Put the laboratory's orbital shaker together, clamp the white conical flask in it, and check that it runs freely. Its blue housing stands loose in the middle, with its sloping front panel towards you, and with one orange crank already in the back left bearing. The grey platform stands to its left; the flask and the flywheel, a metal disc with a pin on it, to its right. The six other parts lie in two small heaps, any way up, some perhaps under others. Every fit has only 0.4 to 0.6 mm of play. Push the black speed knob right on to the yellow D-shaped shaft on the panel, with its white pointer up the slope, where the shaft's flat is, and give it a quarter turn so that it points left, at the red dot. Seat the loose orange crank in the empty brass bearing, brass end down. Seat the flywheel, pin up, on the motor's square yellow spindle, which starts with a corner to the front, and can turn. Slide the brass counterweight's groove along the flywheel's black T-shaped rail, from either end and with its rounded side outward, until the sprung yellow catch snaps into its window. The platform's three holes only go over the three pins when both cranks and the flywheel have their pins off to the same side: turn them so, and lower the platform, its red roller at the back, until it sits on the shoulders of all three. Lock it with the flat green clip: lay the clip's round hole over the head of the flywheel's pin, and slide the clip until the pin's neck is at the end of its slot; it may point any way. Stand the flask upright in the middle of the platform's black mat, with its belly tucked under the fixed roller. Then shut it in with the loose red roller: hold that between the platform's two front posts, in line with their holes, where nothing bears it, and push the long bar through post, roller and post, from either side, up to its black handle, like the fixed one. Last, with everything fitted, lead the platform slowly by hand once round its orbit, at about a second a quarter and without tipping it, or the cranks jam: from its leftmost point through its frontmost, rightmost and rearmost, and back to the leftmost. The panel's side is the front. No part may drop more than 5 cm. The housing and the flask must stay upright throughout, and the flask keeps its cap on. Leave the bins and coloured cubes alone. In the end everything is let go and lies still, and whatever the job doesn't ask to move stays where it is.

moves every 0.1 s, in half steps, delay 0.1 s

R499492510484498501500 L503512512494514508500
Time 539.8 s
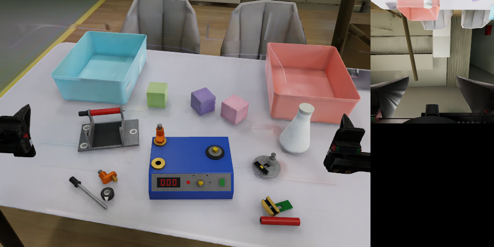C543 R565567323513511599401498513085 L434568334504516599400502504084

R499492510484498501500 L503512512494514508500
R498494506492500500500 L508504506498512504500
L508498500502506502500
L500502500
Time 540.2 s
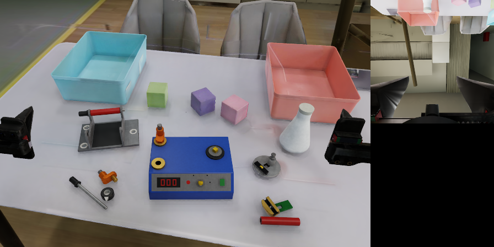C543 R565566324512517598401499513085 L434569335510518598400500510084

hold
hold
hold
hold
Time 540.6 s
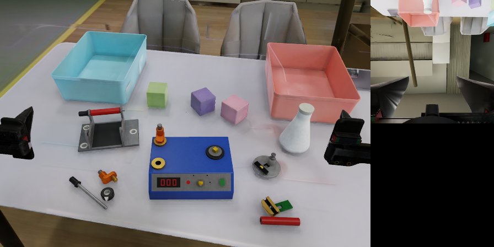C543 R565566324513518598401499513085 L434569335510518598401499510084

R501492514486498501460 L507520510486504503460
R499486526470496502460 L511536521470508506460
R498486538462496502464 L518542529464512508464
R496496542458494502483 L520534537468514510483
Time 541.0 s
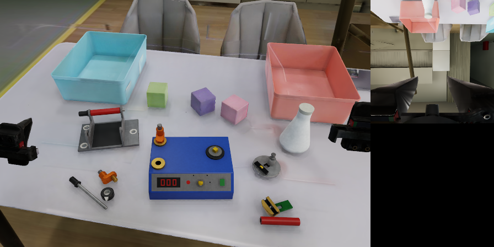C543 R566563328512529595401499513046 L435577336512534593401499513047

R496506544460494502493 L520542539470514510493
R497510546462496502500 L520548539472514510500
R496512532474496501500 L516530529484510507500
R498514532476496501500 L516532527486510505500
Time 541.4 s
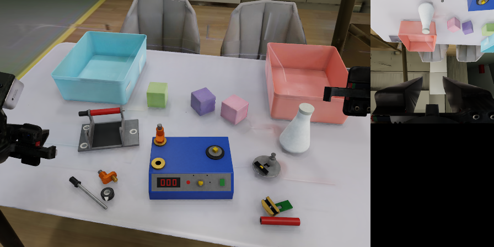C543 R565563337509552585400500510034 L438589341517556581402498522035

R498516538474496501500 L516544529482510505500
R496516542474496501500 L518550529480510505500
R496524540474496501500 L518552527482510505500
R496528540474496499500 L515556523482510505500
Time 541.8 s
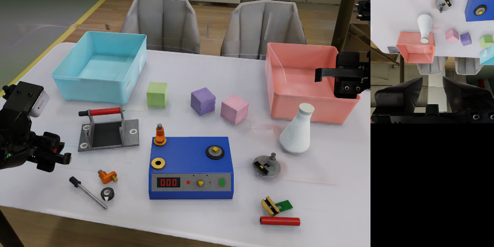C543 R565566345507565575400501508034 L441600344519568570404498528035

R496532540474496499500 L517562521482510505500
R498522528482496499500 L513540517490508503500
R498528528482496501500 L513542515492508502506
R496536534478496501500 L515554513488508503506
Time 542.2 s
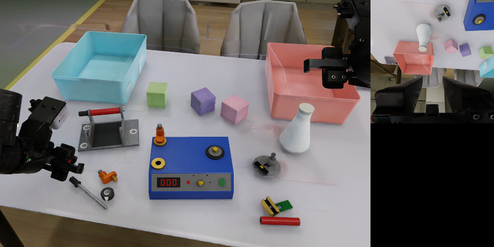C543 R565570352505575565400502506034 L443612345521577560406499533036

R494544540474496501500 L517568509484508503500
R493534526480496501500 L513546509490506503500
R493538526480496501500 L510546507492506502505
R494548532478496499500 L512558507492506502505
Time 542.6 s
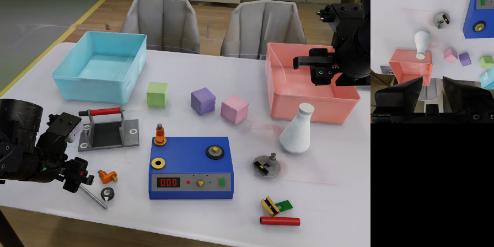C543 R564576360503583555400502504034 L445623345522583552407501537041

R492560538474496499500 L514572503488508503500
R495546522480498499500 L510550505494506502500
R495550520480498501500 L511544509498504502500
R495560526476496501500 L513552513498502500500
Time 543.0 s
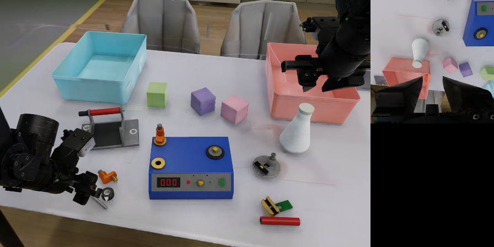C543 R563585366503590544400502502034 L447634345522587545409502540045

R492576531472496502500 L513562513498502500500
R493550512482496501500 L507536512
R492550508482496501500 L504512508
R493560516480496501500 L502500508
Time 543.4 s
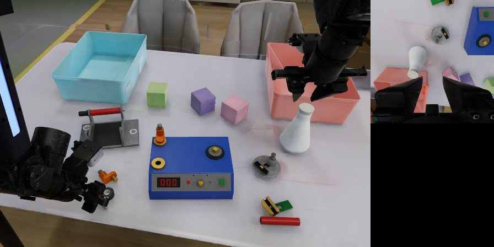C543 R562595372502595532400502500034 L449643346523587543409503542045

R489584517474496499500 L500502504
R492556502482496501500 L500502502
R492554502484496501500 L500502502
R494562508482498501500
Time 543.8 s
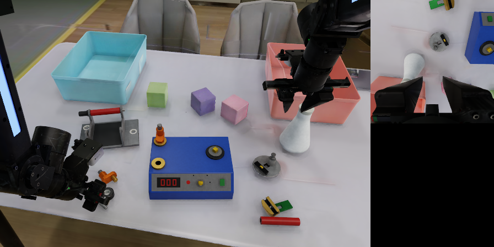C543 R561605375501598522400502498034 L449643346523587544409502542045

R490586507478496501500
R492558496482498501500
R494556498486498501500
R494562502486498501500
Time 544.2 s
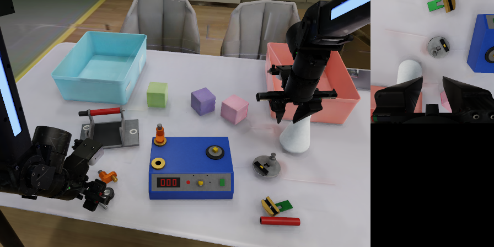C543 R560616378501599513400501497034 L449643347523587544409502542045

R492574496482498501500
R492560492484498501500
R494546492490498501500
R496542492492498500500
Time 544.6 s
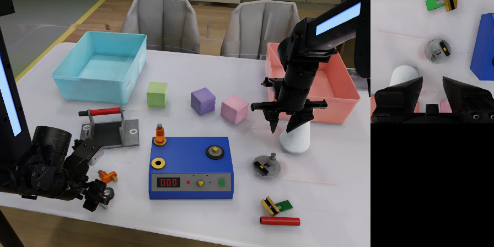C543 R559626379500600506400501496034 L449643346522587544409503542045

R498540494494498500500
R498534494
R498528494
R498526494494498500500
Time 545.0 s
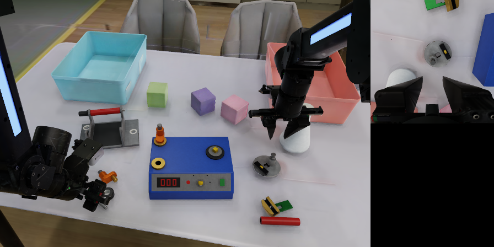C543 R559631380500600505400501496034 L449643346522587544409503542045

R498528494494498500500
R497528490494500500500
R497526490494500500500
R498520492
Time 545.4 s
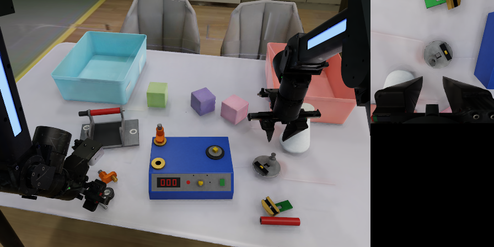C543 R558634380500600504400501495034 L449643346522587544409503542045

R499514490
R499512488
R499512488
R499510490
R499510490
R500510492
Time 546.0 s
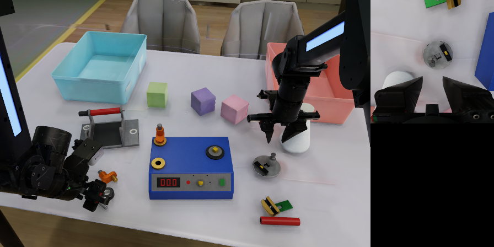C543 R558635380500600504400500495034 L449643346522587544409503542045

R500506494
R500502496
hold
hold
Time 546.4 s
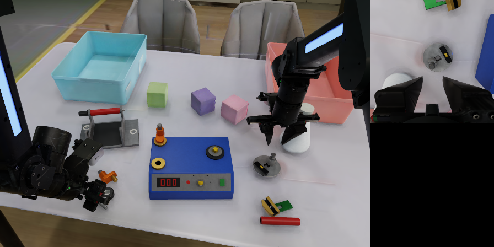C543 R558636379500600502400500495034 L449643346522587544409503542045

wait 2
R500518498
R500538494
R502550492
R502546494500500500500
R502534500
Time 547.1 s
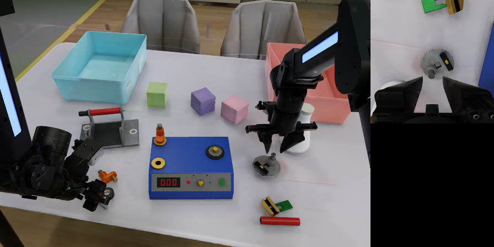C543 R558643377500600501400500495034 L449643346522587544409503542045

R502528502
R502524502
R504520502
R502518502
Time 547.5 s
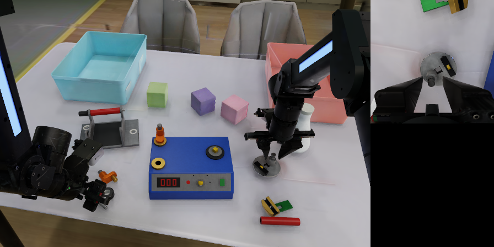C543 R558648377500600501400500495034 L449643346522587544409503542045

R502512504
R502512504
R502514504
R502514502
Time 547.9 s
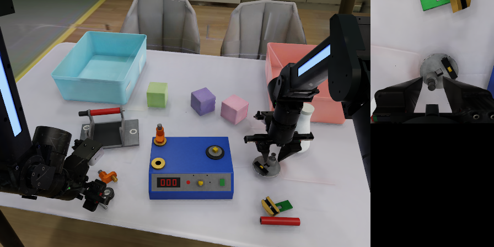C543 R558650377500600501400500496034 L449643346522587544409503542045

R502508502500500500466
R502504504500500500466
R502502502500498500480
R502502502500500500481
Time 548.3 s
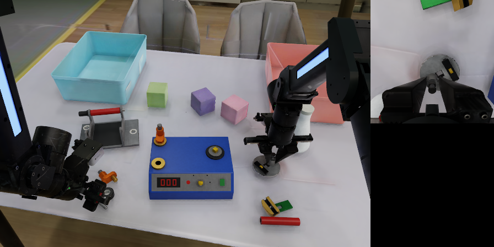C543 R558652377500600501400500496020 L449643346522587544409503542045

R502502502500500500481
hold
hold
hold
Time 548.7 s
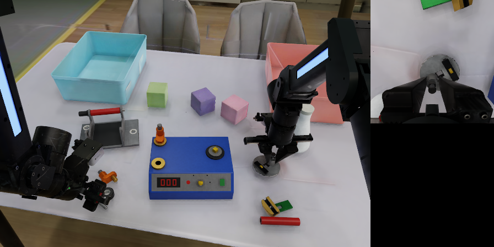C543 R558652377500600501400500495020 L449643346522587544409503542045

hold
R500480500
R500460500
R488428501
R474404505
R442408503502492500490
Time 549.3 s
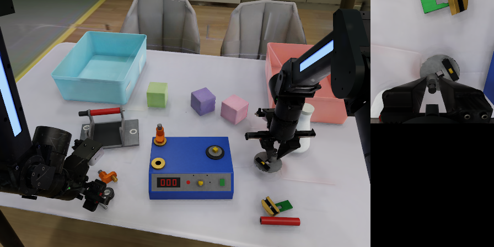C543 R558645377501600500400501496020 L449643346522587544409503542045

R416422499500484500490
R411444493498482500490
R418452495498484500490
R436460500500488500490
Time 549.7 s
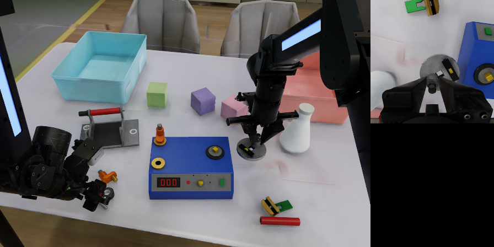C543 R544633377500600501401500486020 L449643346522587544409503542045

R440464499502488500490
R442468499502488500490
R446470501502490500490
R454474501500492500490
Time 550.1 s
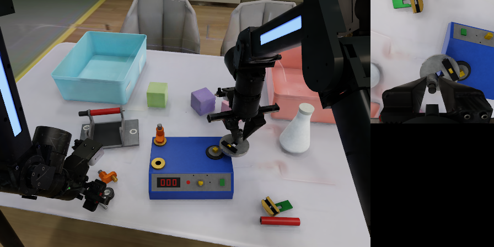C543 R533629377500600501403500478020 L449643346522587544409503542045

R472482500
R480496497
R482504497
R480504497
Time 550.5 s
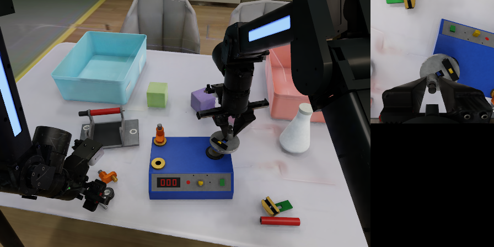C543 R527627377500600501403500475020 L449643346522587544409503542045

R478500497500498500490
R480498501
R482500501
R482500499
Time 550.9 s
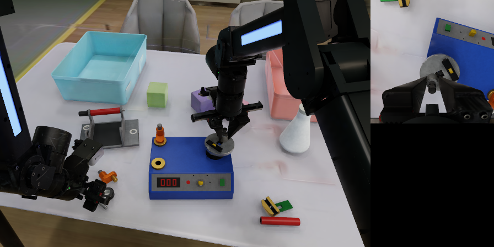C543 R524629377500600500403500474020 L449643346522587544409503542045

R486498499
R490496501
R494494500
R496494500
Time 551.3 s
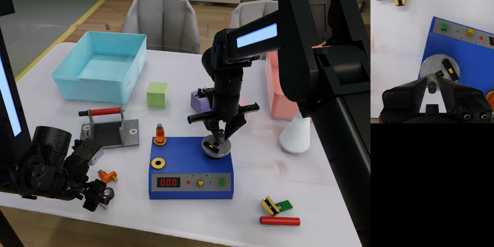C543 R523630377500600500403500474020 L449643346522587544409503542045

R496494500
R496494500
R496494500
R498494500
hold
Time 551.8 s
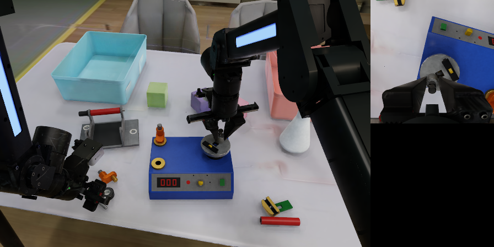C543 R522630377500600500403500474020 L449643346522587544409503542045

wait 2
R500498500
R502500498
R502502498
R500502500502500500490
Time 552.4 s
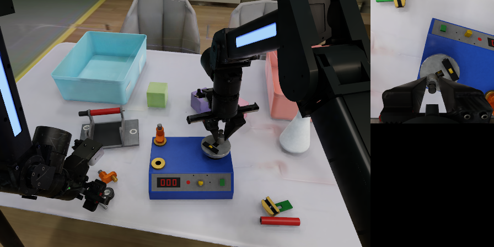C543 R522630376500600500403500474020 L449643346522587544409503542045

R500506502
R500506502
R500508502
R500512500
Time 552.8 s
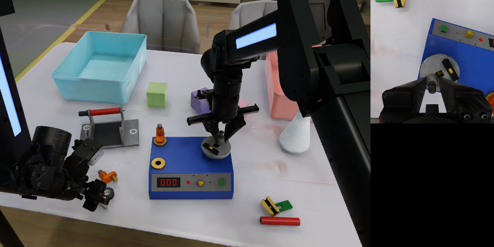C543 R522630376500600500403501474020 L449643346522587544409503542045

R500514500
R500516500
R500514498
R500510498
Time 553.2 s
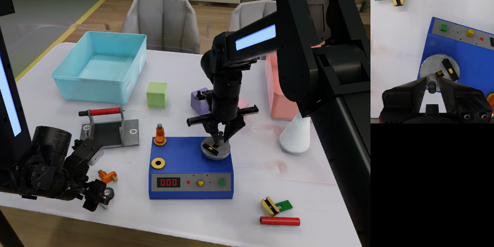C543 R522631376500600501403500474020 L449643346522587544409503542045

R502508500
R502508500
R502508500
R502508500
R500506500
hold
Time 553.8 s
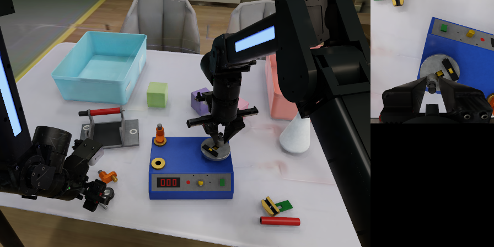C543 R522632376500600501403501474020 L449643346522587544409503542045

hold
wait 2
R500504502500492500490
R500506502502482500490
R498504504502468500490
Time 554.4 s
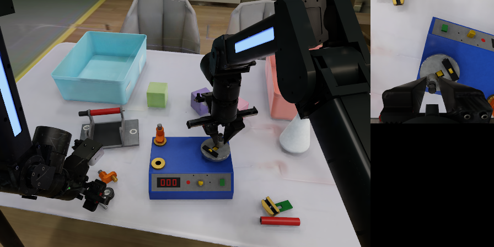C543 R522633376500600500404500471020 L449643346522587544409503542045

R496502504500460498490
R496502504500456498490
R496500504502454498490
R494500504502454500490
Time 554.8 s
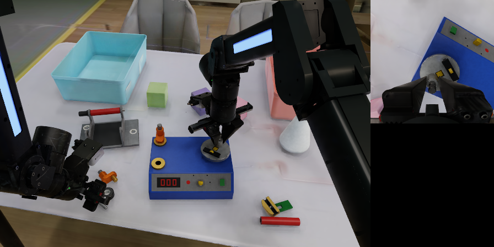C543 R522633377500600500413500450020 L449643346522587544409503542045

R494502504502454500490
R494502504500454500490
R494502504500454498490
R494502502502454500490
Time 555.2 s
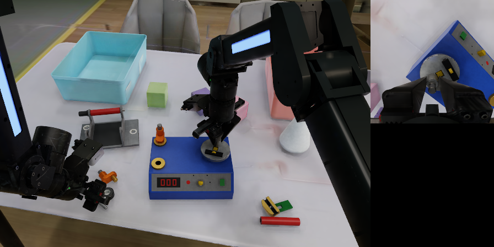C543 R521633377500600501430500429020 L449643346522587544409503542045

R494502502502454500490
R494502502500470500490
R496502500500486500490
R498502500
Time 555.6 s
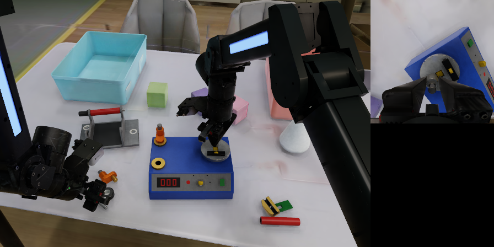C543 R520633378500600501448500415020 L449643346522587544409503542045

hold
hold
R500500500
R500498500
R500498500500500500514
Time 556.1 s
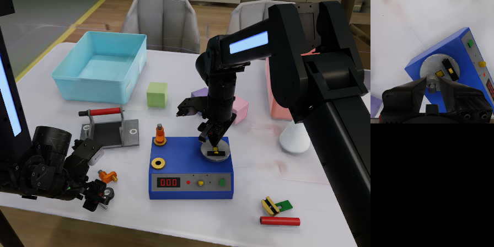C543 R520633378500600501448500414020 L449643346522587544409503542045

R500498500500500500509
R500498500500500500507
hold
hold
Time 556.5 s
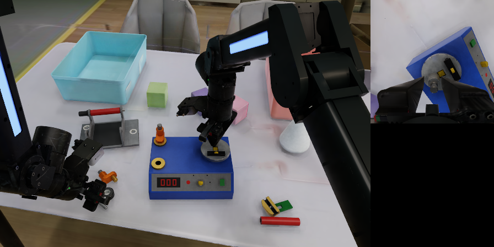C543 R520633378500600502449502414029 L449643346522587544409503542045

hold
hold
hold
hold
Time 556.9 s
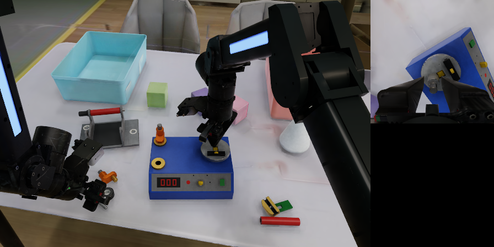C543 R520633378500600501449501414029 L449643346522587544409503542045

hold
L507516510
L511532517
L513538523
L511532521
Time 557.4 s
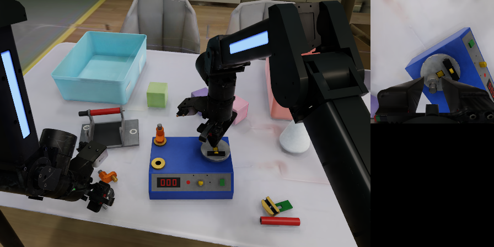C543 R520633378500600501449501414029 L450647348523587543409503542045

L509526518
L505522514
L503518514
L503514510
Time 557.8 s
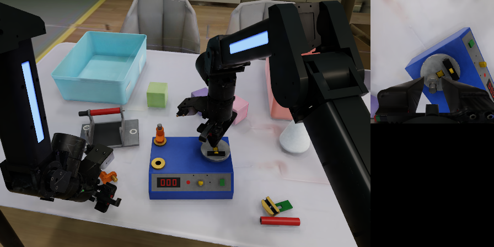C543 R520633378500600501449501414029 L452652351523587543409503542045

L505512510
L502508506
L502508506
L502512506
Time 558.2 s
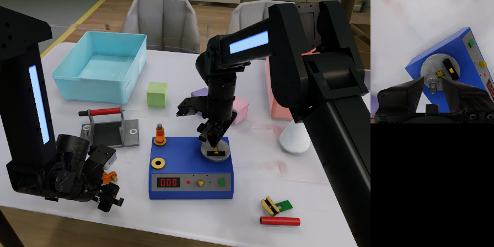C543 R520633378500600501449501414029 L453654353523587544409503542045

L500512506
L500506504502500502460
L498502504502500502460
L500500502500500500469
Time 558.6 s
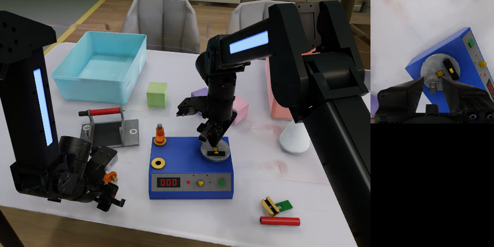C543 R520633378500600501449501414029 L453656353523587544409502542032

L498500502500500500469
L498500500500500500469
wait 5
R500474500 L502480500496498498490
R500448500 L502458500490496495490
R496428496501510510500 L512448497477490489490
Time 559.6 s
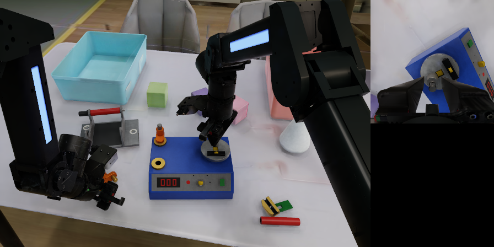C543 R520630378500600501449501414029 L453654354523587543409503542032

R493430490499520520500 L517456489465486484490
R493454486496526528500 L527462484459486480490
R497476488494530530500 L533464484459484480490
R495492488494530532500 L539466484457484480490
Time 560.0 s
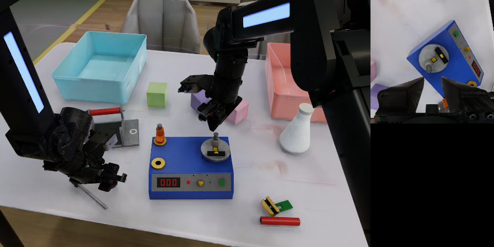C543 R519618376487599501440493420029 L457644354529591529407519533032

R492494492496530534500 L541466484457484480490
R490494497498528534504 L543464484457484480490
R492496496498528534500 L545464483459484480490
R492498496498528534500 L547462485459484480490
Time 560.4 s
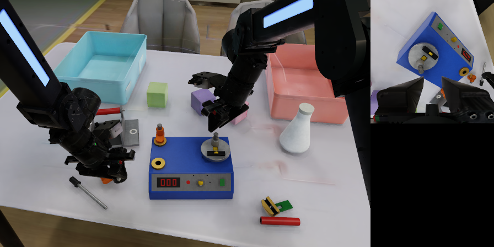C543 R518617373467594502430476433031 L464638353538592509408536517032

R494496496496528534500 L547462485459484480490
R494496494496526536500 L545466483457484480490
R496496492496526536500 L545468481457486480490
R497494490496524536505 L545466481457486480490
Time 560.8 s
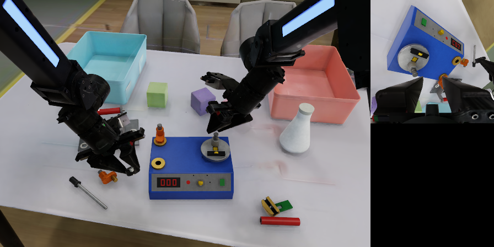C543 R517617371448585505426458447033 L472631353549587493413549499032

R497492490496524536505 L549464483457486480490
R497490488494522538505 L549464483457484480490
R499490486494522538500 L549464483455484480490
R501490480494520538500 L547466483455484480490
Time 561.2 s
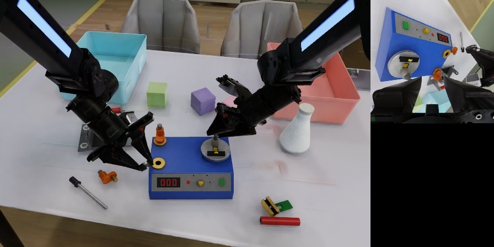C543 R517617367431572511431439461039 L481624352561576478421557479032

R503488478494520538500 L547466483457486480490
R504484472494518540500 L549466483457486480490
R504482470496516540500 L551466485457486480490
R504482464496514540506 L551468483455486480490
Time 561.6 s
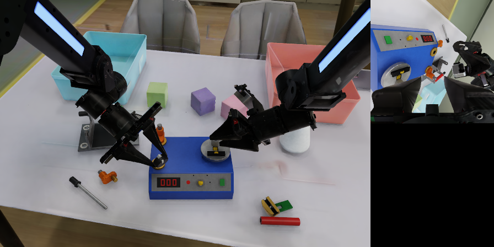C543 R518615360417554516444422474039 L489619351572561467431559458032

R504482458496512540506 L551470483455484482490
R501484452494508538500 L549480481459486482490
R497484454496506534500 L543490484463488484490
R496488462498504528500 L535496486469490488490
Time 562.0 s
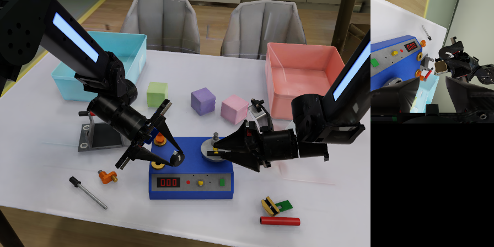C543 R518613351408533520463409482045 L498615348581543461442554439032

R489496477501502518500 L522496493482494493490
R483500487503502510500 L510494497492496496490
R479502491502502506500 L504496498
R482502493500500506500 L502496496
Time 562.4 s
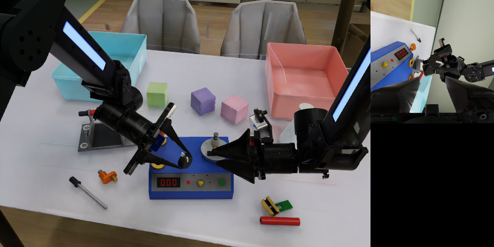C543 R516613346405523521473405484045 L501615348584537461446551433032

R486502495 L502494496
R488502493500500504500 L502494496
R488504493502502504500 L502494496
R486504493502502504500 L502496498
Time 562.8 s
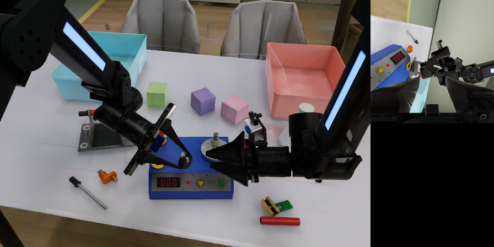C543 R513613345404521521476404485045 L501615347584536461447550432032

R490502497
hold
hold
R502504500
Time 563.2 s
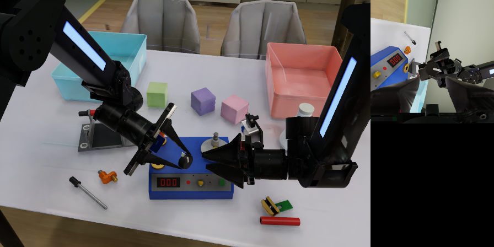C543 R511613344404519521478404484045 L501615347584536460447549431032

R502504500
hold
hold
hold
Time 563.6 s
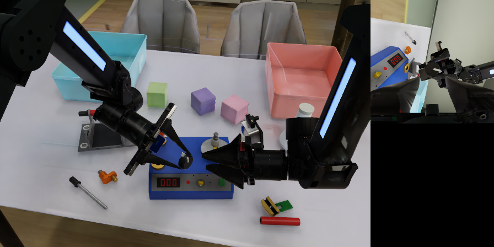C543 R511613344404519522477404484045 L502615347584536460447549431032

hold
hold
R486504503
R474506505
R470506504498500500500
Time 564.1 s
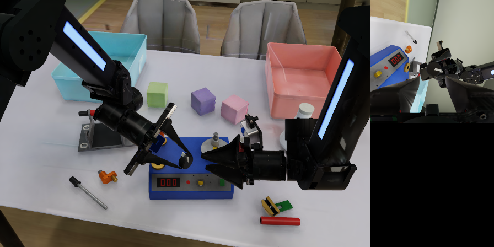C543 R510614344404519522477404484045 L502615347584536460447549431032

R476502505
R480502505
R482502503
R484502503
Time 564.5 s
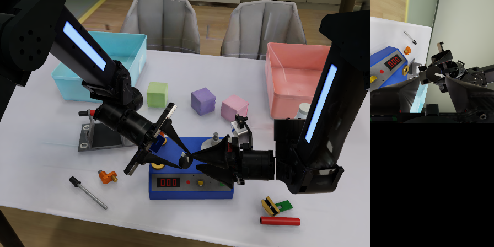C543 R506615345404519522477404484045 L502615347584536460447549431032

R490502503
R488502503
R486502501
R486502501
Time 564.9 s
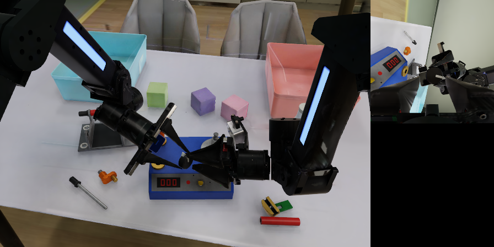C543 R504615346404519522477404484045 L502615347584536460447549431032

R492500500498500500460
R496500500498500500460
R498502502498502498469
R500502502498502498470
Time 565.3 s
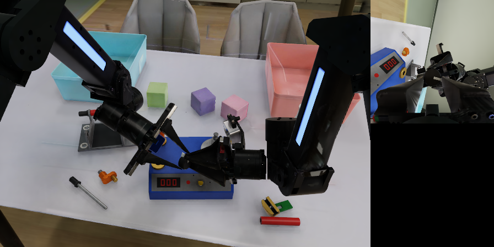C543 R502615346404519521478404483031 L501615347584537460446549432032

R500504502496502498470
R498504502
R500504500
hold
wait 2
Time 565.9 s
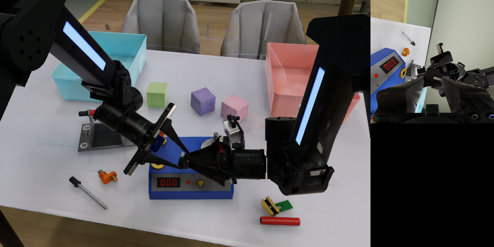C543 R502615346404519521477404484031 L501615347584536460446549431032

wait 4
L502498500500500498514
L502498500500500498511
L500498500500500498510
R496488494504494506490 L494508500502502506500
R496488492504492506490 L494510500502502506500
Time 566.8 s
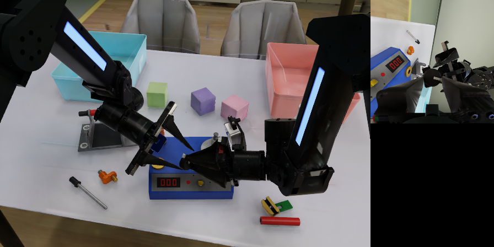C543 R503617347406523524474404488031 L502613347586533460448550430042

R496490494504494506490 L494510500502502506500
R498494496502496504490 L478502507
R500496498 L469494512
L468492510
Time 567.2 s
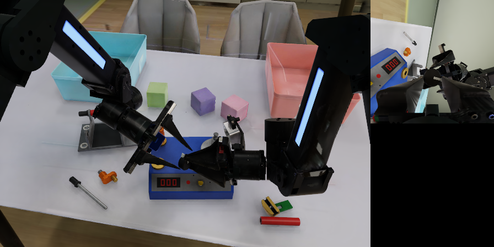C543 R502616346405520522477404485031 L500613348585535460447550432042

L476494505
L480496503
L482496505
L482496503
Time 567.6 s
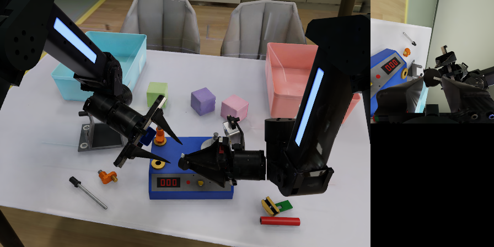C543 R502615346404520522477404485031 L496612350585535461447550431042

L486496503
L484498503
L484498503
L488498501
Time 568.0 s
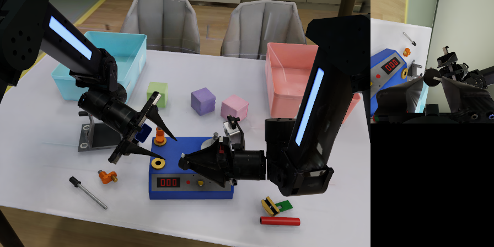C543 R502615346404519522477404485031 L493611352585535460447550432042

L494500498
L498502496
hold
hold
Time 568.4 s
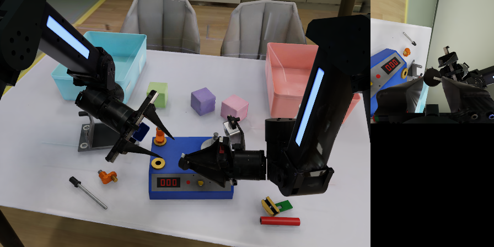C543 R502615346404519522477404485031 L492610352585535460447550432042

hold
hold
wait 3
R504510500492512494490 L492506504514506499500
R508522502481524491490 L484510507528514496500
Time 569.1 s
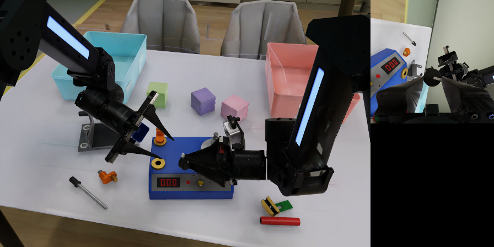C543 R502615346405520523477404486031 L492611352584536460446550432042

R510530505475532487490 L477514511538520496500
R510534507475532487490 L475514511540520494500
R512534507473532487490 L474514509540522494500
R514534505473534487490 L474514509542522494500
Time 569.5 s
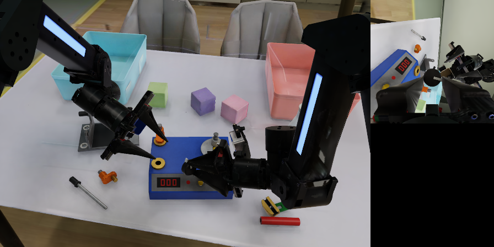C543 R504620345411530535470405505031 L488613353581542459441564451042

R514536505473534487490 L475514511542524494500
R514536507475534487490 L475514513542524494500
R514536507475534485490 L477514513540526494500
R516536505473534485490 L475516511540526496500
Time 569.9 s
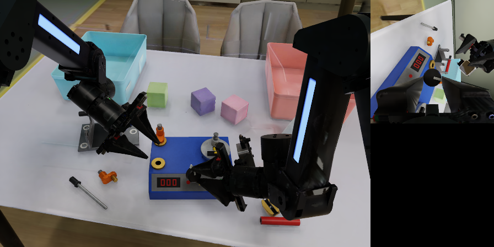C543 R506626345422543545466410527031 L483616355576550459439576477042

R516536507471534486490 L475514511540526494500
R516538505471536486490 L475514513540526494500
R514540507471536486490 L475514515540528494500
R514540507471534486490 L475514515540528494500
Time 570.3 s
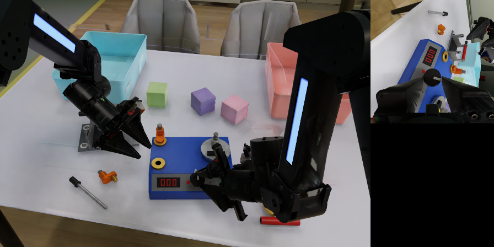C543 R508631346435557551466419548031 L478619356571557459439579505042

R515538513471534486490 L475514515538530494500
R513536515471536486490 L475516515538530494500
R510526507479524489490 L475514513538530494500
R510516499490512493490 L475516513536532496500
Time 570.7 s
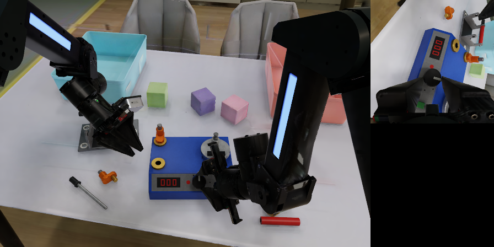C543 R509636349449569552472430565032 L473622358566564460445577533042

R510510497496506496490 L475516515536532496500
R508506500 L475514515536532494500
R508506500 L475516515534532494495
R506506500 L475516515534534494495
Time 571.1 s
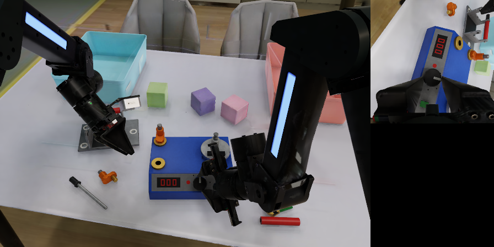C543 R509637349451571551473432568032 L468625359560570461456569558042

R504504500 L477516515534534496500
R504504500 L475516515534534496500
R502504498 L475516515532536496500
R500504498 L475514515530536496500
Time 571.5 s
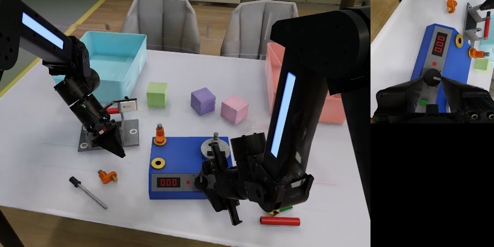C543 R510637349453571552473432568032 L463628361553577464472556578038

L475516515530536496500
L475516515530536496500
L475518515528538496500
L477518511526538497500
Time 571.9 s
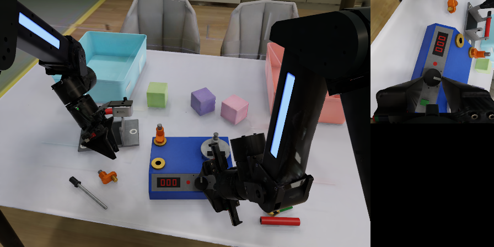C543 R510638349453571552473432568032 L458631363546582466492542591038

L477518511526538499500
L475516513526538499500
L475518511524540499500
L475518511524540499500
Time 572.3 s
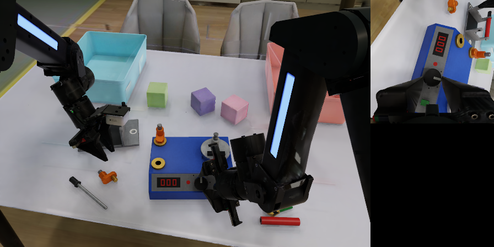C543 R510638349453571552473432568032 L453634365539587469515527595038

L477520511522540499500
L479520511522540499500
L478524507520542501500
L478524507520542501500
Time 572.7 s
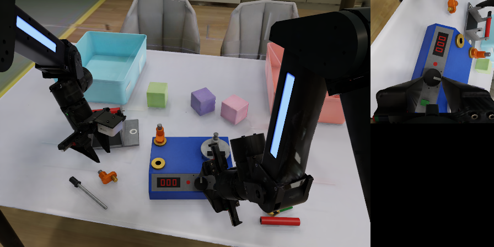C543 R510638349453571552473432568032 L448638368531591472539514591038

L486516503512526499500
L490516503510522499500
L492518502510524499500
L492520500510526501500
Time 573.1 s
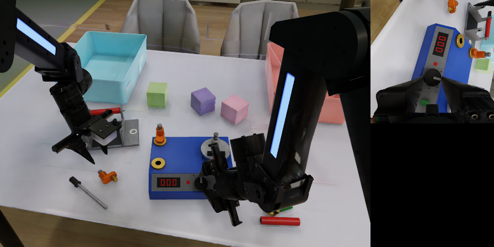C543 R510638349453571552473432568032 L445641369526593475556507583038

L496512498506516500500
L502512498504514500500
L504514496504518500500
L504518496506522502500
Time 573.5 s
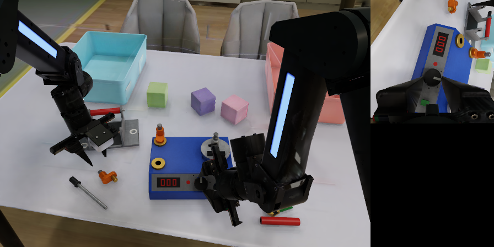C543 R510638349453571552473432568032 L444644369522595477565503576038

L502516496508520502500
L502512496504512500500
L502504498
hold
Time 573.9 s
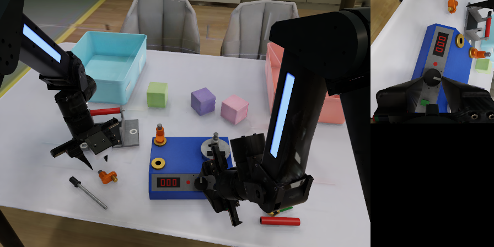C543 R510638349453571552473432568032 L444646369519596478573502569038

hold
R502504504
R502508506500498498490
R502510508
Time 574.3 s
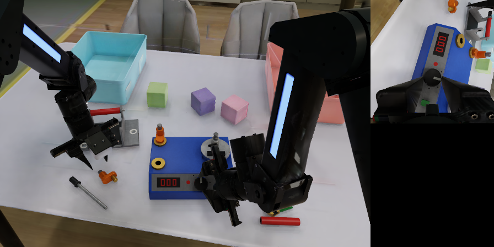C543 R510638349453571552473432569032 L444646369519596478573502568038

R502508508
R502506506
R502506506
R502504506
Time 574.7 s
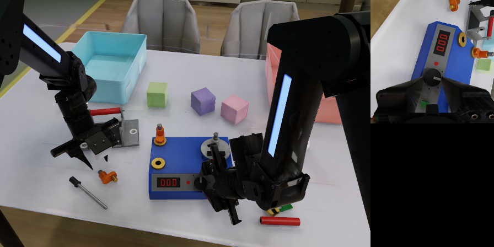C543 R510640351453572552472433568032 L444646369519596478573501568038

R504502502
hold
hold
hold
hold
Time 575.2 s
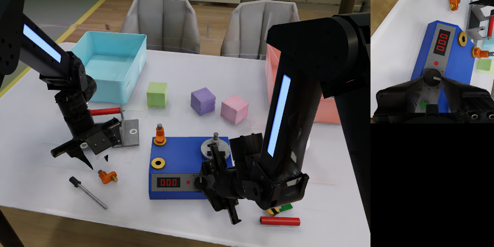C543 R510640351453572552472433568032 L444646369519596478573501568038

hold
hold
hold
R502506506500498498490
R501510510500496496490
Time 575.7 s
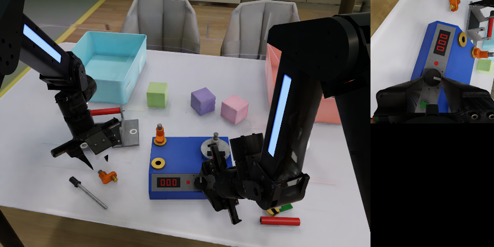C543 R510640351453571551472432568032 L444646369519596478573501568038

R498510506
R500504502499488484490
R500504502500478472490
R502506502500470466490
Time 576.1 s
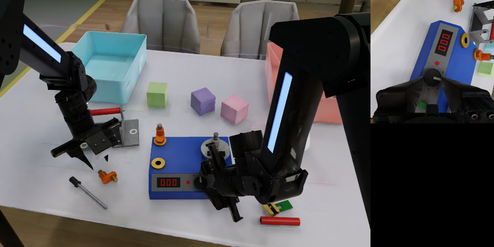C543 R510641352453574548465434566032 L444646369519596478573501568038

R502506502502468464490
R502506502502470464490
R502506502502470462490
R502504502502468462490
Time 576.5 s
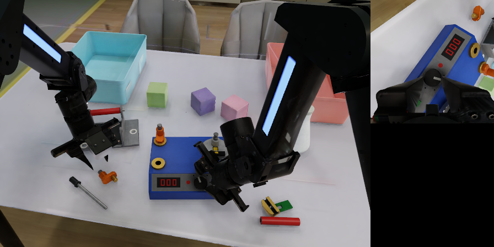C543 R510641352459582539440443557032 L444646369519596478573501568038

R502504502502468464490
R502504502502468464490
R502504502502468464490
R502504502502468464490
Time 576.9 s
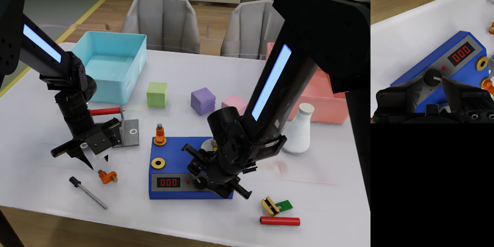C543 R509641352470590532420458542032 L444646369519596478573501568038

R502504502502468464490
R502504502502468466490
R502504502502468466490
R502504504502468466490
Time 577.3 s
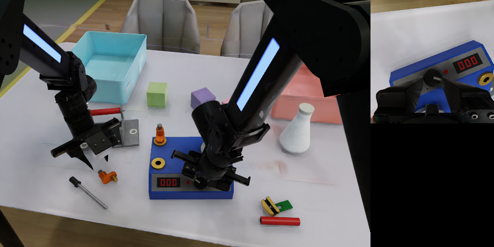C543 R509640352483595527406476524032 L444646369519596478573501568038

R502504502502468466490
R502504504504468466490
R502504504504468466490
R502502504502468466490
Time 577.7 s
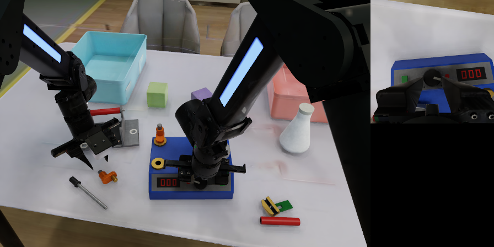C543 R509640352497597526400496503032 L444646369519596478573501568038

R502502504502468466490
R502504504502468466490
R502502504502468466490
R502502504503480480490
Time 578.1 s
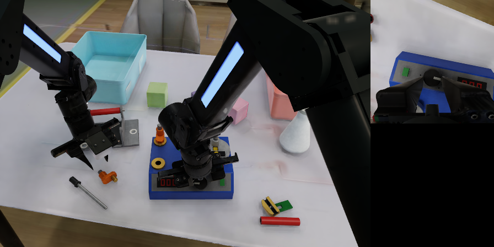C543 R509640352512596527403517483032 L444646369519596478573501568038

R502502504502492492490
R502504504
R502504504
R502502504
R502502504
R502502504
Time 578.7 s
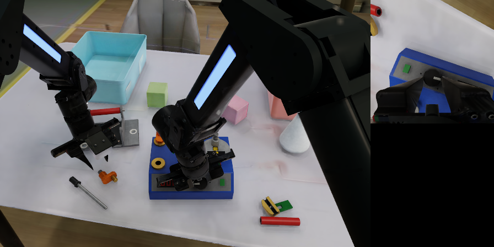C543 R509640352516595528406523476032 L444646369519596478573501568038

R500502504
hold
hold
hold
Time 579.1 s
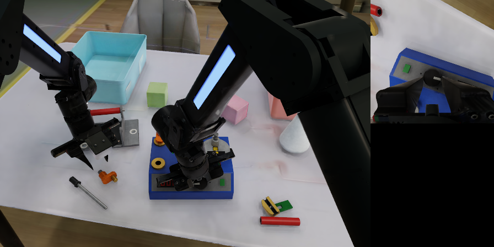C543 R509640352516595528406523476032 L444646369519596478573501568038

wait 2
R500502504502502500514
R500502502502502500509
R500502502502500500507
R496502502
R496502502
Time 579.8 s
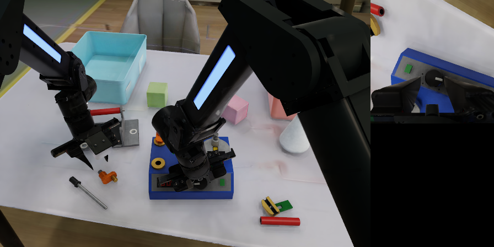C543 R510641352517594528406525476040 L444646369519596478573501568038

R496502502
R496502502
R496502502
R496502502
R496502502
R496500502
R496502502
R496502502
R496502502
R496502502
R496502502
R496500502
R496502502
R496502502
R494476494 L504518496
R491450486 L508536492
R519450477502496500500 L509540489
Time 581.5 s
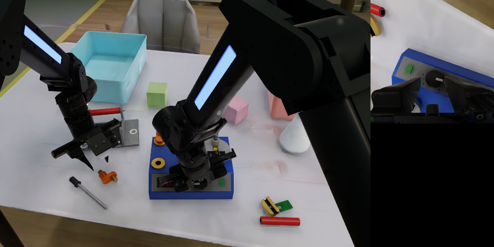C543 R510639352517594529406525476040 L444648368519595478573501568038

R546466471502492498500 L508532494
R564484468502488498500 L506524498
R563490476504488500500 L504520498
R559494483504488500500 L504516498
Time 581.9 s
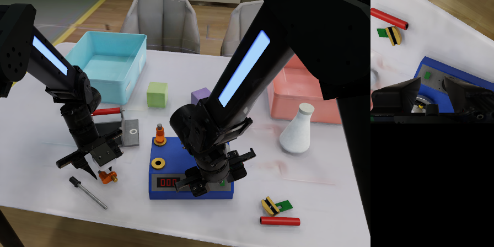C543 R521634346519593530408527472040 L446654366519595477573501568038

R559500485504488500500 L504514498
R536498492502490502500 L504508498
R534502494504490504500 L502504500
R539504490504488504500
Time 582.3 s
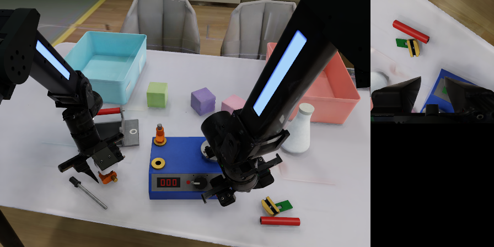C543 R533636342520592532410531468040 L446656366519595477573501568038

R545508487502488502500
R532504494502488504500
R518508501502490506500
R510512505502490506500
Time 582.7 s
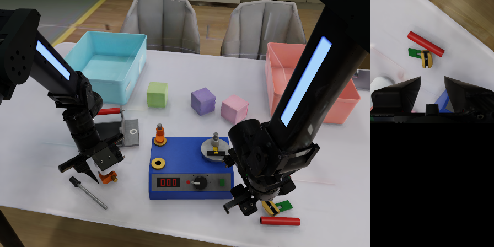C543 R543638340520592534412533464040 L446656366519595477573501568038

R502514506502492506500
R500514502502492506500
R496510502500494506500
R496508502500494506500
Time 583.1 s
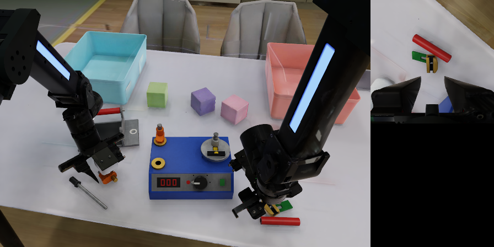C543 R547641340520591536414534462040 L446656366519595477573501568038

R494508502500494506500
R496508502500494506500
R494506502500494506500
R490502501500496506500 L500500500500500500463
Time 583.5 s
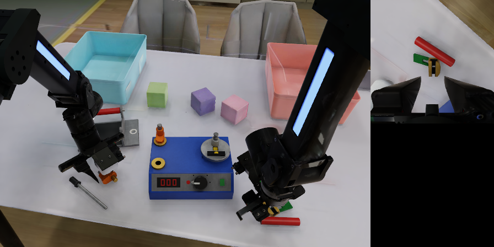C543 R549643341520591536414534461040 L446656366519595477573501568038

R486500501500496506500 L500500500500500500463
R486498501500498506500 L500500500500500500477
R486498499498498506500 L500500500500500500481
R486498499498498506500 L500500500500500500481
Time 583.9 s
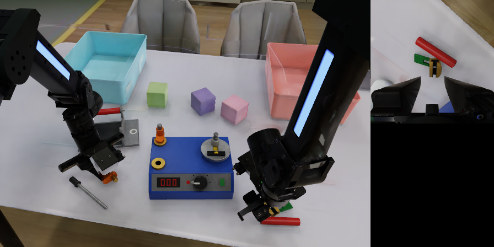C543 R550643341520591537415534461040 L446656366519595477573501568020

R486500497498498506500 L500500500500500500481
R488498499
R492498500
R496498500
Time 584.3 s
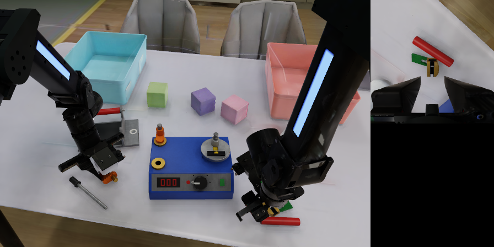C543 R548643341517591536414532460040 L446656366519595477573501568020

hold
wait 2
L500484500500494500490
L500468500498488500490
L502464500498474498490
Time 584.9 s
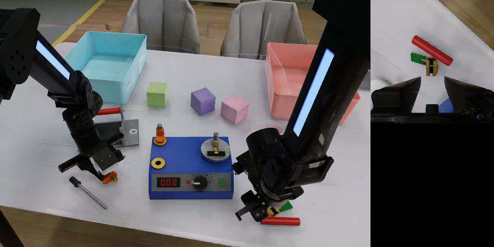C543 R548643341517592536414532460040 L446655366519595478572502569020

L502470502496462498490
L504478500494456498490
L506480502494454496490
L510478503494454494490
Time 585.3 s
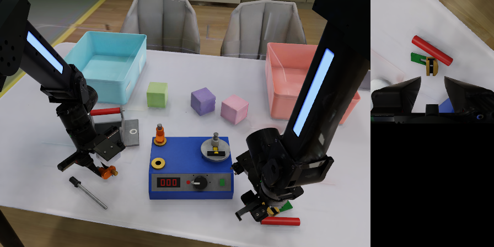C543 R548643341517592536414532460040 L447651365524595480555504584020

L510478505494454494490
L512478505492454494490
L514480505492454494490
L514480505490454495490
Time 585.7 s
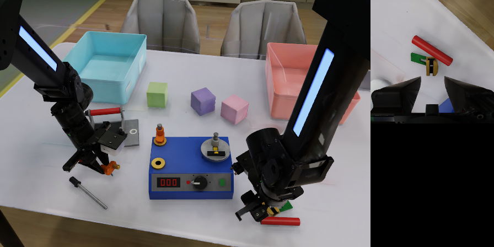C543 R548643341517592536414532460040 L449648365532593483529508595020

L514480505490454493490
L514480505490456493490
L516480505490456493490
L516480507487456491490
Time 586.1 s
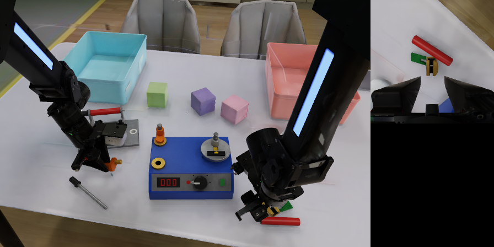C543 R548643341517592536414532460040 L451646365538591485502515599020

L518480507487456491490
L516480507485456491490
L518480507485458491490
L518480507485458489490
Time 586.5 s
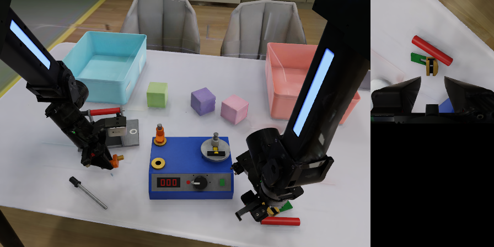C543 R548643341517592536414532460040 L454643365545588488477525594020

L518482507485458489490
L519480509485458489490
L519480509483458489490
L519480509483460487490
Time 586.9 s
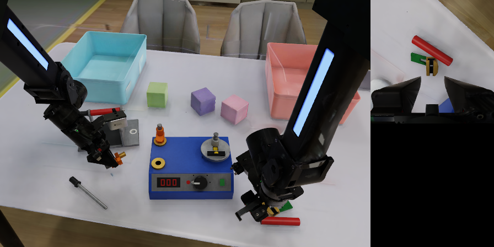C543 R548643341517592536414532460040 L457641365552585491455537582020

L519480509481460487490
L519480509481462487490
L519480511481462487490
L519480509479462487490
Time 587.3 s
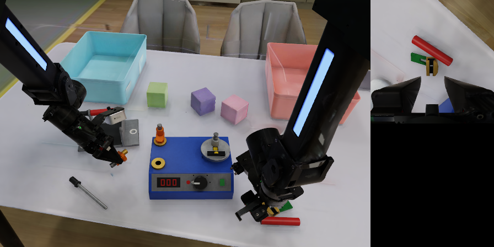C543 R548643341517592536414532460040 L460639366559580493440550563020

L519480509479462487490
L519478509479464485490
L521480509479464485490
L521480509477466485490
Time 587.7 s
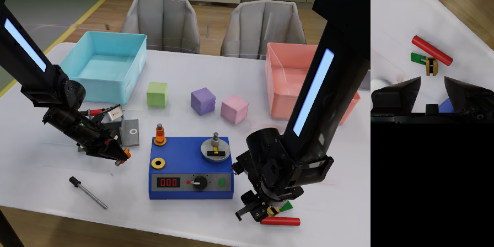C543 R548643341517592536414532460040 L464637366566575495432562539020

L519480511477466485490
L521478509475466485490
L521480509475468485490
L521480509475470485490
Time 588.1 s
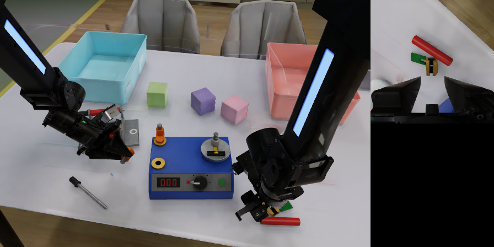C543 R548643341517592536414532460040 L467635366572569498431572511020

L521480509475470485490
L520480507473470485490
L522480507471470484490
L523480509471472484490
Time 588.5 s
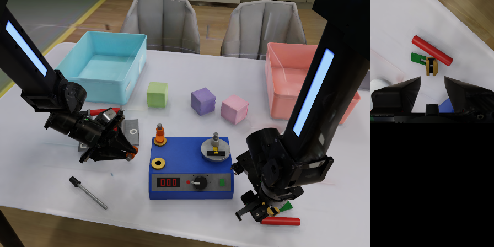C543 R548643341517592536414532460040 L470633367577563499437576484020

L520480507471474484490
L520484505471474484490
L520486505469474484490
L520486505467476484490
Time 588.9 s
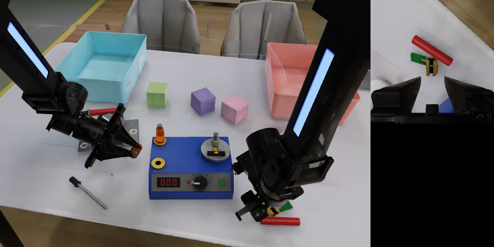C543 R548643341517592536414532460040 L473630368583556501449575458020

L520486505467478484490
L520486503467478486490
L520484505467478486490
L520484505465480484490
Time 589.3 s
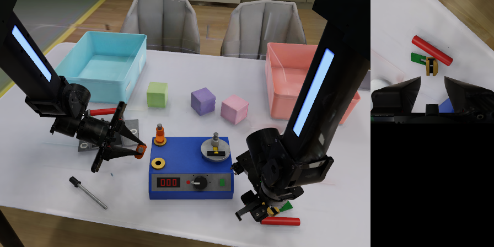C543 R548643341517592536414532460040 L476629368587550502463567435020

L520486505465480484490
L520488503465482484490
L520486505465482484490
L520488503463484484490
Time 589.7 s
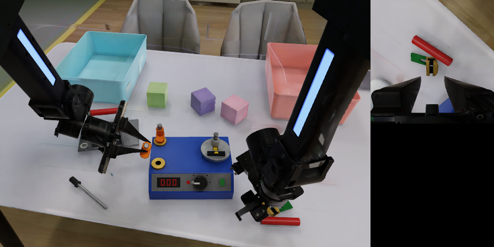C543 R548643341517592536414532460040 L480627369591542502478552417020

L520488503463484484490
L522488503461486484490
L520490503463488484490
L514492501475492489490
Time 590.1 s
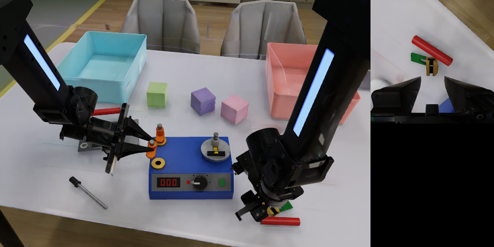C543 R548643341517592536414532460040 L483626369594535502491530405020

L512494505477492489490
L514498505471492488490
L510500501477494491490
L506500502477494491490
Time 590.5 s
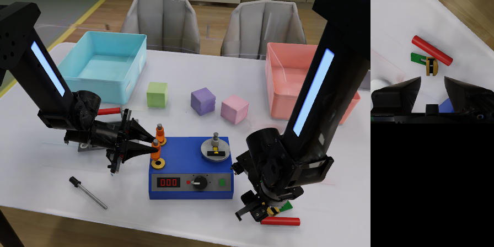C543 R548643341517592536414532460040 L485627369595530501497512401020

L504502504473494489490
L504504504477496489490
L502496504490498493490
L502490504
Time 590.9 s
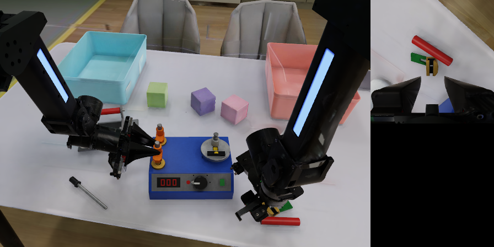C543 R548643341517592536414532460040 L485629369597526500501497400020

L500492504
L500492502
L500492502
L500494502
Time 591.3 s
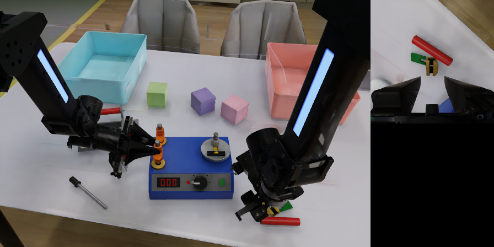C543 R548643341517592536414532460040 L486628369597525500501496400020

L500496502
hold
hold
hold
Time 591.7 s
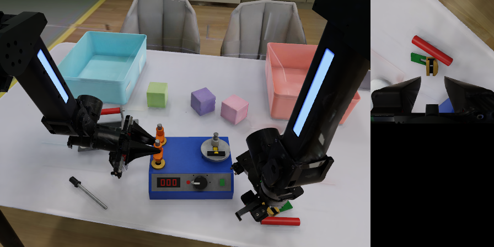C543 R548643341517592536414532460040 L486628370597524500501497400020

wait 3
L498502500
L496504498500504500490
L498506498
L498510498
L500516496
L498516498
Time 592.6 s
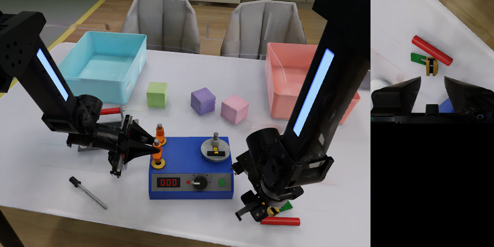C543 R548643341517592536414532460040 L485628370597524499500497400020

L498516500
L500516500
L500510500
L500510500
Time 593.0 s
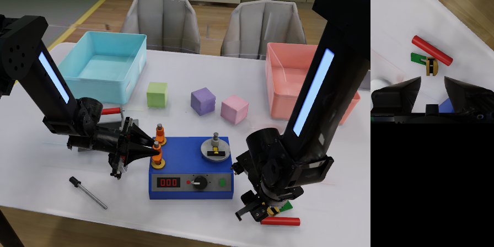C543 R548643341517592536414532460040 L485630370597523499499497400020

L500510498
L500508498
L500508498
L500510498
L500508498
L500508500
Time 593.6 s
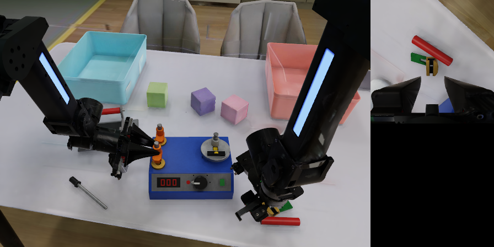C543 R548643341517592536414532460040 L485630370597523499499498400020

L500508500
L500508498
L500506498
L500506498
L498506500
L498506500
L498506498
L498506498
L498506500
L500504500
L500504498
L498504498
L498504500
L500510500
L500516500
L502518500
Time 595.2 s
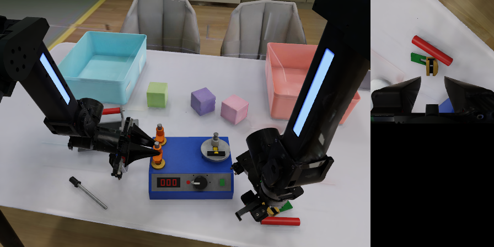C543 R548643341517592536414532460040 L485632370597525499499498400020

L502502498500502492490
L502498498500502492490
L502498500
L502498498
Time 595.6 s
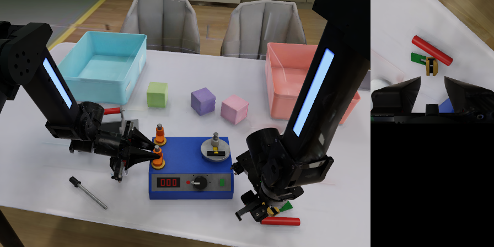C543 R548643341517592536414532460040 L485634370597524499500498400020

L502498498
hold
hold
hold
hold
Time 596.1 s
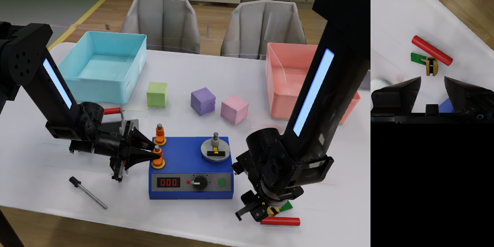C543 R548643341517592536414532460040 L485634370597524499499498400020

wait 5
L502500500
L502502500
hold
hold
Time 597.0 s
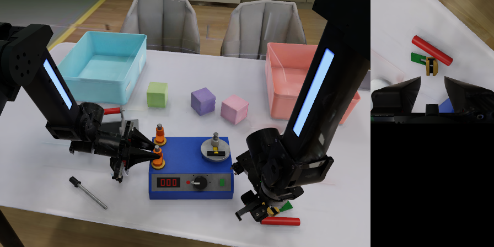C543 R548643341517592536414532460040 L485634370597523499499498400020

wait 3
L500500500
L500500500500500502514
L500500500500500502509
L500498500500500500507
L498496504
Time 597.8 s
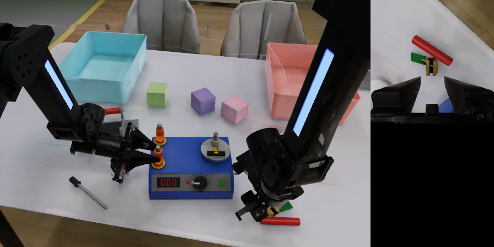C543 R548643341517592536414532460040 L486634369597523498499496400029

L498496504
L498496504
L498496504
L498498504
L498498504
L498498504
L498498504
L498498502
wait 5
R502516508
R505528512
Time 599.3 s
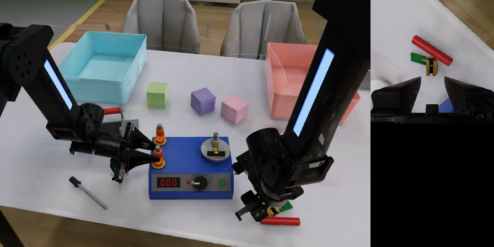C543 R548643341517592537414532460040 L485634369597523498499497400029

R507528510
R504524508
R505522510
R504520506
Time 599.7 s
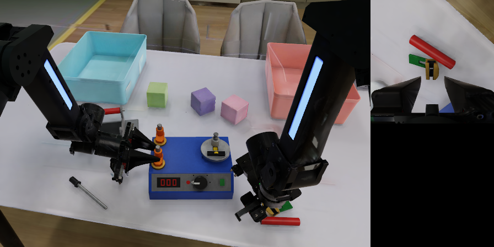C543 R549648343517591537414532460040 L485634369597523498499497400029

R504516504
R502512502
R502512504
R502516504
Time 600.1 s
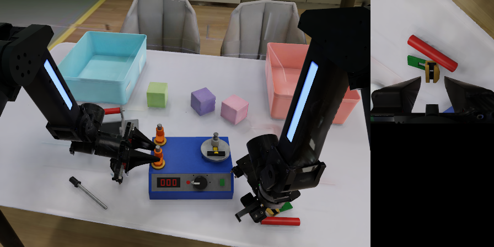C543 R549650344517591537414532460040 L485634369597523498499497400029

R504516504
R502510500500498500460
R502506498500498500460
R502504498500500500475
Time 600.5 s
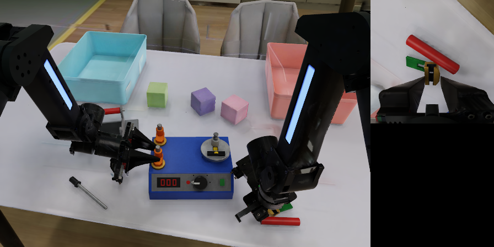C543 R549652345517591537414532460026 L485634369597523498499497400029

R502504498500500500475
R502504498498500500475
R502504498
R502504498
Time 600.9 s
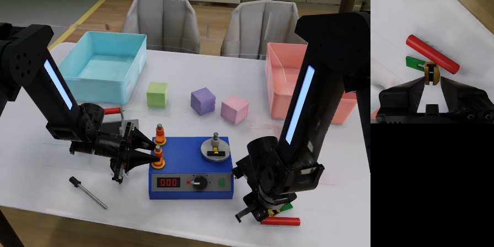C543 R549652345517591537414532460026 L485634369597524498499497400029

R500504496
R502502496
R500502496
R500502496
R500502496
R500502496
R500502496
R500502496
R500502496
R500502496
R500502496
R500484496498504504490 L476492499504498502500
R500464496497506510490 L452486501508498504500
R494452500493514520490 L451470481518496505500
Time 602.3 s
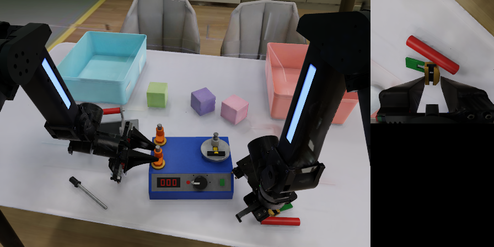C543 R550651344516592535414530460026 L483634369597525500500499400029

R485452511494522528490 L468454460531498508500
R476460505490524533490 L495444448540498508500
R472464502488524533490 L507442450545498510500
R480474501491516523490 L508462471528498504500
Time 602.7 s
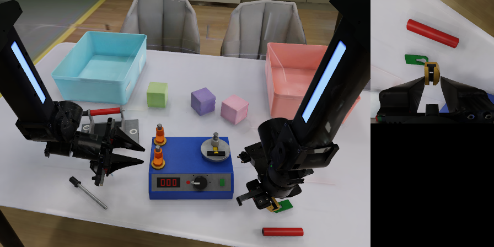C543 R547644344504596528406512470026 L477626361595532508502517402029

R478474503493518522490 L511462473528498504506
R474470505491520527490 L512456457533496508506
R478474509495516520490 L514462467524498505500
R476474509495516522490 L517460473528498504500
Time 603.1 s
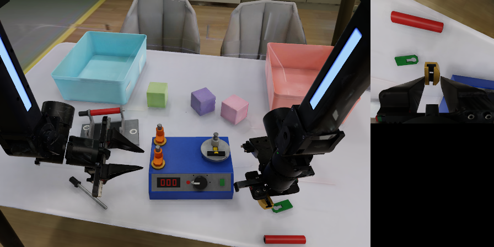C543 R544641344492597521402496480026 L478619353592535516503535406034

R470472506491520527490 L518456459532496506500
R474474509495516520490 L518462467526500503500
R472472508495516522490 L527464474530498504506
R468470506491520527490 L538462466535496508506
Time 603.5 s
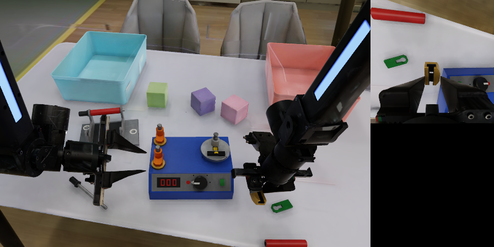C543 R540638344481597517402482491026 L481614347590537524503550413036

R461464510490524535490 L559472479540496508500
R461464510490526535490 L568488506542496508500
R460464508488526535490 L543494514528496504500
R458464508488524537490 L517492509512498499500
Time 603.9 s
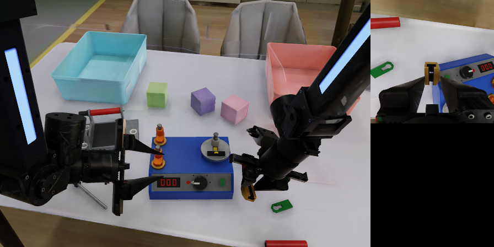C543 R534633344465593514407464507026 L491611343587537534500568426040

R458464508490524537490 L502492506
R458464508490524537490 L504494502
R457464510490526535490 L504492500
R457462512490526537490 L504492500
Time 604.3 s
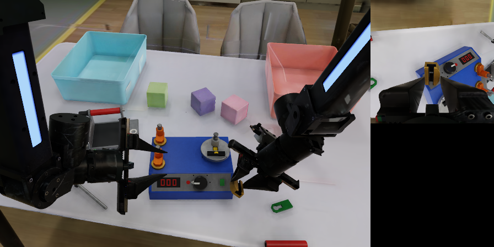C543 R528629344448585513419447526026 L491611344586536536501570428040

R457462512490524537490 L504494500
R457462514492524536490 L504496498
R457462514492524536490 L502496498
R457462514490524537490
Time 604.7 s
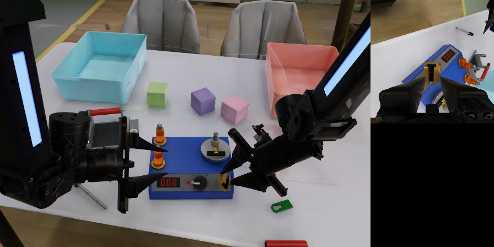C543 R521625344434574516437435543026 L492610344586535536501570429040

R455462515490524537490
R455466513490524537490
R453468513490524537490
R455468515492522538490
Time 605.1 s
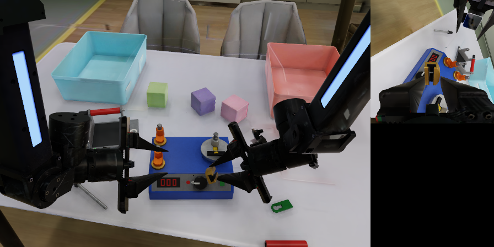C543 R515622345423560522460429558026 L492610344587535536501570429040

R469472516497514526490
R471474516497512522490
R471476514497514522490
R468478510497512524490
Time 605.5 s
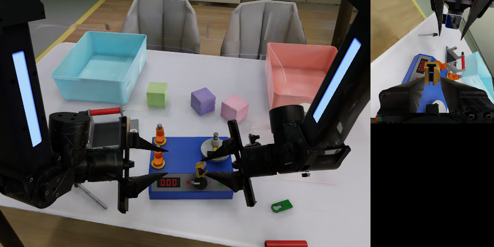C543 R510620346418550528478427565026 L492610344587535536501570429040

R479478511501508518490
R481480513503506514490
R481486511501506514490
R479488511499508516490
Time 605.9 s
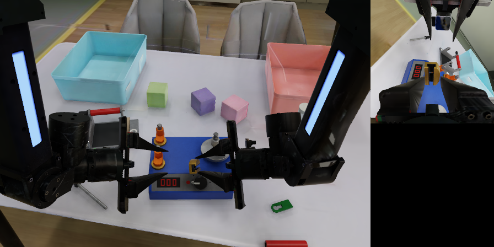C543 R506619347416543532490428569026 L492610344587535536501570429040

R479486511499508516490
R479484511501508516490
R485484511505504510490
R492486508504502506490
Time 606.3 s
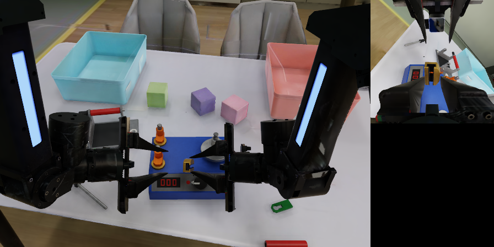C543 R504619348414537535500431572026 L492610344587535536501570429040

R496486508506502502490
R496488506
R496488506506500502490
R496488506506500502490
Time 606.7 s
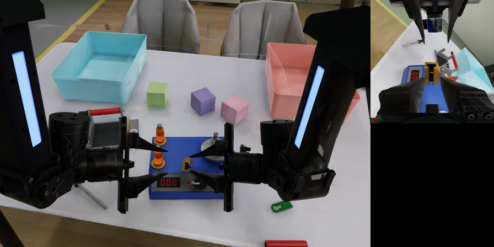C543 R503619348414536536501431572026 L492610344587535536501570429040

R496490504
R496494502
R498496502
R500496502
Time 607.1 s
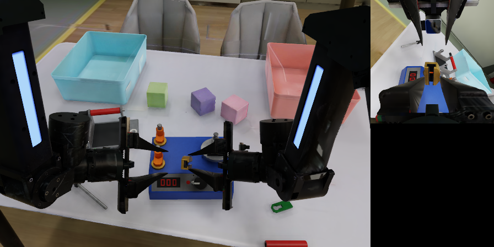C543 R503618349414535537502430571026 L492610344587535536501570429040

hold
hold
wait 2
L516508507500498502500
L529512510498496504500
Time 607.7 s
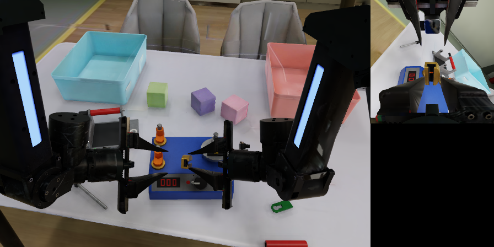C543 R503618349414535537502429571026 L492610344587535536501570429040

L527514515498494504500
L521514513498494504500
L517514513
L517510511
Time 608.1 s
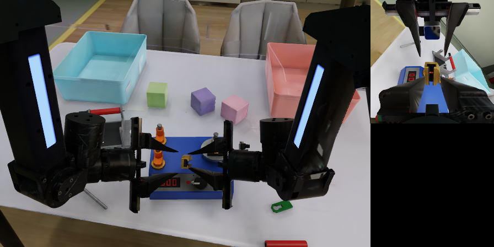C543 R503618349414535537502429571026 L497612345585537537500570429040

L513510511
L508508508
L508508508
L513508509
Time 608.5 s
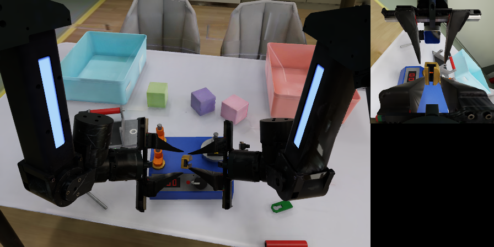C543 R503618349414535537502429571026 L499613346585537537500570428040

L513508509
L506508508500498500460
L502506504500498500460
L500502504500498500475
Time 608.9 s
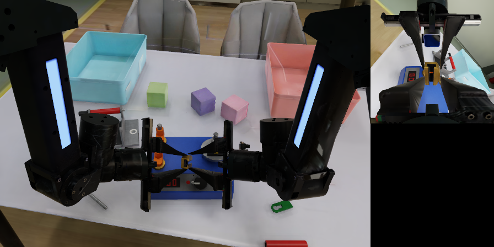C543 R503618349414535537502429571026 L501614347585537537500570428026

L500502504500498502475
L500502504500498502475
L500502504
L500502504
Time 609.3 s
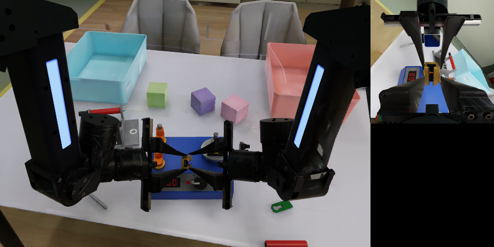C543 R503618349414535537502429571026 L501614347585537537500570428026

hold
hold
hold
R498500498500498500514
R498500498500498500511
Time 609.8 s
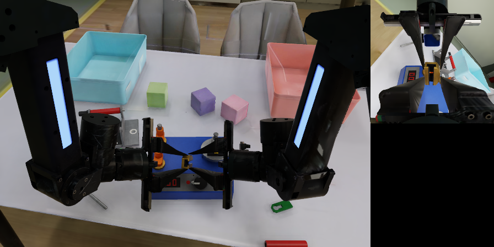C543 R503618349414535537502429571027 L501614347585538537500570428026

R498500498500498500509
R502504498 L504492498
R502504498 L504492498
R502504500 L504492498
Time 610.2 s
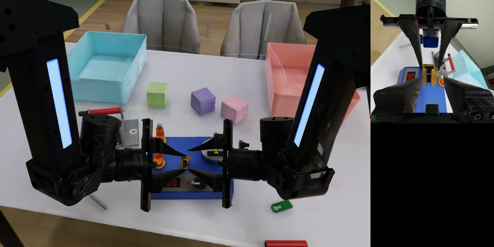C543 R503617349413534537502429570036 L501615348584539538500569428026

R518498493 L502494500
R529492488
R530490490
R524492491
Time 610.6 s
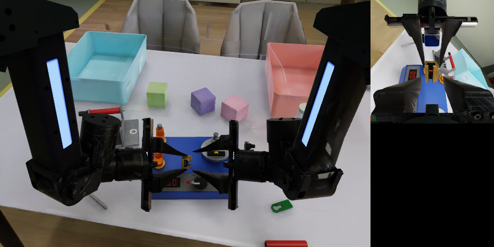C543 R506616348414535537502429571036 L501615347585538537500569428026

R520494491
R518494491
R516494493
R516494493
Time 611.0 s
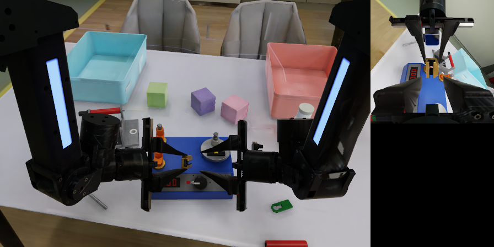C543 R509615346414535537501429571036 L501615347585538537500570428026

R516494493
R516496493
R512496495
R506498498
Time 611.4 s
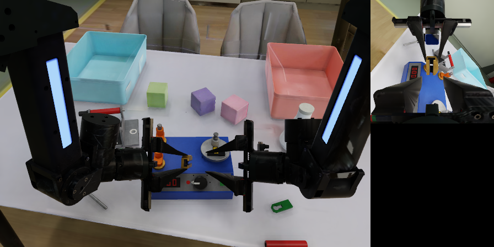C543 R512614345414535537501429571036 L501615347585538537500570428026

hold
hold
hold
R513506521484500501500 L500502504510508507490
R522510543468500502500 L501506510523514517490
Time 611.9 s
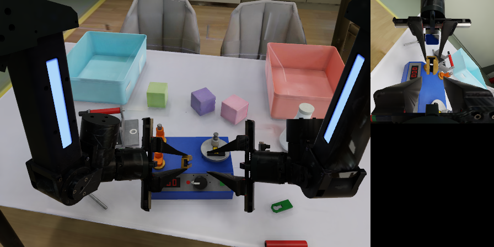C543 R513614346414535536501430571036 L501615348585538537499570429026

R531516554458500500495 L501510512529520522490
R531522550452498501495 L501514512531522524490
R531526548448498503494 L501514512531522524490
R529528544448498503500 L503512512531524524490
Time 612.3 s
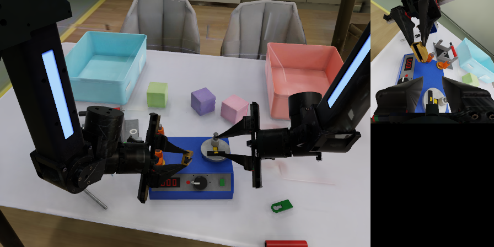C543 R518615359414542528502447585031 L502615350584542535483581444026

R529526544448498503495 L503512512529524524490
R529526544448498503500 L501514512529524524490
R527526545448498503495 L501514510529526524490
R524526543446498501500 L501514512531526522490
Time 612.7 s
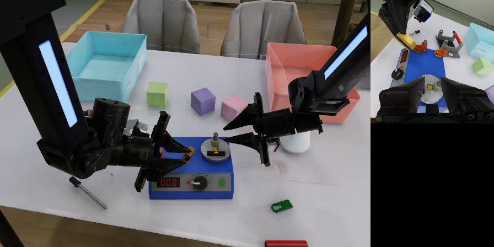C543 R524619372413547515502472596025 L502617353582547531464586464026

R504530528452498501500 L501512512531528520490
R485534513456500500500 L501514512529528520490
R468536498470500500500 L501516510529528522490
R461532490482500499500 L501518510529528520490
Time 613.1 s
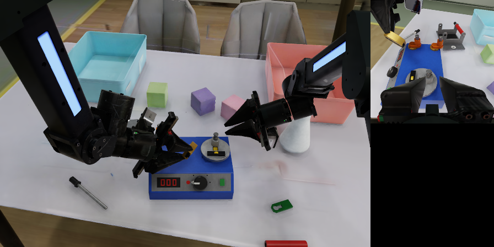C543 R525623379412548503501494600023 L503618356581552527449586489026

R470524494492500498500 L501518510527530521490
R478522497494500498500 L501518512527530521490
R490516497494502498500 L501516510527530519490
R496514494494502498500 L500518508527532519490
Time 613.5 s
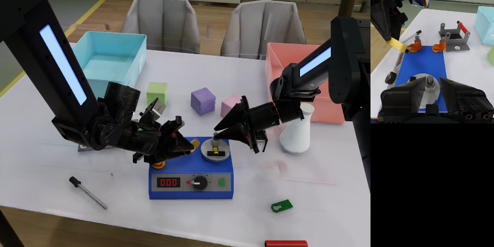C543 R519626379412547501500497600023 L503620359579556524440578515026

R500510494494502498500 L500518508527532519490
R500506496 L502518508527532517490
R500506496494500498477 L502518508525534515490
R500506498494500498477 L500518508525534515490
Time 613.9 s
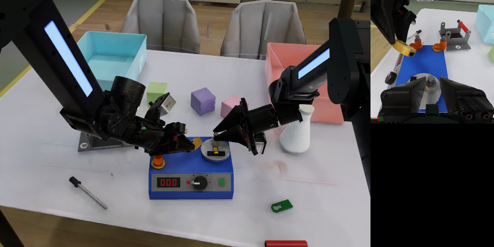C543 R519627379412547501501498600018 L504622361577560519438567541026

R500506498496500498489 L500518508525534515490
R498506498498500500489 L502518506525534515490
R500506498498500500489 L502518504525536513490
R500506498 L500518504525536513490
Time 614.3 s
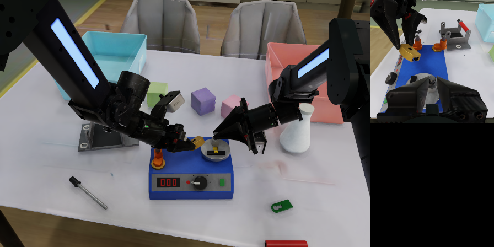C543 R519627379412548501501499600012 L504624364575564515443552564026

R500506498 L500518504525536511490
R500506498 L502518504523536511490
R500504498 L502520504523536509490
R500506498 L502520502523538509490
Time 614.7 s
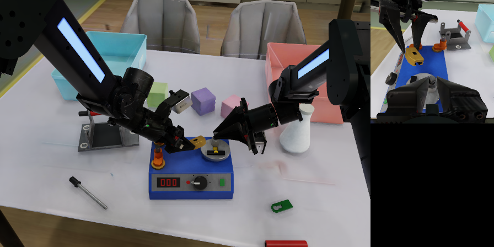C543 R519627379412547501501500600012 L504627367573567511456535582026

R500504498 L500522498521538509490
R500504498 L502520496520538507490
R500504498 L502516492510524503490
R500504498 L502516492510524503490
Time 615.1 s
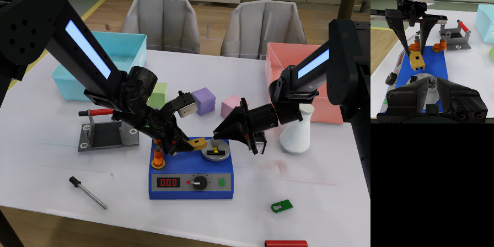C543 R519627379412547501501500600012 L504630369571570506473519594026

R500504498 L504518494512528503490
R500504498 L502516492510524501490
R500504498 L501518488510524501490
R500504498 L501518488512528501490
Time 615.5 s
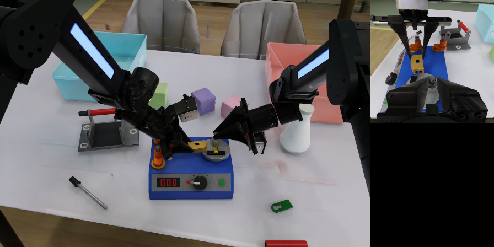C543 R519627379412547501501500600012 L504632369570571504487508599026

L501516488508524502490
L501510488500514500490
L503506488496506498490
L503504488494502498490
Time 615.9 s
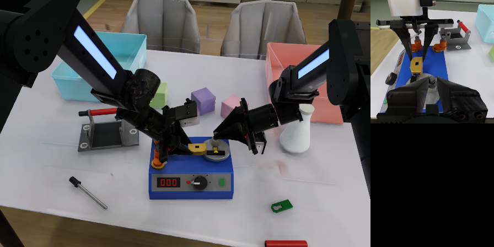C543 R519627379412547501501500600012 L503634370569573501498500600026

L503504488492502498490
R500504498 L503506488492502498490
L501504490494502498490
L502502492
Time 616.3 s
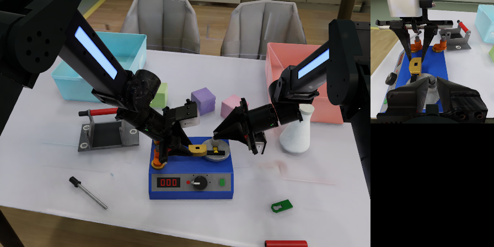C543 R519627379412547501501500600012 L504634369569572499499502600026

hold
hold
R500504498
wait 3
R500504498 L498504498
L496508498
L494510496500498500490
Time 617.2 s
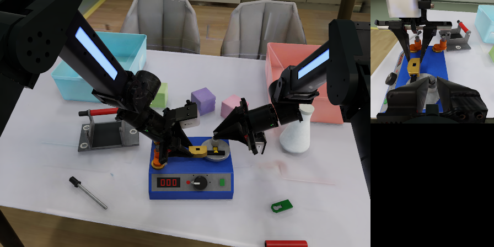C543 R519627379412547501501499600012 L504634368569572498499503600026

L494510496
R500504498 L494506500
L494506502
L494504500
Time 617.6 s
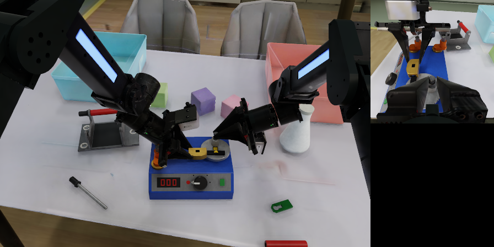C543 R519627379411547501501499600012 L504635367570571498499503600026

L494504500
R500504498 L494506502
L494504502
L494504500
R500504498 L496504500
L496504500
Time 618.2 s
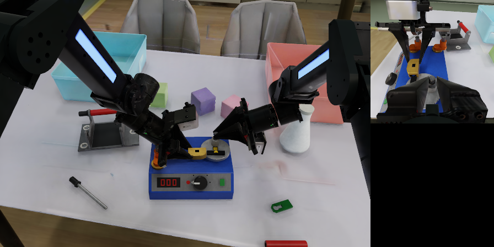C543 R519627379411546501501499600012 L503635368570571499499503600026

L496504500
L496504500
L496504500
L496504500
L496504500
L498504500
L496504500
L498502500
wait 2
R500504500 L500500502
L500496502
L502496500502498500490
L502494500
L506494500
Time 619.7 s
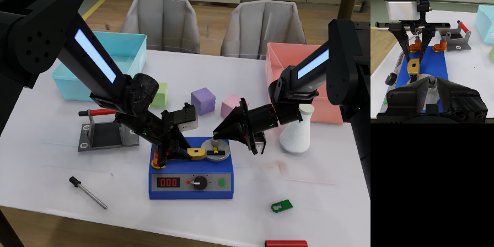C543 R519627379412547501501499600012 L503635368570572500498502600026

L508496502
L510496499
R502504498 L512494499
L514494499
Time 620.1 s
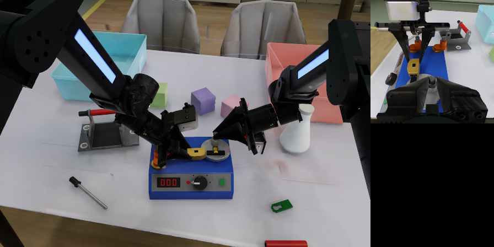C543 R519627379412547501501499600012 L503635367569572500497502600026

L514492501
L514492501
L516492501
L518494501502502496490
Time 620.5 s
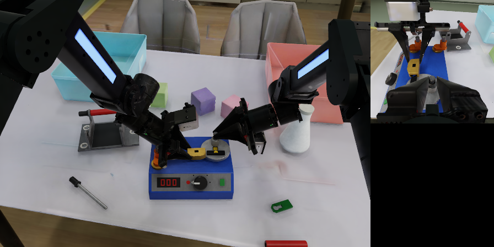C543 R519627379412547501501499600012 L503635368569572500497503600026

L522494503502502494490
L520494503502502494490
R502504500 L520494503504502494490
L520492503504504494490
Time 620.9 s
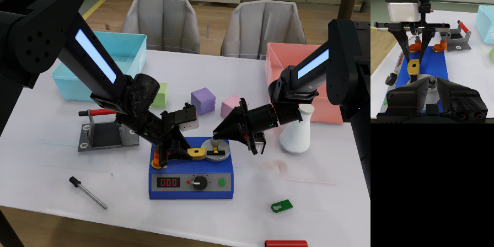C543 R519627379412547501501499600012 L503636367569572500496504600026

R502504500 L520492503504504494490
R502504500 L520492503504504494490
L520492503504504494490
L520492503504504494490
R502504500 L520492503506504494490
L520490503506504494490
L520490505506504494490
L520490505506504494490
L518490503506504494490
L518490505506504494490
L518490503506504494490
L516492503506504494490
L514492503506504496490
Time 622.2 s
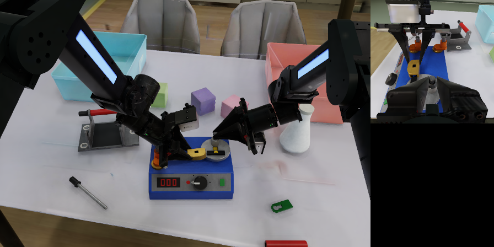C543 R519627379412547501501500600012 L504636368569572500496504600026

L504494500
L502494500
L500496498
L498496498
L498496498
L498498496
L498498496
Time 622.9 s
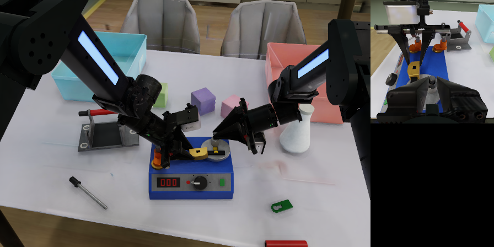C543 R519627379412547501501500600012 L504636368569572501496502600026

L496498494
L496500494
L494500494
L494500492
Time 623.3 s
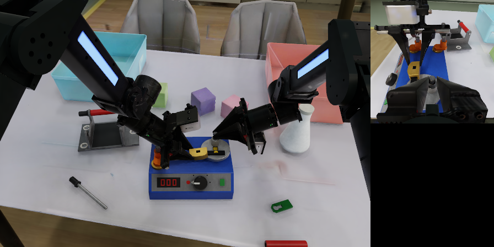C543 R519627379412547501501500600012 L504636368570572501497501600026

L492502492
L490502493
L488498493
L483496491
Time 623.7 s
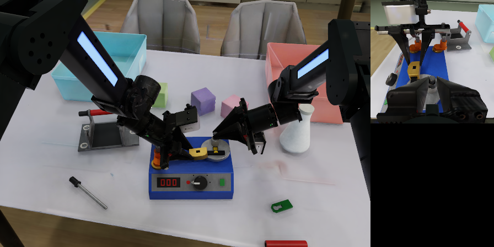C543 R518627379412547501501500600012 L504636368570571501498500600026

L486496493
L490496495
L494494494
L494494494
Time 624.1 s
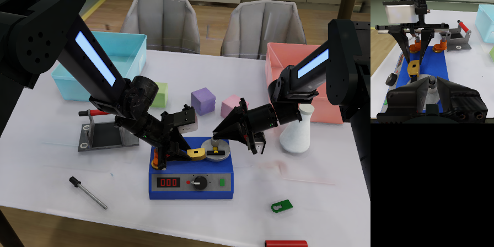C543 R518627379412547501501500600012 L503636367570571501498501600026

L494494494
L496496496
L500494498
L502494498
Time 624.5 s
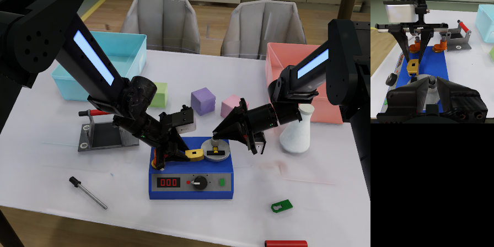C543 R518627379412547501501500600012 L502636367570572500498502600026

L502494498
L504494500
L504494502
L504496502
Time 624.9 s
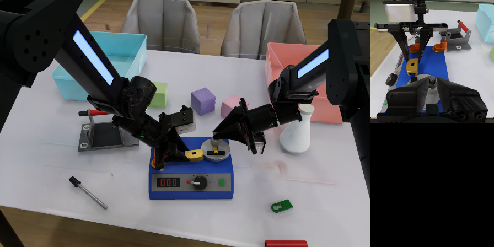C543 R518627379412547501501500600012 L502636366570572500498503600026

L502496502
hold
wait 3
R502502500502500498514 L502490504500502504490
R502504500500500498508 L502482506500504508490
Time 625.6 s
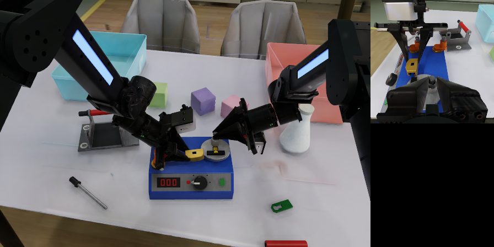C543 R519627379412547501501500600013 L502636366570571499498503600026

R502500500500500500505 L500478506501504510490
R502488502 L498484504499502510490
R502490502 L498494500498502508490
R500490500 L498506502499504510490
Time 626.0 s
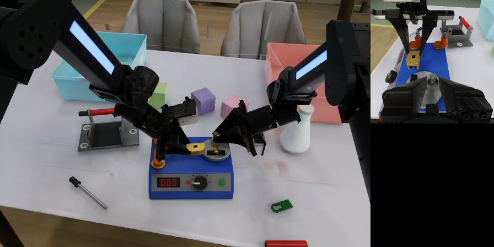C543 R519629378413549500500500600020 L502631368568573498500503600026

R500490500 L498514502501504514490
R500490502 L498522502501506516490
R500492502 L496526496499504514490
R500492504 L496520496498502508490
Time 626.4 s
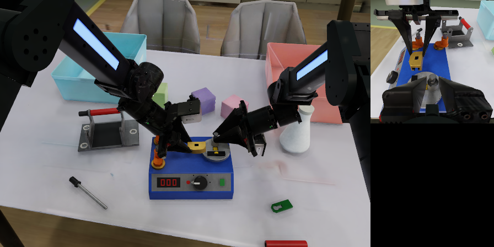C543 R519629378413549500501501600020 L503632369564577497503501600026

R498492504 L496512496
R498494502502500502480 L496510498
R498494502502500502480 L496510498
R498494500500500502489 L496510498
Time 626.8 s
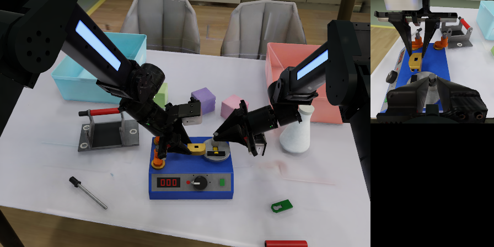C543 R519628378413549500501500600012 L503633369563578496504502600026

R498496502500500502489 L496508498
R498496502500500502489 L498504498
R498494500
R498496500
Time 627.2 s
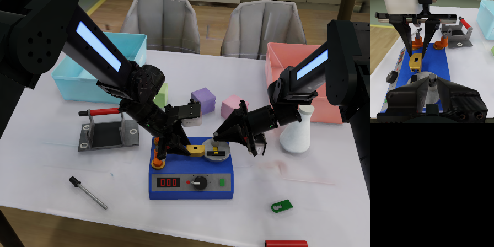C543 R519628378413549500501501600012 L502634369562578496504502600026

R498496500
R498496502
R498496500
R498496500
R498496502
R498496500
R498496500
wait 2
L500502494498494504490
L499502488498490508490
L502498492500492506490
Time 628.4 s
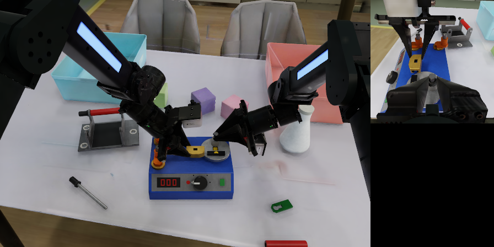C543 R519628378413549500501501600012 L502635368560580496502503600026

L504492502
L500494506
L498496504
L500496504
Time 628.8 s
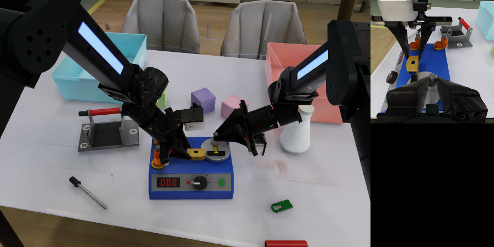C543 R519628378413548500501500600012 L502635367559581498500503600025

L502496504
L504498504
L506498502
L508498502
L508498502
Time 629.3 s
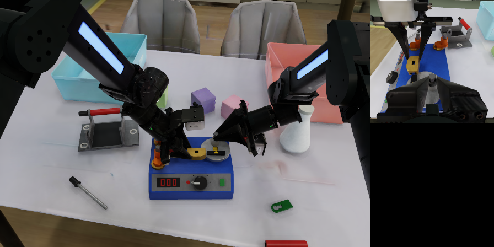C543 R519628378413548500501501600012 L503635367559581498500503600025

L508498504
L510496503
L510496503
L510496501
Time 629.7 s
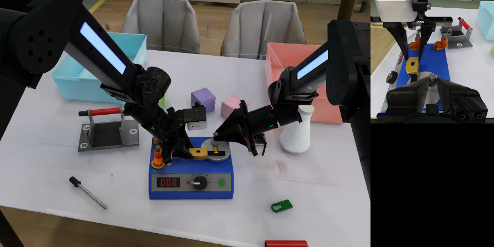C543 R519628378412548500501501600012 L504634367559581498500503600026

L512498501
L514498503500500496490
L512498503
L510498503
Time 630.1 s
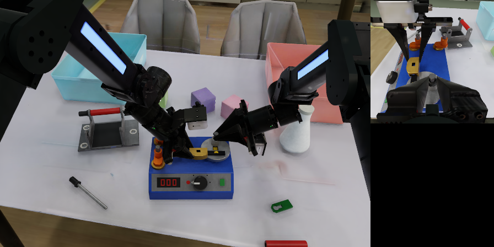C543 R519628378412548501501500600012 L504635367558581499498503600025

L510498503
L510496501
L510498497
L510498497
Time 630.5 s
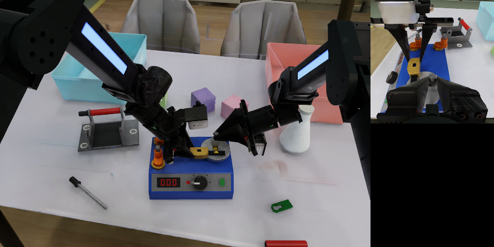C543 R519628378412548501501501600012 L504634368559581499498502600025

L508498500
L506498498
L504498498
L504498498
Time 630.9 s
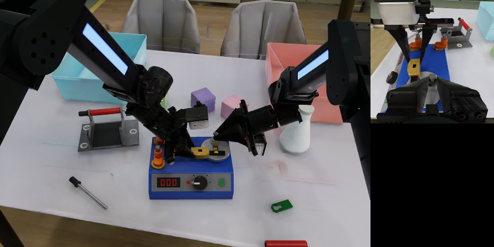C543 R519628378412548500501501600012 L505635368559581499499502600025

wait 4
L506498500
L508500502500500496490
L512500501
L514500501
L516500501
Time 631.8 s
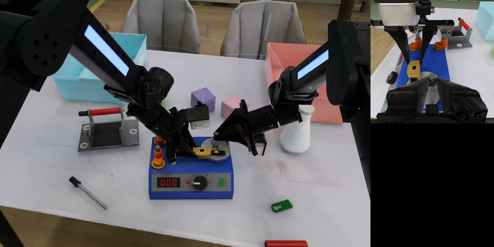C543 R519628378412548500501501600012 L506635368561579498499503600025

L516500501
L514498501
L510498501
L506500502
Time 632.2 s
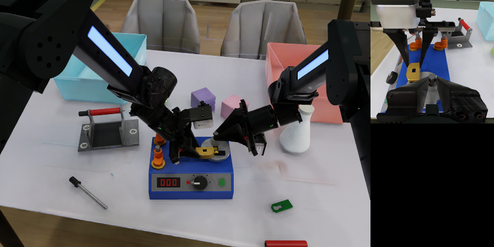C543 R519628378412548500501500600012 L508635368561579498499504600025

L506500502
L506500502
L506500502
L504500502
hold
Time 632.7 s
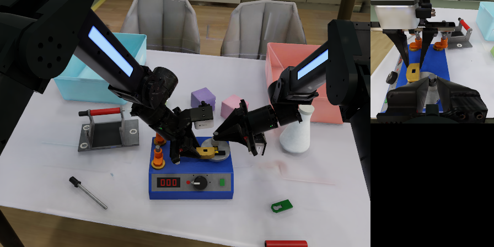C543 R519628378412548500501500600012 L508635368561579498499503600025

hold
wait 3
R500500500500500500514 L502500502
R500500500500500500513 L502500502
R504502500500500498510 L502500502
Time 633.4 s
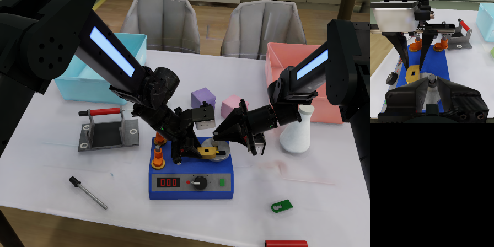C543 R518627378411546500500500600019 L509635368561579499499503600025

R514512501500502492500 L502500502
R526508503500502492500 L504500502
R532500500500502494500 L508500504
R534492498 L512498503
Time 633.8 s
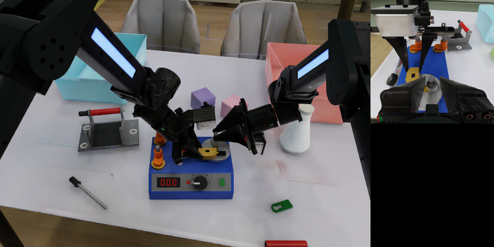C543 R519627378412547501501500600024 L510635368561579499498503600025

R530492496 L512498501
R524492497 L508498502
R520494499 L506498502
R518496499 L504498502
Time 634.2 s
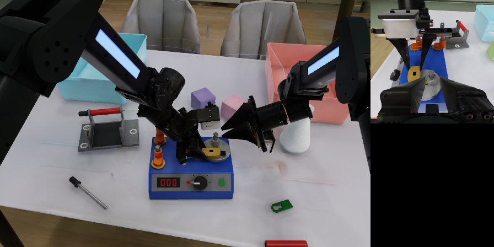C543 R524624378412547501502500600024 L512635368561579499499503600025

R512500497 L506498502
R508504496 L510498501
R504506496 L512498501
R504506498 L510498501
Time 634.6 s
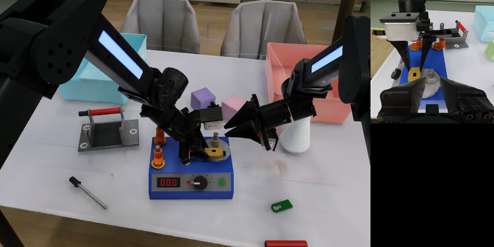C543 R525624379412547501501500600024 L514635368561579499499503600025

R504504498 L504498502
R504504498
R502504498
hold
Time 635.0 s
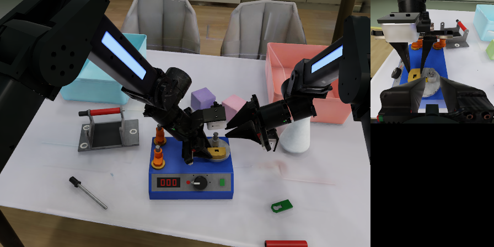C543 R526624378412548501501500600024 L515635368561579499499502600025

hold
hold
hold
L500500500
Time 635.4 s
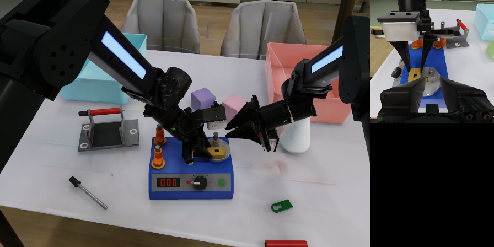C543 R526624378412548501501500600024 L515635368561579499499502600025

hold
L502500500500500500514
L500500500500500500509
L500502500500500500507
L490510499500498506500
L488512501500498508500
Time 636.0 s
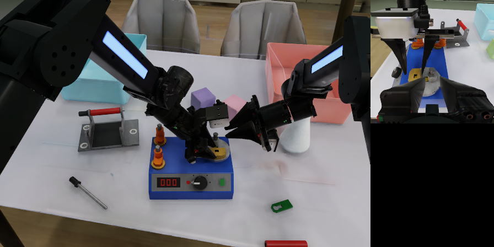C543 R526624378412548501501501600024 L517633367564577497501503600034

L486512501500496508500
L490510501500498506500
L492508498
L496504498
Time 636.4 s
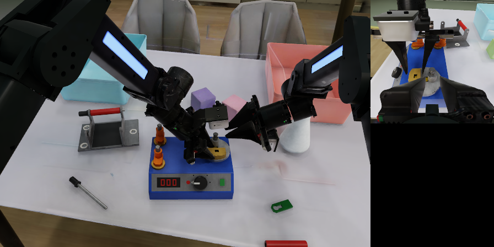C543 R526624378412548501501501600024 L516634368561579499500502600034

L496504498
hold
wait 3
R522498491503496486500 L484480501
R545496483504492472500 L468460502
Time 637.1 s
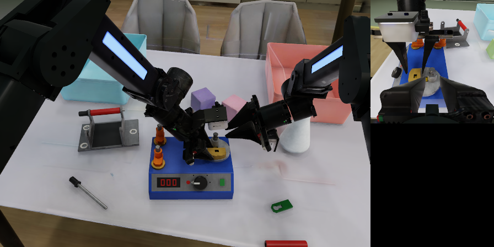C543 R526624378413549500501500600024 L515635367561579498500502600034

R553500475506490466500 L453448515
R546510467504492468500 L445450523
R536518464502492470500 L445460517
R534518468504492472500 L443470521498502500500
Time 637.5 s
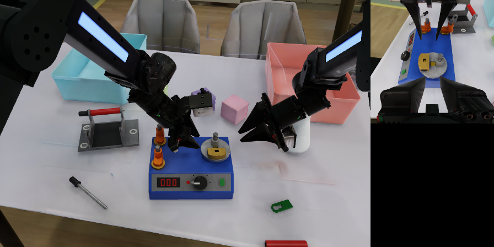C543 R534624373424565498495498600024 L506627371560580500498501600034

R536518470506492472500 L443474527
R536518470506492472500 L442476533500502500500
R538520470506490470506 L440480537504498508500
R540522468506490468506 L440486537507494518500
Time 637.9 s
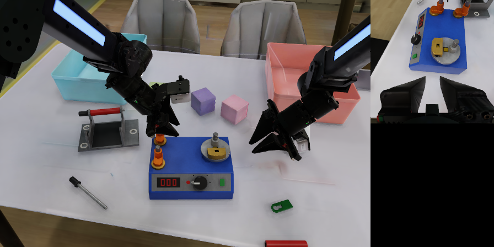C543 R540626367437577496490496599025 L494623377559581500498501600034

R536520470506492472500 L446490535509492522500
R537520472506492472500 L444488539511492523500
R538522470506492470500 L438490543513490523500
R537520472506492470500 L442492541511490523500
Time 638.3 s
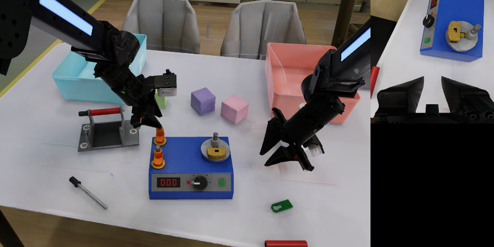C543 R547630360452588496484496599030 L483622383547588507493495600034

R537522472506492470505 L440494543511490523500
R537522472506490470505 L440496545511492523500
R533522474506492472500 L442500541511492523500
R533524476506492470500 L440506539509490524500
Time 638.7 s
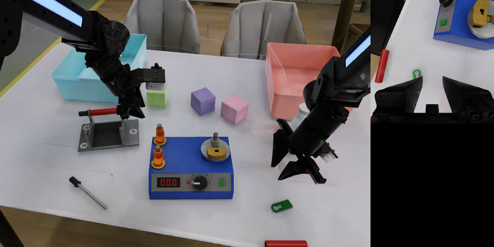C543 R553633353469595496478497598034 L471621391532593517488486598034

R535526476508490467500 L440508541509490526500
R533526478506490470500 L442508539509490524500
R527532484506492470500 L440510539511490523500
R523540489508492467500 L440512543511490525500
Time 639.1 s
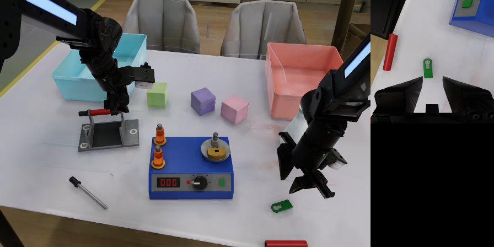C543 R558638348486599498473498596034 L460623398516596524485478596034

R518540493506492470500 L444512543511490523500
R512524497505496482500 L444518543511490519500
R508508502504498492500 L448520541509492518500
R506502502 L452520539509494516500
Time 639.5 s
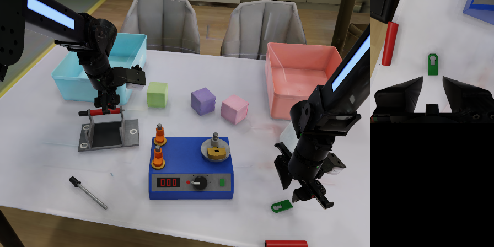C543 R560643346499600501468499595034 L449626406501595530483470594034

R506502502 L466514530507496512500
R504502502 L479516525504498506500
R504502502 L487518521
L489518517
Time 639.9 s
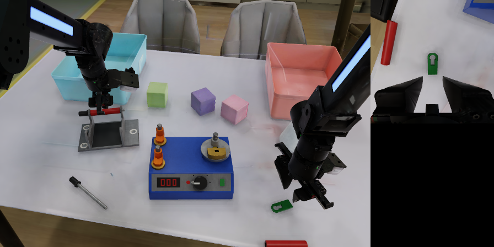C543 R560644346500600501468499595034 L443630410494594533483466593034

L489516515
L493512512
L495512510
L494512508
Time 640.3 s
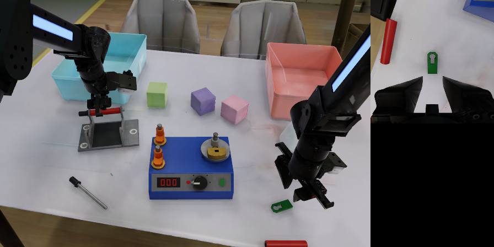C543 R561644346501600502468499595034 L441633413494594533483466592034

L495512510
L496510508
L500506506
L504502504
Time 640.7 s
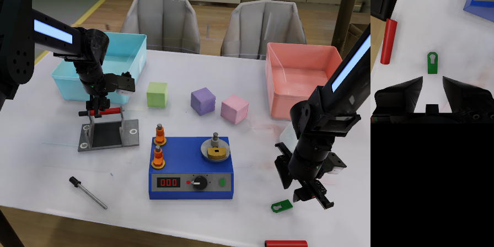C543 R560644346501600502468499595034 L439635414493594533483466592034

L504500504
L504500502
L504502502
hold
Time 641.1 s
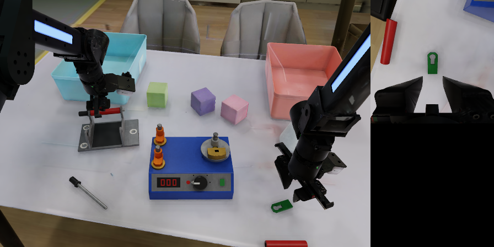C543 R560644346501600501468499595034 L440635414494594533483466592034

hold
hold
hold
L500514506
L499528510
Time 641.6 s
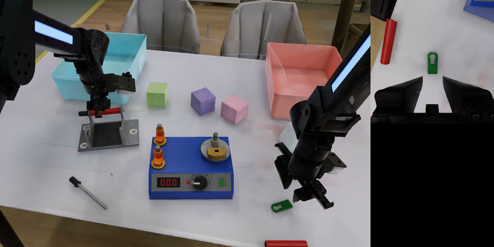C543 R560644346501600501468499595034 L440635414494594534483466592034

L498532508
L496526506
L496518508
L496516506
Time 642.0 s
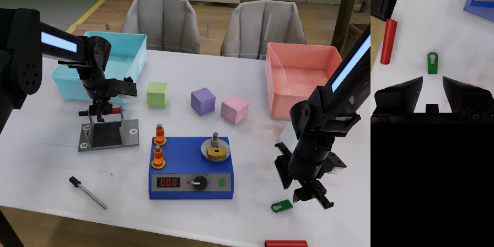C543 R560644346501600501468499595034 L440641416494594534483466592034

L496516504
L498510502
L498510502
L498512504
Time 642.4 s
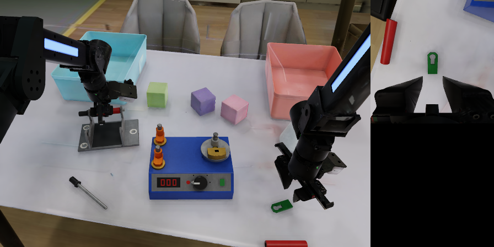C543 R560644346501600501468499595034 L440643417494594534482466592034

L496514504
L496510500498500500466
L498504498498500500466
L498500498500500500480
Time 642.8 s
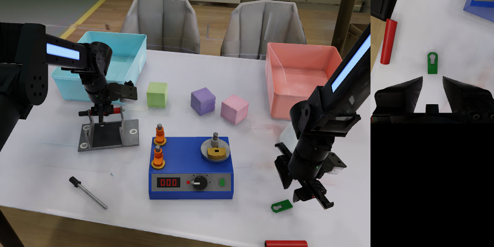C543 R560644346501600501468499595034 L440645418494594533482466592019

L498500498500500500483
L498500500500500500483
L498500500500500500483
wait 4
L500476498
L500452498
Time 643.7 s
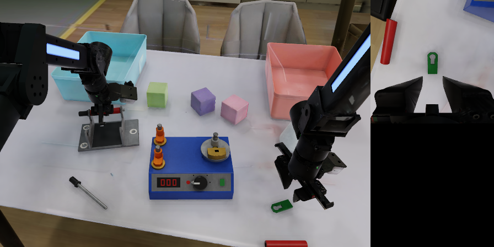C543 R560644346501600501468499595034 L440645417494594533483466592018

L512412495500502500490
L522374505506504500490
L538356506510506499490
L550360497508506500490
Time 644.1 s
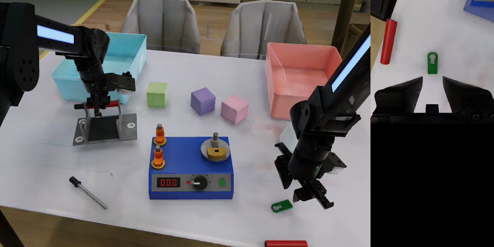C543 R560644346501600501468499595034 L441632415495595531483469593018

L559378483504506500490
L563386474502506502490
L571390472
L576394470504502500490
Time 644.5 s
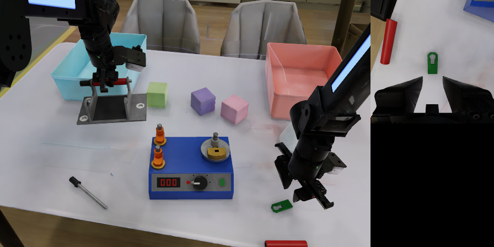C543 R560644346501600501468499595034 L451612411496595532488468594018

L575414472
L569432476504502500490
L563440478
L539450490506500502490
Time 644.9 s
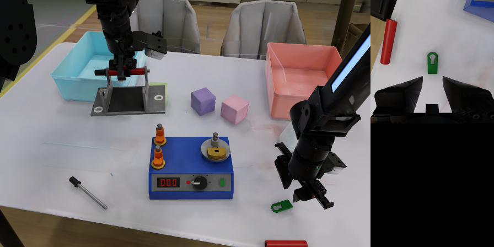C543 R560644346501600501468499595034 L465601404497595530491470595018

L545456489508500500490
L555462487510500499490
L571464478508500500490
L557470485506500498490
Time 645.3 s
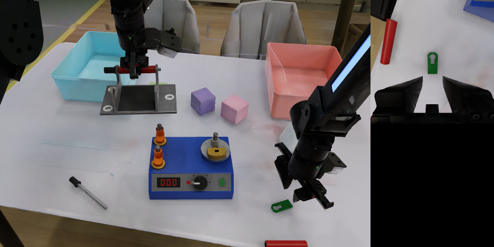C543 R560644346501600501468499595034 L473598401496595531492469595018

L553482483506500498490
L551490485508498500490
L563498480508500500490
L549490487508500498490
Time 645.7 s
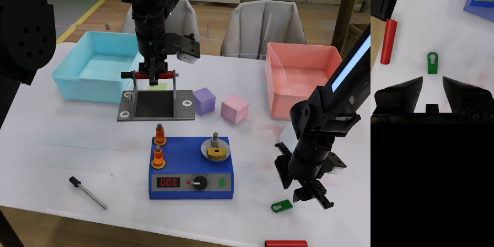C543 R560644346501600501468499595034 L483599396497595531493469595018

L549504489506500498490
L546518491506500498490
L544526492506500500490
L542520492506500500490
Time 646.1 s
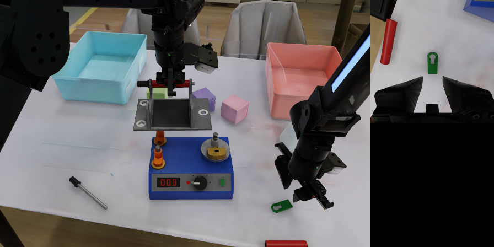C543 R560644346501600501468499595034 L492603392498595531495469595018

L532516496508500500490
L522512503508500498490
L514512505506498498490
L510506507506498500490
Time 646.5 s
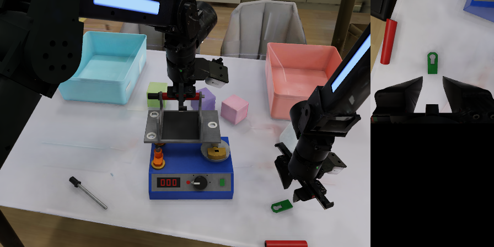C543 R560644346501600501468499595034 L497609389499595531497469595018

L512502505506498500490
L512500505506500500490
L512500505506500500490
L512500505506500498490
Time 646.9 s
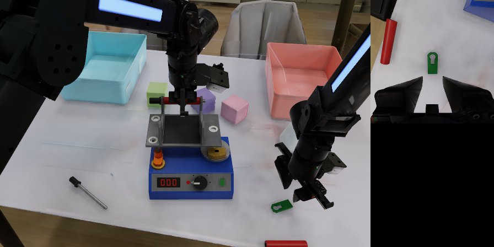C543 R560644346501600501468499595034 L498612389499595531497469595018

L512502503506500500490
L510496505506498500490
L508490508506498500490
L506486508506498498490
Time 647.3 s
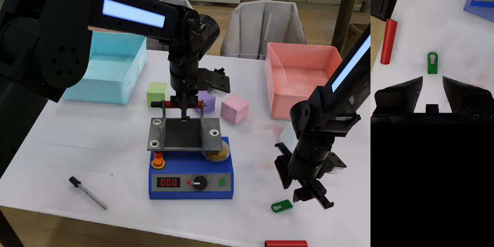C543 R560644346501600501468499595034 L498615389499595531497469595018

L508484508506498498490
L506484508506498498490
L506482508
L506482508
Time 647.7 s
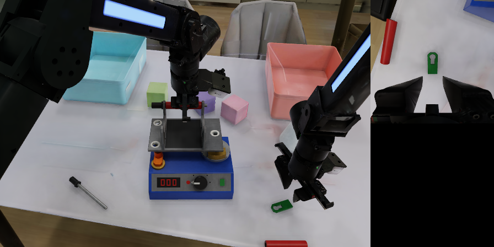C543 R560644346501600501468499595034 L499615389499595532496468595018

L506484506
L504488506
L502492506
L500494504
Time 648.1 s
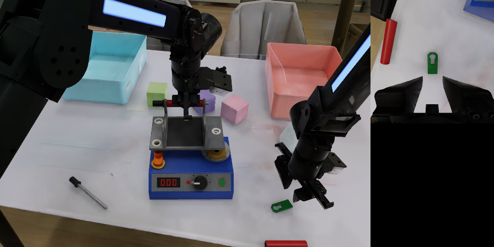C543 R560644346501600501468499595034 L499614389499594533496467594018

L500496502
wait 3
L498504502
L498510502500500502490
L498512502
L498514502
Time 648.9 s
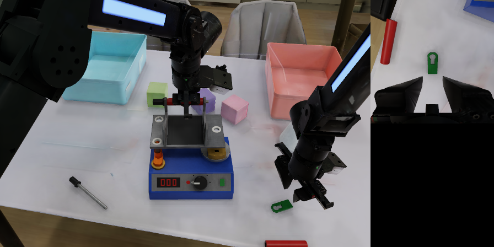C543 R560644346501600501468499595034 L500613390499594534496466594018

L498518498
L498518498
L498518496
L496520496
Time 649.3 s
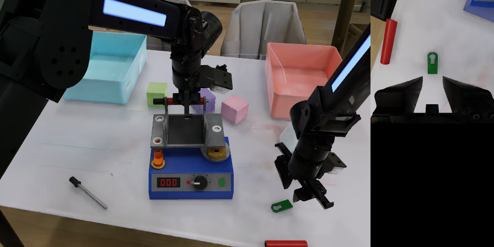C543 R560644346501600501468499595034 L500613390499594535495465594018

L496520496
L496520494
L494520492
L494518492
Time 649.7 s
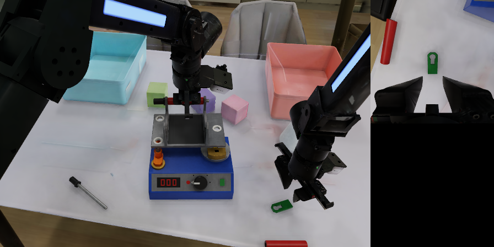C543 R560644346501600501468499595034 L500614391500594535495465593018

L496518492
L498512494
L498508496
L498504498
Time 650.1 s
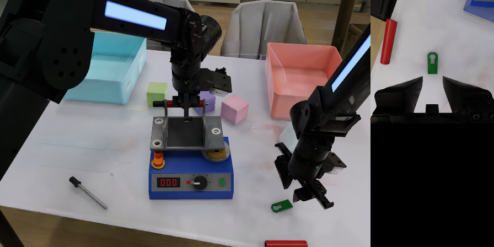C543 R560644346501600501468499595034 L499615390499594534495466594018

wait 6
L498502500
L498502498
L498502500
L500500500
hold
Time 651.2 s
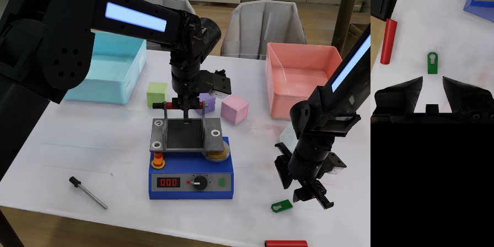C543 R560644346501600501468499595034 L499616390499594534495466594018

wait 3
L502496502
L504496502
L504496502
L502496502
L502498502
L502500502
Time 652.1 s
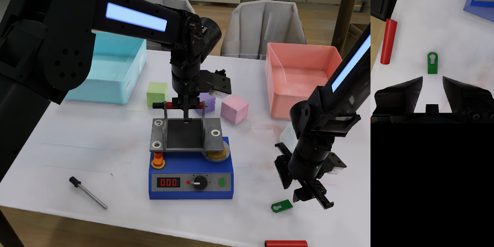C543 R560644346501600501468499595034 L499616390499594533496466594018

L502502502
L502504500
L502504500
L504506500
L504506500
L502504500
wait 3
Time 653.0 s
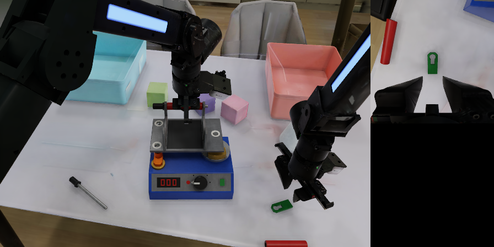C543 R560644346501600501468499595034 L499617390498594534496466594018

hold
hold
hold
hold
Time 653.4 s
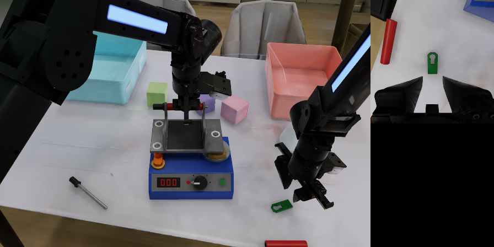C543 R560644346501600501468499595034 L499617390498594534496466594018

L502506500
L502510500
L500514502
L500518502
L500514500
L500508500
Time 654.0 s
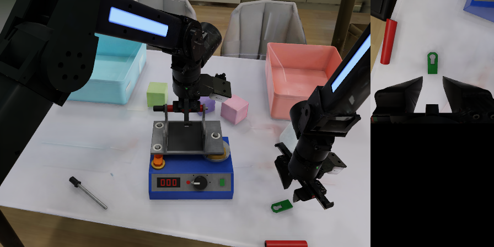C543 R560644346501600501468499595034 L500619390499594534496466594018

L500504500
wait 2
L500502500
L500500500
L500500500500500500514
L500500500500500500509
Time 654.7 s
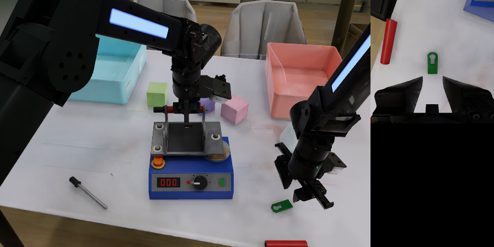C543 R560644346501600501468499595034 L500619390499594534496466594019

L500500500500500500507
hold
hold
hold
hold
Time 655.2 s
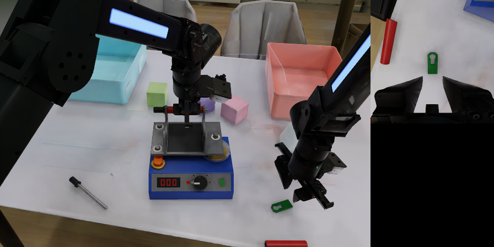C543 R560644346501600501468499595034 L500619390499594534496466594027

hold
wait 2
R500518500 L498478492
R500538500 L497454484
R500542500 L469454480498494498500
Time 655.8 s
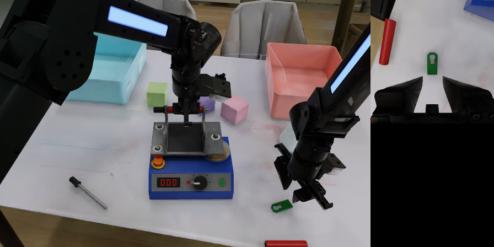C543 R560646346501600501468499595034 L499617389499594534496466594027

R502532504 L443472479498488496500
R502524506 L431488484496484494500
R502520502 L431494488500480492500
R502516500 L433496486499480488500
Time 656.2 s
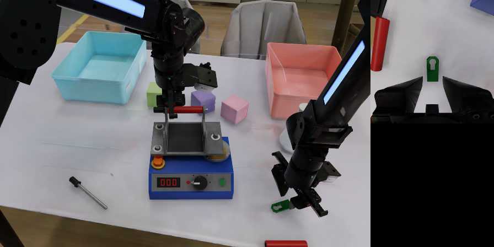C543 R560652346501600501468499595034 L489610386498594533488466594027

R502514502 L433500486499480488500
R502508502 L429500486499478488500
L431502482499478488500
L433504478499478488500
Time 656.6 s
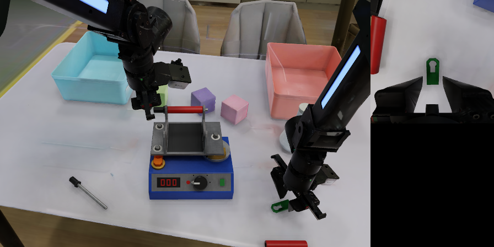C543 R560654346501600501468499595034 L475609383499594533474468591027

L433504476501476488500
L432504474501476488500
L434504474501478488500
L436506469501478488500
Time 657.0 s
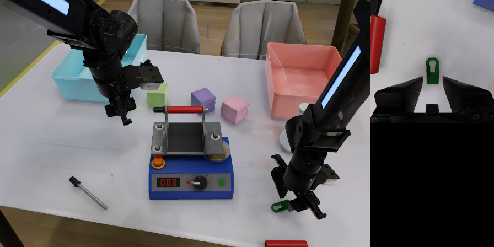C543 R560654346501600502468499595034 L462609378499594533459470586027

L438506463501478488500
L440506463501478488500
R500500500500500500466 L442506463501478488500
R500500500500500500466 L444508461501478488500
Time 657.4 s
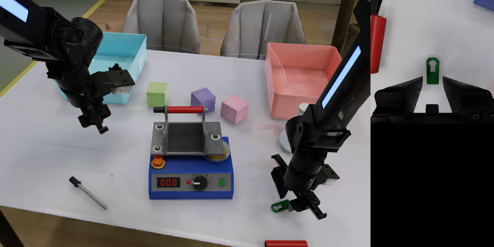C543 R561654346501600502468499595028 L449610371500594533445472579027

R500500500500500500479 L452506463501482490500
R500500500500500500479 L467504474504486492500
R500500500500500500479 L475504479504490492500
L479504481502492494500
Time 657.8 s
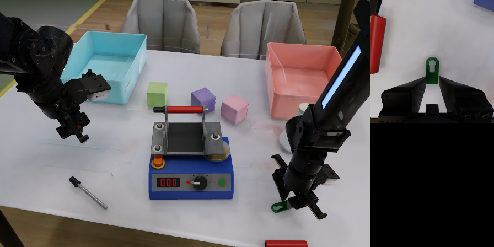C543 R561654346501600502468499595022 L440611364501594534435474572027

L479504481500494496500
L485504483502496496500
L487504485502496496500
L489504489
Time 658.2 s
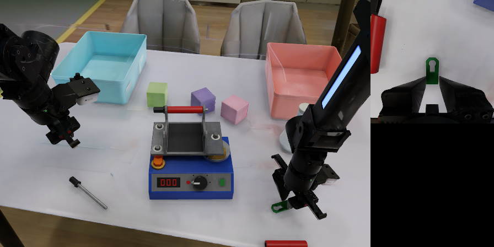C543 R561654346501600502468499595022 L437611361501594535432475569027

L489502491500496496500
L489502489
L489504487500496496500
L495504490
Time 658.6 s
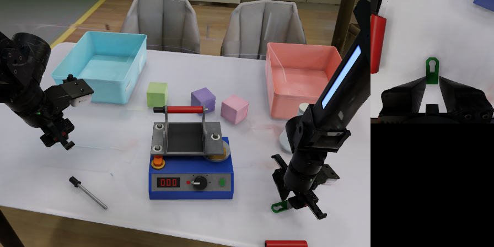C543 R561654346501600502468499595022 L434611360501594535430476567027

L500502496
hold
L502502498
L502502498
L502502498
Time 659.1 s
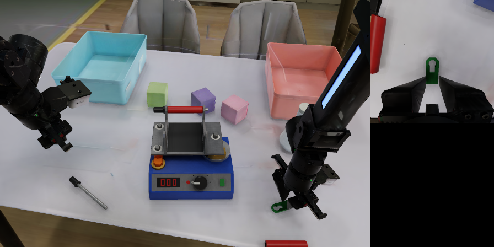C543 R561654346501600502468499595022 L434612359501594535429476567027

hold
hold
hold
R498478500500498500490
R496454502500494500490
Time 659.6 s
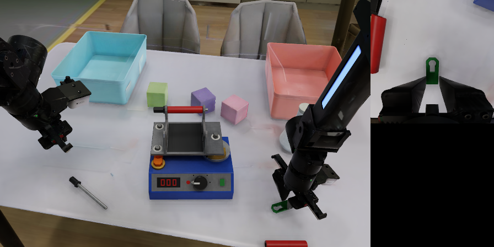C543 R561654346501600501468499595022 L434612359502594535429477567027

R477430523500482500490
R456422542500470500490
R437426554498464498490
R433432556498462498490
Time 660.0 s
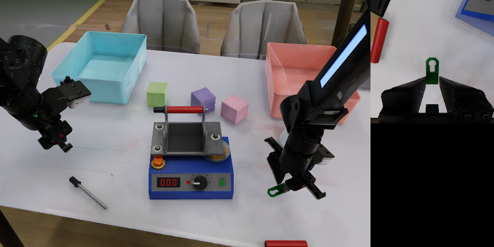C543 R555642353500600503457498590022 L434612359502594535429477567027

R441446549496466498490
R450456543496472498490
R456464534496476496490
R454466535496474496490
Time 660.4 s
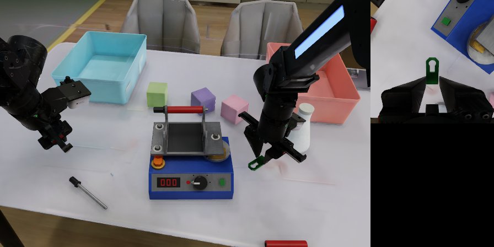C543 R544632364500600503439498579022 L434612359502594535429477567027

R452464539498474496490
R452466541498474498490
R454468541498474498490
R456472536496476498490
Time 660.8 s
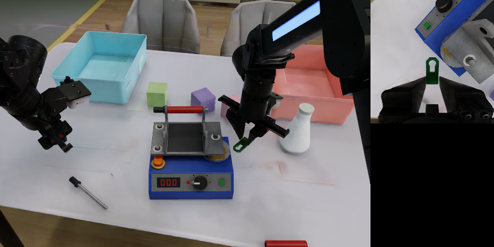C543 R535625373500600503427498569022 L434612359502594535429477567027

R463478526496480496490
R471482520496484496490
R483490511498490498490
R487498511498490498490
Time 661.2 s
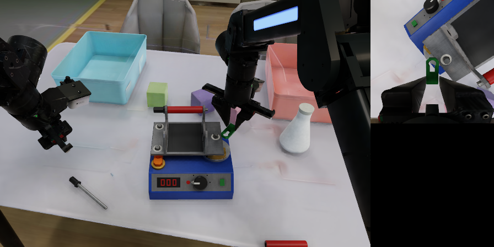C543 R528621379501600502420499560022 L434612359502594535429477567027

R485502513498490498490
R483504511498490498490
R484502507500490498490
R486502509500492498490
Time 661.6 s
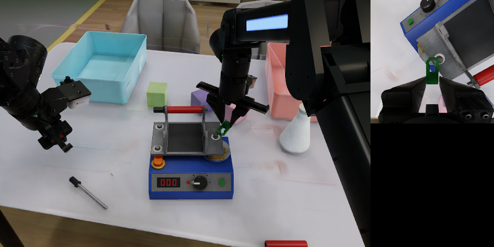C543 R525621382501600501417500555022 L434612359502594535429477567027

R489502511500492498490
R488504509500492498490
R488504507498492498490
R492502504
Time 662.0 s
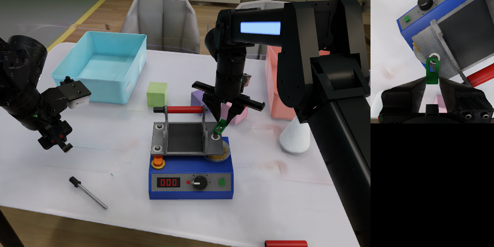C543 R523622384501600502414500551022 L434612359502594535429477567027

R496500498
hold
hold
hold
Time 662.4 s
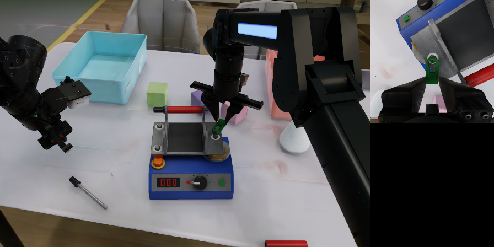C543 R523622384501600501414501550022 L434612359502594535429477567027

hold
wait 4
R500508500
R500514500
R498514500
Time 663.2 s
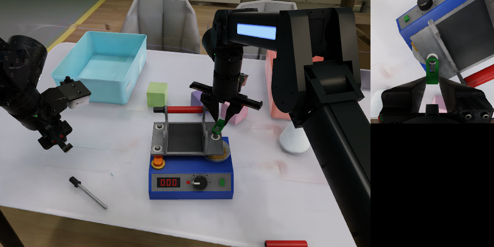C543 R522622384502600501413501550022 L434612359502594535429477567027

R500512502
R500510502
R500512502
R500512502
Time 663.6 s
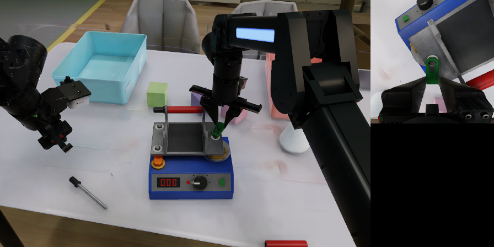C543 R522624384502600501413501550022 L434612359502594535429477567027

R500514502
R500514502
R502508502
hold
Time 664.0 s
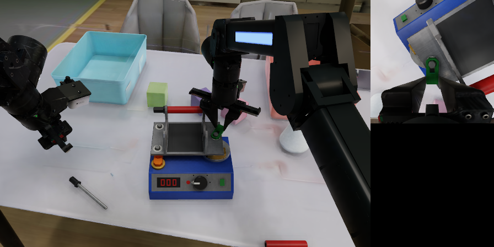C543 R522627384502600501413501550022 L434612359502594535429477567027

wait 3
R500502498
R498502494
R496502492
R496502492
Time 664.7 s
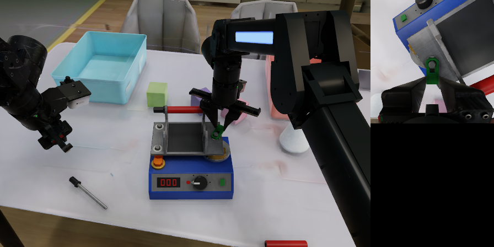C543 R522627384501600502413501550022 L434612359502594535429477567027

R493502490
R491502486
R491502486
R493502490
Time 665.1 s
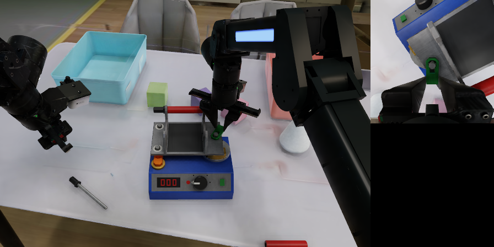C543 R522627383502600502413500550022 L434612359502594535429477567027

R496502492
R496502492
R496502492
R496502492
R496502492
R496502494
R496502494
hold
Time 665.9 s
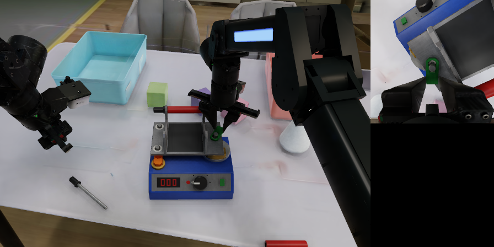C543 R521627382502600501413501550022 L434612359502594535429477567027

hold
hold
R498500498
R496500496
R496502492
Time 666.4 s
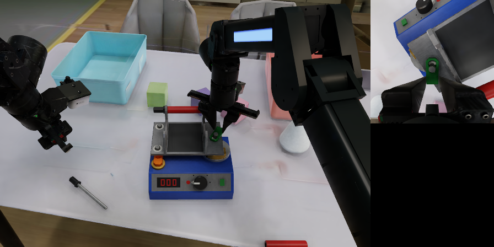C543 R521627382502600501413501550022 L434612359502594535429477567027

R493502490
R494500492
R496500494
R498500496
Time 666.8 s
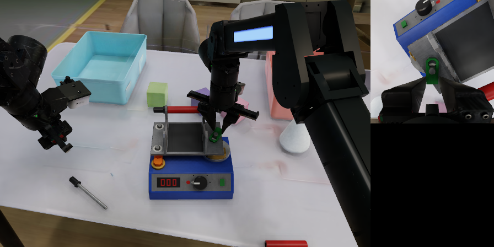C543 R521627381502600502414501550022 L434612359502594535429477567027

R498500496
R498500496
R498500496
R498502496
R498500498
hold
R498500500
R500500502
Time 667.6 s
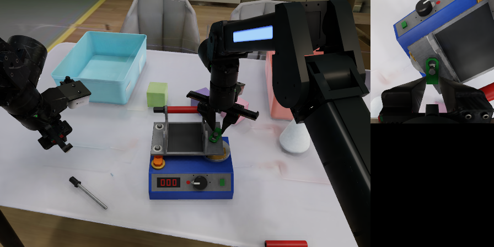C543 R521627381502600502413501550022 L434612359502594535429477567027

hold
hold
hold
hold
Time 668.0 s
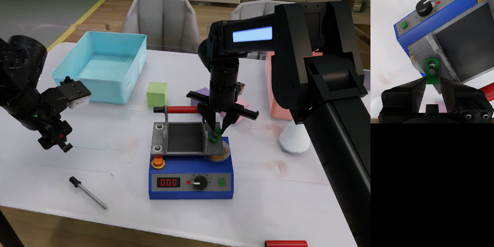C543 R521627381502600501413501550022 L434612359502594535429477567027

R500500500502500502514
R500500500502500502509
R500500502500500500507
R500494508
R502496508
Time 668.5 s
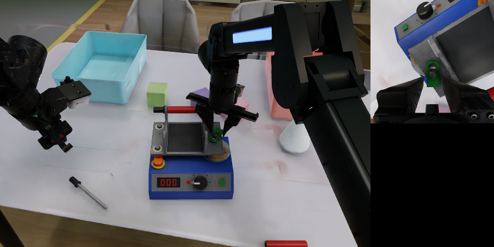C543 R520627380501600500413501550031 L434612359502594535429477567027

R504496508
R504496508
R504496506
R504496506
R504496506
R504496506
R502498504
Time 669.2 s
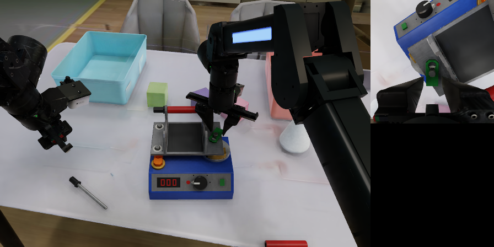C543 R520627381501600501413501550031 L434612359502594535429477567027

hold
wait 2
R504474498504500498500 L496508502494486496500
R506448498508500498500 L492518504486474495500
R531442508520498493500 L490522505484466493500
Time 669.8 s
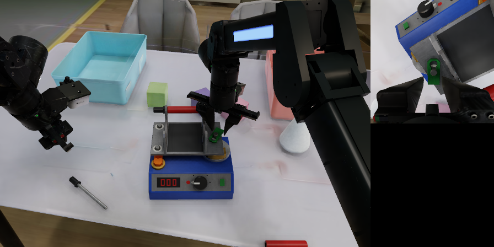C543 R521625380503600501413501550031 L434613359502594533426479564027

R555456513527498486500 L488520505484466495500
R559478513525498487500 L490516503488474497500
R563486519529498486509 L490516505488474497500
R567488518531496488509 L488518505486472497500
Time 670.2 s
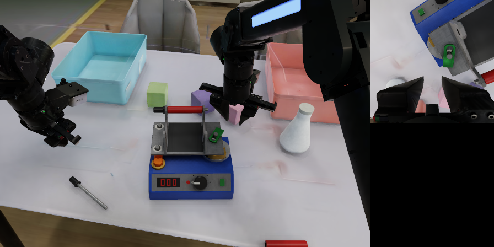C543 R531618380510598514413502549032 L433616360501597524415488551027

R563488521529496488505 L488518505488474497500
R567488524531498486508 L488518503488474497500
R567490522533496486508 L490518505486472495500
R565488520531496486505 L490518505486474497500
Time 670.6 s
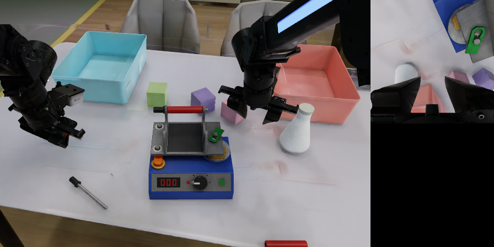C543 R543617381518594530412501548044 L431619361500599517407494537027

R567486524531496486507 L492518502486474495500
R567488524533496486506 L492520500486474495500
R563490523531498488500 L492518500488474495500
R566490526531496486507 L492518502486474495500
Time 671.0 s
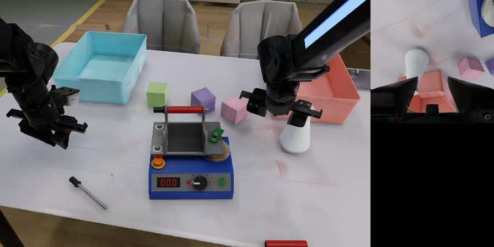C543 R557618382525585545411501546052 L430623362501600509402499522027

R568488528533496486507 L492520502486472495500
R564488527531496486500 L492518500486476497500
R558496537533496486500 L492520498484474495500
R555508549537494484500 L492524502482468495500
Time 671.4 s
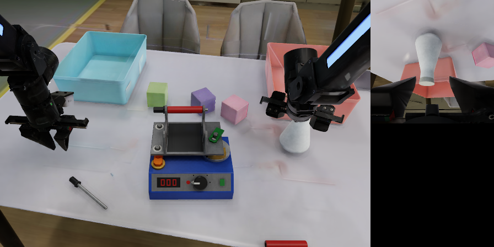C543 R570618385532574559411501546059 L429626364504600501400503506027

R538512536527496488500 L492518498486474497500
R513498521516496495500 L494520496486474495500
R495486516510496499500 L492522500482470493500
R494492508506496502500 L490528501480464493500
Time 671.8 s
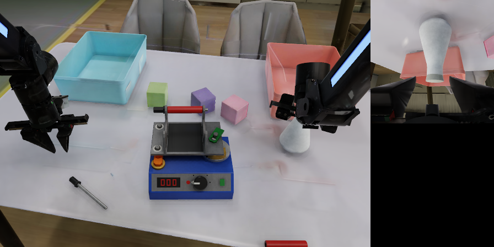C543 R576621389536564568411502545059 L428629365508600494401507488027

R494496506 L490528497478462493500
R494496506 L492528496478462493500
R494496506 L492528496478462493500
R494496504 L494528496478462493500
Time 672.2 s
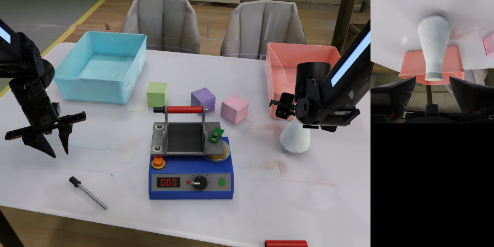C543 R576620389535563569410501544059 L426634367515598485407509464027

R496498502 L494528494476462493500
L496530492476462493500
L497528490476462493500
L501526488478464493500
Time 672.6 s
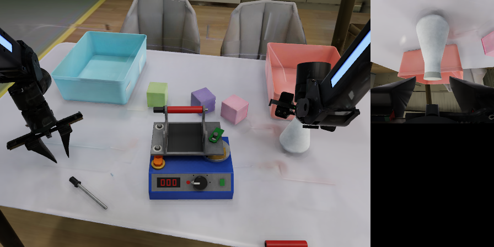C543 R576620390534563570410500544059 L425640368524595478419508442027

L501522488480470495500
L501520488482474495500
L503516488484478497500
L503516486484478497500
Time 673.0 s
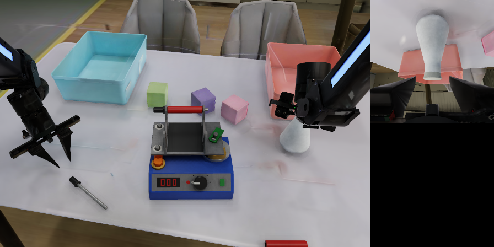C543 R576620390534563570410500543059 L426643368533591475431505427027

L505516488486478497500
L503514488486482497500
L501510490490490499500
L499504490494496500500
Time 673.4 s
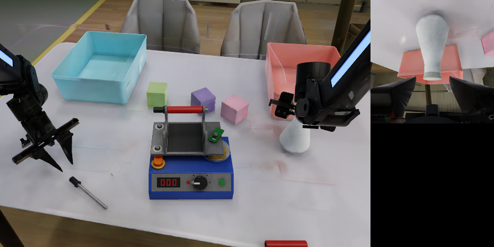C543 R576620390534563570410500543059 L426646367538589474441502419027

L499502490
L497504490
L497502490
L497502490
L498502492
L500502494
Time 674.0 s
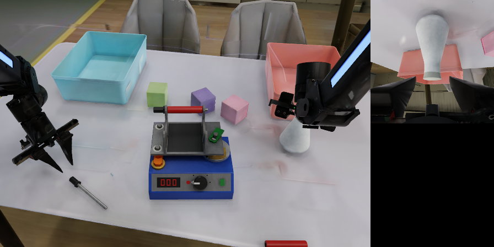C543 R576620390534563570410500543059 L426646367538588473442501419027

L500502496
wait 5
R507510512
R511518521
R513524519
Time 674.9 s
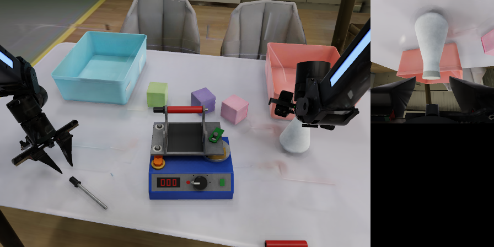C543 R576620392534562571410500543059 L426646366538588473441500419027

R513524513
R511520511
R508520508
R508520508
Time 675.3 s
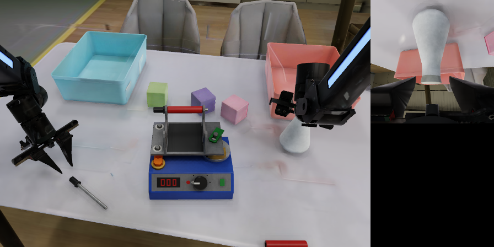C543 R578623395534562571410499543059 L426646366538588472441500419027

R506516504
R508516504
R508518506
R508518504
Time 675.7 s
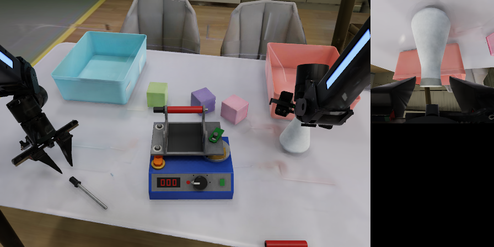C543 R578624397534562571410499543059 L426646366538588472441500419027

R506514500496502500460
R504510498496502500460
R504510496496502500460
R504510496498502498460
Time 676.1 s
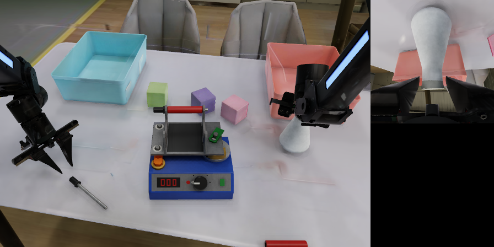C543 R579625398534562571410500543046 L426646366538588472441500419027

R504510494498502500460
R504510494
R502510494
R502508494
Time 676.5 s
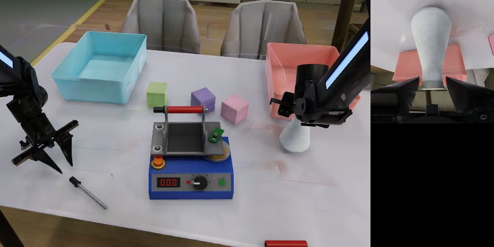C543 R579625398534562571410499544046 L426646366538588472441500419027

R502508494
R502508494
R502508494
R500508494
R500508494
R500506496
R500504496
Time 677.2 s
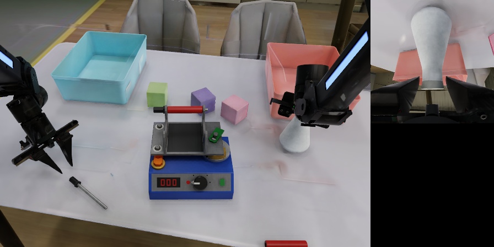C543 R579625398534562571410499544046 L426646366538588472441500419027

R500506496
R500504496
R500504496
R500504496
R500504496
R500504498
hold
R500504498
R500480496
R500454498
R494414498
R486376509508498498490
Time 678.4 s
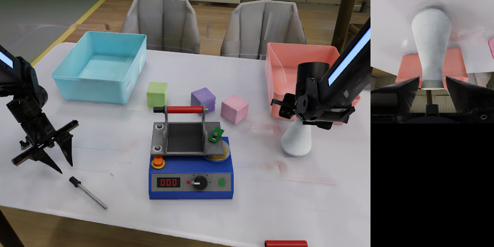C543 R579625394534567566410502544046 L426646366538588472441500419027

R477344523518498499490
R469338526520500499490
R465348518516500501490
R461350514516502501490
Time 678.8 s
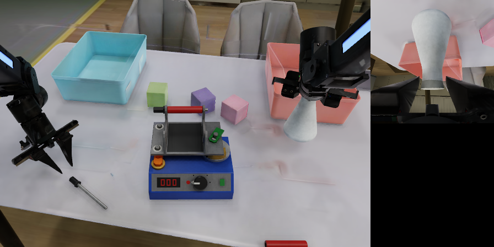C543 R575605392534568565410504543046 L426646366538588472441500419027

R453350511518502501490
R446352507518504501490
R440356503518504503490
R436360502518504503490
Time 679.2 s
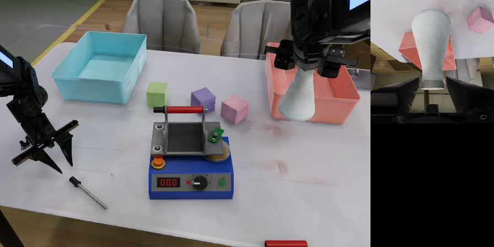C543 R566585390535568565410505543046 L426646366538588472441500419027

R428370496518506503490
R421376492518506503490
R425394492516506505490
R432408494516506505490
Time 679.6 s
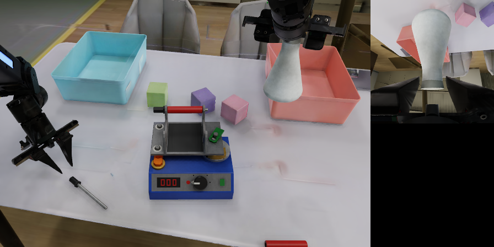C543 R552568386536567565411506544046 L426646366538588472441500419027

R438420493518506505490
R432432494518506505490
R428440494518506507490
R426446494518506507490
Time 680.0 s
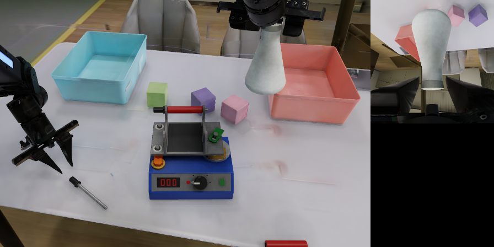C543 R540561382538567564411507545046 L426646366538588472441500419027

R425460492516506507490
R425470492517506509490
R425476492517506509490
R428488496517508509490
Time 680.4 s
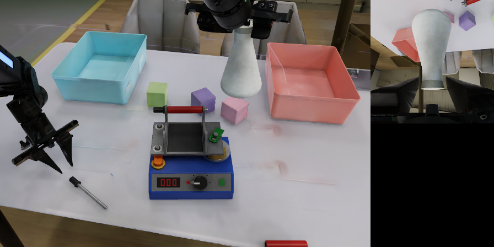C543 R526561378539566564411508546046 L426646366538588472441500419027

R430498498519508509490
R432504498517506509490
R438510499517506509490
R442518503517506511490
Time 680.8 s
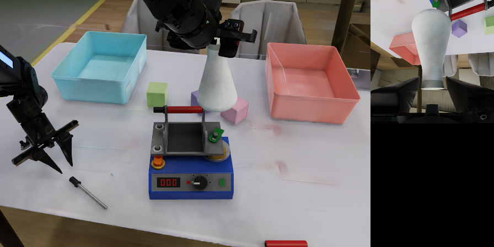C543 R514568374540566564412508547046 L426646366538588472441500419027

R444522505517506511490
R449528511519506511490
R457528514519506511490
R465522516517506511490
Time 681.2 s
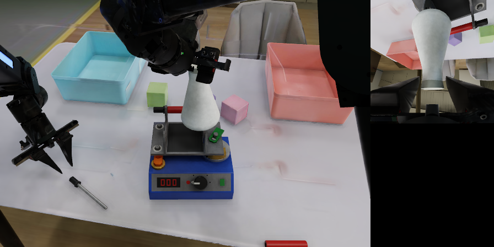C543 R506579372541565563413509548046 L426646366538588472441500419027

R469510518517504511490
R473502520517502511490
R475510519513502515490
R473516518509500518490
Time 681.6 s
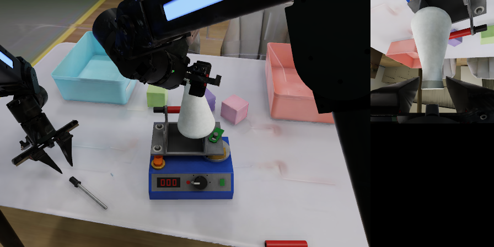C543 R504584373545560566414509550046 L426646366538588472441500419027

R471522514503498520490
R468528510499498522490
R466534508497496524490
R464538506497496526490
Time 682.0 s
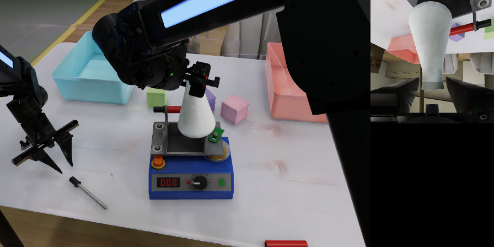C543 R505584374548556568415509552046 L426646366538588472441500419027

R462540506496494528490
R460542504492494529490
R458540502492492529490
R456540498490492531490
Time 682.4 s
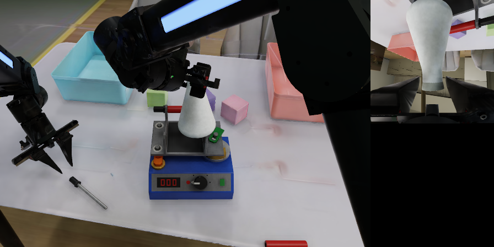C543 R505584375550553569416509554046 L426646366538588472441500419027

R456540496490492531490
R456540496488492531490
R456540496488492531490
R456540496490492531490
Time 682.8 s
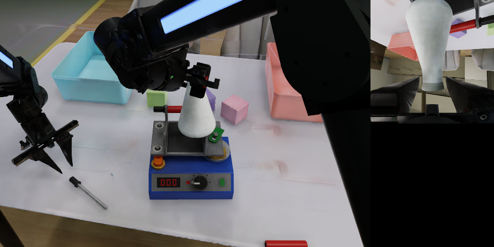C543 R505584376550552569416509554046 L426646366538588472441500419027

R456540496490492533490
R456540496490492533490
R456540496488490533490
R454540497488490533490
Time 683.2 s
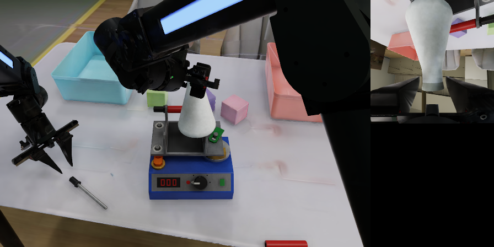C543 R505584376550552569416509554046 L426646366538588472441500419027

R454540497488490531490
R454540497488490531490
R454540497488490531490
R500500500500500500490
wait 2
R496504500
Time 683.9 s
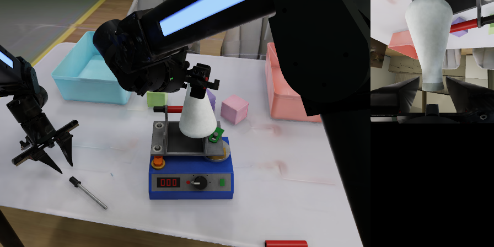C543 R506584375551550570417510554046 L426646366538588472441500419027

R496504502
R496504502
R496504500
R496504500
R496504500
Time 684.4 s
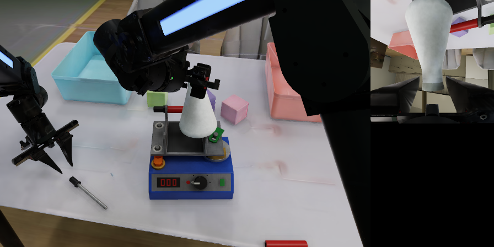C543 R506584375551551569417510554046 L426646366538588472441500419027

R496492500
R496480500
R492470506502484504490
R491462513508470506490
R485458523514462507490
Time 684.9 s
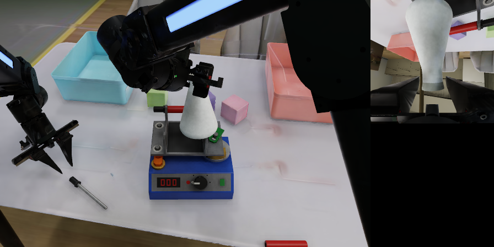C543 R506584375546554570413510549046 L426646366538588472441500419027

R481456527518462507490
R477456525520464505490
R477454523522466507490
R475452519523466509490
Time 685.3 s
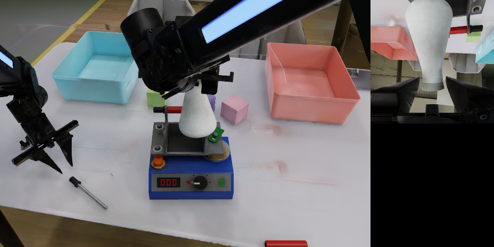C543 R504584376524555580403508524046 L426646366538588472441500419027

R477452515523466511490
R479454511525468511490
R480456509525470511490
R485454511521480509490
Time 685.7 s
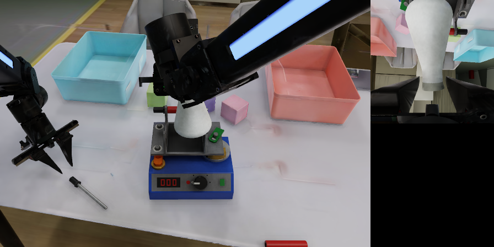C543 R501584375501553585400503499046 L426646366538588472441500419027

R491456511521482509490
R492460508521480509490
R495460510521484509490
R499454516520496507490
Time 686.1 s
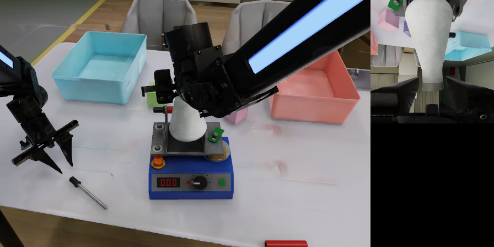C543 R500586373484551585402500482046 L426646366538588472441500419027

R501450520518506505490
R503448520518508505490
R503450520516510505490
R503450520516510505490
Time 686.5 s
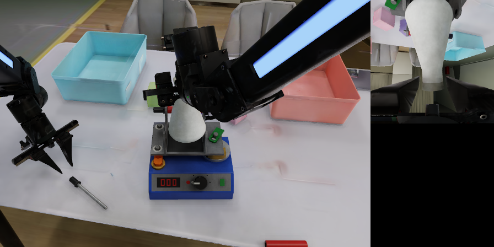C543 R499586373481549585402500478046 L426646366538588472441500419027

R503460516514508505490
R500476508508504504490
R500490504
R500496502
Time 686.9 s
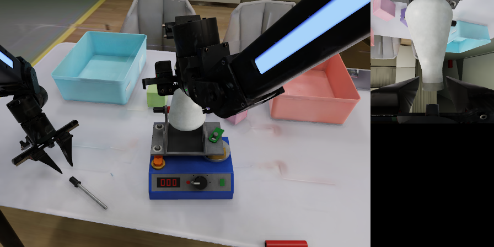C543 R500581375483544588402499481046 L426646366538588472441500419027

R500496500
R500498500
hold
hold
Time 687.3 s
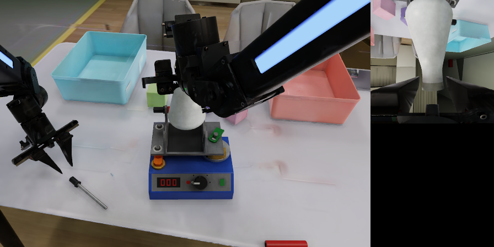C543 R500580375483543589402499482046 L426646366538588472441500419027

hold
R500512498502500506490
R502522498505502512490
R502530498503502510490
R500528500500500506490
R498522502
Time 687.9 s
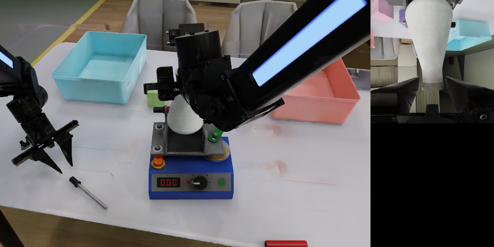C543 R500584375483541590402495483046 L426646366538588472441500419027

R500516500
R500516500
R500518500
R500522500
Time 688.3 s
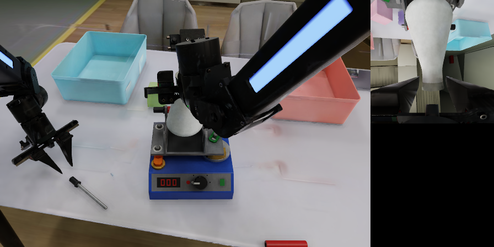C543 R500586375482540590402494483046 L426646366538588472441500419027

R500522498
R500518498
R500512500
R500506500
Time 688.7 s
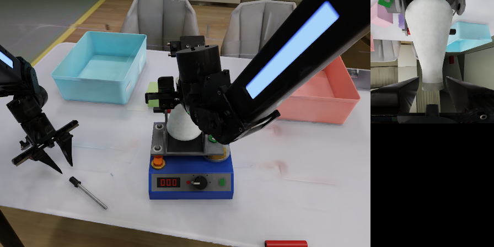C543 R500589375482540590402494483046 L426646366538588472441500419027

R498506500
R498506498
R498504500
R500504500
R500504500
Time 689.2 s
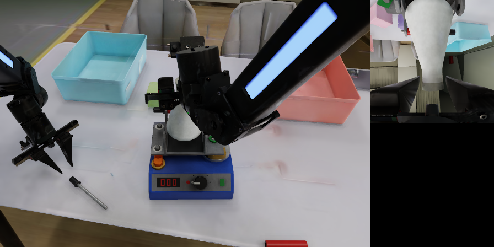C543 R500589375482540590402494483046 L426646366538588472441500419027

hold
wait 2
R500510500
R500520502502500500490
R500524502
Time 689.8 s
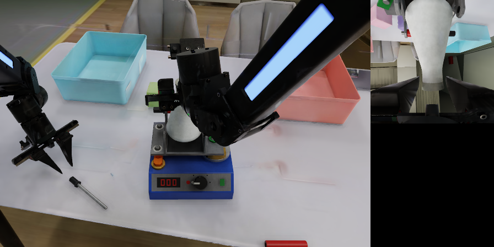C543 R500591375482540590402494482046 L426646366538588472441500419027

R502522504
R500520508
R500518508
R500512508
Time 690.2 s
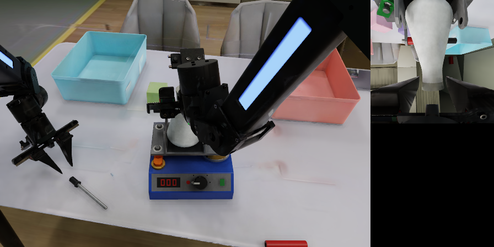C543 R500596376482540590402494483046 L426646366538588472441500419027

R501506510
R501504514
R499504512
R498508506
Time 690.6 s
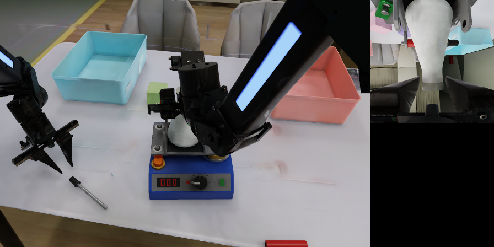C543 R500597378482540590402494483046 L426646366538588472441500419027

R500510500
R502506500
R502504500
R502506500
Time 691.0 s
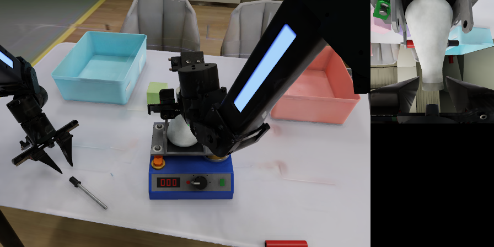C543 R500598378481539590402494482046 L426646366538588472441500419027

R502504498
R502504498
R502504498
R500504498
R502504498
R502504498
R502504498
R500504498
R500504500
R500504498
R500502500
R500500500
R500500500500500498516
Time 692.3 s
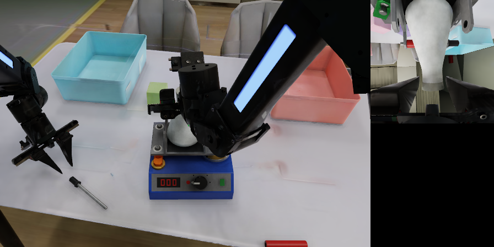C543 R500598378481539590402494482046 L426646366538588472441500419027

R500500500502500500516
R500498500502500500514
R498490504
R496484506
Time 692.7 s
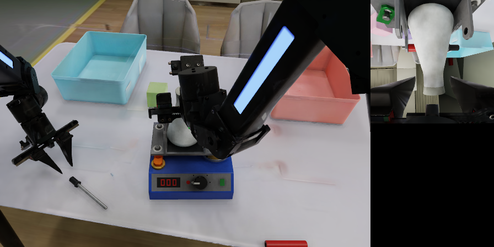C543 R500600377482541589402495482061 L426646366538588472441500419027

R498486506
R498490502
R498494502
hold
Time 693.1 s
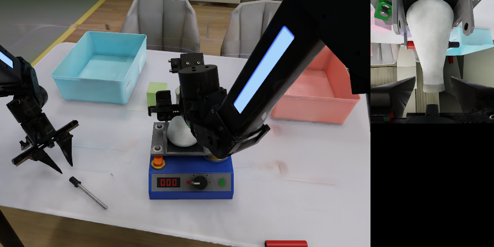C543 R500598378482539590402494482061 L426646366538588472441500419027

hold
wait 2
R505488476
R509478453
R509460441500496492500
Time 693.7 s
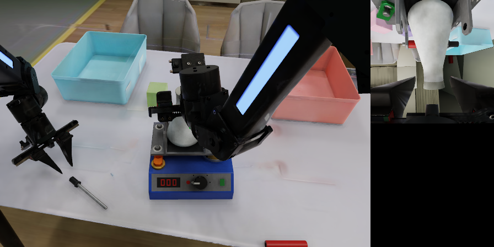C543 R501597375481539590402495482061 L426646366538588472441500419027

R509450441499494484500
R520468459496486472500
R533496478490482464500
R544526494484478461500
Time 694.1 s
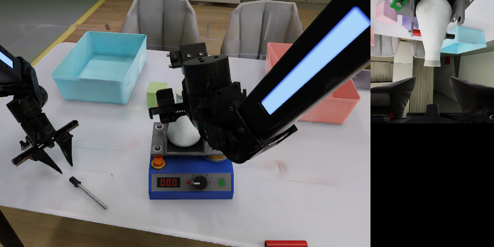C543 R503588367481541589403505477061 L426646366538588472441500419027

R544536500482476463500
R544546500480476465500
R544548500480476465500
R548552497478474465500
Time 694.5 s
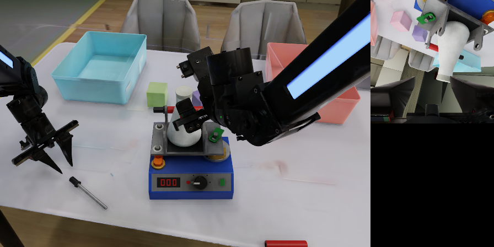C543 R512594367481554582410524463061 L426646366538588472441500419027

R550556495476474467500
R551562489474472469496
R553564485474472471500
R531542486483480483500
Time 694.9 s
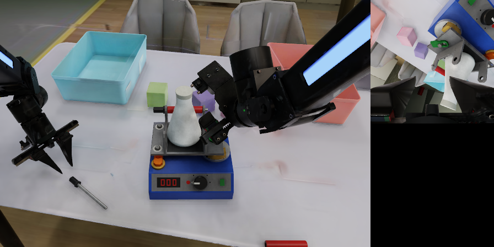C543 R523603367483568571423535447058 L426646366538588472441500419027

R531540482481480485500
R537546480477478483500
R533542482481482487500
R533544474479480487495
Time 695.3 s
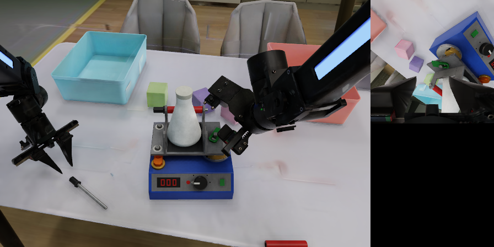C543 R531610365484578561433537435057 L426646366538588472441500419027

R539546472477476487495
R533540472479482489500
R532540466477478491500
R536544462474474493500
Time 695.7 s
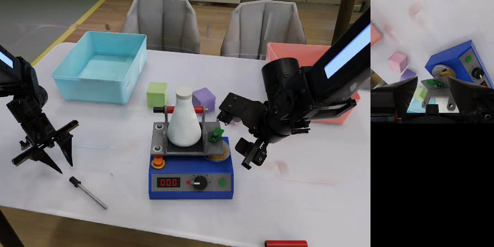C543 R538616362485585550444535424052 L426646366538588472441500419027

R532540464478480495500
R530538456476478495494
R531540452474472497493
R530536456476478499500
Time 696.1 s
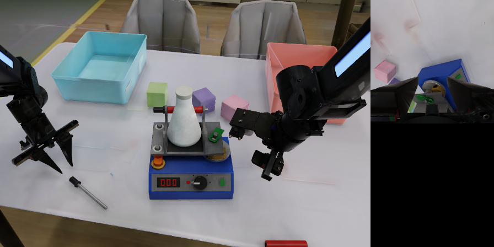C543 R545622357485592537457527414048 L426646366538588472441500419027

R527534448476476503500
R527536442474472505500
R523532449476478505500
R521530443476476507494
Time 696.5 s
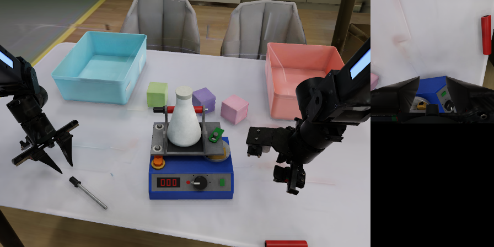C543 R553628350483596522469516406046 L426646366538588472441500419027

R522530435477472513494
R521526439479478513500
R516524435479478517495
R512524429479474521495
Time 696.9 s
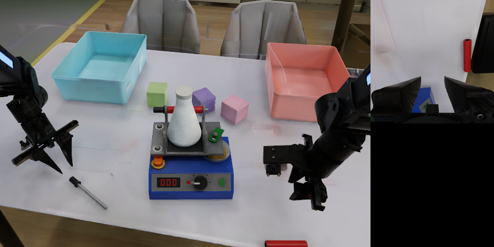C543 R559633341478597509482505402039 L426646366538588472441500419027

R510520433481478519500
R506518434485482523500
R501516440489484527500
R501516440489488527500
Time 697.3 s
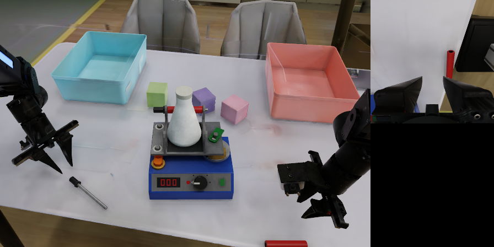C543 R563638332469595498494496400036 L426646366538588472441500419027

R495510450493488524500
R488504467495494518500
R484506473497498516500
R483510477499502518500
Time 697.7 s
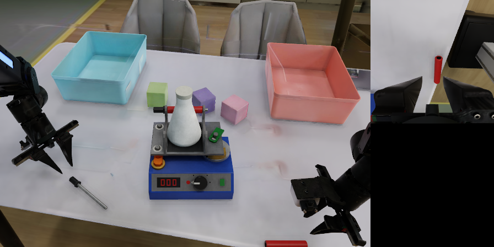C543 R565640326461592495501495400036 L426646366538588472441500419027

R485514477501504518500
R485512483501504516500
R483510485501502516500
R485508483501504516500
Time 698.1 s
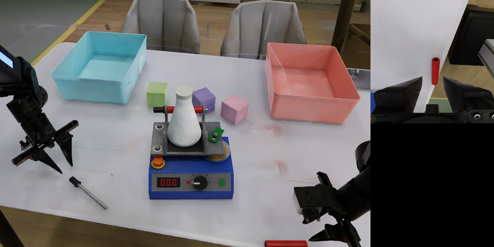C543 R565643324456590497501497400036 L426646366538588472441500419027

R485508481501504514500
R485504485499502512500
R485500489499502510500
R485496489497502510500
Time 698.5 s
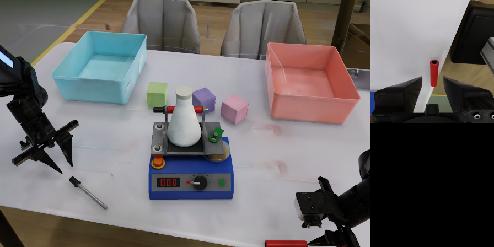C543 R565645323453588500500500400036 L426646366538588472441500419027

R485496487495502510500
R485496485495502510500
R485494485494502508500
R489496489496502506500
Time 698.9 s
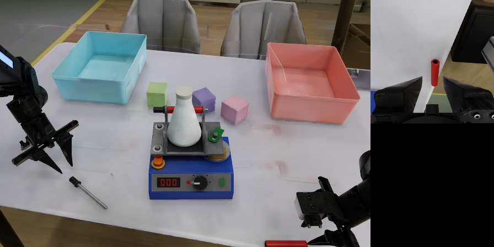C543 R564645323451587500500500400036 L426646366538588472441500419027

R494498494
R496498498
hold
hold
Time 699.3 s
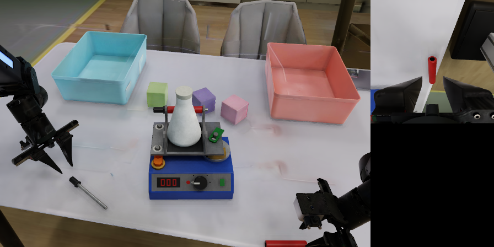C543 R563645322450586499499499400036 L426646366538588472441500419027

hold
R492514500 L506516494
R486526501 L511528489
R486528501 L511530489498500500500
R488524503 L510524493
R490520505 L508520496
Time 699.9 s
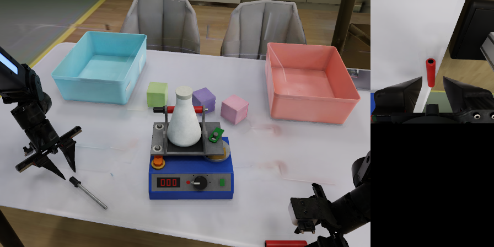C543 R561649321449586499499498400036 L428650364538588471441499419027

R490518503 L508518498
R492514502 L508518496
R494510502 L506512498
R494512502 L506512498
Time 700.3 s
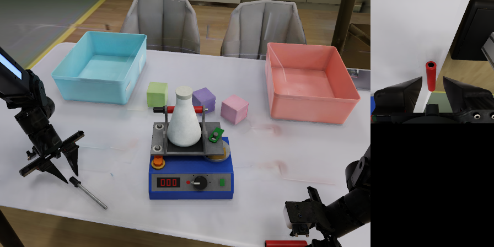C543 R559652321449586499499498400036 L429653363537588471441499419027

R492514502 L508512496
R492514502 L508514496
R496508502500500500465 L506510498500500498473
R498504502500500500465 L504504500500500498473
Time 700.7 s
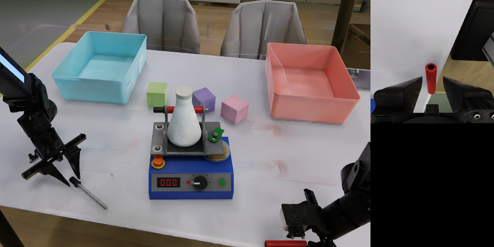C543 R558654321449586499499498400028 L430655363537588471441499419021

R498500502500500500479 L502500500500500498486
R498500500500500500483 L502500502500500498486
R498500498500500500483 L502500502500500498486
R500500500500500500483
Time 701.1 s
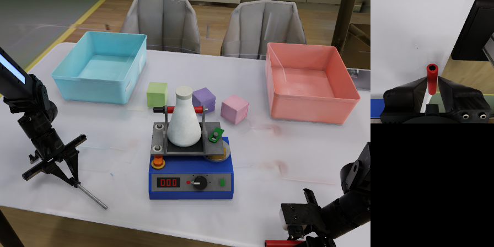C543 R558654322449586499499498400018 L430656362538588471441498419015

R500502502
R500500502
hold
hold
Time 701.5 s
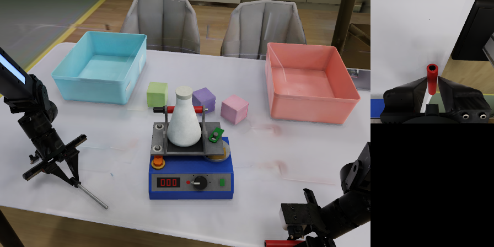C543 R558654322449586499499498400018 L430656362538588471441499419015

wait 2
R498478502504500500490 L500476500500496500490
R498456502508500500490 L502452500498492500490
R475440517522500501490 L512428503492478502490
R454434529532500502490 L524416507486466503490
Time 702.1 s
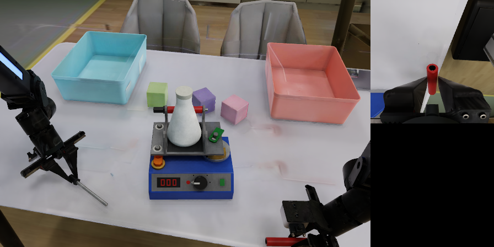C543 R557649322450587502499502400018 L430651363539588472444498417015

R438444541536498502490 L536424502484462501490
R443454549536500502490 L542432502484464501490
R454466543530502500490 L536448502486472501490
R452466543530504500490 L538448502486472501490
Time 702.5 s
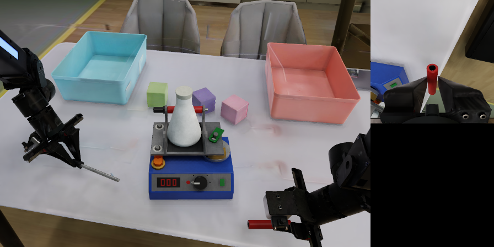C543 R546639327449584518501522402018 L436638365544586474462491408015

R448464545532504500490 L540444502486470501490
R452468545530502500490 L538446504488472501490
R457468548530504498490 L540448504488472501490
R451466549532504498490 L542450502486470501490
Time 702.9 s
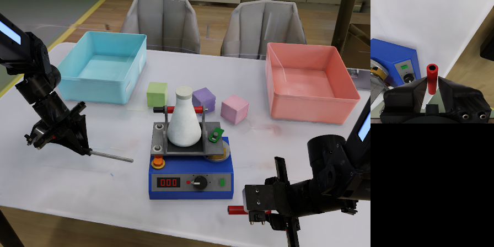C543 R536634332448579532501537407018 L443629366548585476478485404015

R455466547530504500490 L542452502486472501490
R455466549532504500490 L546460501486472501490
R453464553534506498490 L550466499486472501490
R455466549532504498490 L548470501488474501490
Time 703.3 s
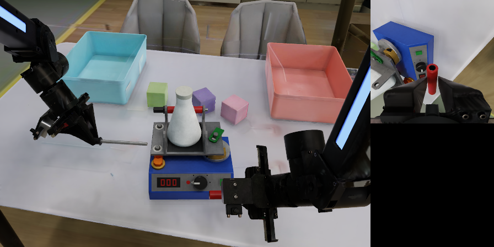C543 R526629338447573544501553415018 L451621367551583478494477403015

R455466549532506500490 L526480503494484500490
R451464551532506500490 L508492500496492502490
R455464547530504500490
R459464550532506502490
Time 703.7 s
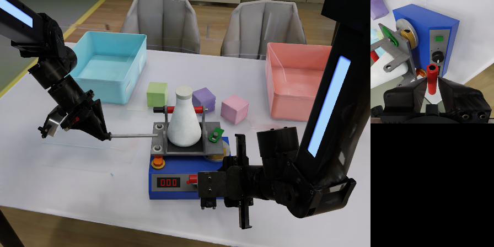C543 R516624344447564556502567426018 L455619368553582479503474404015

R463468548530506502490
R464468544528506500490
R476472539522506501490
R486478535520506501490
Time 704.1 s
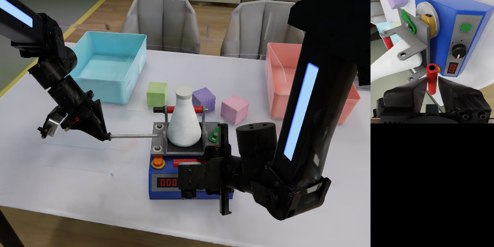C543 R508620351447554565501577437018 L455619367552583479503473404015

R492482535518504501490
R492482533516504501490
R494484528514504501490
R495486524514504499490
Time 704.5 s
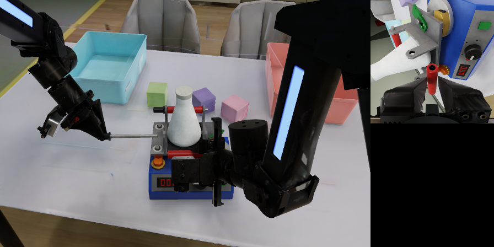C543 R505619355447549569500582442018 L455618367552583479503473404015

R497486524514504499490
R497484524514504499490
R497484524514504501490
R497486520510502501490
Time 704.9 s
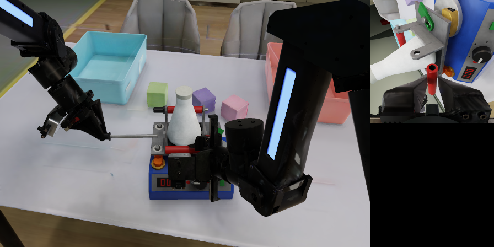C543 R504618358447546572500584446018 L455618367552583479503473404015

R501488514508504500490
R503490510506504500490
R504492508506504500490
R504492508506504500490
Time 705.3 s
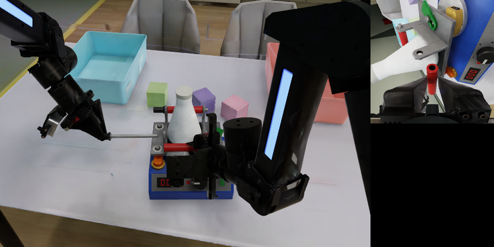C543 R503618359447545572500585448018 L455618367552583479503473404015

R505490510506504500490
R502492508
R502494504
R500496502
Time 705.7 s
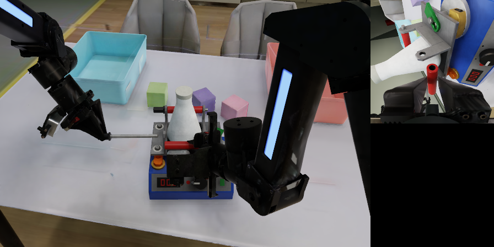C543 R504617360448543574500586449018 L455618367552583479503473404015

hold
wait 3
R498500504
R496498508
R498500508
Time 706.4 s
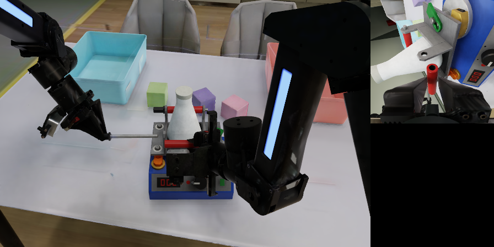C543 R503616361449542575500587450018 L455618367552583479503473404015

R500504506
R502504508
R503504510
R503504512
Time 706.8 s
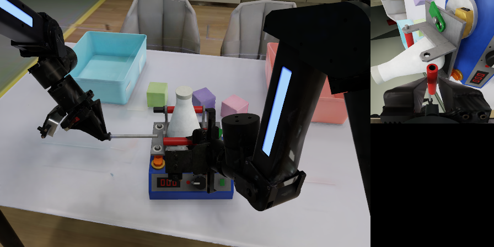C543 R503616362448542574500587450018 L455618367552583479503473404015

R505502516
R507500514
R511500513
R511498513502506500490
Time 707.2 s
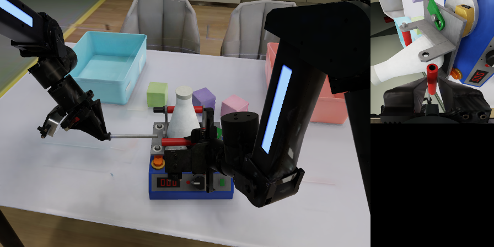C543 R502617362446543572501586449018 L455618367552583479503473404015

R511498513502506500490
R511498513502506500490
R511498513502508498490
R511498511502506498490
R511498511502506498490
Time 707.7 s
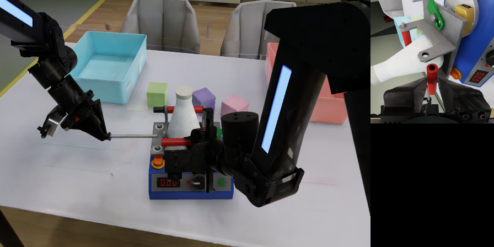C543 R502617362446543572501586449018 L455618367552583479503473404015

R511498509502506500490
R508498508502506500490
R508498508502506498490
R508500506
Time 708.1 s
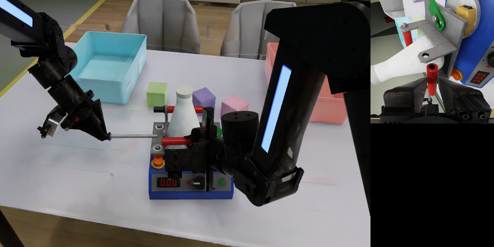C543 R502616363446543573500586450018 L455618367552583479503473404015

R508502504
R506500502
R504500500
hold
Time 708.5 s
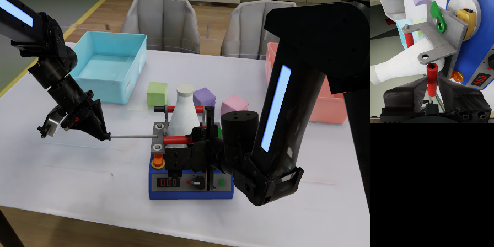C543 R503616363448543574500587450018 L455618367552583479503473404015

hold
hold
hold
R498500504 L506500502
R498500508 L512498501
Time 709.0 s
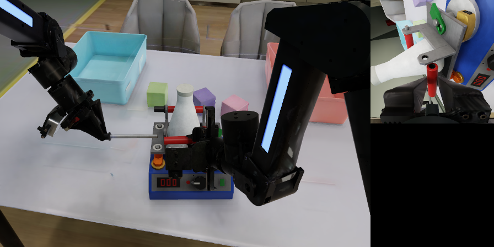C543 R503617364449543574500586450018 L455618367552583479503473404015

R499500510 L514498501
R499498512 L508498504
R499500512 L502500504
R496500508 L500500504
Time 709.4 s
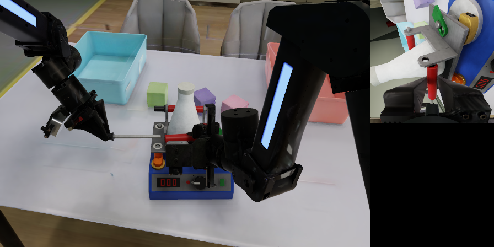C543 R503616366449543575500586450018 L457618367552583478503473404015

R496502502 L500500504
R494500498
R492500498
R492500496
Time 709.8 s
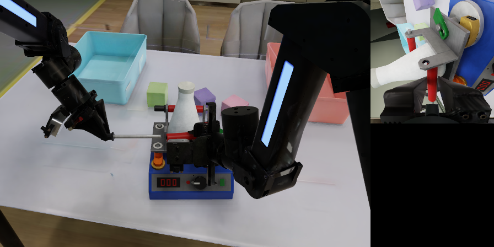C543 R504616367450544575500586449018 L457618367552583478503473404015

R492500496
R492500496
R492500496
R492500496
R492500496
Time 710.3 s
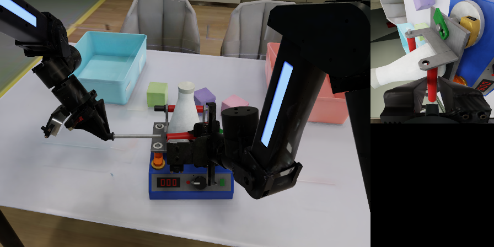C543 R504617367450543575500586450018 L457618367552583479503473404015

R494500496
R496498496
R496498498
R496500496
R496500496
R496500498
R496498498
R496500498
hold
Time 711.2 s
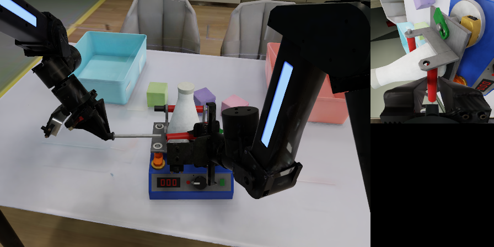C543 R504617367449543574500586450018 L457618367552583479503473404015

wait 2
L504500500
L508502500
L510500501
L512500499
L512500497
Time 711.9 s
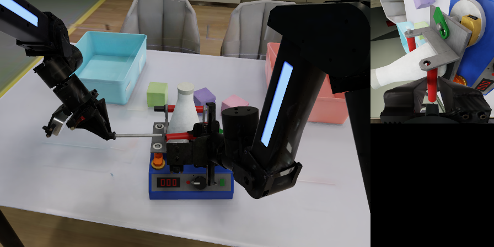C543 R504617367449543574500586450018 L458618368552583479503473404015

L512500497
L510500497
L508500498
L508500498
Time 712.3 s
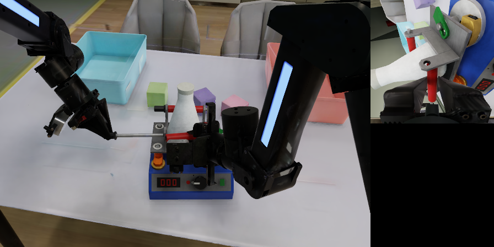C543 R504617367449543574500586450018 L458618368552583479504473404015

L508500498
L506500498
L506500500
L506500500
L504500500
L504500500
L504500500
L504500500
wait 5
L498500500
L490500499
L490500499
L484500499
L480500499
L482500499
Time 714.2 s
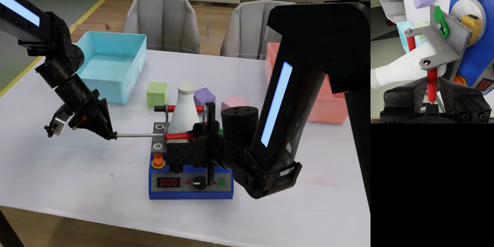C543 R503617367449543574500586450018 L458618368552583479504474404015

L484500497
L482502499
L482502499
L484502499
L482502499
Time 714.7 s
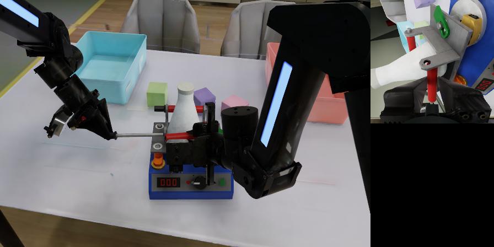C543 R503616367449543574500586450018 L458618368553582479503473404015

L484502499
L486502499
L492504498
L494502500
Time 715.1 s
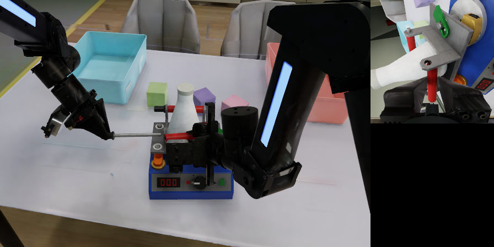C543 R503616366448543574500586450018 L457618368553582479503473404015

hold
hold
hold
hold
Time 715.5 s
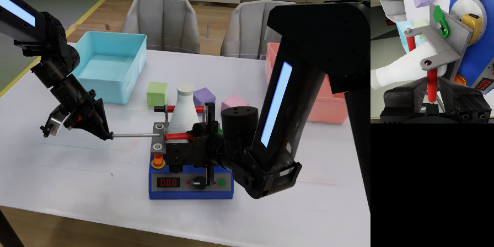C543 R503617366448543574500586450018 L456618368552583479504473404015

hold
L502502500
L506502500500500502490
L504502502
L504502502
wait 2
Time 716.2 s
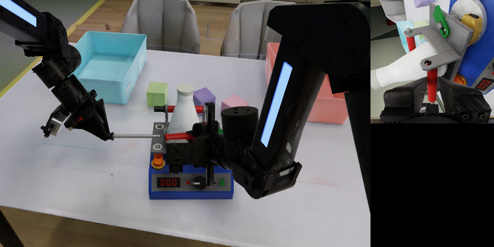C543 R503617366448543574500586450018 L457619368551583479503473404015

L506500502
L510500503
L512498501
L512498501
L512498501
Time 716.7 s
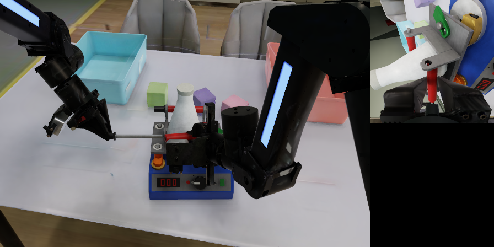C543 R503617366448543574500586450018 L458619368551583479503473404015

L512498501
L512496501
L510496501
L508496502
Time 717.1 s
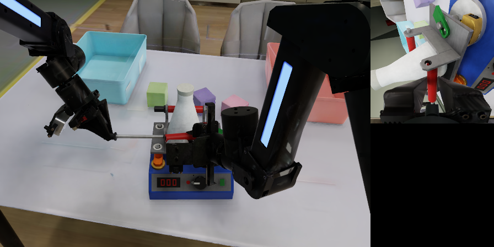C543 R503617366448543574500586450018 L458619368550584478504473404015

L508496502
L508496502
L508496502
L508496502
L506496502
L506496502
L506498502
L506498502
L506498502
L506498502
L506498502
L506498502
L506498502
L504498502
L504498502
L504498500
L498498500
L492500500
L490500501
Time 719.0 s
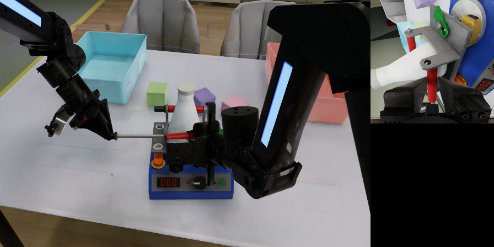C543 R503616367449543574500587450018 L459619368551584479504473404015

L484502499
L478504497
L478504495
L480506493
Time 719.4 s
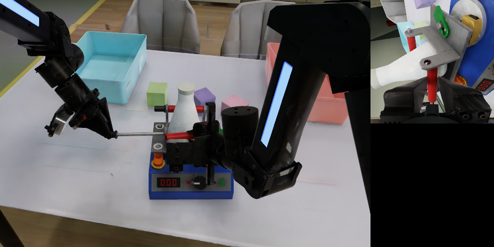C543 R503616367449543574500587450018 L459618369553582480504474404015

L479508491498502506490
L477510491498502508490
L476510493498502508490
L476508493497502510490
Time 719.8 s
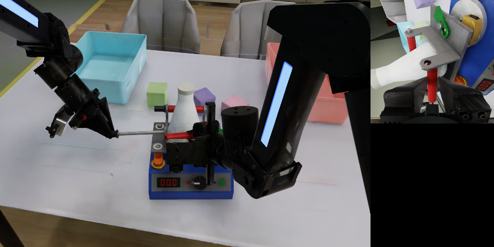C543 R503616367449543574500587450018 L459618369555581481504474403015

L476508493497502510490
L476508493497502510490
L480508495498502508490
L488506497498502506490
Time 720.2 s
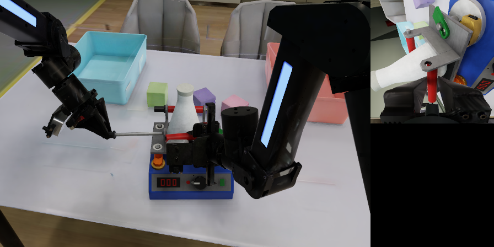C543 R503617366449543574500586450018 L457618368553582480504474404015

L494504498
L498504498
hold
hold
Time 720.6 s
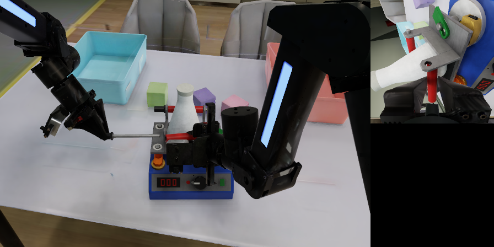C543 R503617366449543574500586450018 L456619368552583479504473404015

hold
L504498498
L508494496
L506494496
L502494498
L500494500
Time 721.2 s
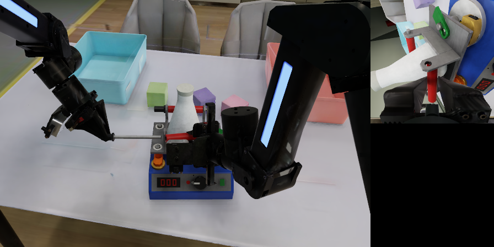C543 R503617367449543574500586450018 L457619367551583478503473404015

L500496500
L500496502
hold
hold
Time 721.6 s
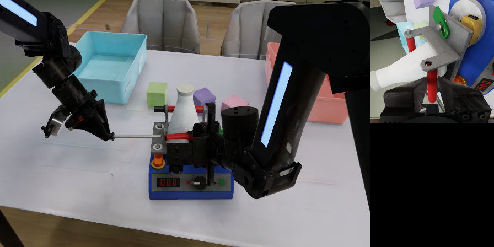C543 R503617367449543574500586450018 L457618367551583478503473404015

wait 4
L504498500
L508498500
L512498499
L512498499
L510498499
L512498499
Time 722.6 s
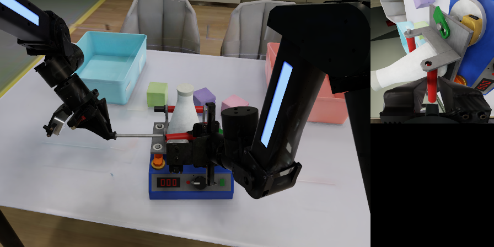C543 R503617367449543574500586450018 L458618367551583479504473404015

L512498499
L510500499
L508500500
L508500500
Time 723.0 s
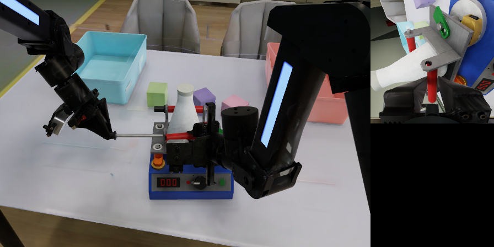C543 R503617367449543574500586450018 L458618367551584479504473404015

L508500500
L510498499
L508498500
L506498500
L506498500
L506498500
L506498502
L506498500
L506498500
L504498500
L504498500
L504498500
L504498500
L504498500
L504498500
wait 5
L496500500
L490500499
L490500499
L484502499
L478504499
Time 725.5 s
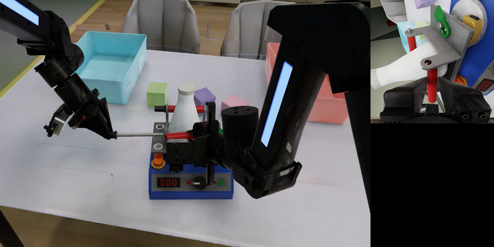C543 R503616367449543574500587450018 L459617368552583479504473404015

L478504497
L480506497
L480506497500500506490
L480508497498500508490
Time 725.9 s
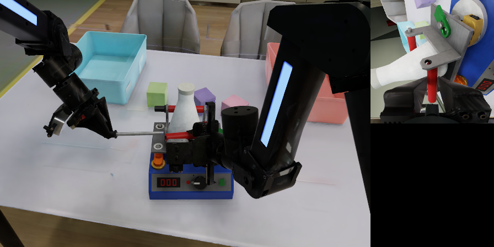C543 R503616367449543574500587450018 L459617367554582479503473404015

L480508497498500508490
L480506499498500508490
L482506499500500508490
L482506501500500508490
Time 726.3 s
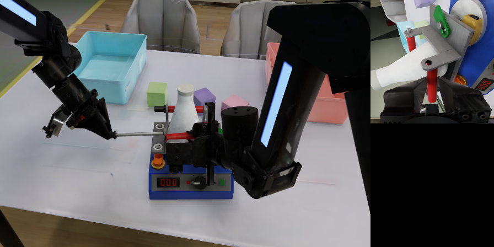C543 R503617366449543574500586450018 L458617367554581479504473404015

L484508501500500508490
L488506501500500506490
L492504500
L496502500
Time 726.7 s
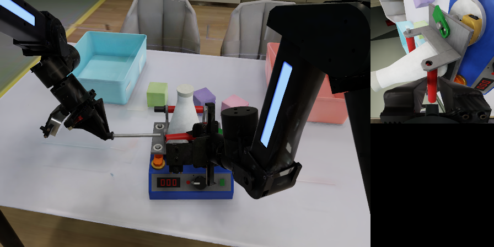C543 R503617366449543574500586450018 L457618367552583479504473404015

hold
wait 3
L506502500
L510504501
L512502501
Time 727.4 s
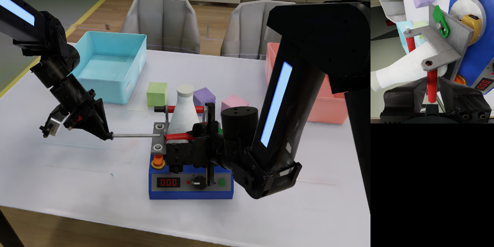C543 R503617366449543574500586450018 L457618367552583479504474404015

L512502499
L510502499
L510500499
L512500499
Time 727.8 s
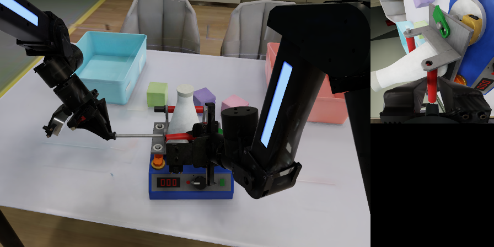C543 R503617366449543574500586450018 L458618367551583479504474404015

L512500499
L512500499
L510500499
L510498499
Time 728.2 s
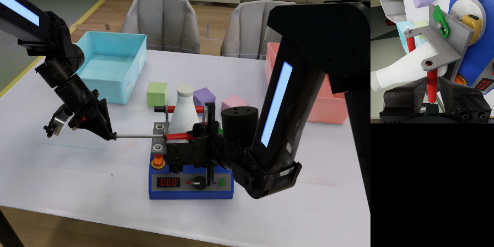C543 R503617366449543574500586450018 L458618367551584479505473404015

L510498499
L510498499
L508498502
L506498502
L506498502
L506498502
L506498502
L506498502
L506498502
L506498502
L506498502
L506500500
L504500500
L504500500
L504500500
L504500500
L504500500
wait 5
L496500500
L490500501
L490500501
L484500499
L478500499
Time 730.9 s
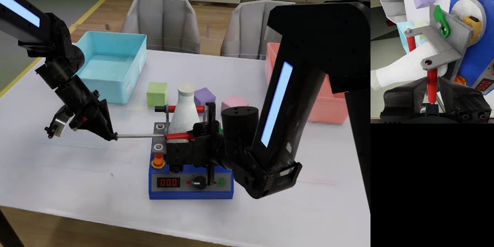C543 R503616367449543574500587450018 L459618367552583480505473404015

L478500497
L480500497
L482500495
L482500495
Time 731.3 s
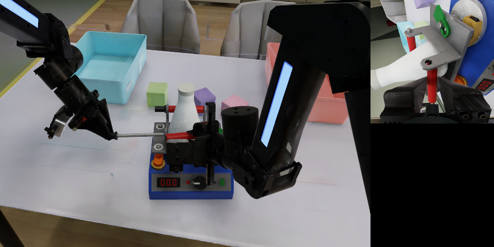C543 R503616367449543574500587450018 L459618368554582480504474404015

L482502495
L482502495
L482502495498502506490
L482504495498502508490
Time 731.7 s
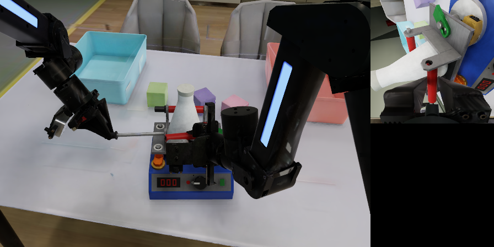C543 R503617367449543574500586450018 L459618368554581480504474404015

L484504495498502508490
L486504499500502508490
L488502501
L494502502
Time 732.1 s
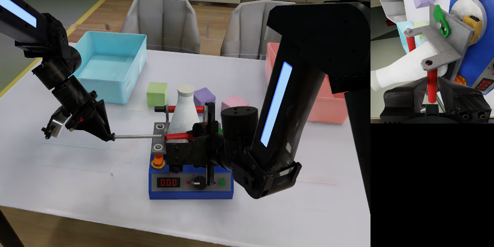C543 R503617367449543574500586450018 L457618367552583479504473404015

L496500502
hold
hold
L502500506
L507502510
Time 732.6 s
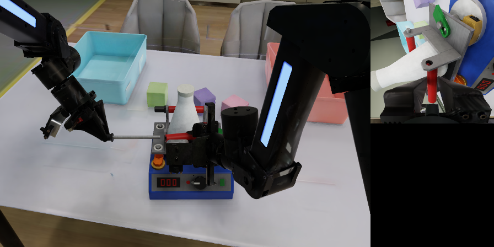C543 R503617366449543574500586450018 L457618367551583479504473404015

L504504506
L504508498
L502506496
L502506498
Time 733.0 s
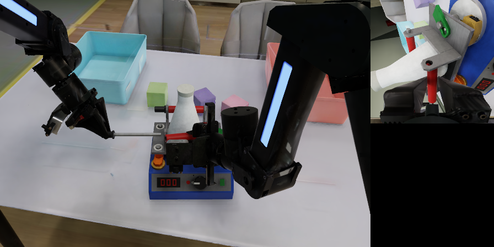C543 R503617367449543574500586450018 L457618369551583480504474403015

L502506498
L502506496
L502504498
hold
hold
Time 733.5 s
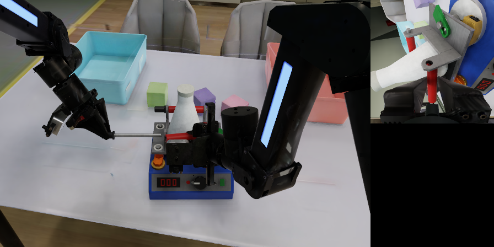C543 R503617367449543574500586450018 L457619368551583479503474404015

hold
hold
L506498500
L508498500
L510498499
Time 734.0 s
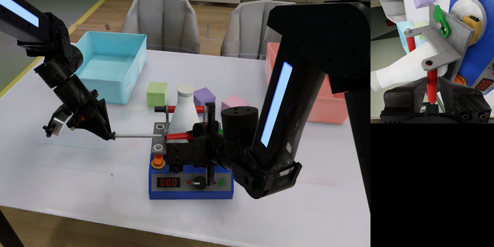C543 R503617367449543574500586450018 L458619368551583479503473404015

L510498501
L510496501
L512496501
L510496501
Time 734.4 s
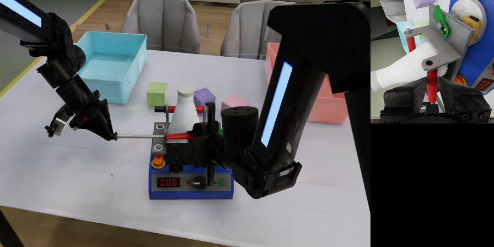C543 R503617367449543574500586450018 L459619368551583478504473404015

L508496504
L506496504
L506496504
L506496504
L508496504
L506496504
L506496502
L506496502
L506496502
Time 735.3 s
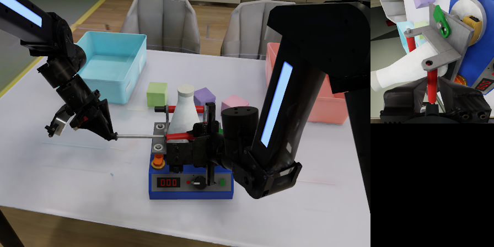C543 R503617367449543574500586450018 L459619368550584479504473404015

L506498502
L506498502
L506498502
L506498502
L506498502
L504498502
L504498502
L504498502
L498498500
L492498500
L490500501
L486500499
L480502497
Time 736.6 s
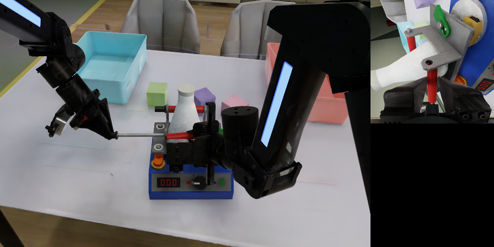C543 R503616367449543574500587450018 L459619369552583480504474404015

L480504495
L482504493
L482506493
L481506491498502506490
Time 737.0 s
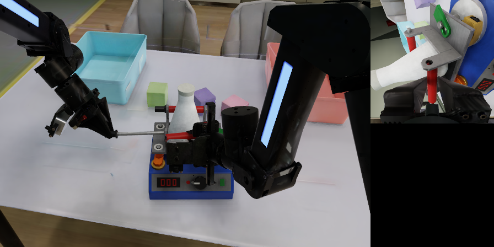C543 R503616367449543574500587450018 L459618369554582480504474403015

L481508491498502506490
L482508493498502506490
L482506493498502506490
L484506493496500506490
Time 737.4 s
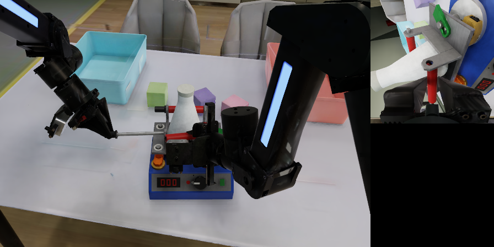C543 R503617367449543574500586450018 L459618369554582480504474403015

L486506495496500506490
L490506497498500506490
L494504498
L496504500
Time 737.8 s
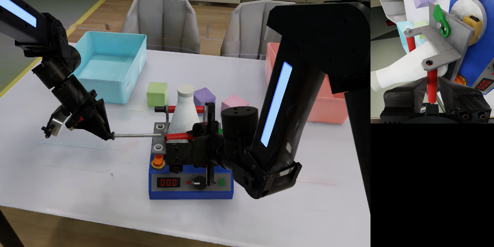C543 R503617367449543574500586450018 L457619368552583479504473404015

hold
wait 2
L502498498
L504496496
L506492494
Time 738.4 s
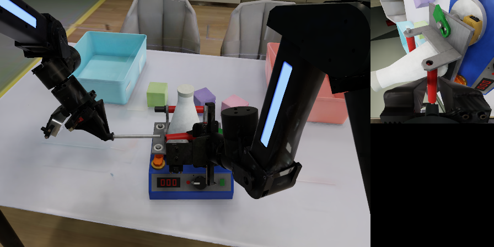C543 R503617367449543574500586450018 L457619368552583479504473404015

L506490496
L506492500
L504496500
L504496502
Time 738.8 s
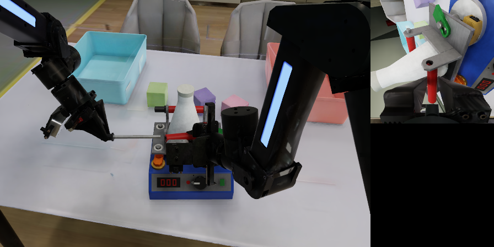C543 R503617367449543574500586450018 L457618367552583479504473404015

L504496502
L504496502
L502496502
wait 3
L504496500
L508496500
L510496499
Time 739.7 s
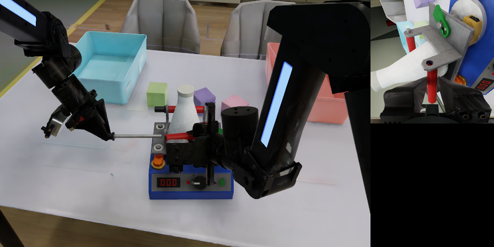C543 R503617367449543574500586450018 L458618367552583480504474404015

L510498499
L510500499
L512500501
L512500501
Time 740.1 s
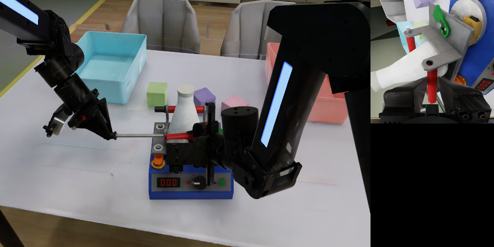C543 R503617367449543574500586450018 L459617367551584479505473404015

L508500502
L508500502
L508500502
L508500502
L508500502
L506498502
L506498502
L506500502
L506498502
L506498502
L506498502
L506498500
L506498502
L506498500
L506498500
L504498500
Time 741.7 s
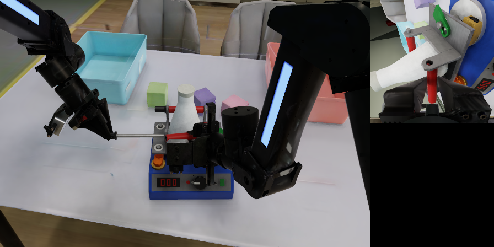C543 R503617367449543574500586450018 L459617367551584480505474404015

L504498500
L504498500
L498498500
L492500500
L490500501
L484500499
L478502499
L478504497
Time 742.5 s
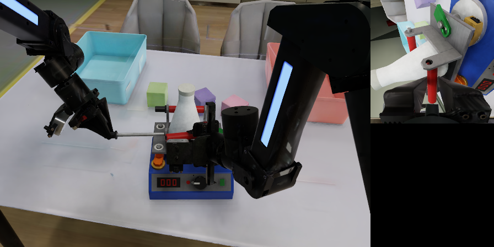C543 R503616367449543574500587450018 L459617367552583480505474404015

L480504495
L480506493498502504490
L480506493498502506490
L480506493496502506490
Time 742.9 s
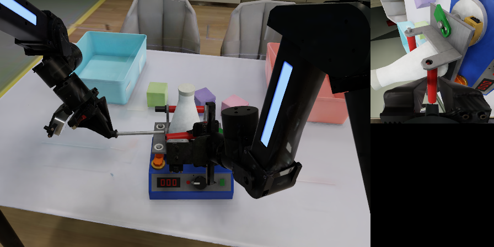C543 R503616367449543574500587450018 L459617368554582481505474403015

L480506493496502506490
L482506493496502506490
L482508495498502508490
L484508499500502508490
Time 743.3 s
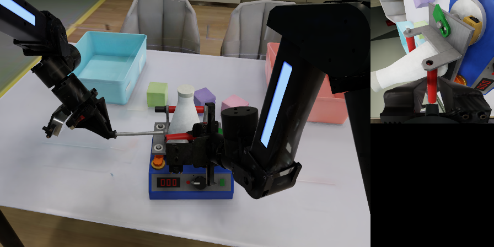C543 R503617366449543574500586450018 L458617367554582480504473404015

L488506499500502506490
L494504498
L496502498
hold
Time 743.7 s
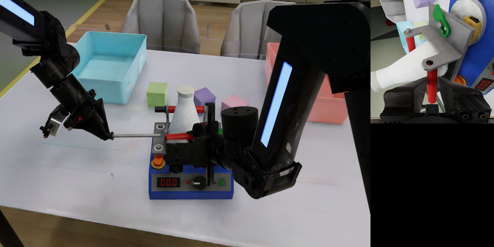C543 R503617366449543574500586450018 L457617367552583479504474404015

hold
hold
hold
R502498496
R501500490
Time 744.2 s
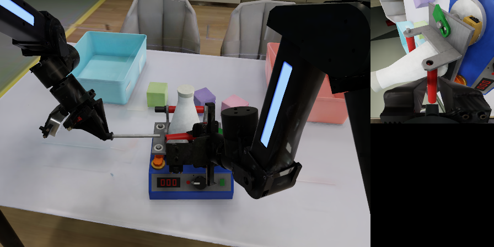C543 R503617366449543574500586450018 L457618367552583479504474404015

R501498486506510498490
R499500482510516495490
R497502484508512496490
R501504486508516494490
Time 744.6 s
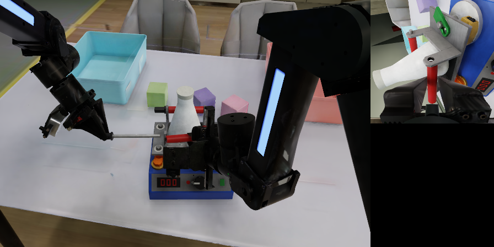C543 R504616364455541579499589454018 L457618367552583479504474404015

R503504486510524491490
R499506484508518494490
R503504486510520493490
R509504487512526491490
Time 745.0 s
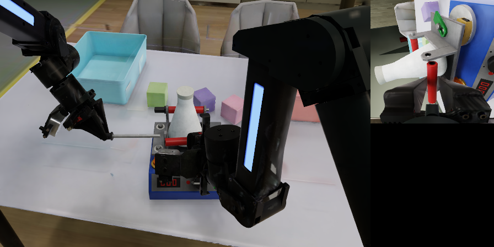C543 R504616362467537587498592460018 L457618367552583479504474404015

R503504488508518492490
R504502494504508496490
R502502498
R500506496
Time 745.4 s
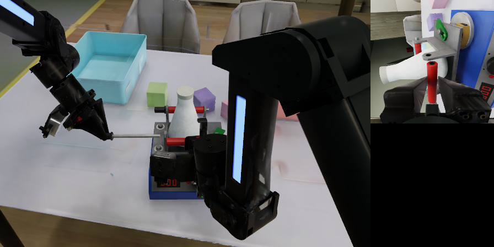C543 R505616361477533591497594465018 L457618367552583479504474404015

R498506494
R498506494
R498504496
R498504498
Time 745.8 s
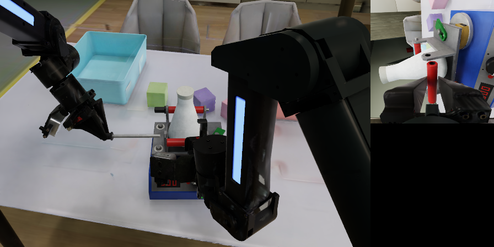C543 R505616361477533591497594465018 L457618367552583479504474404015

R500504498
hold
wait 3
R498500502498502500490
R498498504498504500490
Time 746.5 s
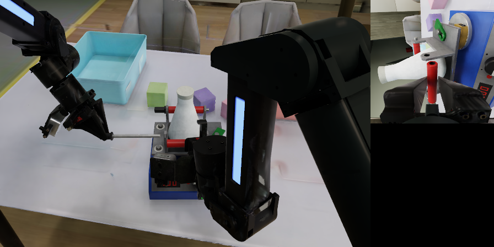C543 R504617361477534591498593465018 L457618367552583479504474404015

R500498504
R502494504
R502496502
R502494502
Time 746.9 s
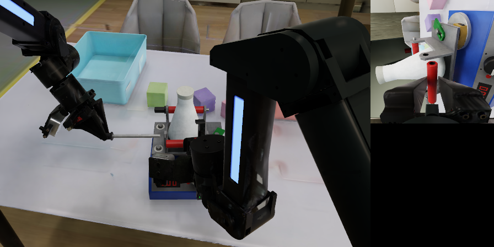C543 R504617361478535591498593464018 L457618367552583479504474404015

R502494504
R500496502
hold
hold
hold
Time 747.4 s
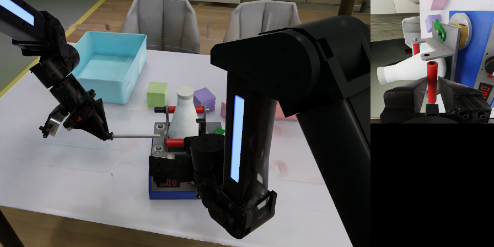C543 R504617361478535591497593464018 L457618367552583479504474404015

hold
R500498502502504498490
R500498504
R500500506
R502502508
R503502510
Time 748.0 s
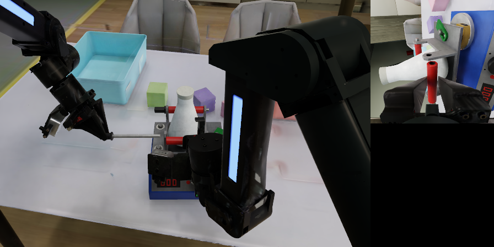C543 R504616362480534592497594465018 L457618367552583479504474404015

R501502512
R500502508
R500504502
R500506500
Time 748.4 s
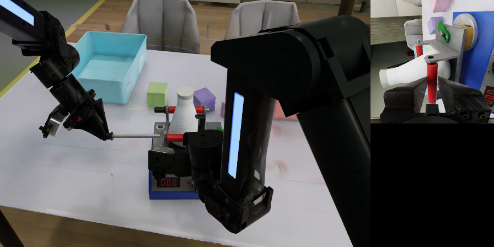C543 R504616364481534592497594465018 L457618367552583479504474404015

hold
hold
R500504500
hold
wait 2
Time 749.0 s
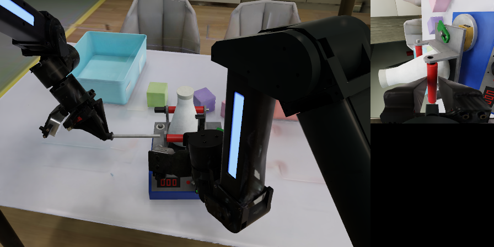C543 R504616364481534592497594465018 L457618367552583479504474404015

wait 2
R500500504 L504504504
R500500508 L508506506
R501502510500498502490 L508506506
R501502512 L506502506
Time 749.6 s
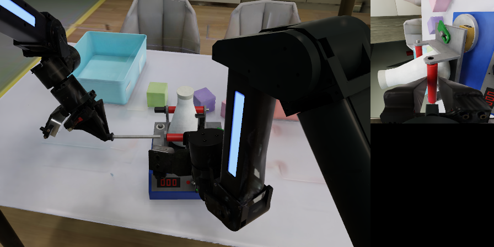C543 R504616365480534592497594465018 L457618367552583479504473404015

R501502510 L502500506
R500502508 L502500506
R498502508 L502500506
R498502506 L502500506
R498502506 L502500506
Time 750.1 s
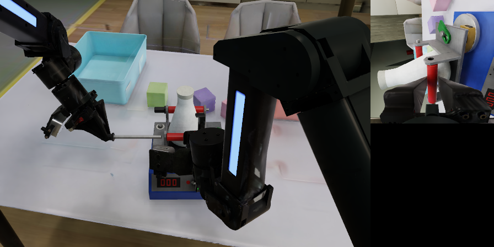C543 R504616365480534592498594465018 L457618367552583479503473404015

R498502506
R498502506
R498500506
R498500506
R498502506
R498500506
R498500504
R500500504
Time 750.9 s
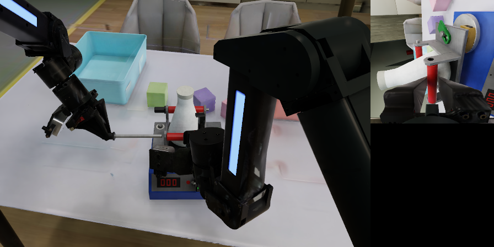C543 R504616366479534592498594465018 L457618367551583479504474404015

R500500506
R500500506
R500500506 L504500500
R500498506 L508500500
R498498506 L510498499
R498498506 L510498499
R498498506 L508498500
R500498506 L510498499
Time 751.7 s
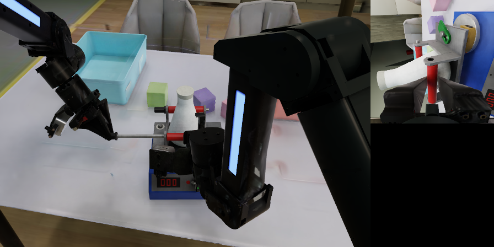C543 R504616366479534592498594465018 L459618368551583479504474404015

R500498506 L508498498
R498498506 L506498500
R498498506 L504498498
R500498506
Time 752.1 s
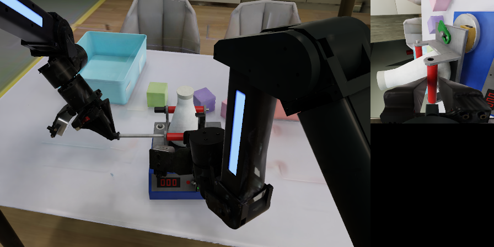C543 R504616366479534592498594465018 L460618368552583480504474404015

R500498506
R498498506
R498498506
R500498506
R500498506
R498498506
R498498506
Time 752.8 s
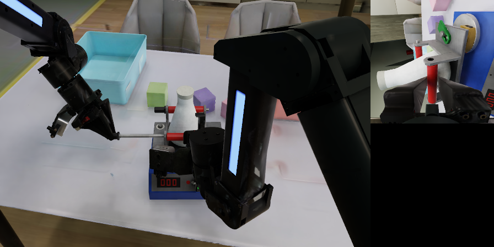C543 R504616366479534592498594465018 L460618368552583480504474404015

R498498506
R500498506
R500498506498504496490
R500500506498506492490
R500500506500506494490
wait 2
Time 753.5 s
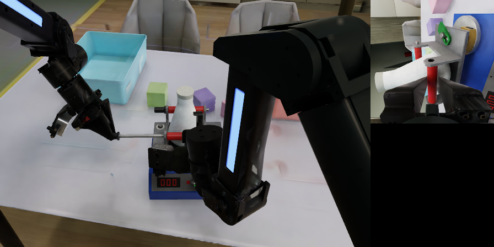C543 R504617367482536592500593464018 L460618368551583480504474404015

hold
hold
hold
hold
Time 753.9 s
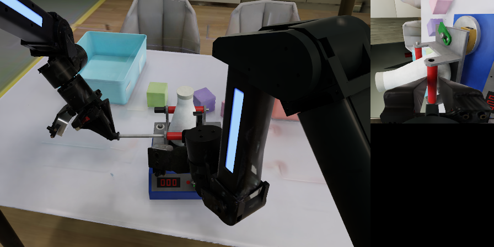C543 R504617366483535592500593464018 L460618367551583480504474404015

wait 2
R500498500
L502500500
L504500500
L506502500
L508502502
L506502502
L504502502
L504502502
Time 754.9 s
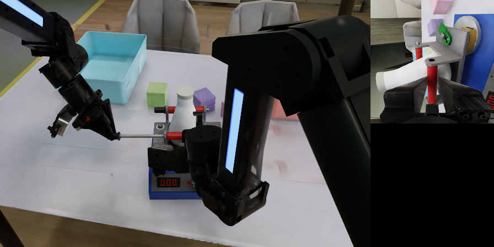C543 R504616366483535592499593464018 L460618367551583479504474404015

L504502502
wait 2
R500498498
R500496498 L500500502
hold
R500498504 L500502500
R500500504 L500502500
R500502504 L500500500
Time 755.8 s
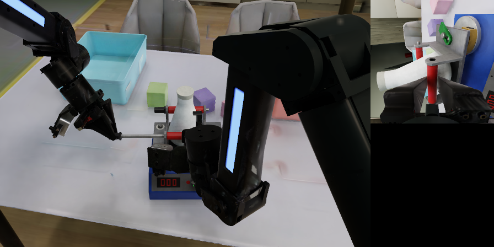C543 R504616366483535592500593464018 L461618368552583479504474404015

R500502502 L500500500
R500504500 L502500500
R500502498
L502500500
R500500498 L504500500
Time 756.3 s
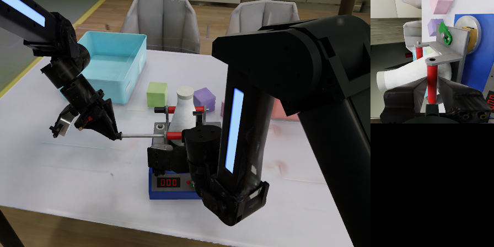C543 R504616366483535592500593464018 L461618368552583480504474404015

R500498498 L506500502
R500500500 L506502500
hold
hold
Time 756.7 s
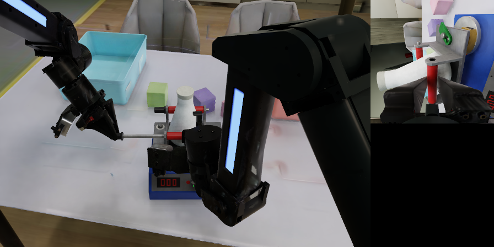C543 R504616366483535592500593464018 L462618368552583479504474404015

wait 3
L518500501
L538500502
L548500503
L550500503
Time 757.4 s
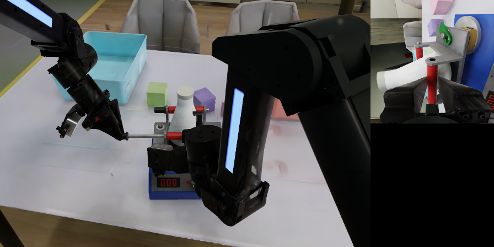C543 R504616366483535592500593464018 L466618367552583479504474404015

L548500501
L544500502
L530498502
L524500501
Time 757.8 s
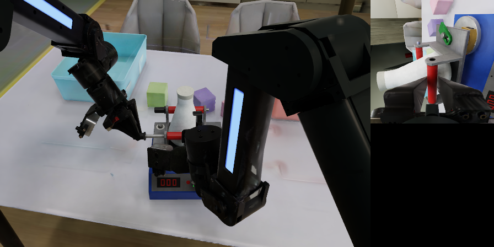C543 R504616366483535592500593464018 L476618368552583479504474404015

L522500501
L524498503
L520498503
L516500503
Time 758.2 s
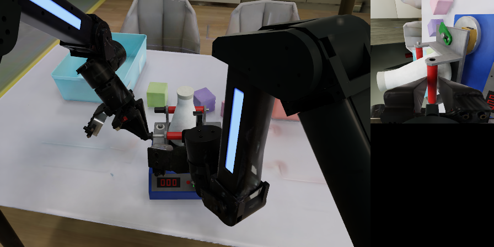C543 R504616366483535592499593464018 L480618368552583479504474404015

L516500501
L512500501
L506500504
L504500504
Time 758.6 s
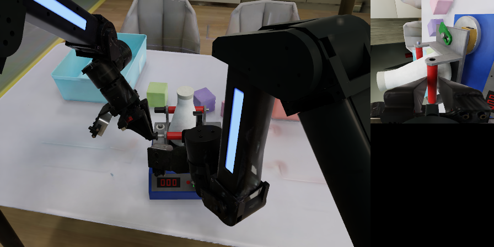C543 R504616366483535592499593464018 L482618368552583479504474404015

L508498504
L514498503
L510500503
L508500504
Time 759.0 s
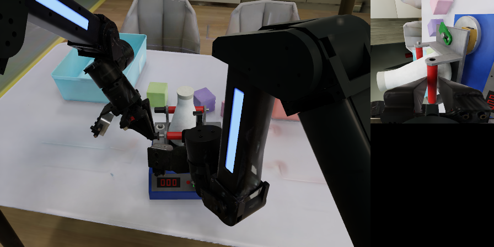C543 R504616366483535592499593464018 L483618368551583479504473404015

L504500504
hold
hold
hold
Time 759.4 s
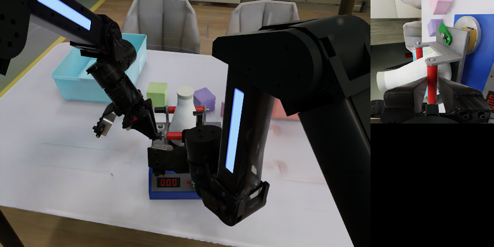C543 R504616366483535592499593464018 L484618368551583479504474404015

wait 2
L504500502
L508500502
L510500501
L512500501
L506500502
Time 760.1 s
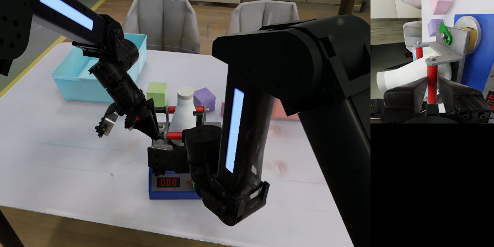C543 R504616366483535592499593464018 L485618368551583479504474404015

L504500502
L504500502
L504500502
L504500502
L504500502
L502500502
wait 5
L500500500
R500500500500498500514 L498500500500498500514
R500500500500498500510 L500500500500498500510
R500500500500498500508 L498500500500500500508
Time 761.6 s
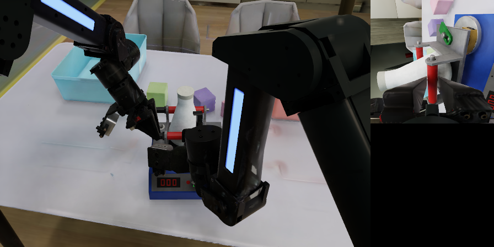C543 R504616366483534592499594465023 L486618368551583480505474404020

R506506498 L492500496
R506508498 L488500497
R504506500 L486502499
R504504500 L490502499
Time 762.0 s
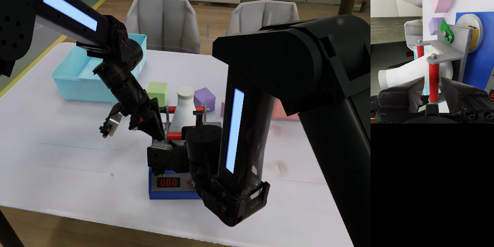C543 R504616366482534592499594465028 L487618368552583480505474404025

R502504500 L494502498
L496502498
hold
hold
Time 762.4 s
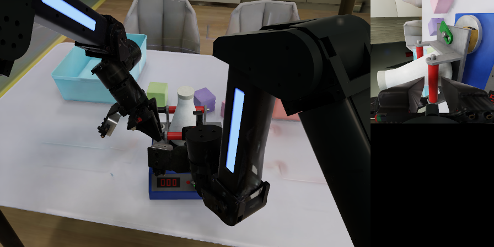C543 R504616366482535592499594465028 L486618368552583480504474404025

hold
R505492480 L486480505
R508486460 L474460509
R505480442 L461452512510510501500
R504480434 L455454511522520503500
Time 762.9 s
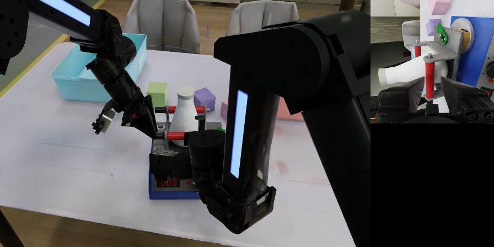C543 R506616361482536591501593463028 L483615368551583479504473404025

R504484456 L470472504518518503500
R493516488504492508500 L468488496516518503500
R484546509505484512500 L460496492518520503500
R480556507503480510500 L458494498518520503500
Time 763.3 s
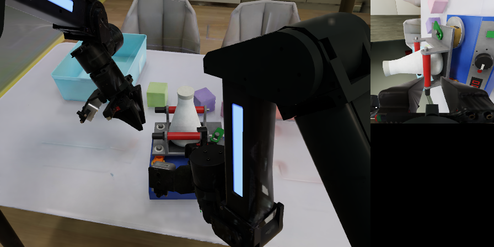C543 R505617354479535591500593464028 L476610368547586482494483402025

R475548519504482508500 L450494501524524505500
R472546534506484508500 L444498493528528504500
R483530523502490504500 L435498492530530506500
R492510506 L434500496532532506500
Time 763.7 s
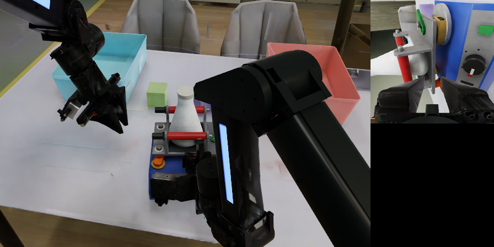C543 R502628359469532589499594466028 L466610366543589487480495402025

R494498498 L436500496532534506500
L436502496534534506500
L434502496534534506500
L436502498534534506500
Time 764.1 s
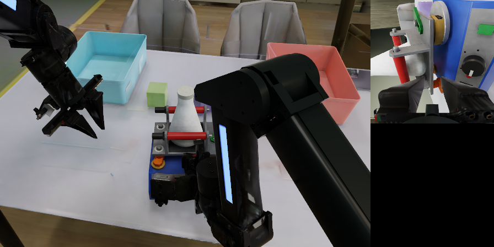C543 R501628359467532589500594466028 L453611362538592495461511408025

L460498504524522505500
L466498504522520505500
L468498502520520503500
L460498502520520503500
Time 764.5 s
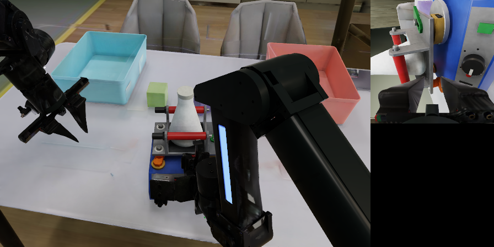C543 R501628359467532589500594466028 L445611361535594502449521417025

L474496505516514503500
L480496505516514503500
L482496505516512503500
L482496507514510501500
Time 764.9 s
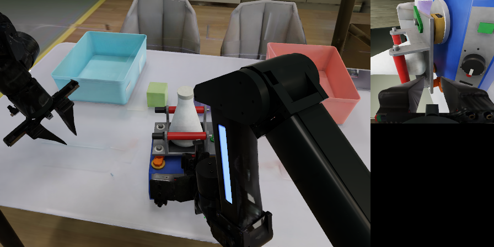C543 R501628359467532589500594466028 L440612359534594506441526423025

L484496509512510501500
L486496507512510501500
L486496505512510501500
L486496507514510501500
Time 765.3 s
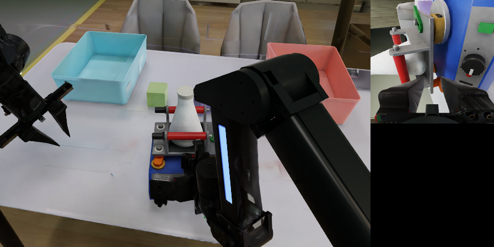C543 R501628359467532589500594466028 L436612359533594508437529428025

L490496509512506501500
L497494510508504500500
L501494512506502500500
L501494512506502500500
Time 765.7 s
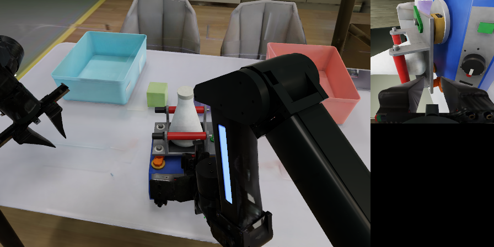C543 R501628359467532589500594466028 L435612358533594510435530430025

L503494512506502500500
L503494512506502500500
L501494510
L502494506
L502496504
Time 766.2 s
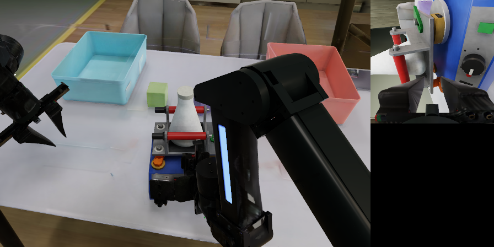C543 R501628359467532589500594466028 L435612359533594511435531431025

L502498504
L500500502
hold
hold
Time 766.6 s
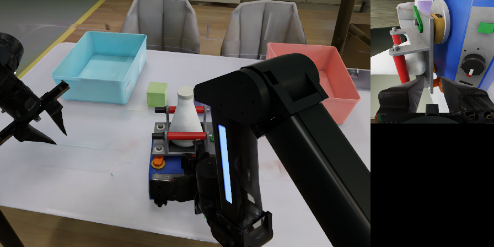C543 R501628359467532589500594466028 L435611359533594512434532432025

hold
R499504510
R497506518
R497508518
R499512514
R500512506
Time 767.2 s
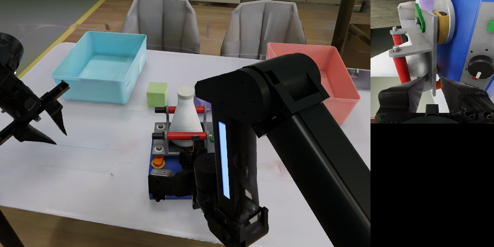C543 R500628362467531589499594467028 L435611359533594512434532432025

R502510508
R501510510
R501510510
R502510506
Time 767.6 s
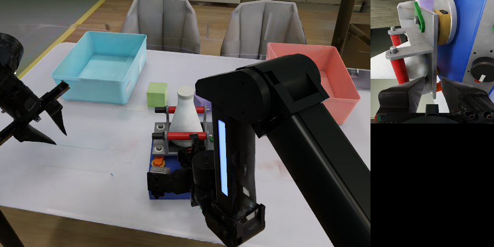C543 R499629364467531589499594467028 L435612359533594512434532432025

R502508506
R504506504500500498473
R504506500500500498473
R504506500500500498486
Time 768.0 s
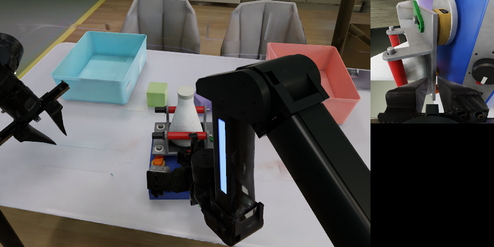C543 R499629365466532589499594466012 L435612359533594512434532432025

R504502502502502500491
R504502502502502500491
R504502502500502500491
R504502502
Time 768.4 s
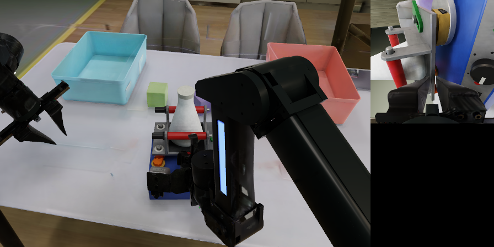C543 R499629365466531589499594467010 L435612359533594512434532432025

R504502502
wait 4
R502500500
R502496500
R498498498
R496498498
R492498498
R488500497
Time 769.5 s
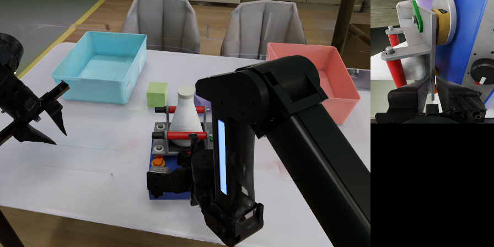C543 R499629365466532589499594466010 L435612359533594512434532432025

R486500497
R484502495
R480502493
R478502493
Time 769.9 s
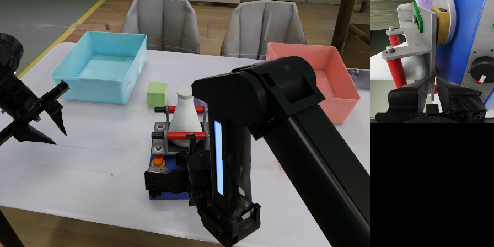C543 R498629365469532590499594467010 L435612359533594512434532432025

R475502491498494502491
R473502487498492502491
R473502487498492502491
R473502487498490502491
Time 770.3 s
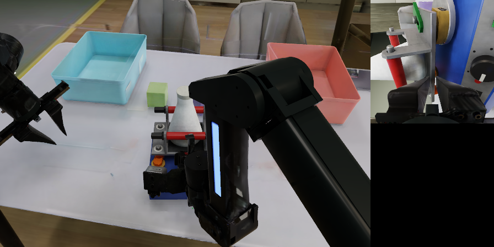C543 R498630365471532590499594467010 L435612359533594512434532432025

R473502489498490504491
R473502489498490504491
R473502487498490504491
R473502487498488504491
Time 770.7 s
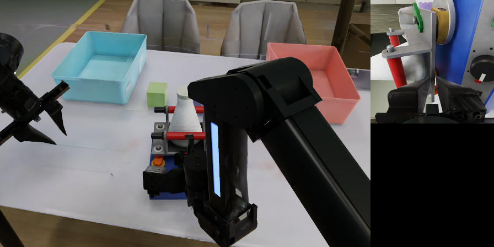C543 R498630365472532591499594467010 L435612359533594512434532432025

R475502489498488504491
R475502489498488504491
R475502489498488504491
R477502489498488502491
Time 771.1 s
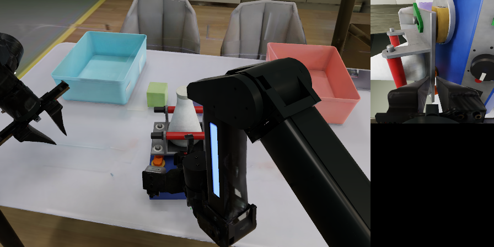C543 R498629365472531591499594467010 L435612359533594512434532432025

R479502489498490502491
R479502491498490502491
R494502494
R504504502
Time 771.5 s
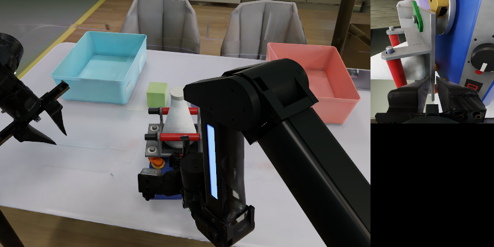C543 R495629363467531589499594467010 L435612359533594512434532432025

R504504502
R504504502
R504502502
R504502502
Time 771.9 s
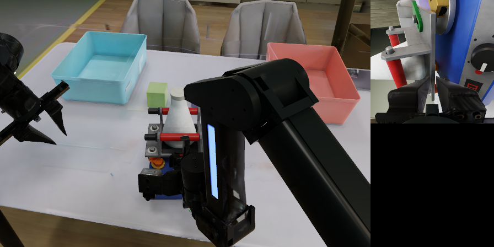C543 R495629363467531589499594467010 L435612359533594512434532432025

R504502502
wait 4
R502502498
R500502494
R499502490
R497504488
R499504484
R503504482
R503506486
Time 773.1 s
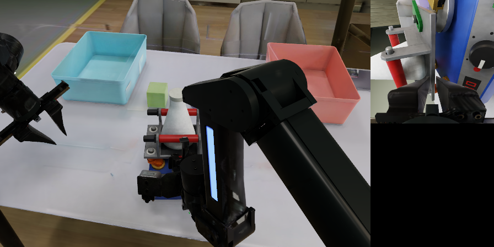C543 R494629362466531589499594467010 L435612359533594512434532432025

R505508490
R508508492
R508506494
R508506494
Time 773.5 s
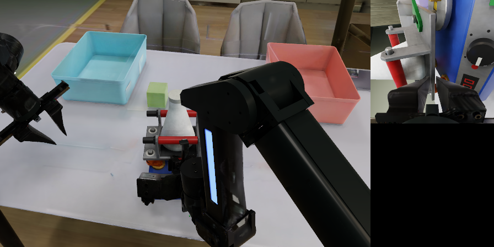C543 R494629361465530589498595467010 L435612359533594512434532432025

R508506494
R508506494
R506506496
R506504498
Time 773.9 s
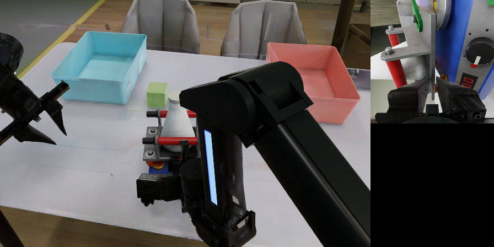C543 R494629360465530589498595467010 L435612359533594512434532432025

R506504500
R506504500
R506504500
R506504502
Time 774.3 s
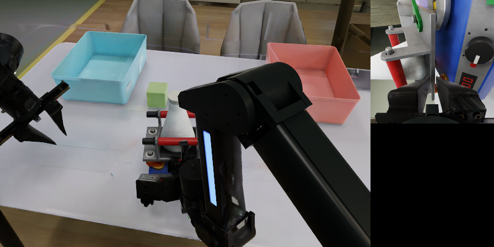C543 R494629360466530589499595467010 L435612359533594512434532432025

R506504502
R506504502
R506504500
R506504502
R506502502
R506498504
R506494506
R504492504
R504494504
R506498502
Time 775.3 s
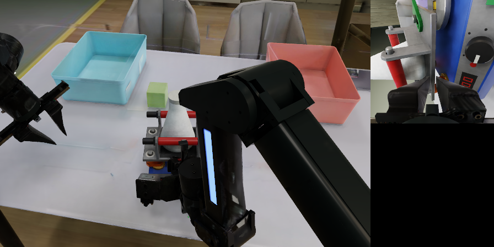C543 R494629360466531589499594466010 L435612359533594512434532432025

R508500498
R510500495
R514500493
R516498493
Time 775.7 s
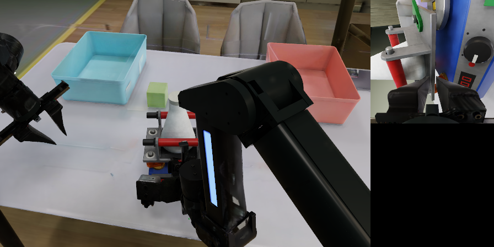C543 R494629359466531589499594467010 L435612359533594512434532432025

R518498495
R514498499
R512498501
R510498503
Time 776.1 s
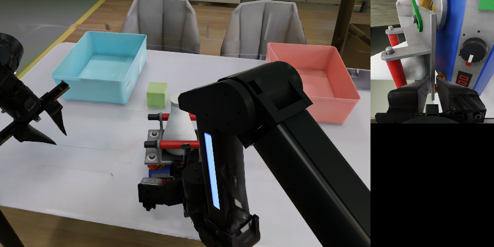C543 R495629358466531589499594467010 L435612359533594512434532432025

R510498503
R510498503
R510498503
R510498505
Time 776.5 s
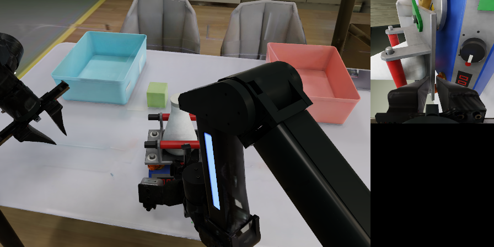C543 R495629358466531589499594467010 L435612359533594512434532432025

R508498506
R508498506
R508498506
R508498506
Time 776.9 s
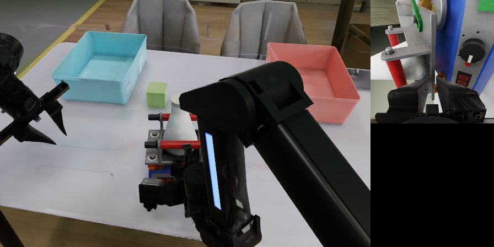C543 R495629358465531588499594467010 L435612359533594512434532432025

R508498506
R506498504
R504498504
R504498504
R504498504
R504498504
R504500502
R504500502
R504498502
R504498502
R504500502
R510498501
R514496499
R518496499
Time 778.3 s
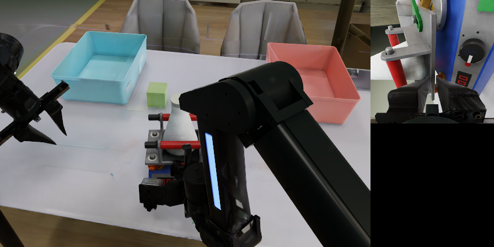C543 R496629357465531589499594467010 L435612359533594512434532432025

R518496499
R516496503
R516496505
R510498505
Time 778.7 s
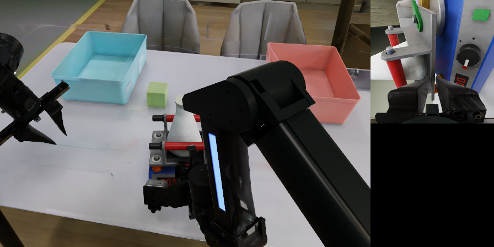C543 R498629357466531589500594466010 L435612359533594512434532432025

R506502504
R502502504
R502502504
R502502504
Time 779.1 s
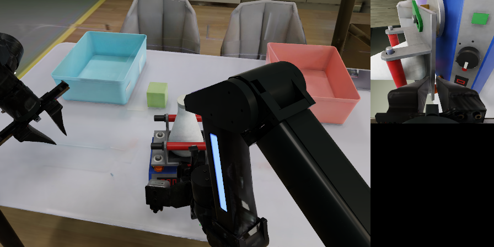C543 R499630357466531589499594467010 L435612359533594512434532432025

R502500504
R502502504
R502502504
R502502504
R502502504
R502502504
R502502504
R502502504
R502502504
R502502504
R500496502
R498492500
R500494502
R502494502
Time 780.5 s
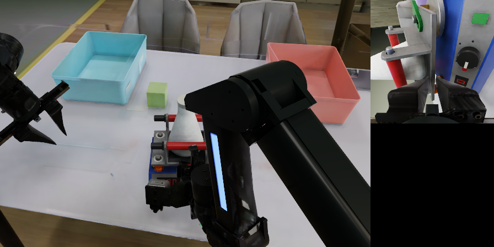C543 R499629357466531589499594466010 L435612359533594512434532432025

R506494504
R510496505
R510494507
R509494510
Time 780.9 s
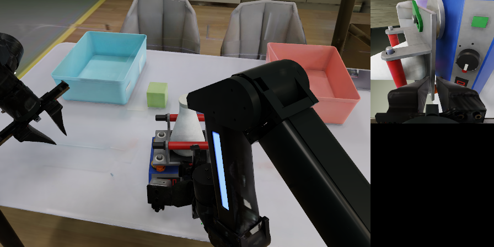C543 R500629357467532589499594466010 L435612359533594512434532432025

R504494506
R500494504
R500494502
R500494502
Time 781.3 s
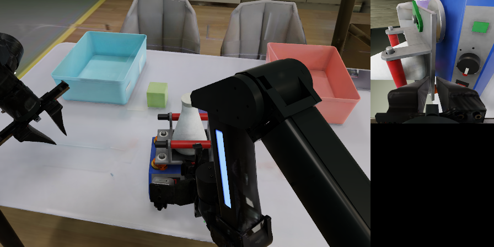C543 R501629358467532589499594466010 L435612359533594512434532432025

R498494502
R498494502
R498494502
R498496502
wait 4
R502496504
R505494510
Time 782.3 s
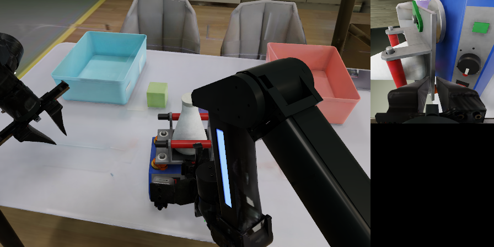C543 R501629358467532589499594466010 L435612359533594512434532432025

R503494514
R501496516
R499498512
R496500508
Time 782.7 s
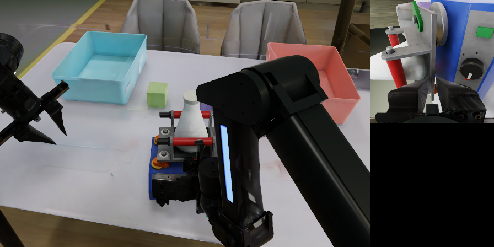C543 R502629360467532589500594466010 L435612359533594512434532432025

R496502504
R496504502
R498504500
R498504500
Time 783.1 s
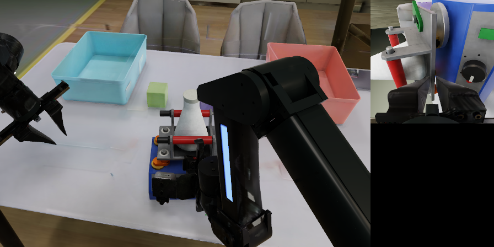C543 R502629361467531589500594467010 L435612359533594512434532432025

R498504498
R498504498
R498504498
R496502498
R498504498
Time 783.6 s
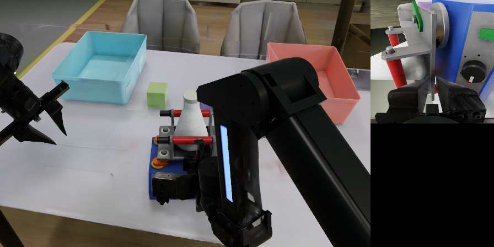C543 R502630361467531589499594467010 L435612359533594512434532432025

R498504498
R498502498
hold
hold
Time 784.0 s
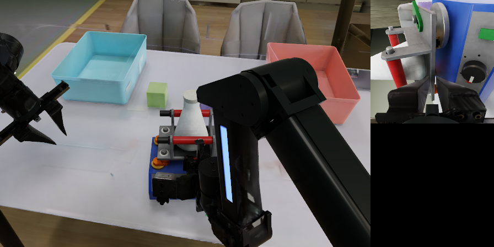C543 R502630361467531589499594467010 L435612359533594512434532432025

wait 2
R498496500
R500492500
R498492500
R496492502
R492494506
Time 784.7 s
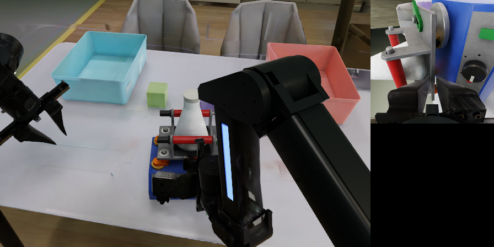C543 R502629361467532589499594466010 L435612359533594512434532432025

R489494513
R491494511
R488494509
R487494511
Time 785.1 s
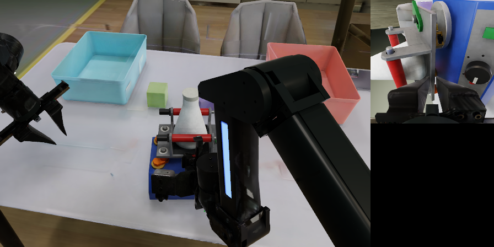C543 R501629363467532589499594466010 L435612359533594512434532432025

R488494507
R492494502
R494494500
R494494500
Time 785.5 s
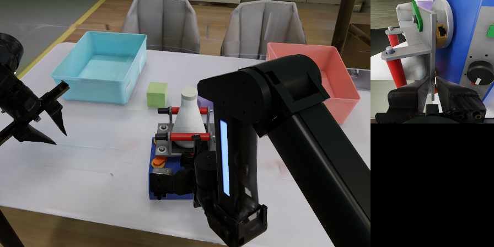C543 R501629364467532589499594466010 L435612359533594512434532432025

R494494500
R494494500
R494496500
R494496500
R494496500
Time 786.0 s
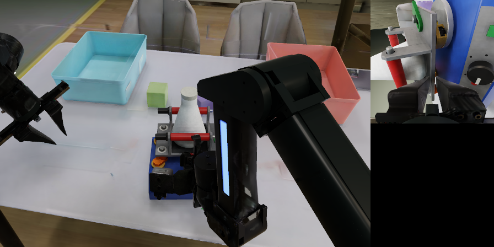C543 R501629364468532589499594466010 L435612359533594512434532432025

R494496500
R496496500
R496496500
R496496500
R496496500
R496498500
R496498500
R496498498
R496498500
R496498500
R496498498
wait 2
R494498500
R490498501
R486498503
R484500503
R484500499
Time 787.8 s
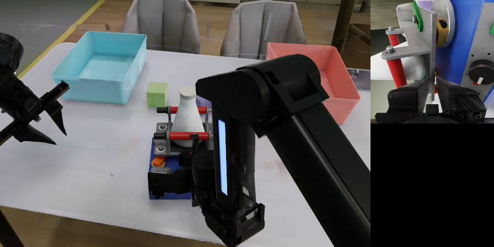C543 R499629364468532589500594466010 L435612359533594512434532432025

R486500499
R488502497
R488504497
R492508496
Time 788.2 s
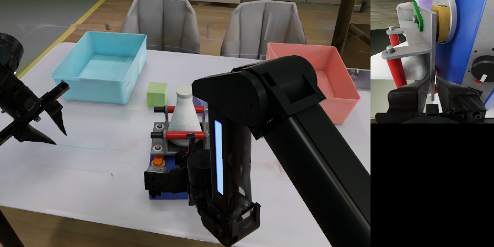C543 R498629365468532589499594466010 L435612359533594512434532432025

R496510496
R496510496
R496508496
R498508496
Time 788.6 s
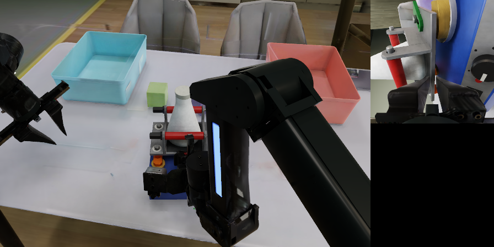C543 R497630365468531590500595467010 L435612359533594512434532432025

R498508496
R496508496
R496508496
R498508496
R498506496
R496506496
R498506496
R498506496
R496506496
R496504498
R496504498
R498504498
R498504498
R496504498
R496504498
R498504498
R496504498
R502500500
R506494502
R506494502
R504494502
R500498500
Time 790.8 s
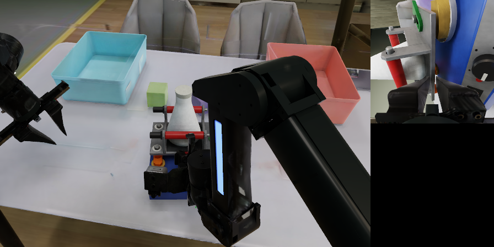C543 R497629365467531589499594466010 L435612359533594512434532432025

R494500498
R494500498
R492502494
R492502494
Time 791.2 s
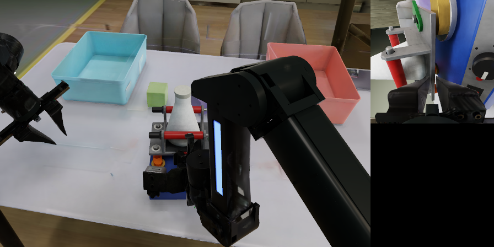C543 R497629365467531589499594466010 L435612359533594512434532432025

R490502493
R489502491
R492502492
R496502494
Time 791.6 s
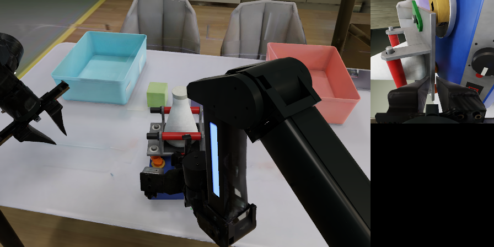C543 R496629364467531589499594466010 L435612359533594512434532432025

R496500494
R496500494
R496500496
R496500496
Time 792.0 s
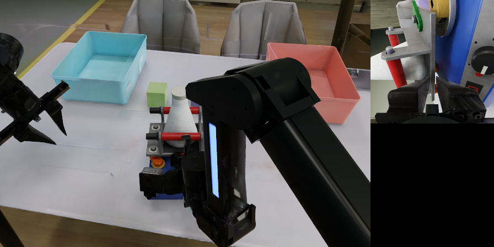C543 R495629364467531589499594466010 L435612359533594512434532432025

hold
hold
hold
hold
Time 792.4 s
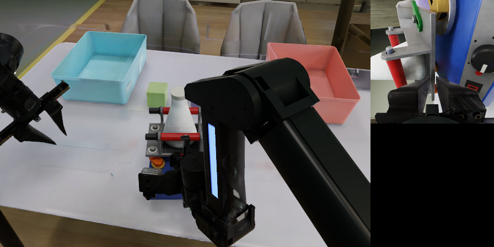C543 R495629364467531589499594466010 L435612359533594512434532432025

hold
hold
R498500496
R496502492
R497502488
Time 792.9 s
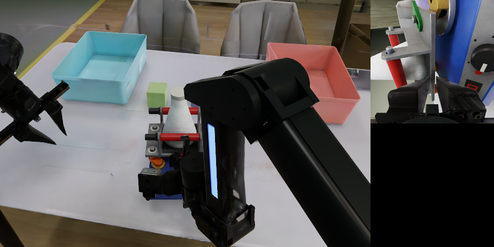C543 R495629363467531589499594466010 L435612359533594512434532432025

R499502488
R501502486
R505502486
R505504490
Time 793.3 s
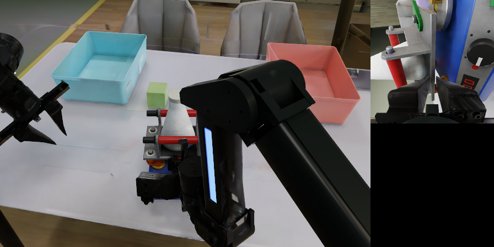C543 R494629361467531589499594467010 L435612359533594512434532432025

R506508496
R506508500
R506506500
R506506500
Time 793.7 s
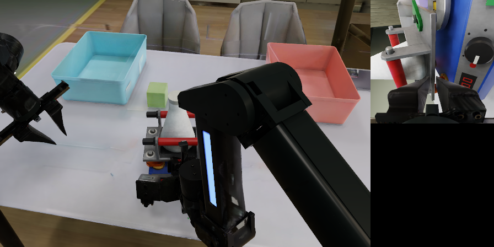C543 R494630360466530589499595468010 L435612359533594512434532432025

R506506500
R506506500
R506504500
R506504500
R506504500
R506504500
R506504500
R506504500
R506504500
R504504500
R504502500
R504502500
R504502500
R504500502
R504498504
R504500504498502500514
R504500504500502500511
R504498504502502498508
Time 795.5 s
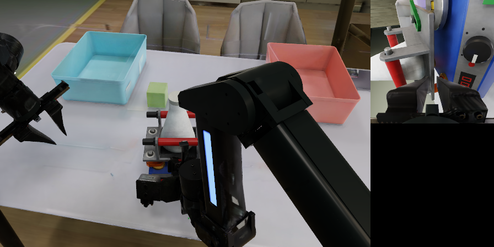C543 R494630360466532588498594465017 L435612359533594512434532432025

R505490510506502496500
R505490510506502496500
R504490508506502496500
R511484489506502498500
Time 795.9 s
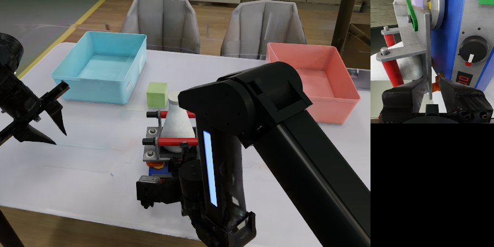C543 R494631359466533588499594465021 L435612359533594512434532432025

R518480471
R539466476
R556448493506504504500
R549438511510504507500
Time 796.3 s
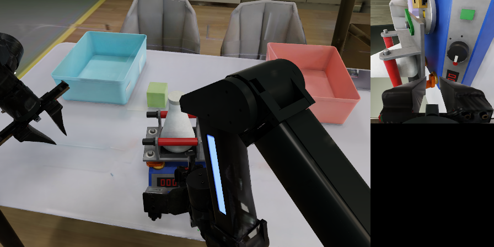C543 R500631353467537587502592462021 L435612359533594512434532432025

R549444515510502505500
R555446519510500505500
R563444523510500503500
R557446523512500503500
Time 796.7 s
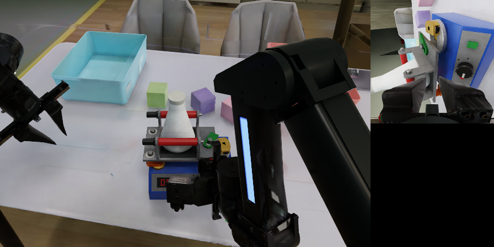C543 R511624354468537587501592462021 L435612359533594512434532432025

R549450521510500503500
R543456520510500503500
R535460518510498503500
R521470513508498502500
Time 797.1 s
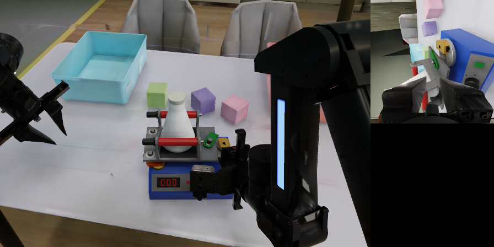C543 R521619356468535588500593463021 L435612359533594512434532432025

R517470513508500502500
R517472513508500502500
R519472515510500501500
R515472513510500501500
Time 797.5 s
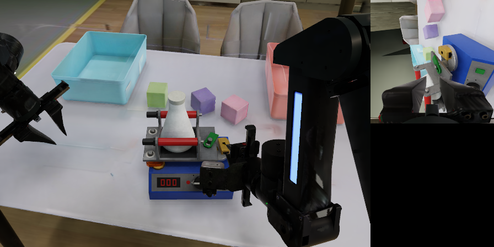C543 R525618357467535588500593462021 L435612359533594512434532432025

R513472513510500501500
R515472513510500501500
R515474513508500502500
R511474511508500502500
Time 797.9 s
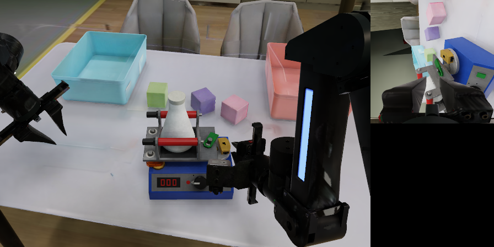C543 R528616358467535588500593463021 L435612359533594512434532432025

R505478512508500500500
R501480510508502500500
R501480510510502501500
R501478510510502501500
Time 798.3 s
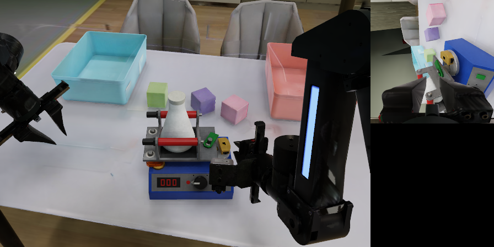C543 R529616358466535587500593462021 L435612359533594512434532432025

R503478510510502501500
R502484508506502500500
R502488506
R502494504
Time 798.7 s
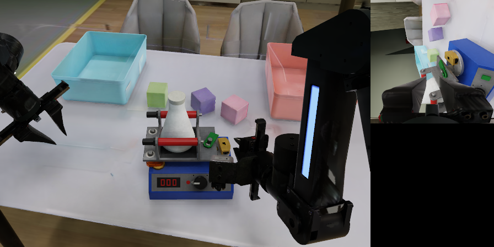C543 R529614359467532589499594465021 L435612359533594512434532432025

hold
hold
hold
hold
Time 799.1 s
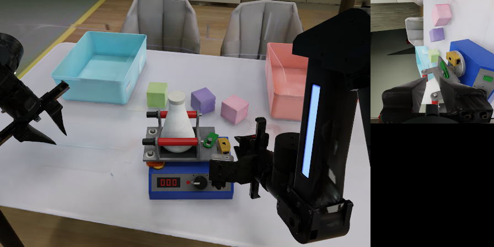C543 R529614359467532589500594466021 L435612359533594512434532432025

hold
hold
hold
hold
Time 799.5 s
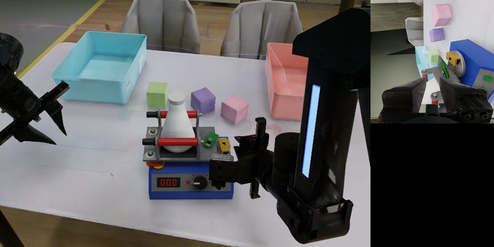C543 R529614359467532589500594466021 L435612359533594512434532432025

hold
hold
hold
hold
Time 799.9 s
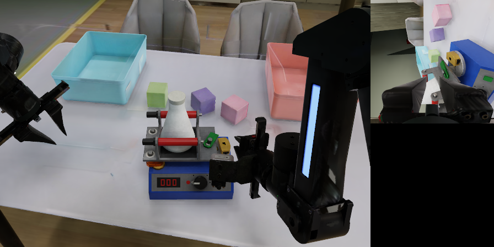C543 R529614359467532589500594466021 L435612359533594512434532432025

done
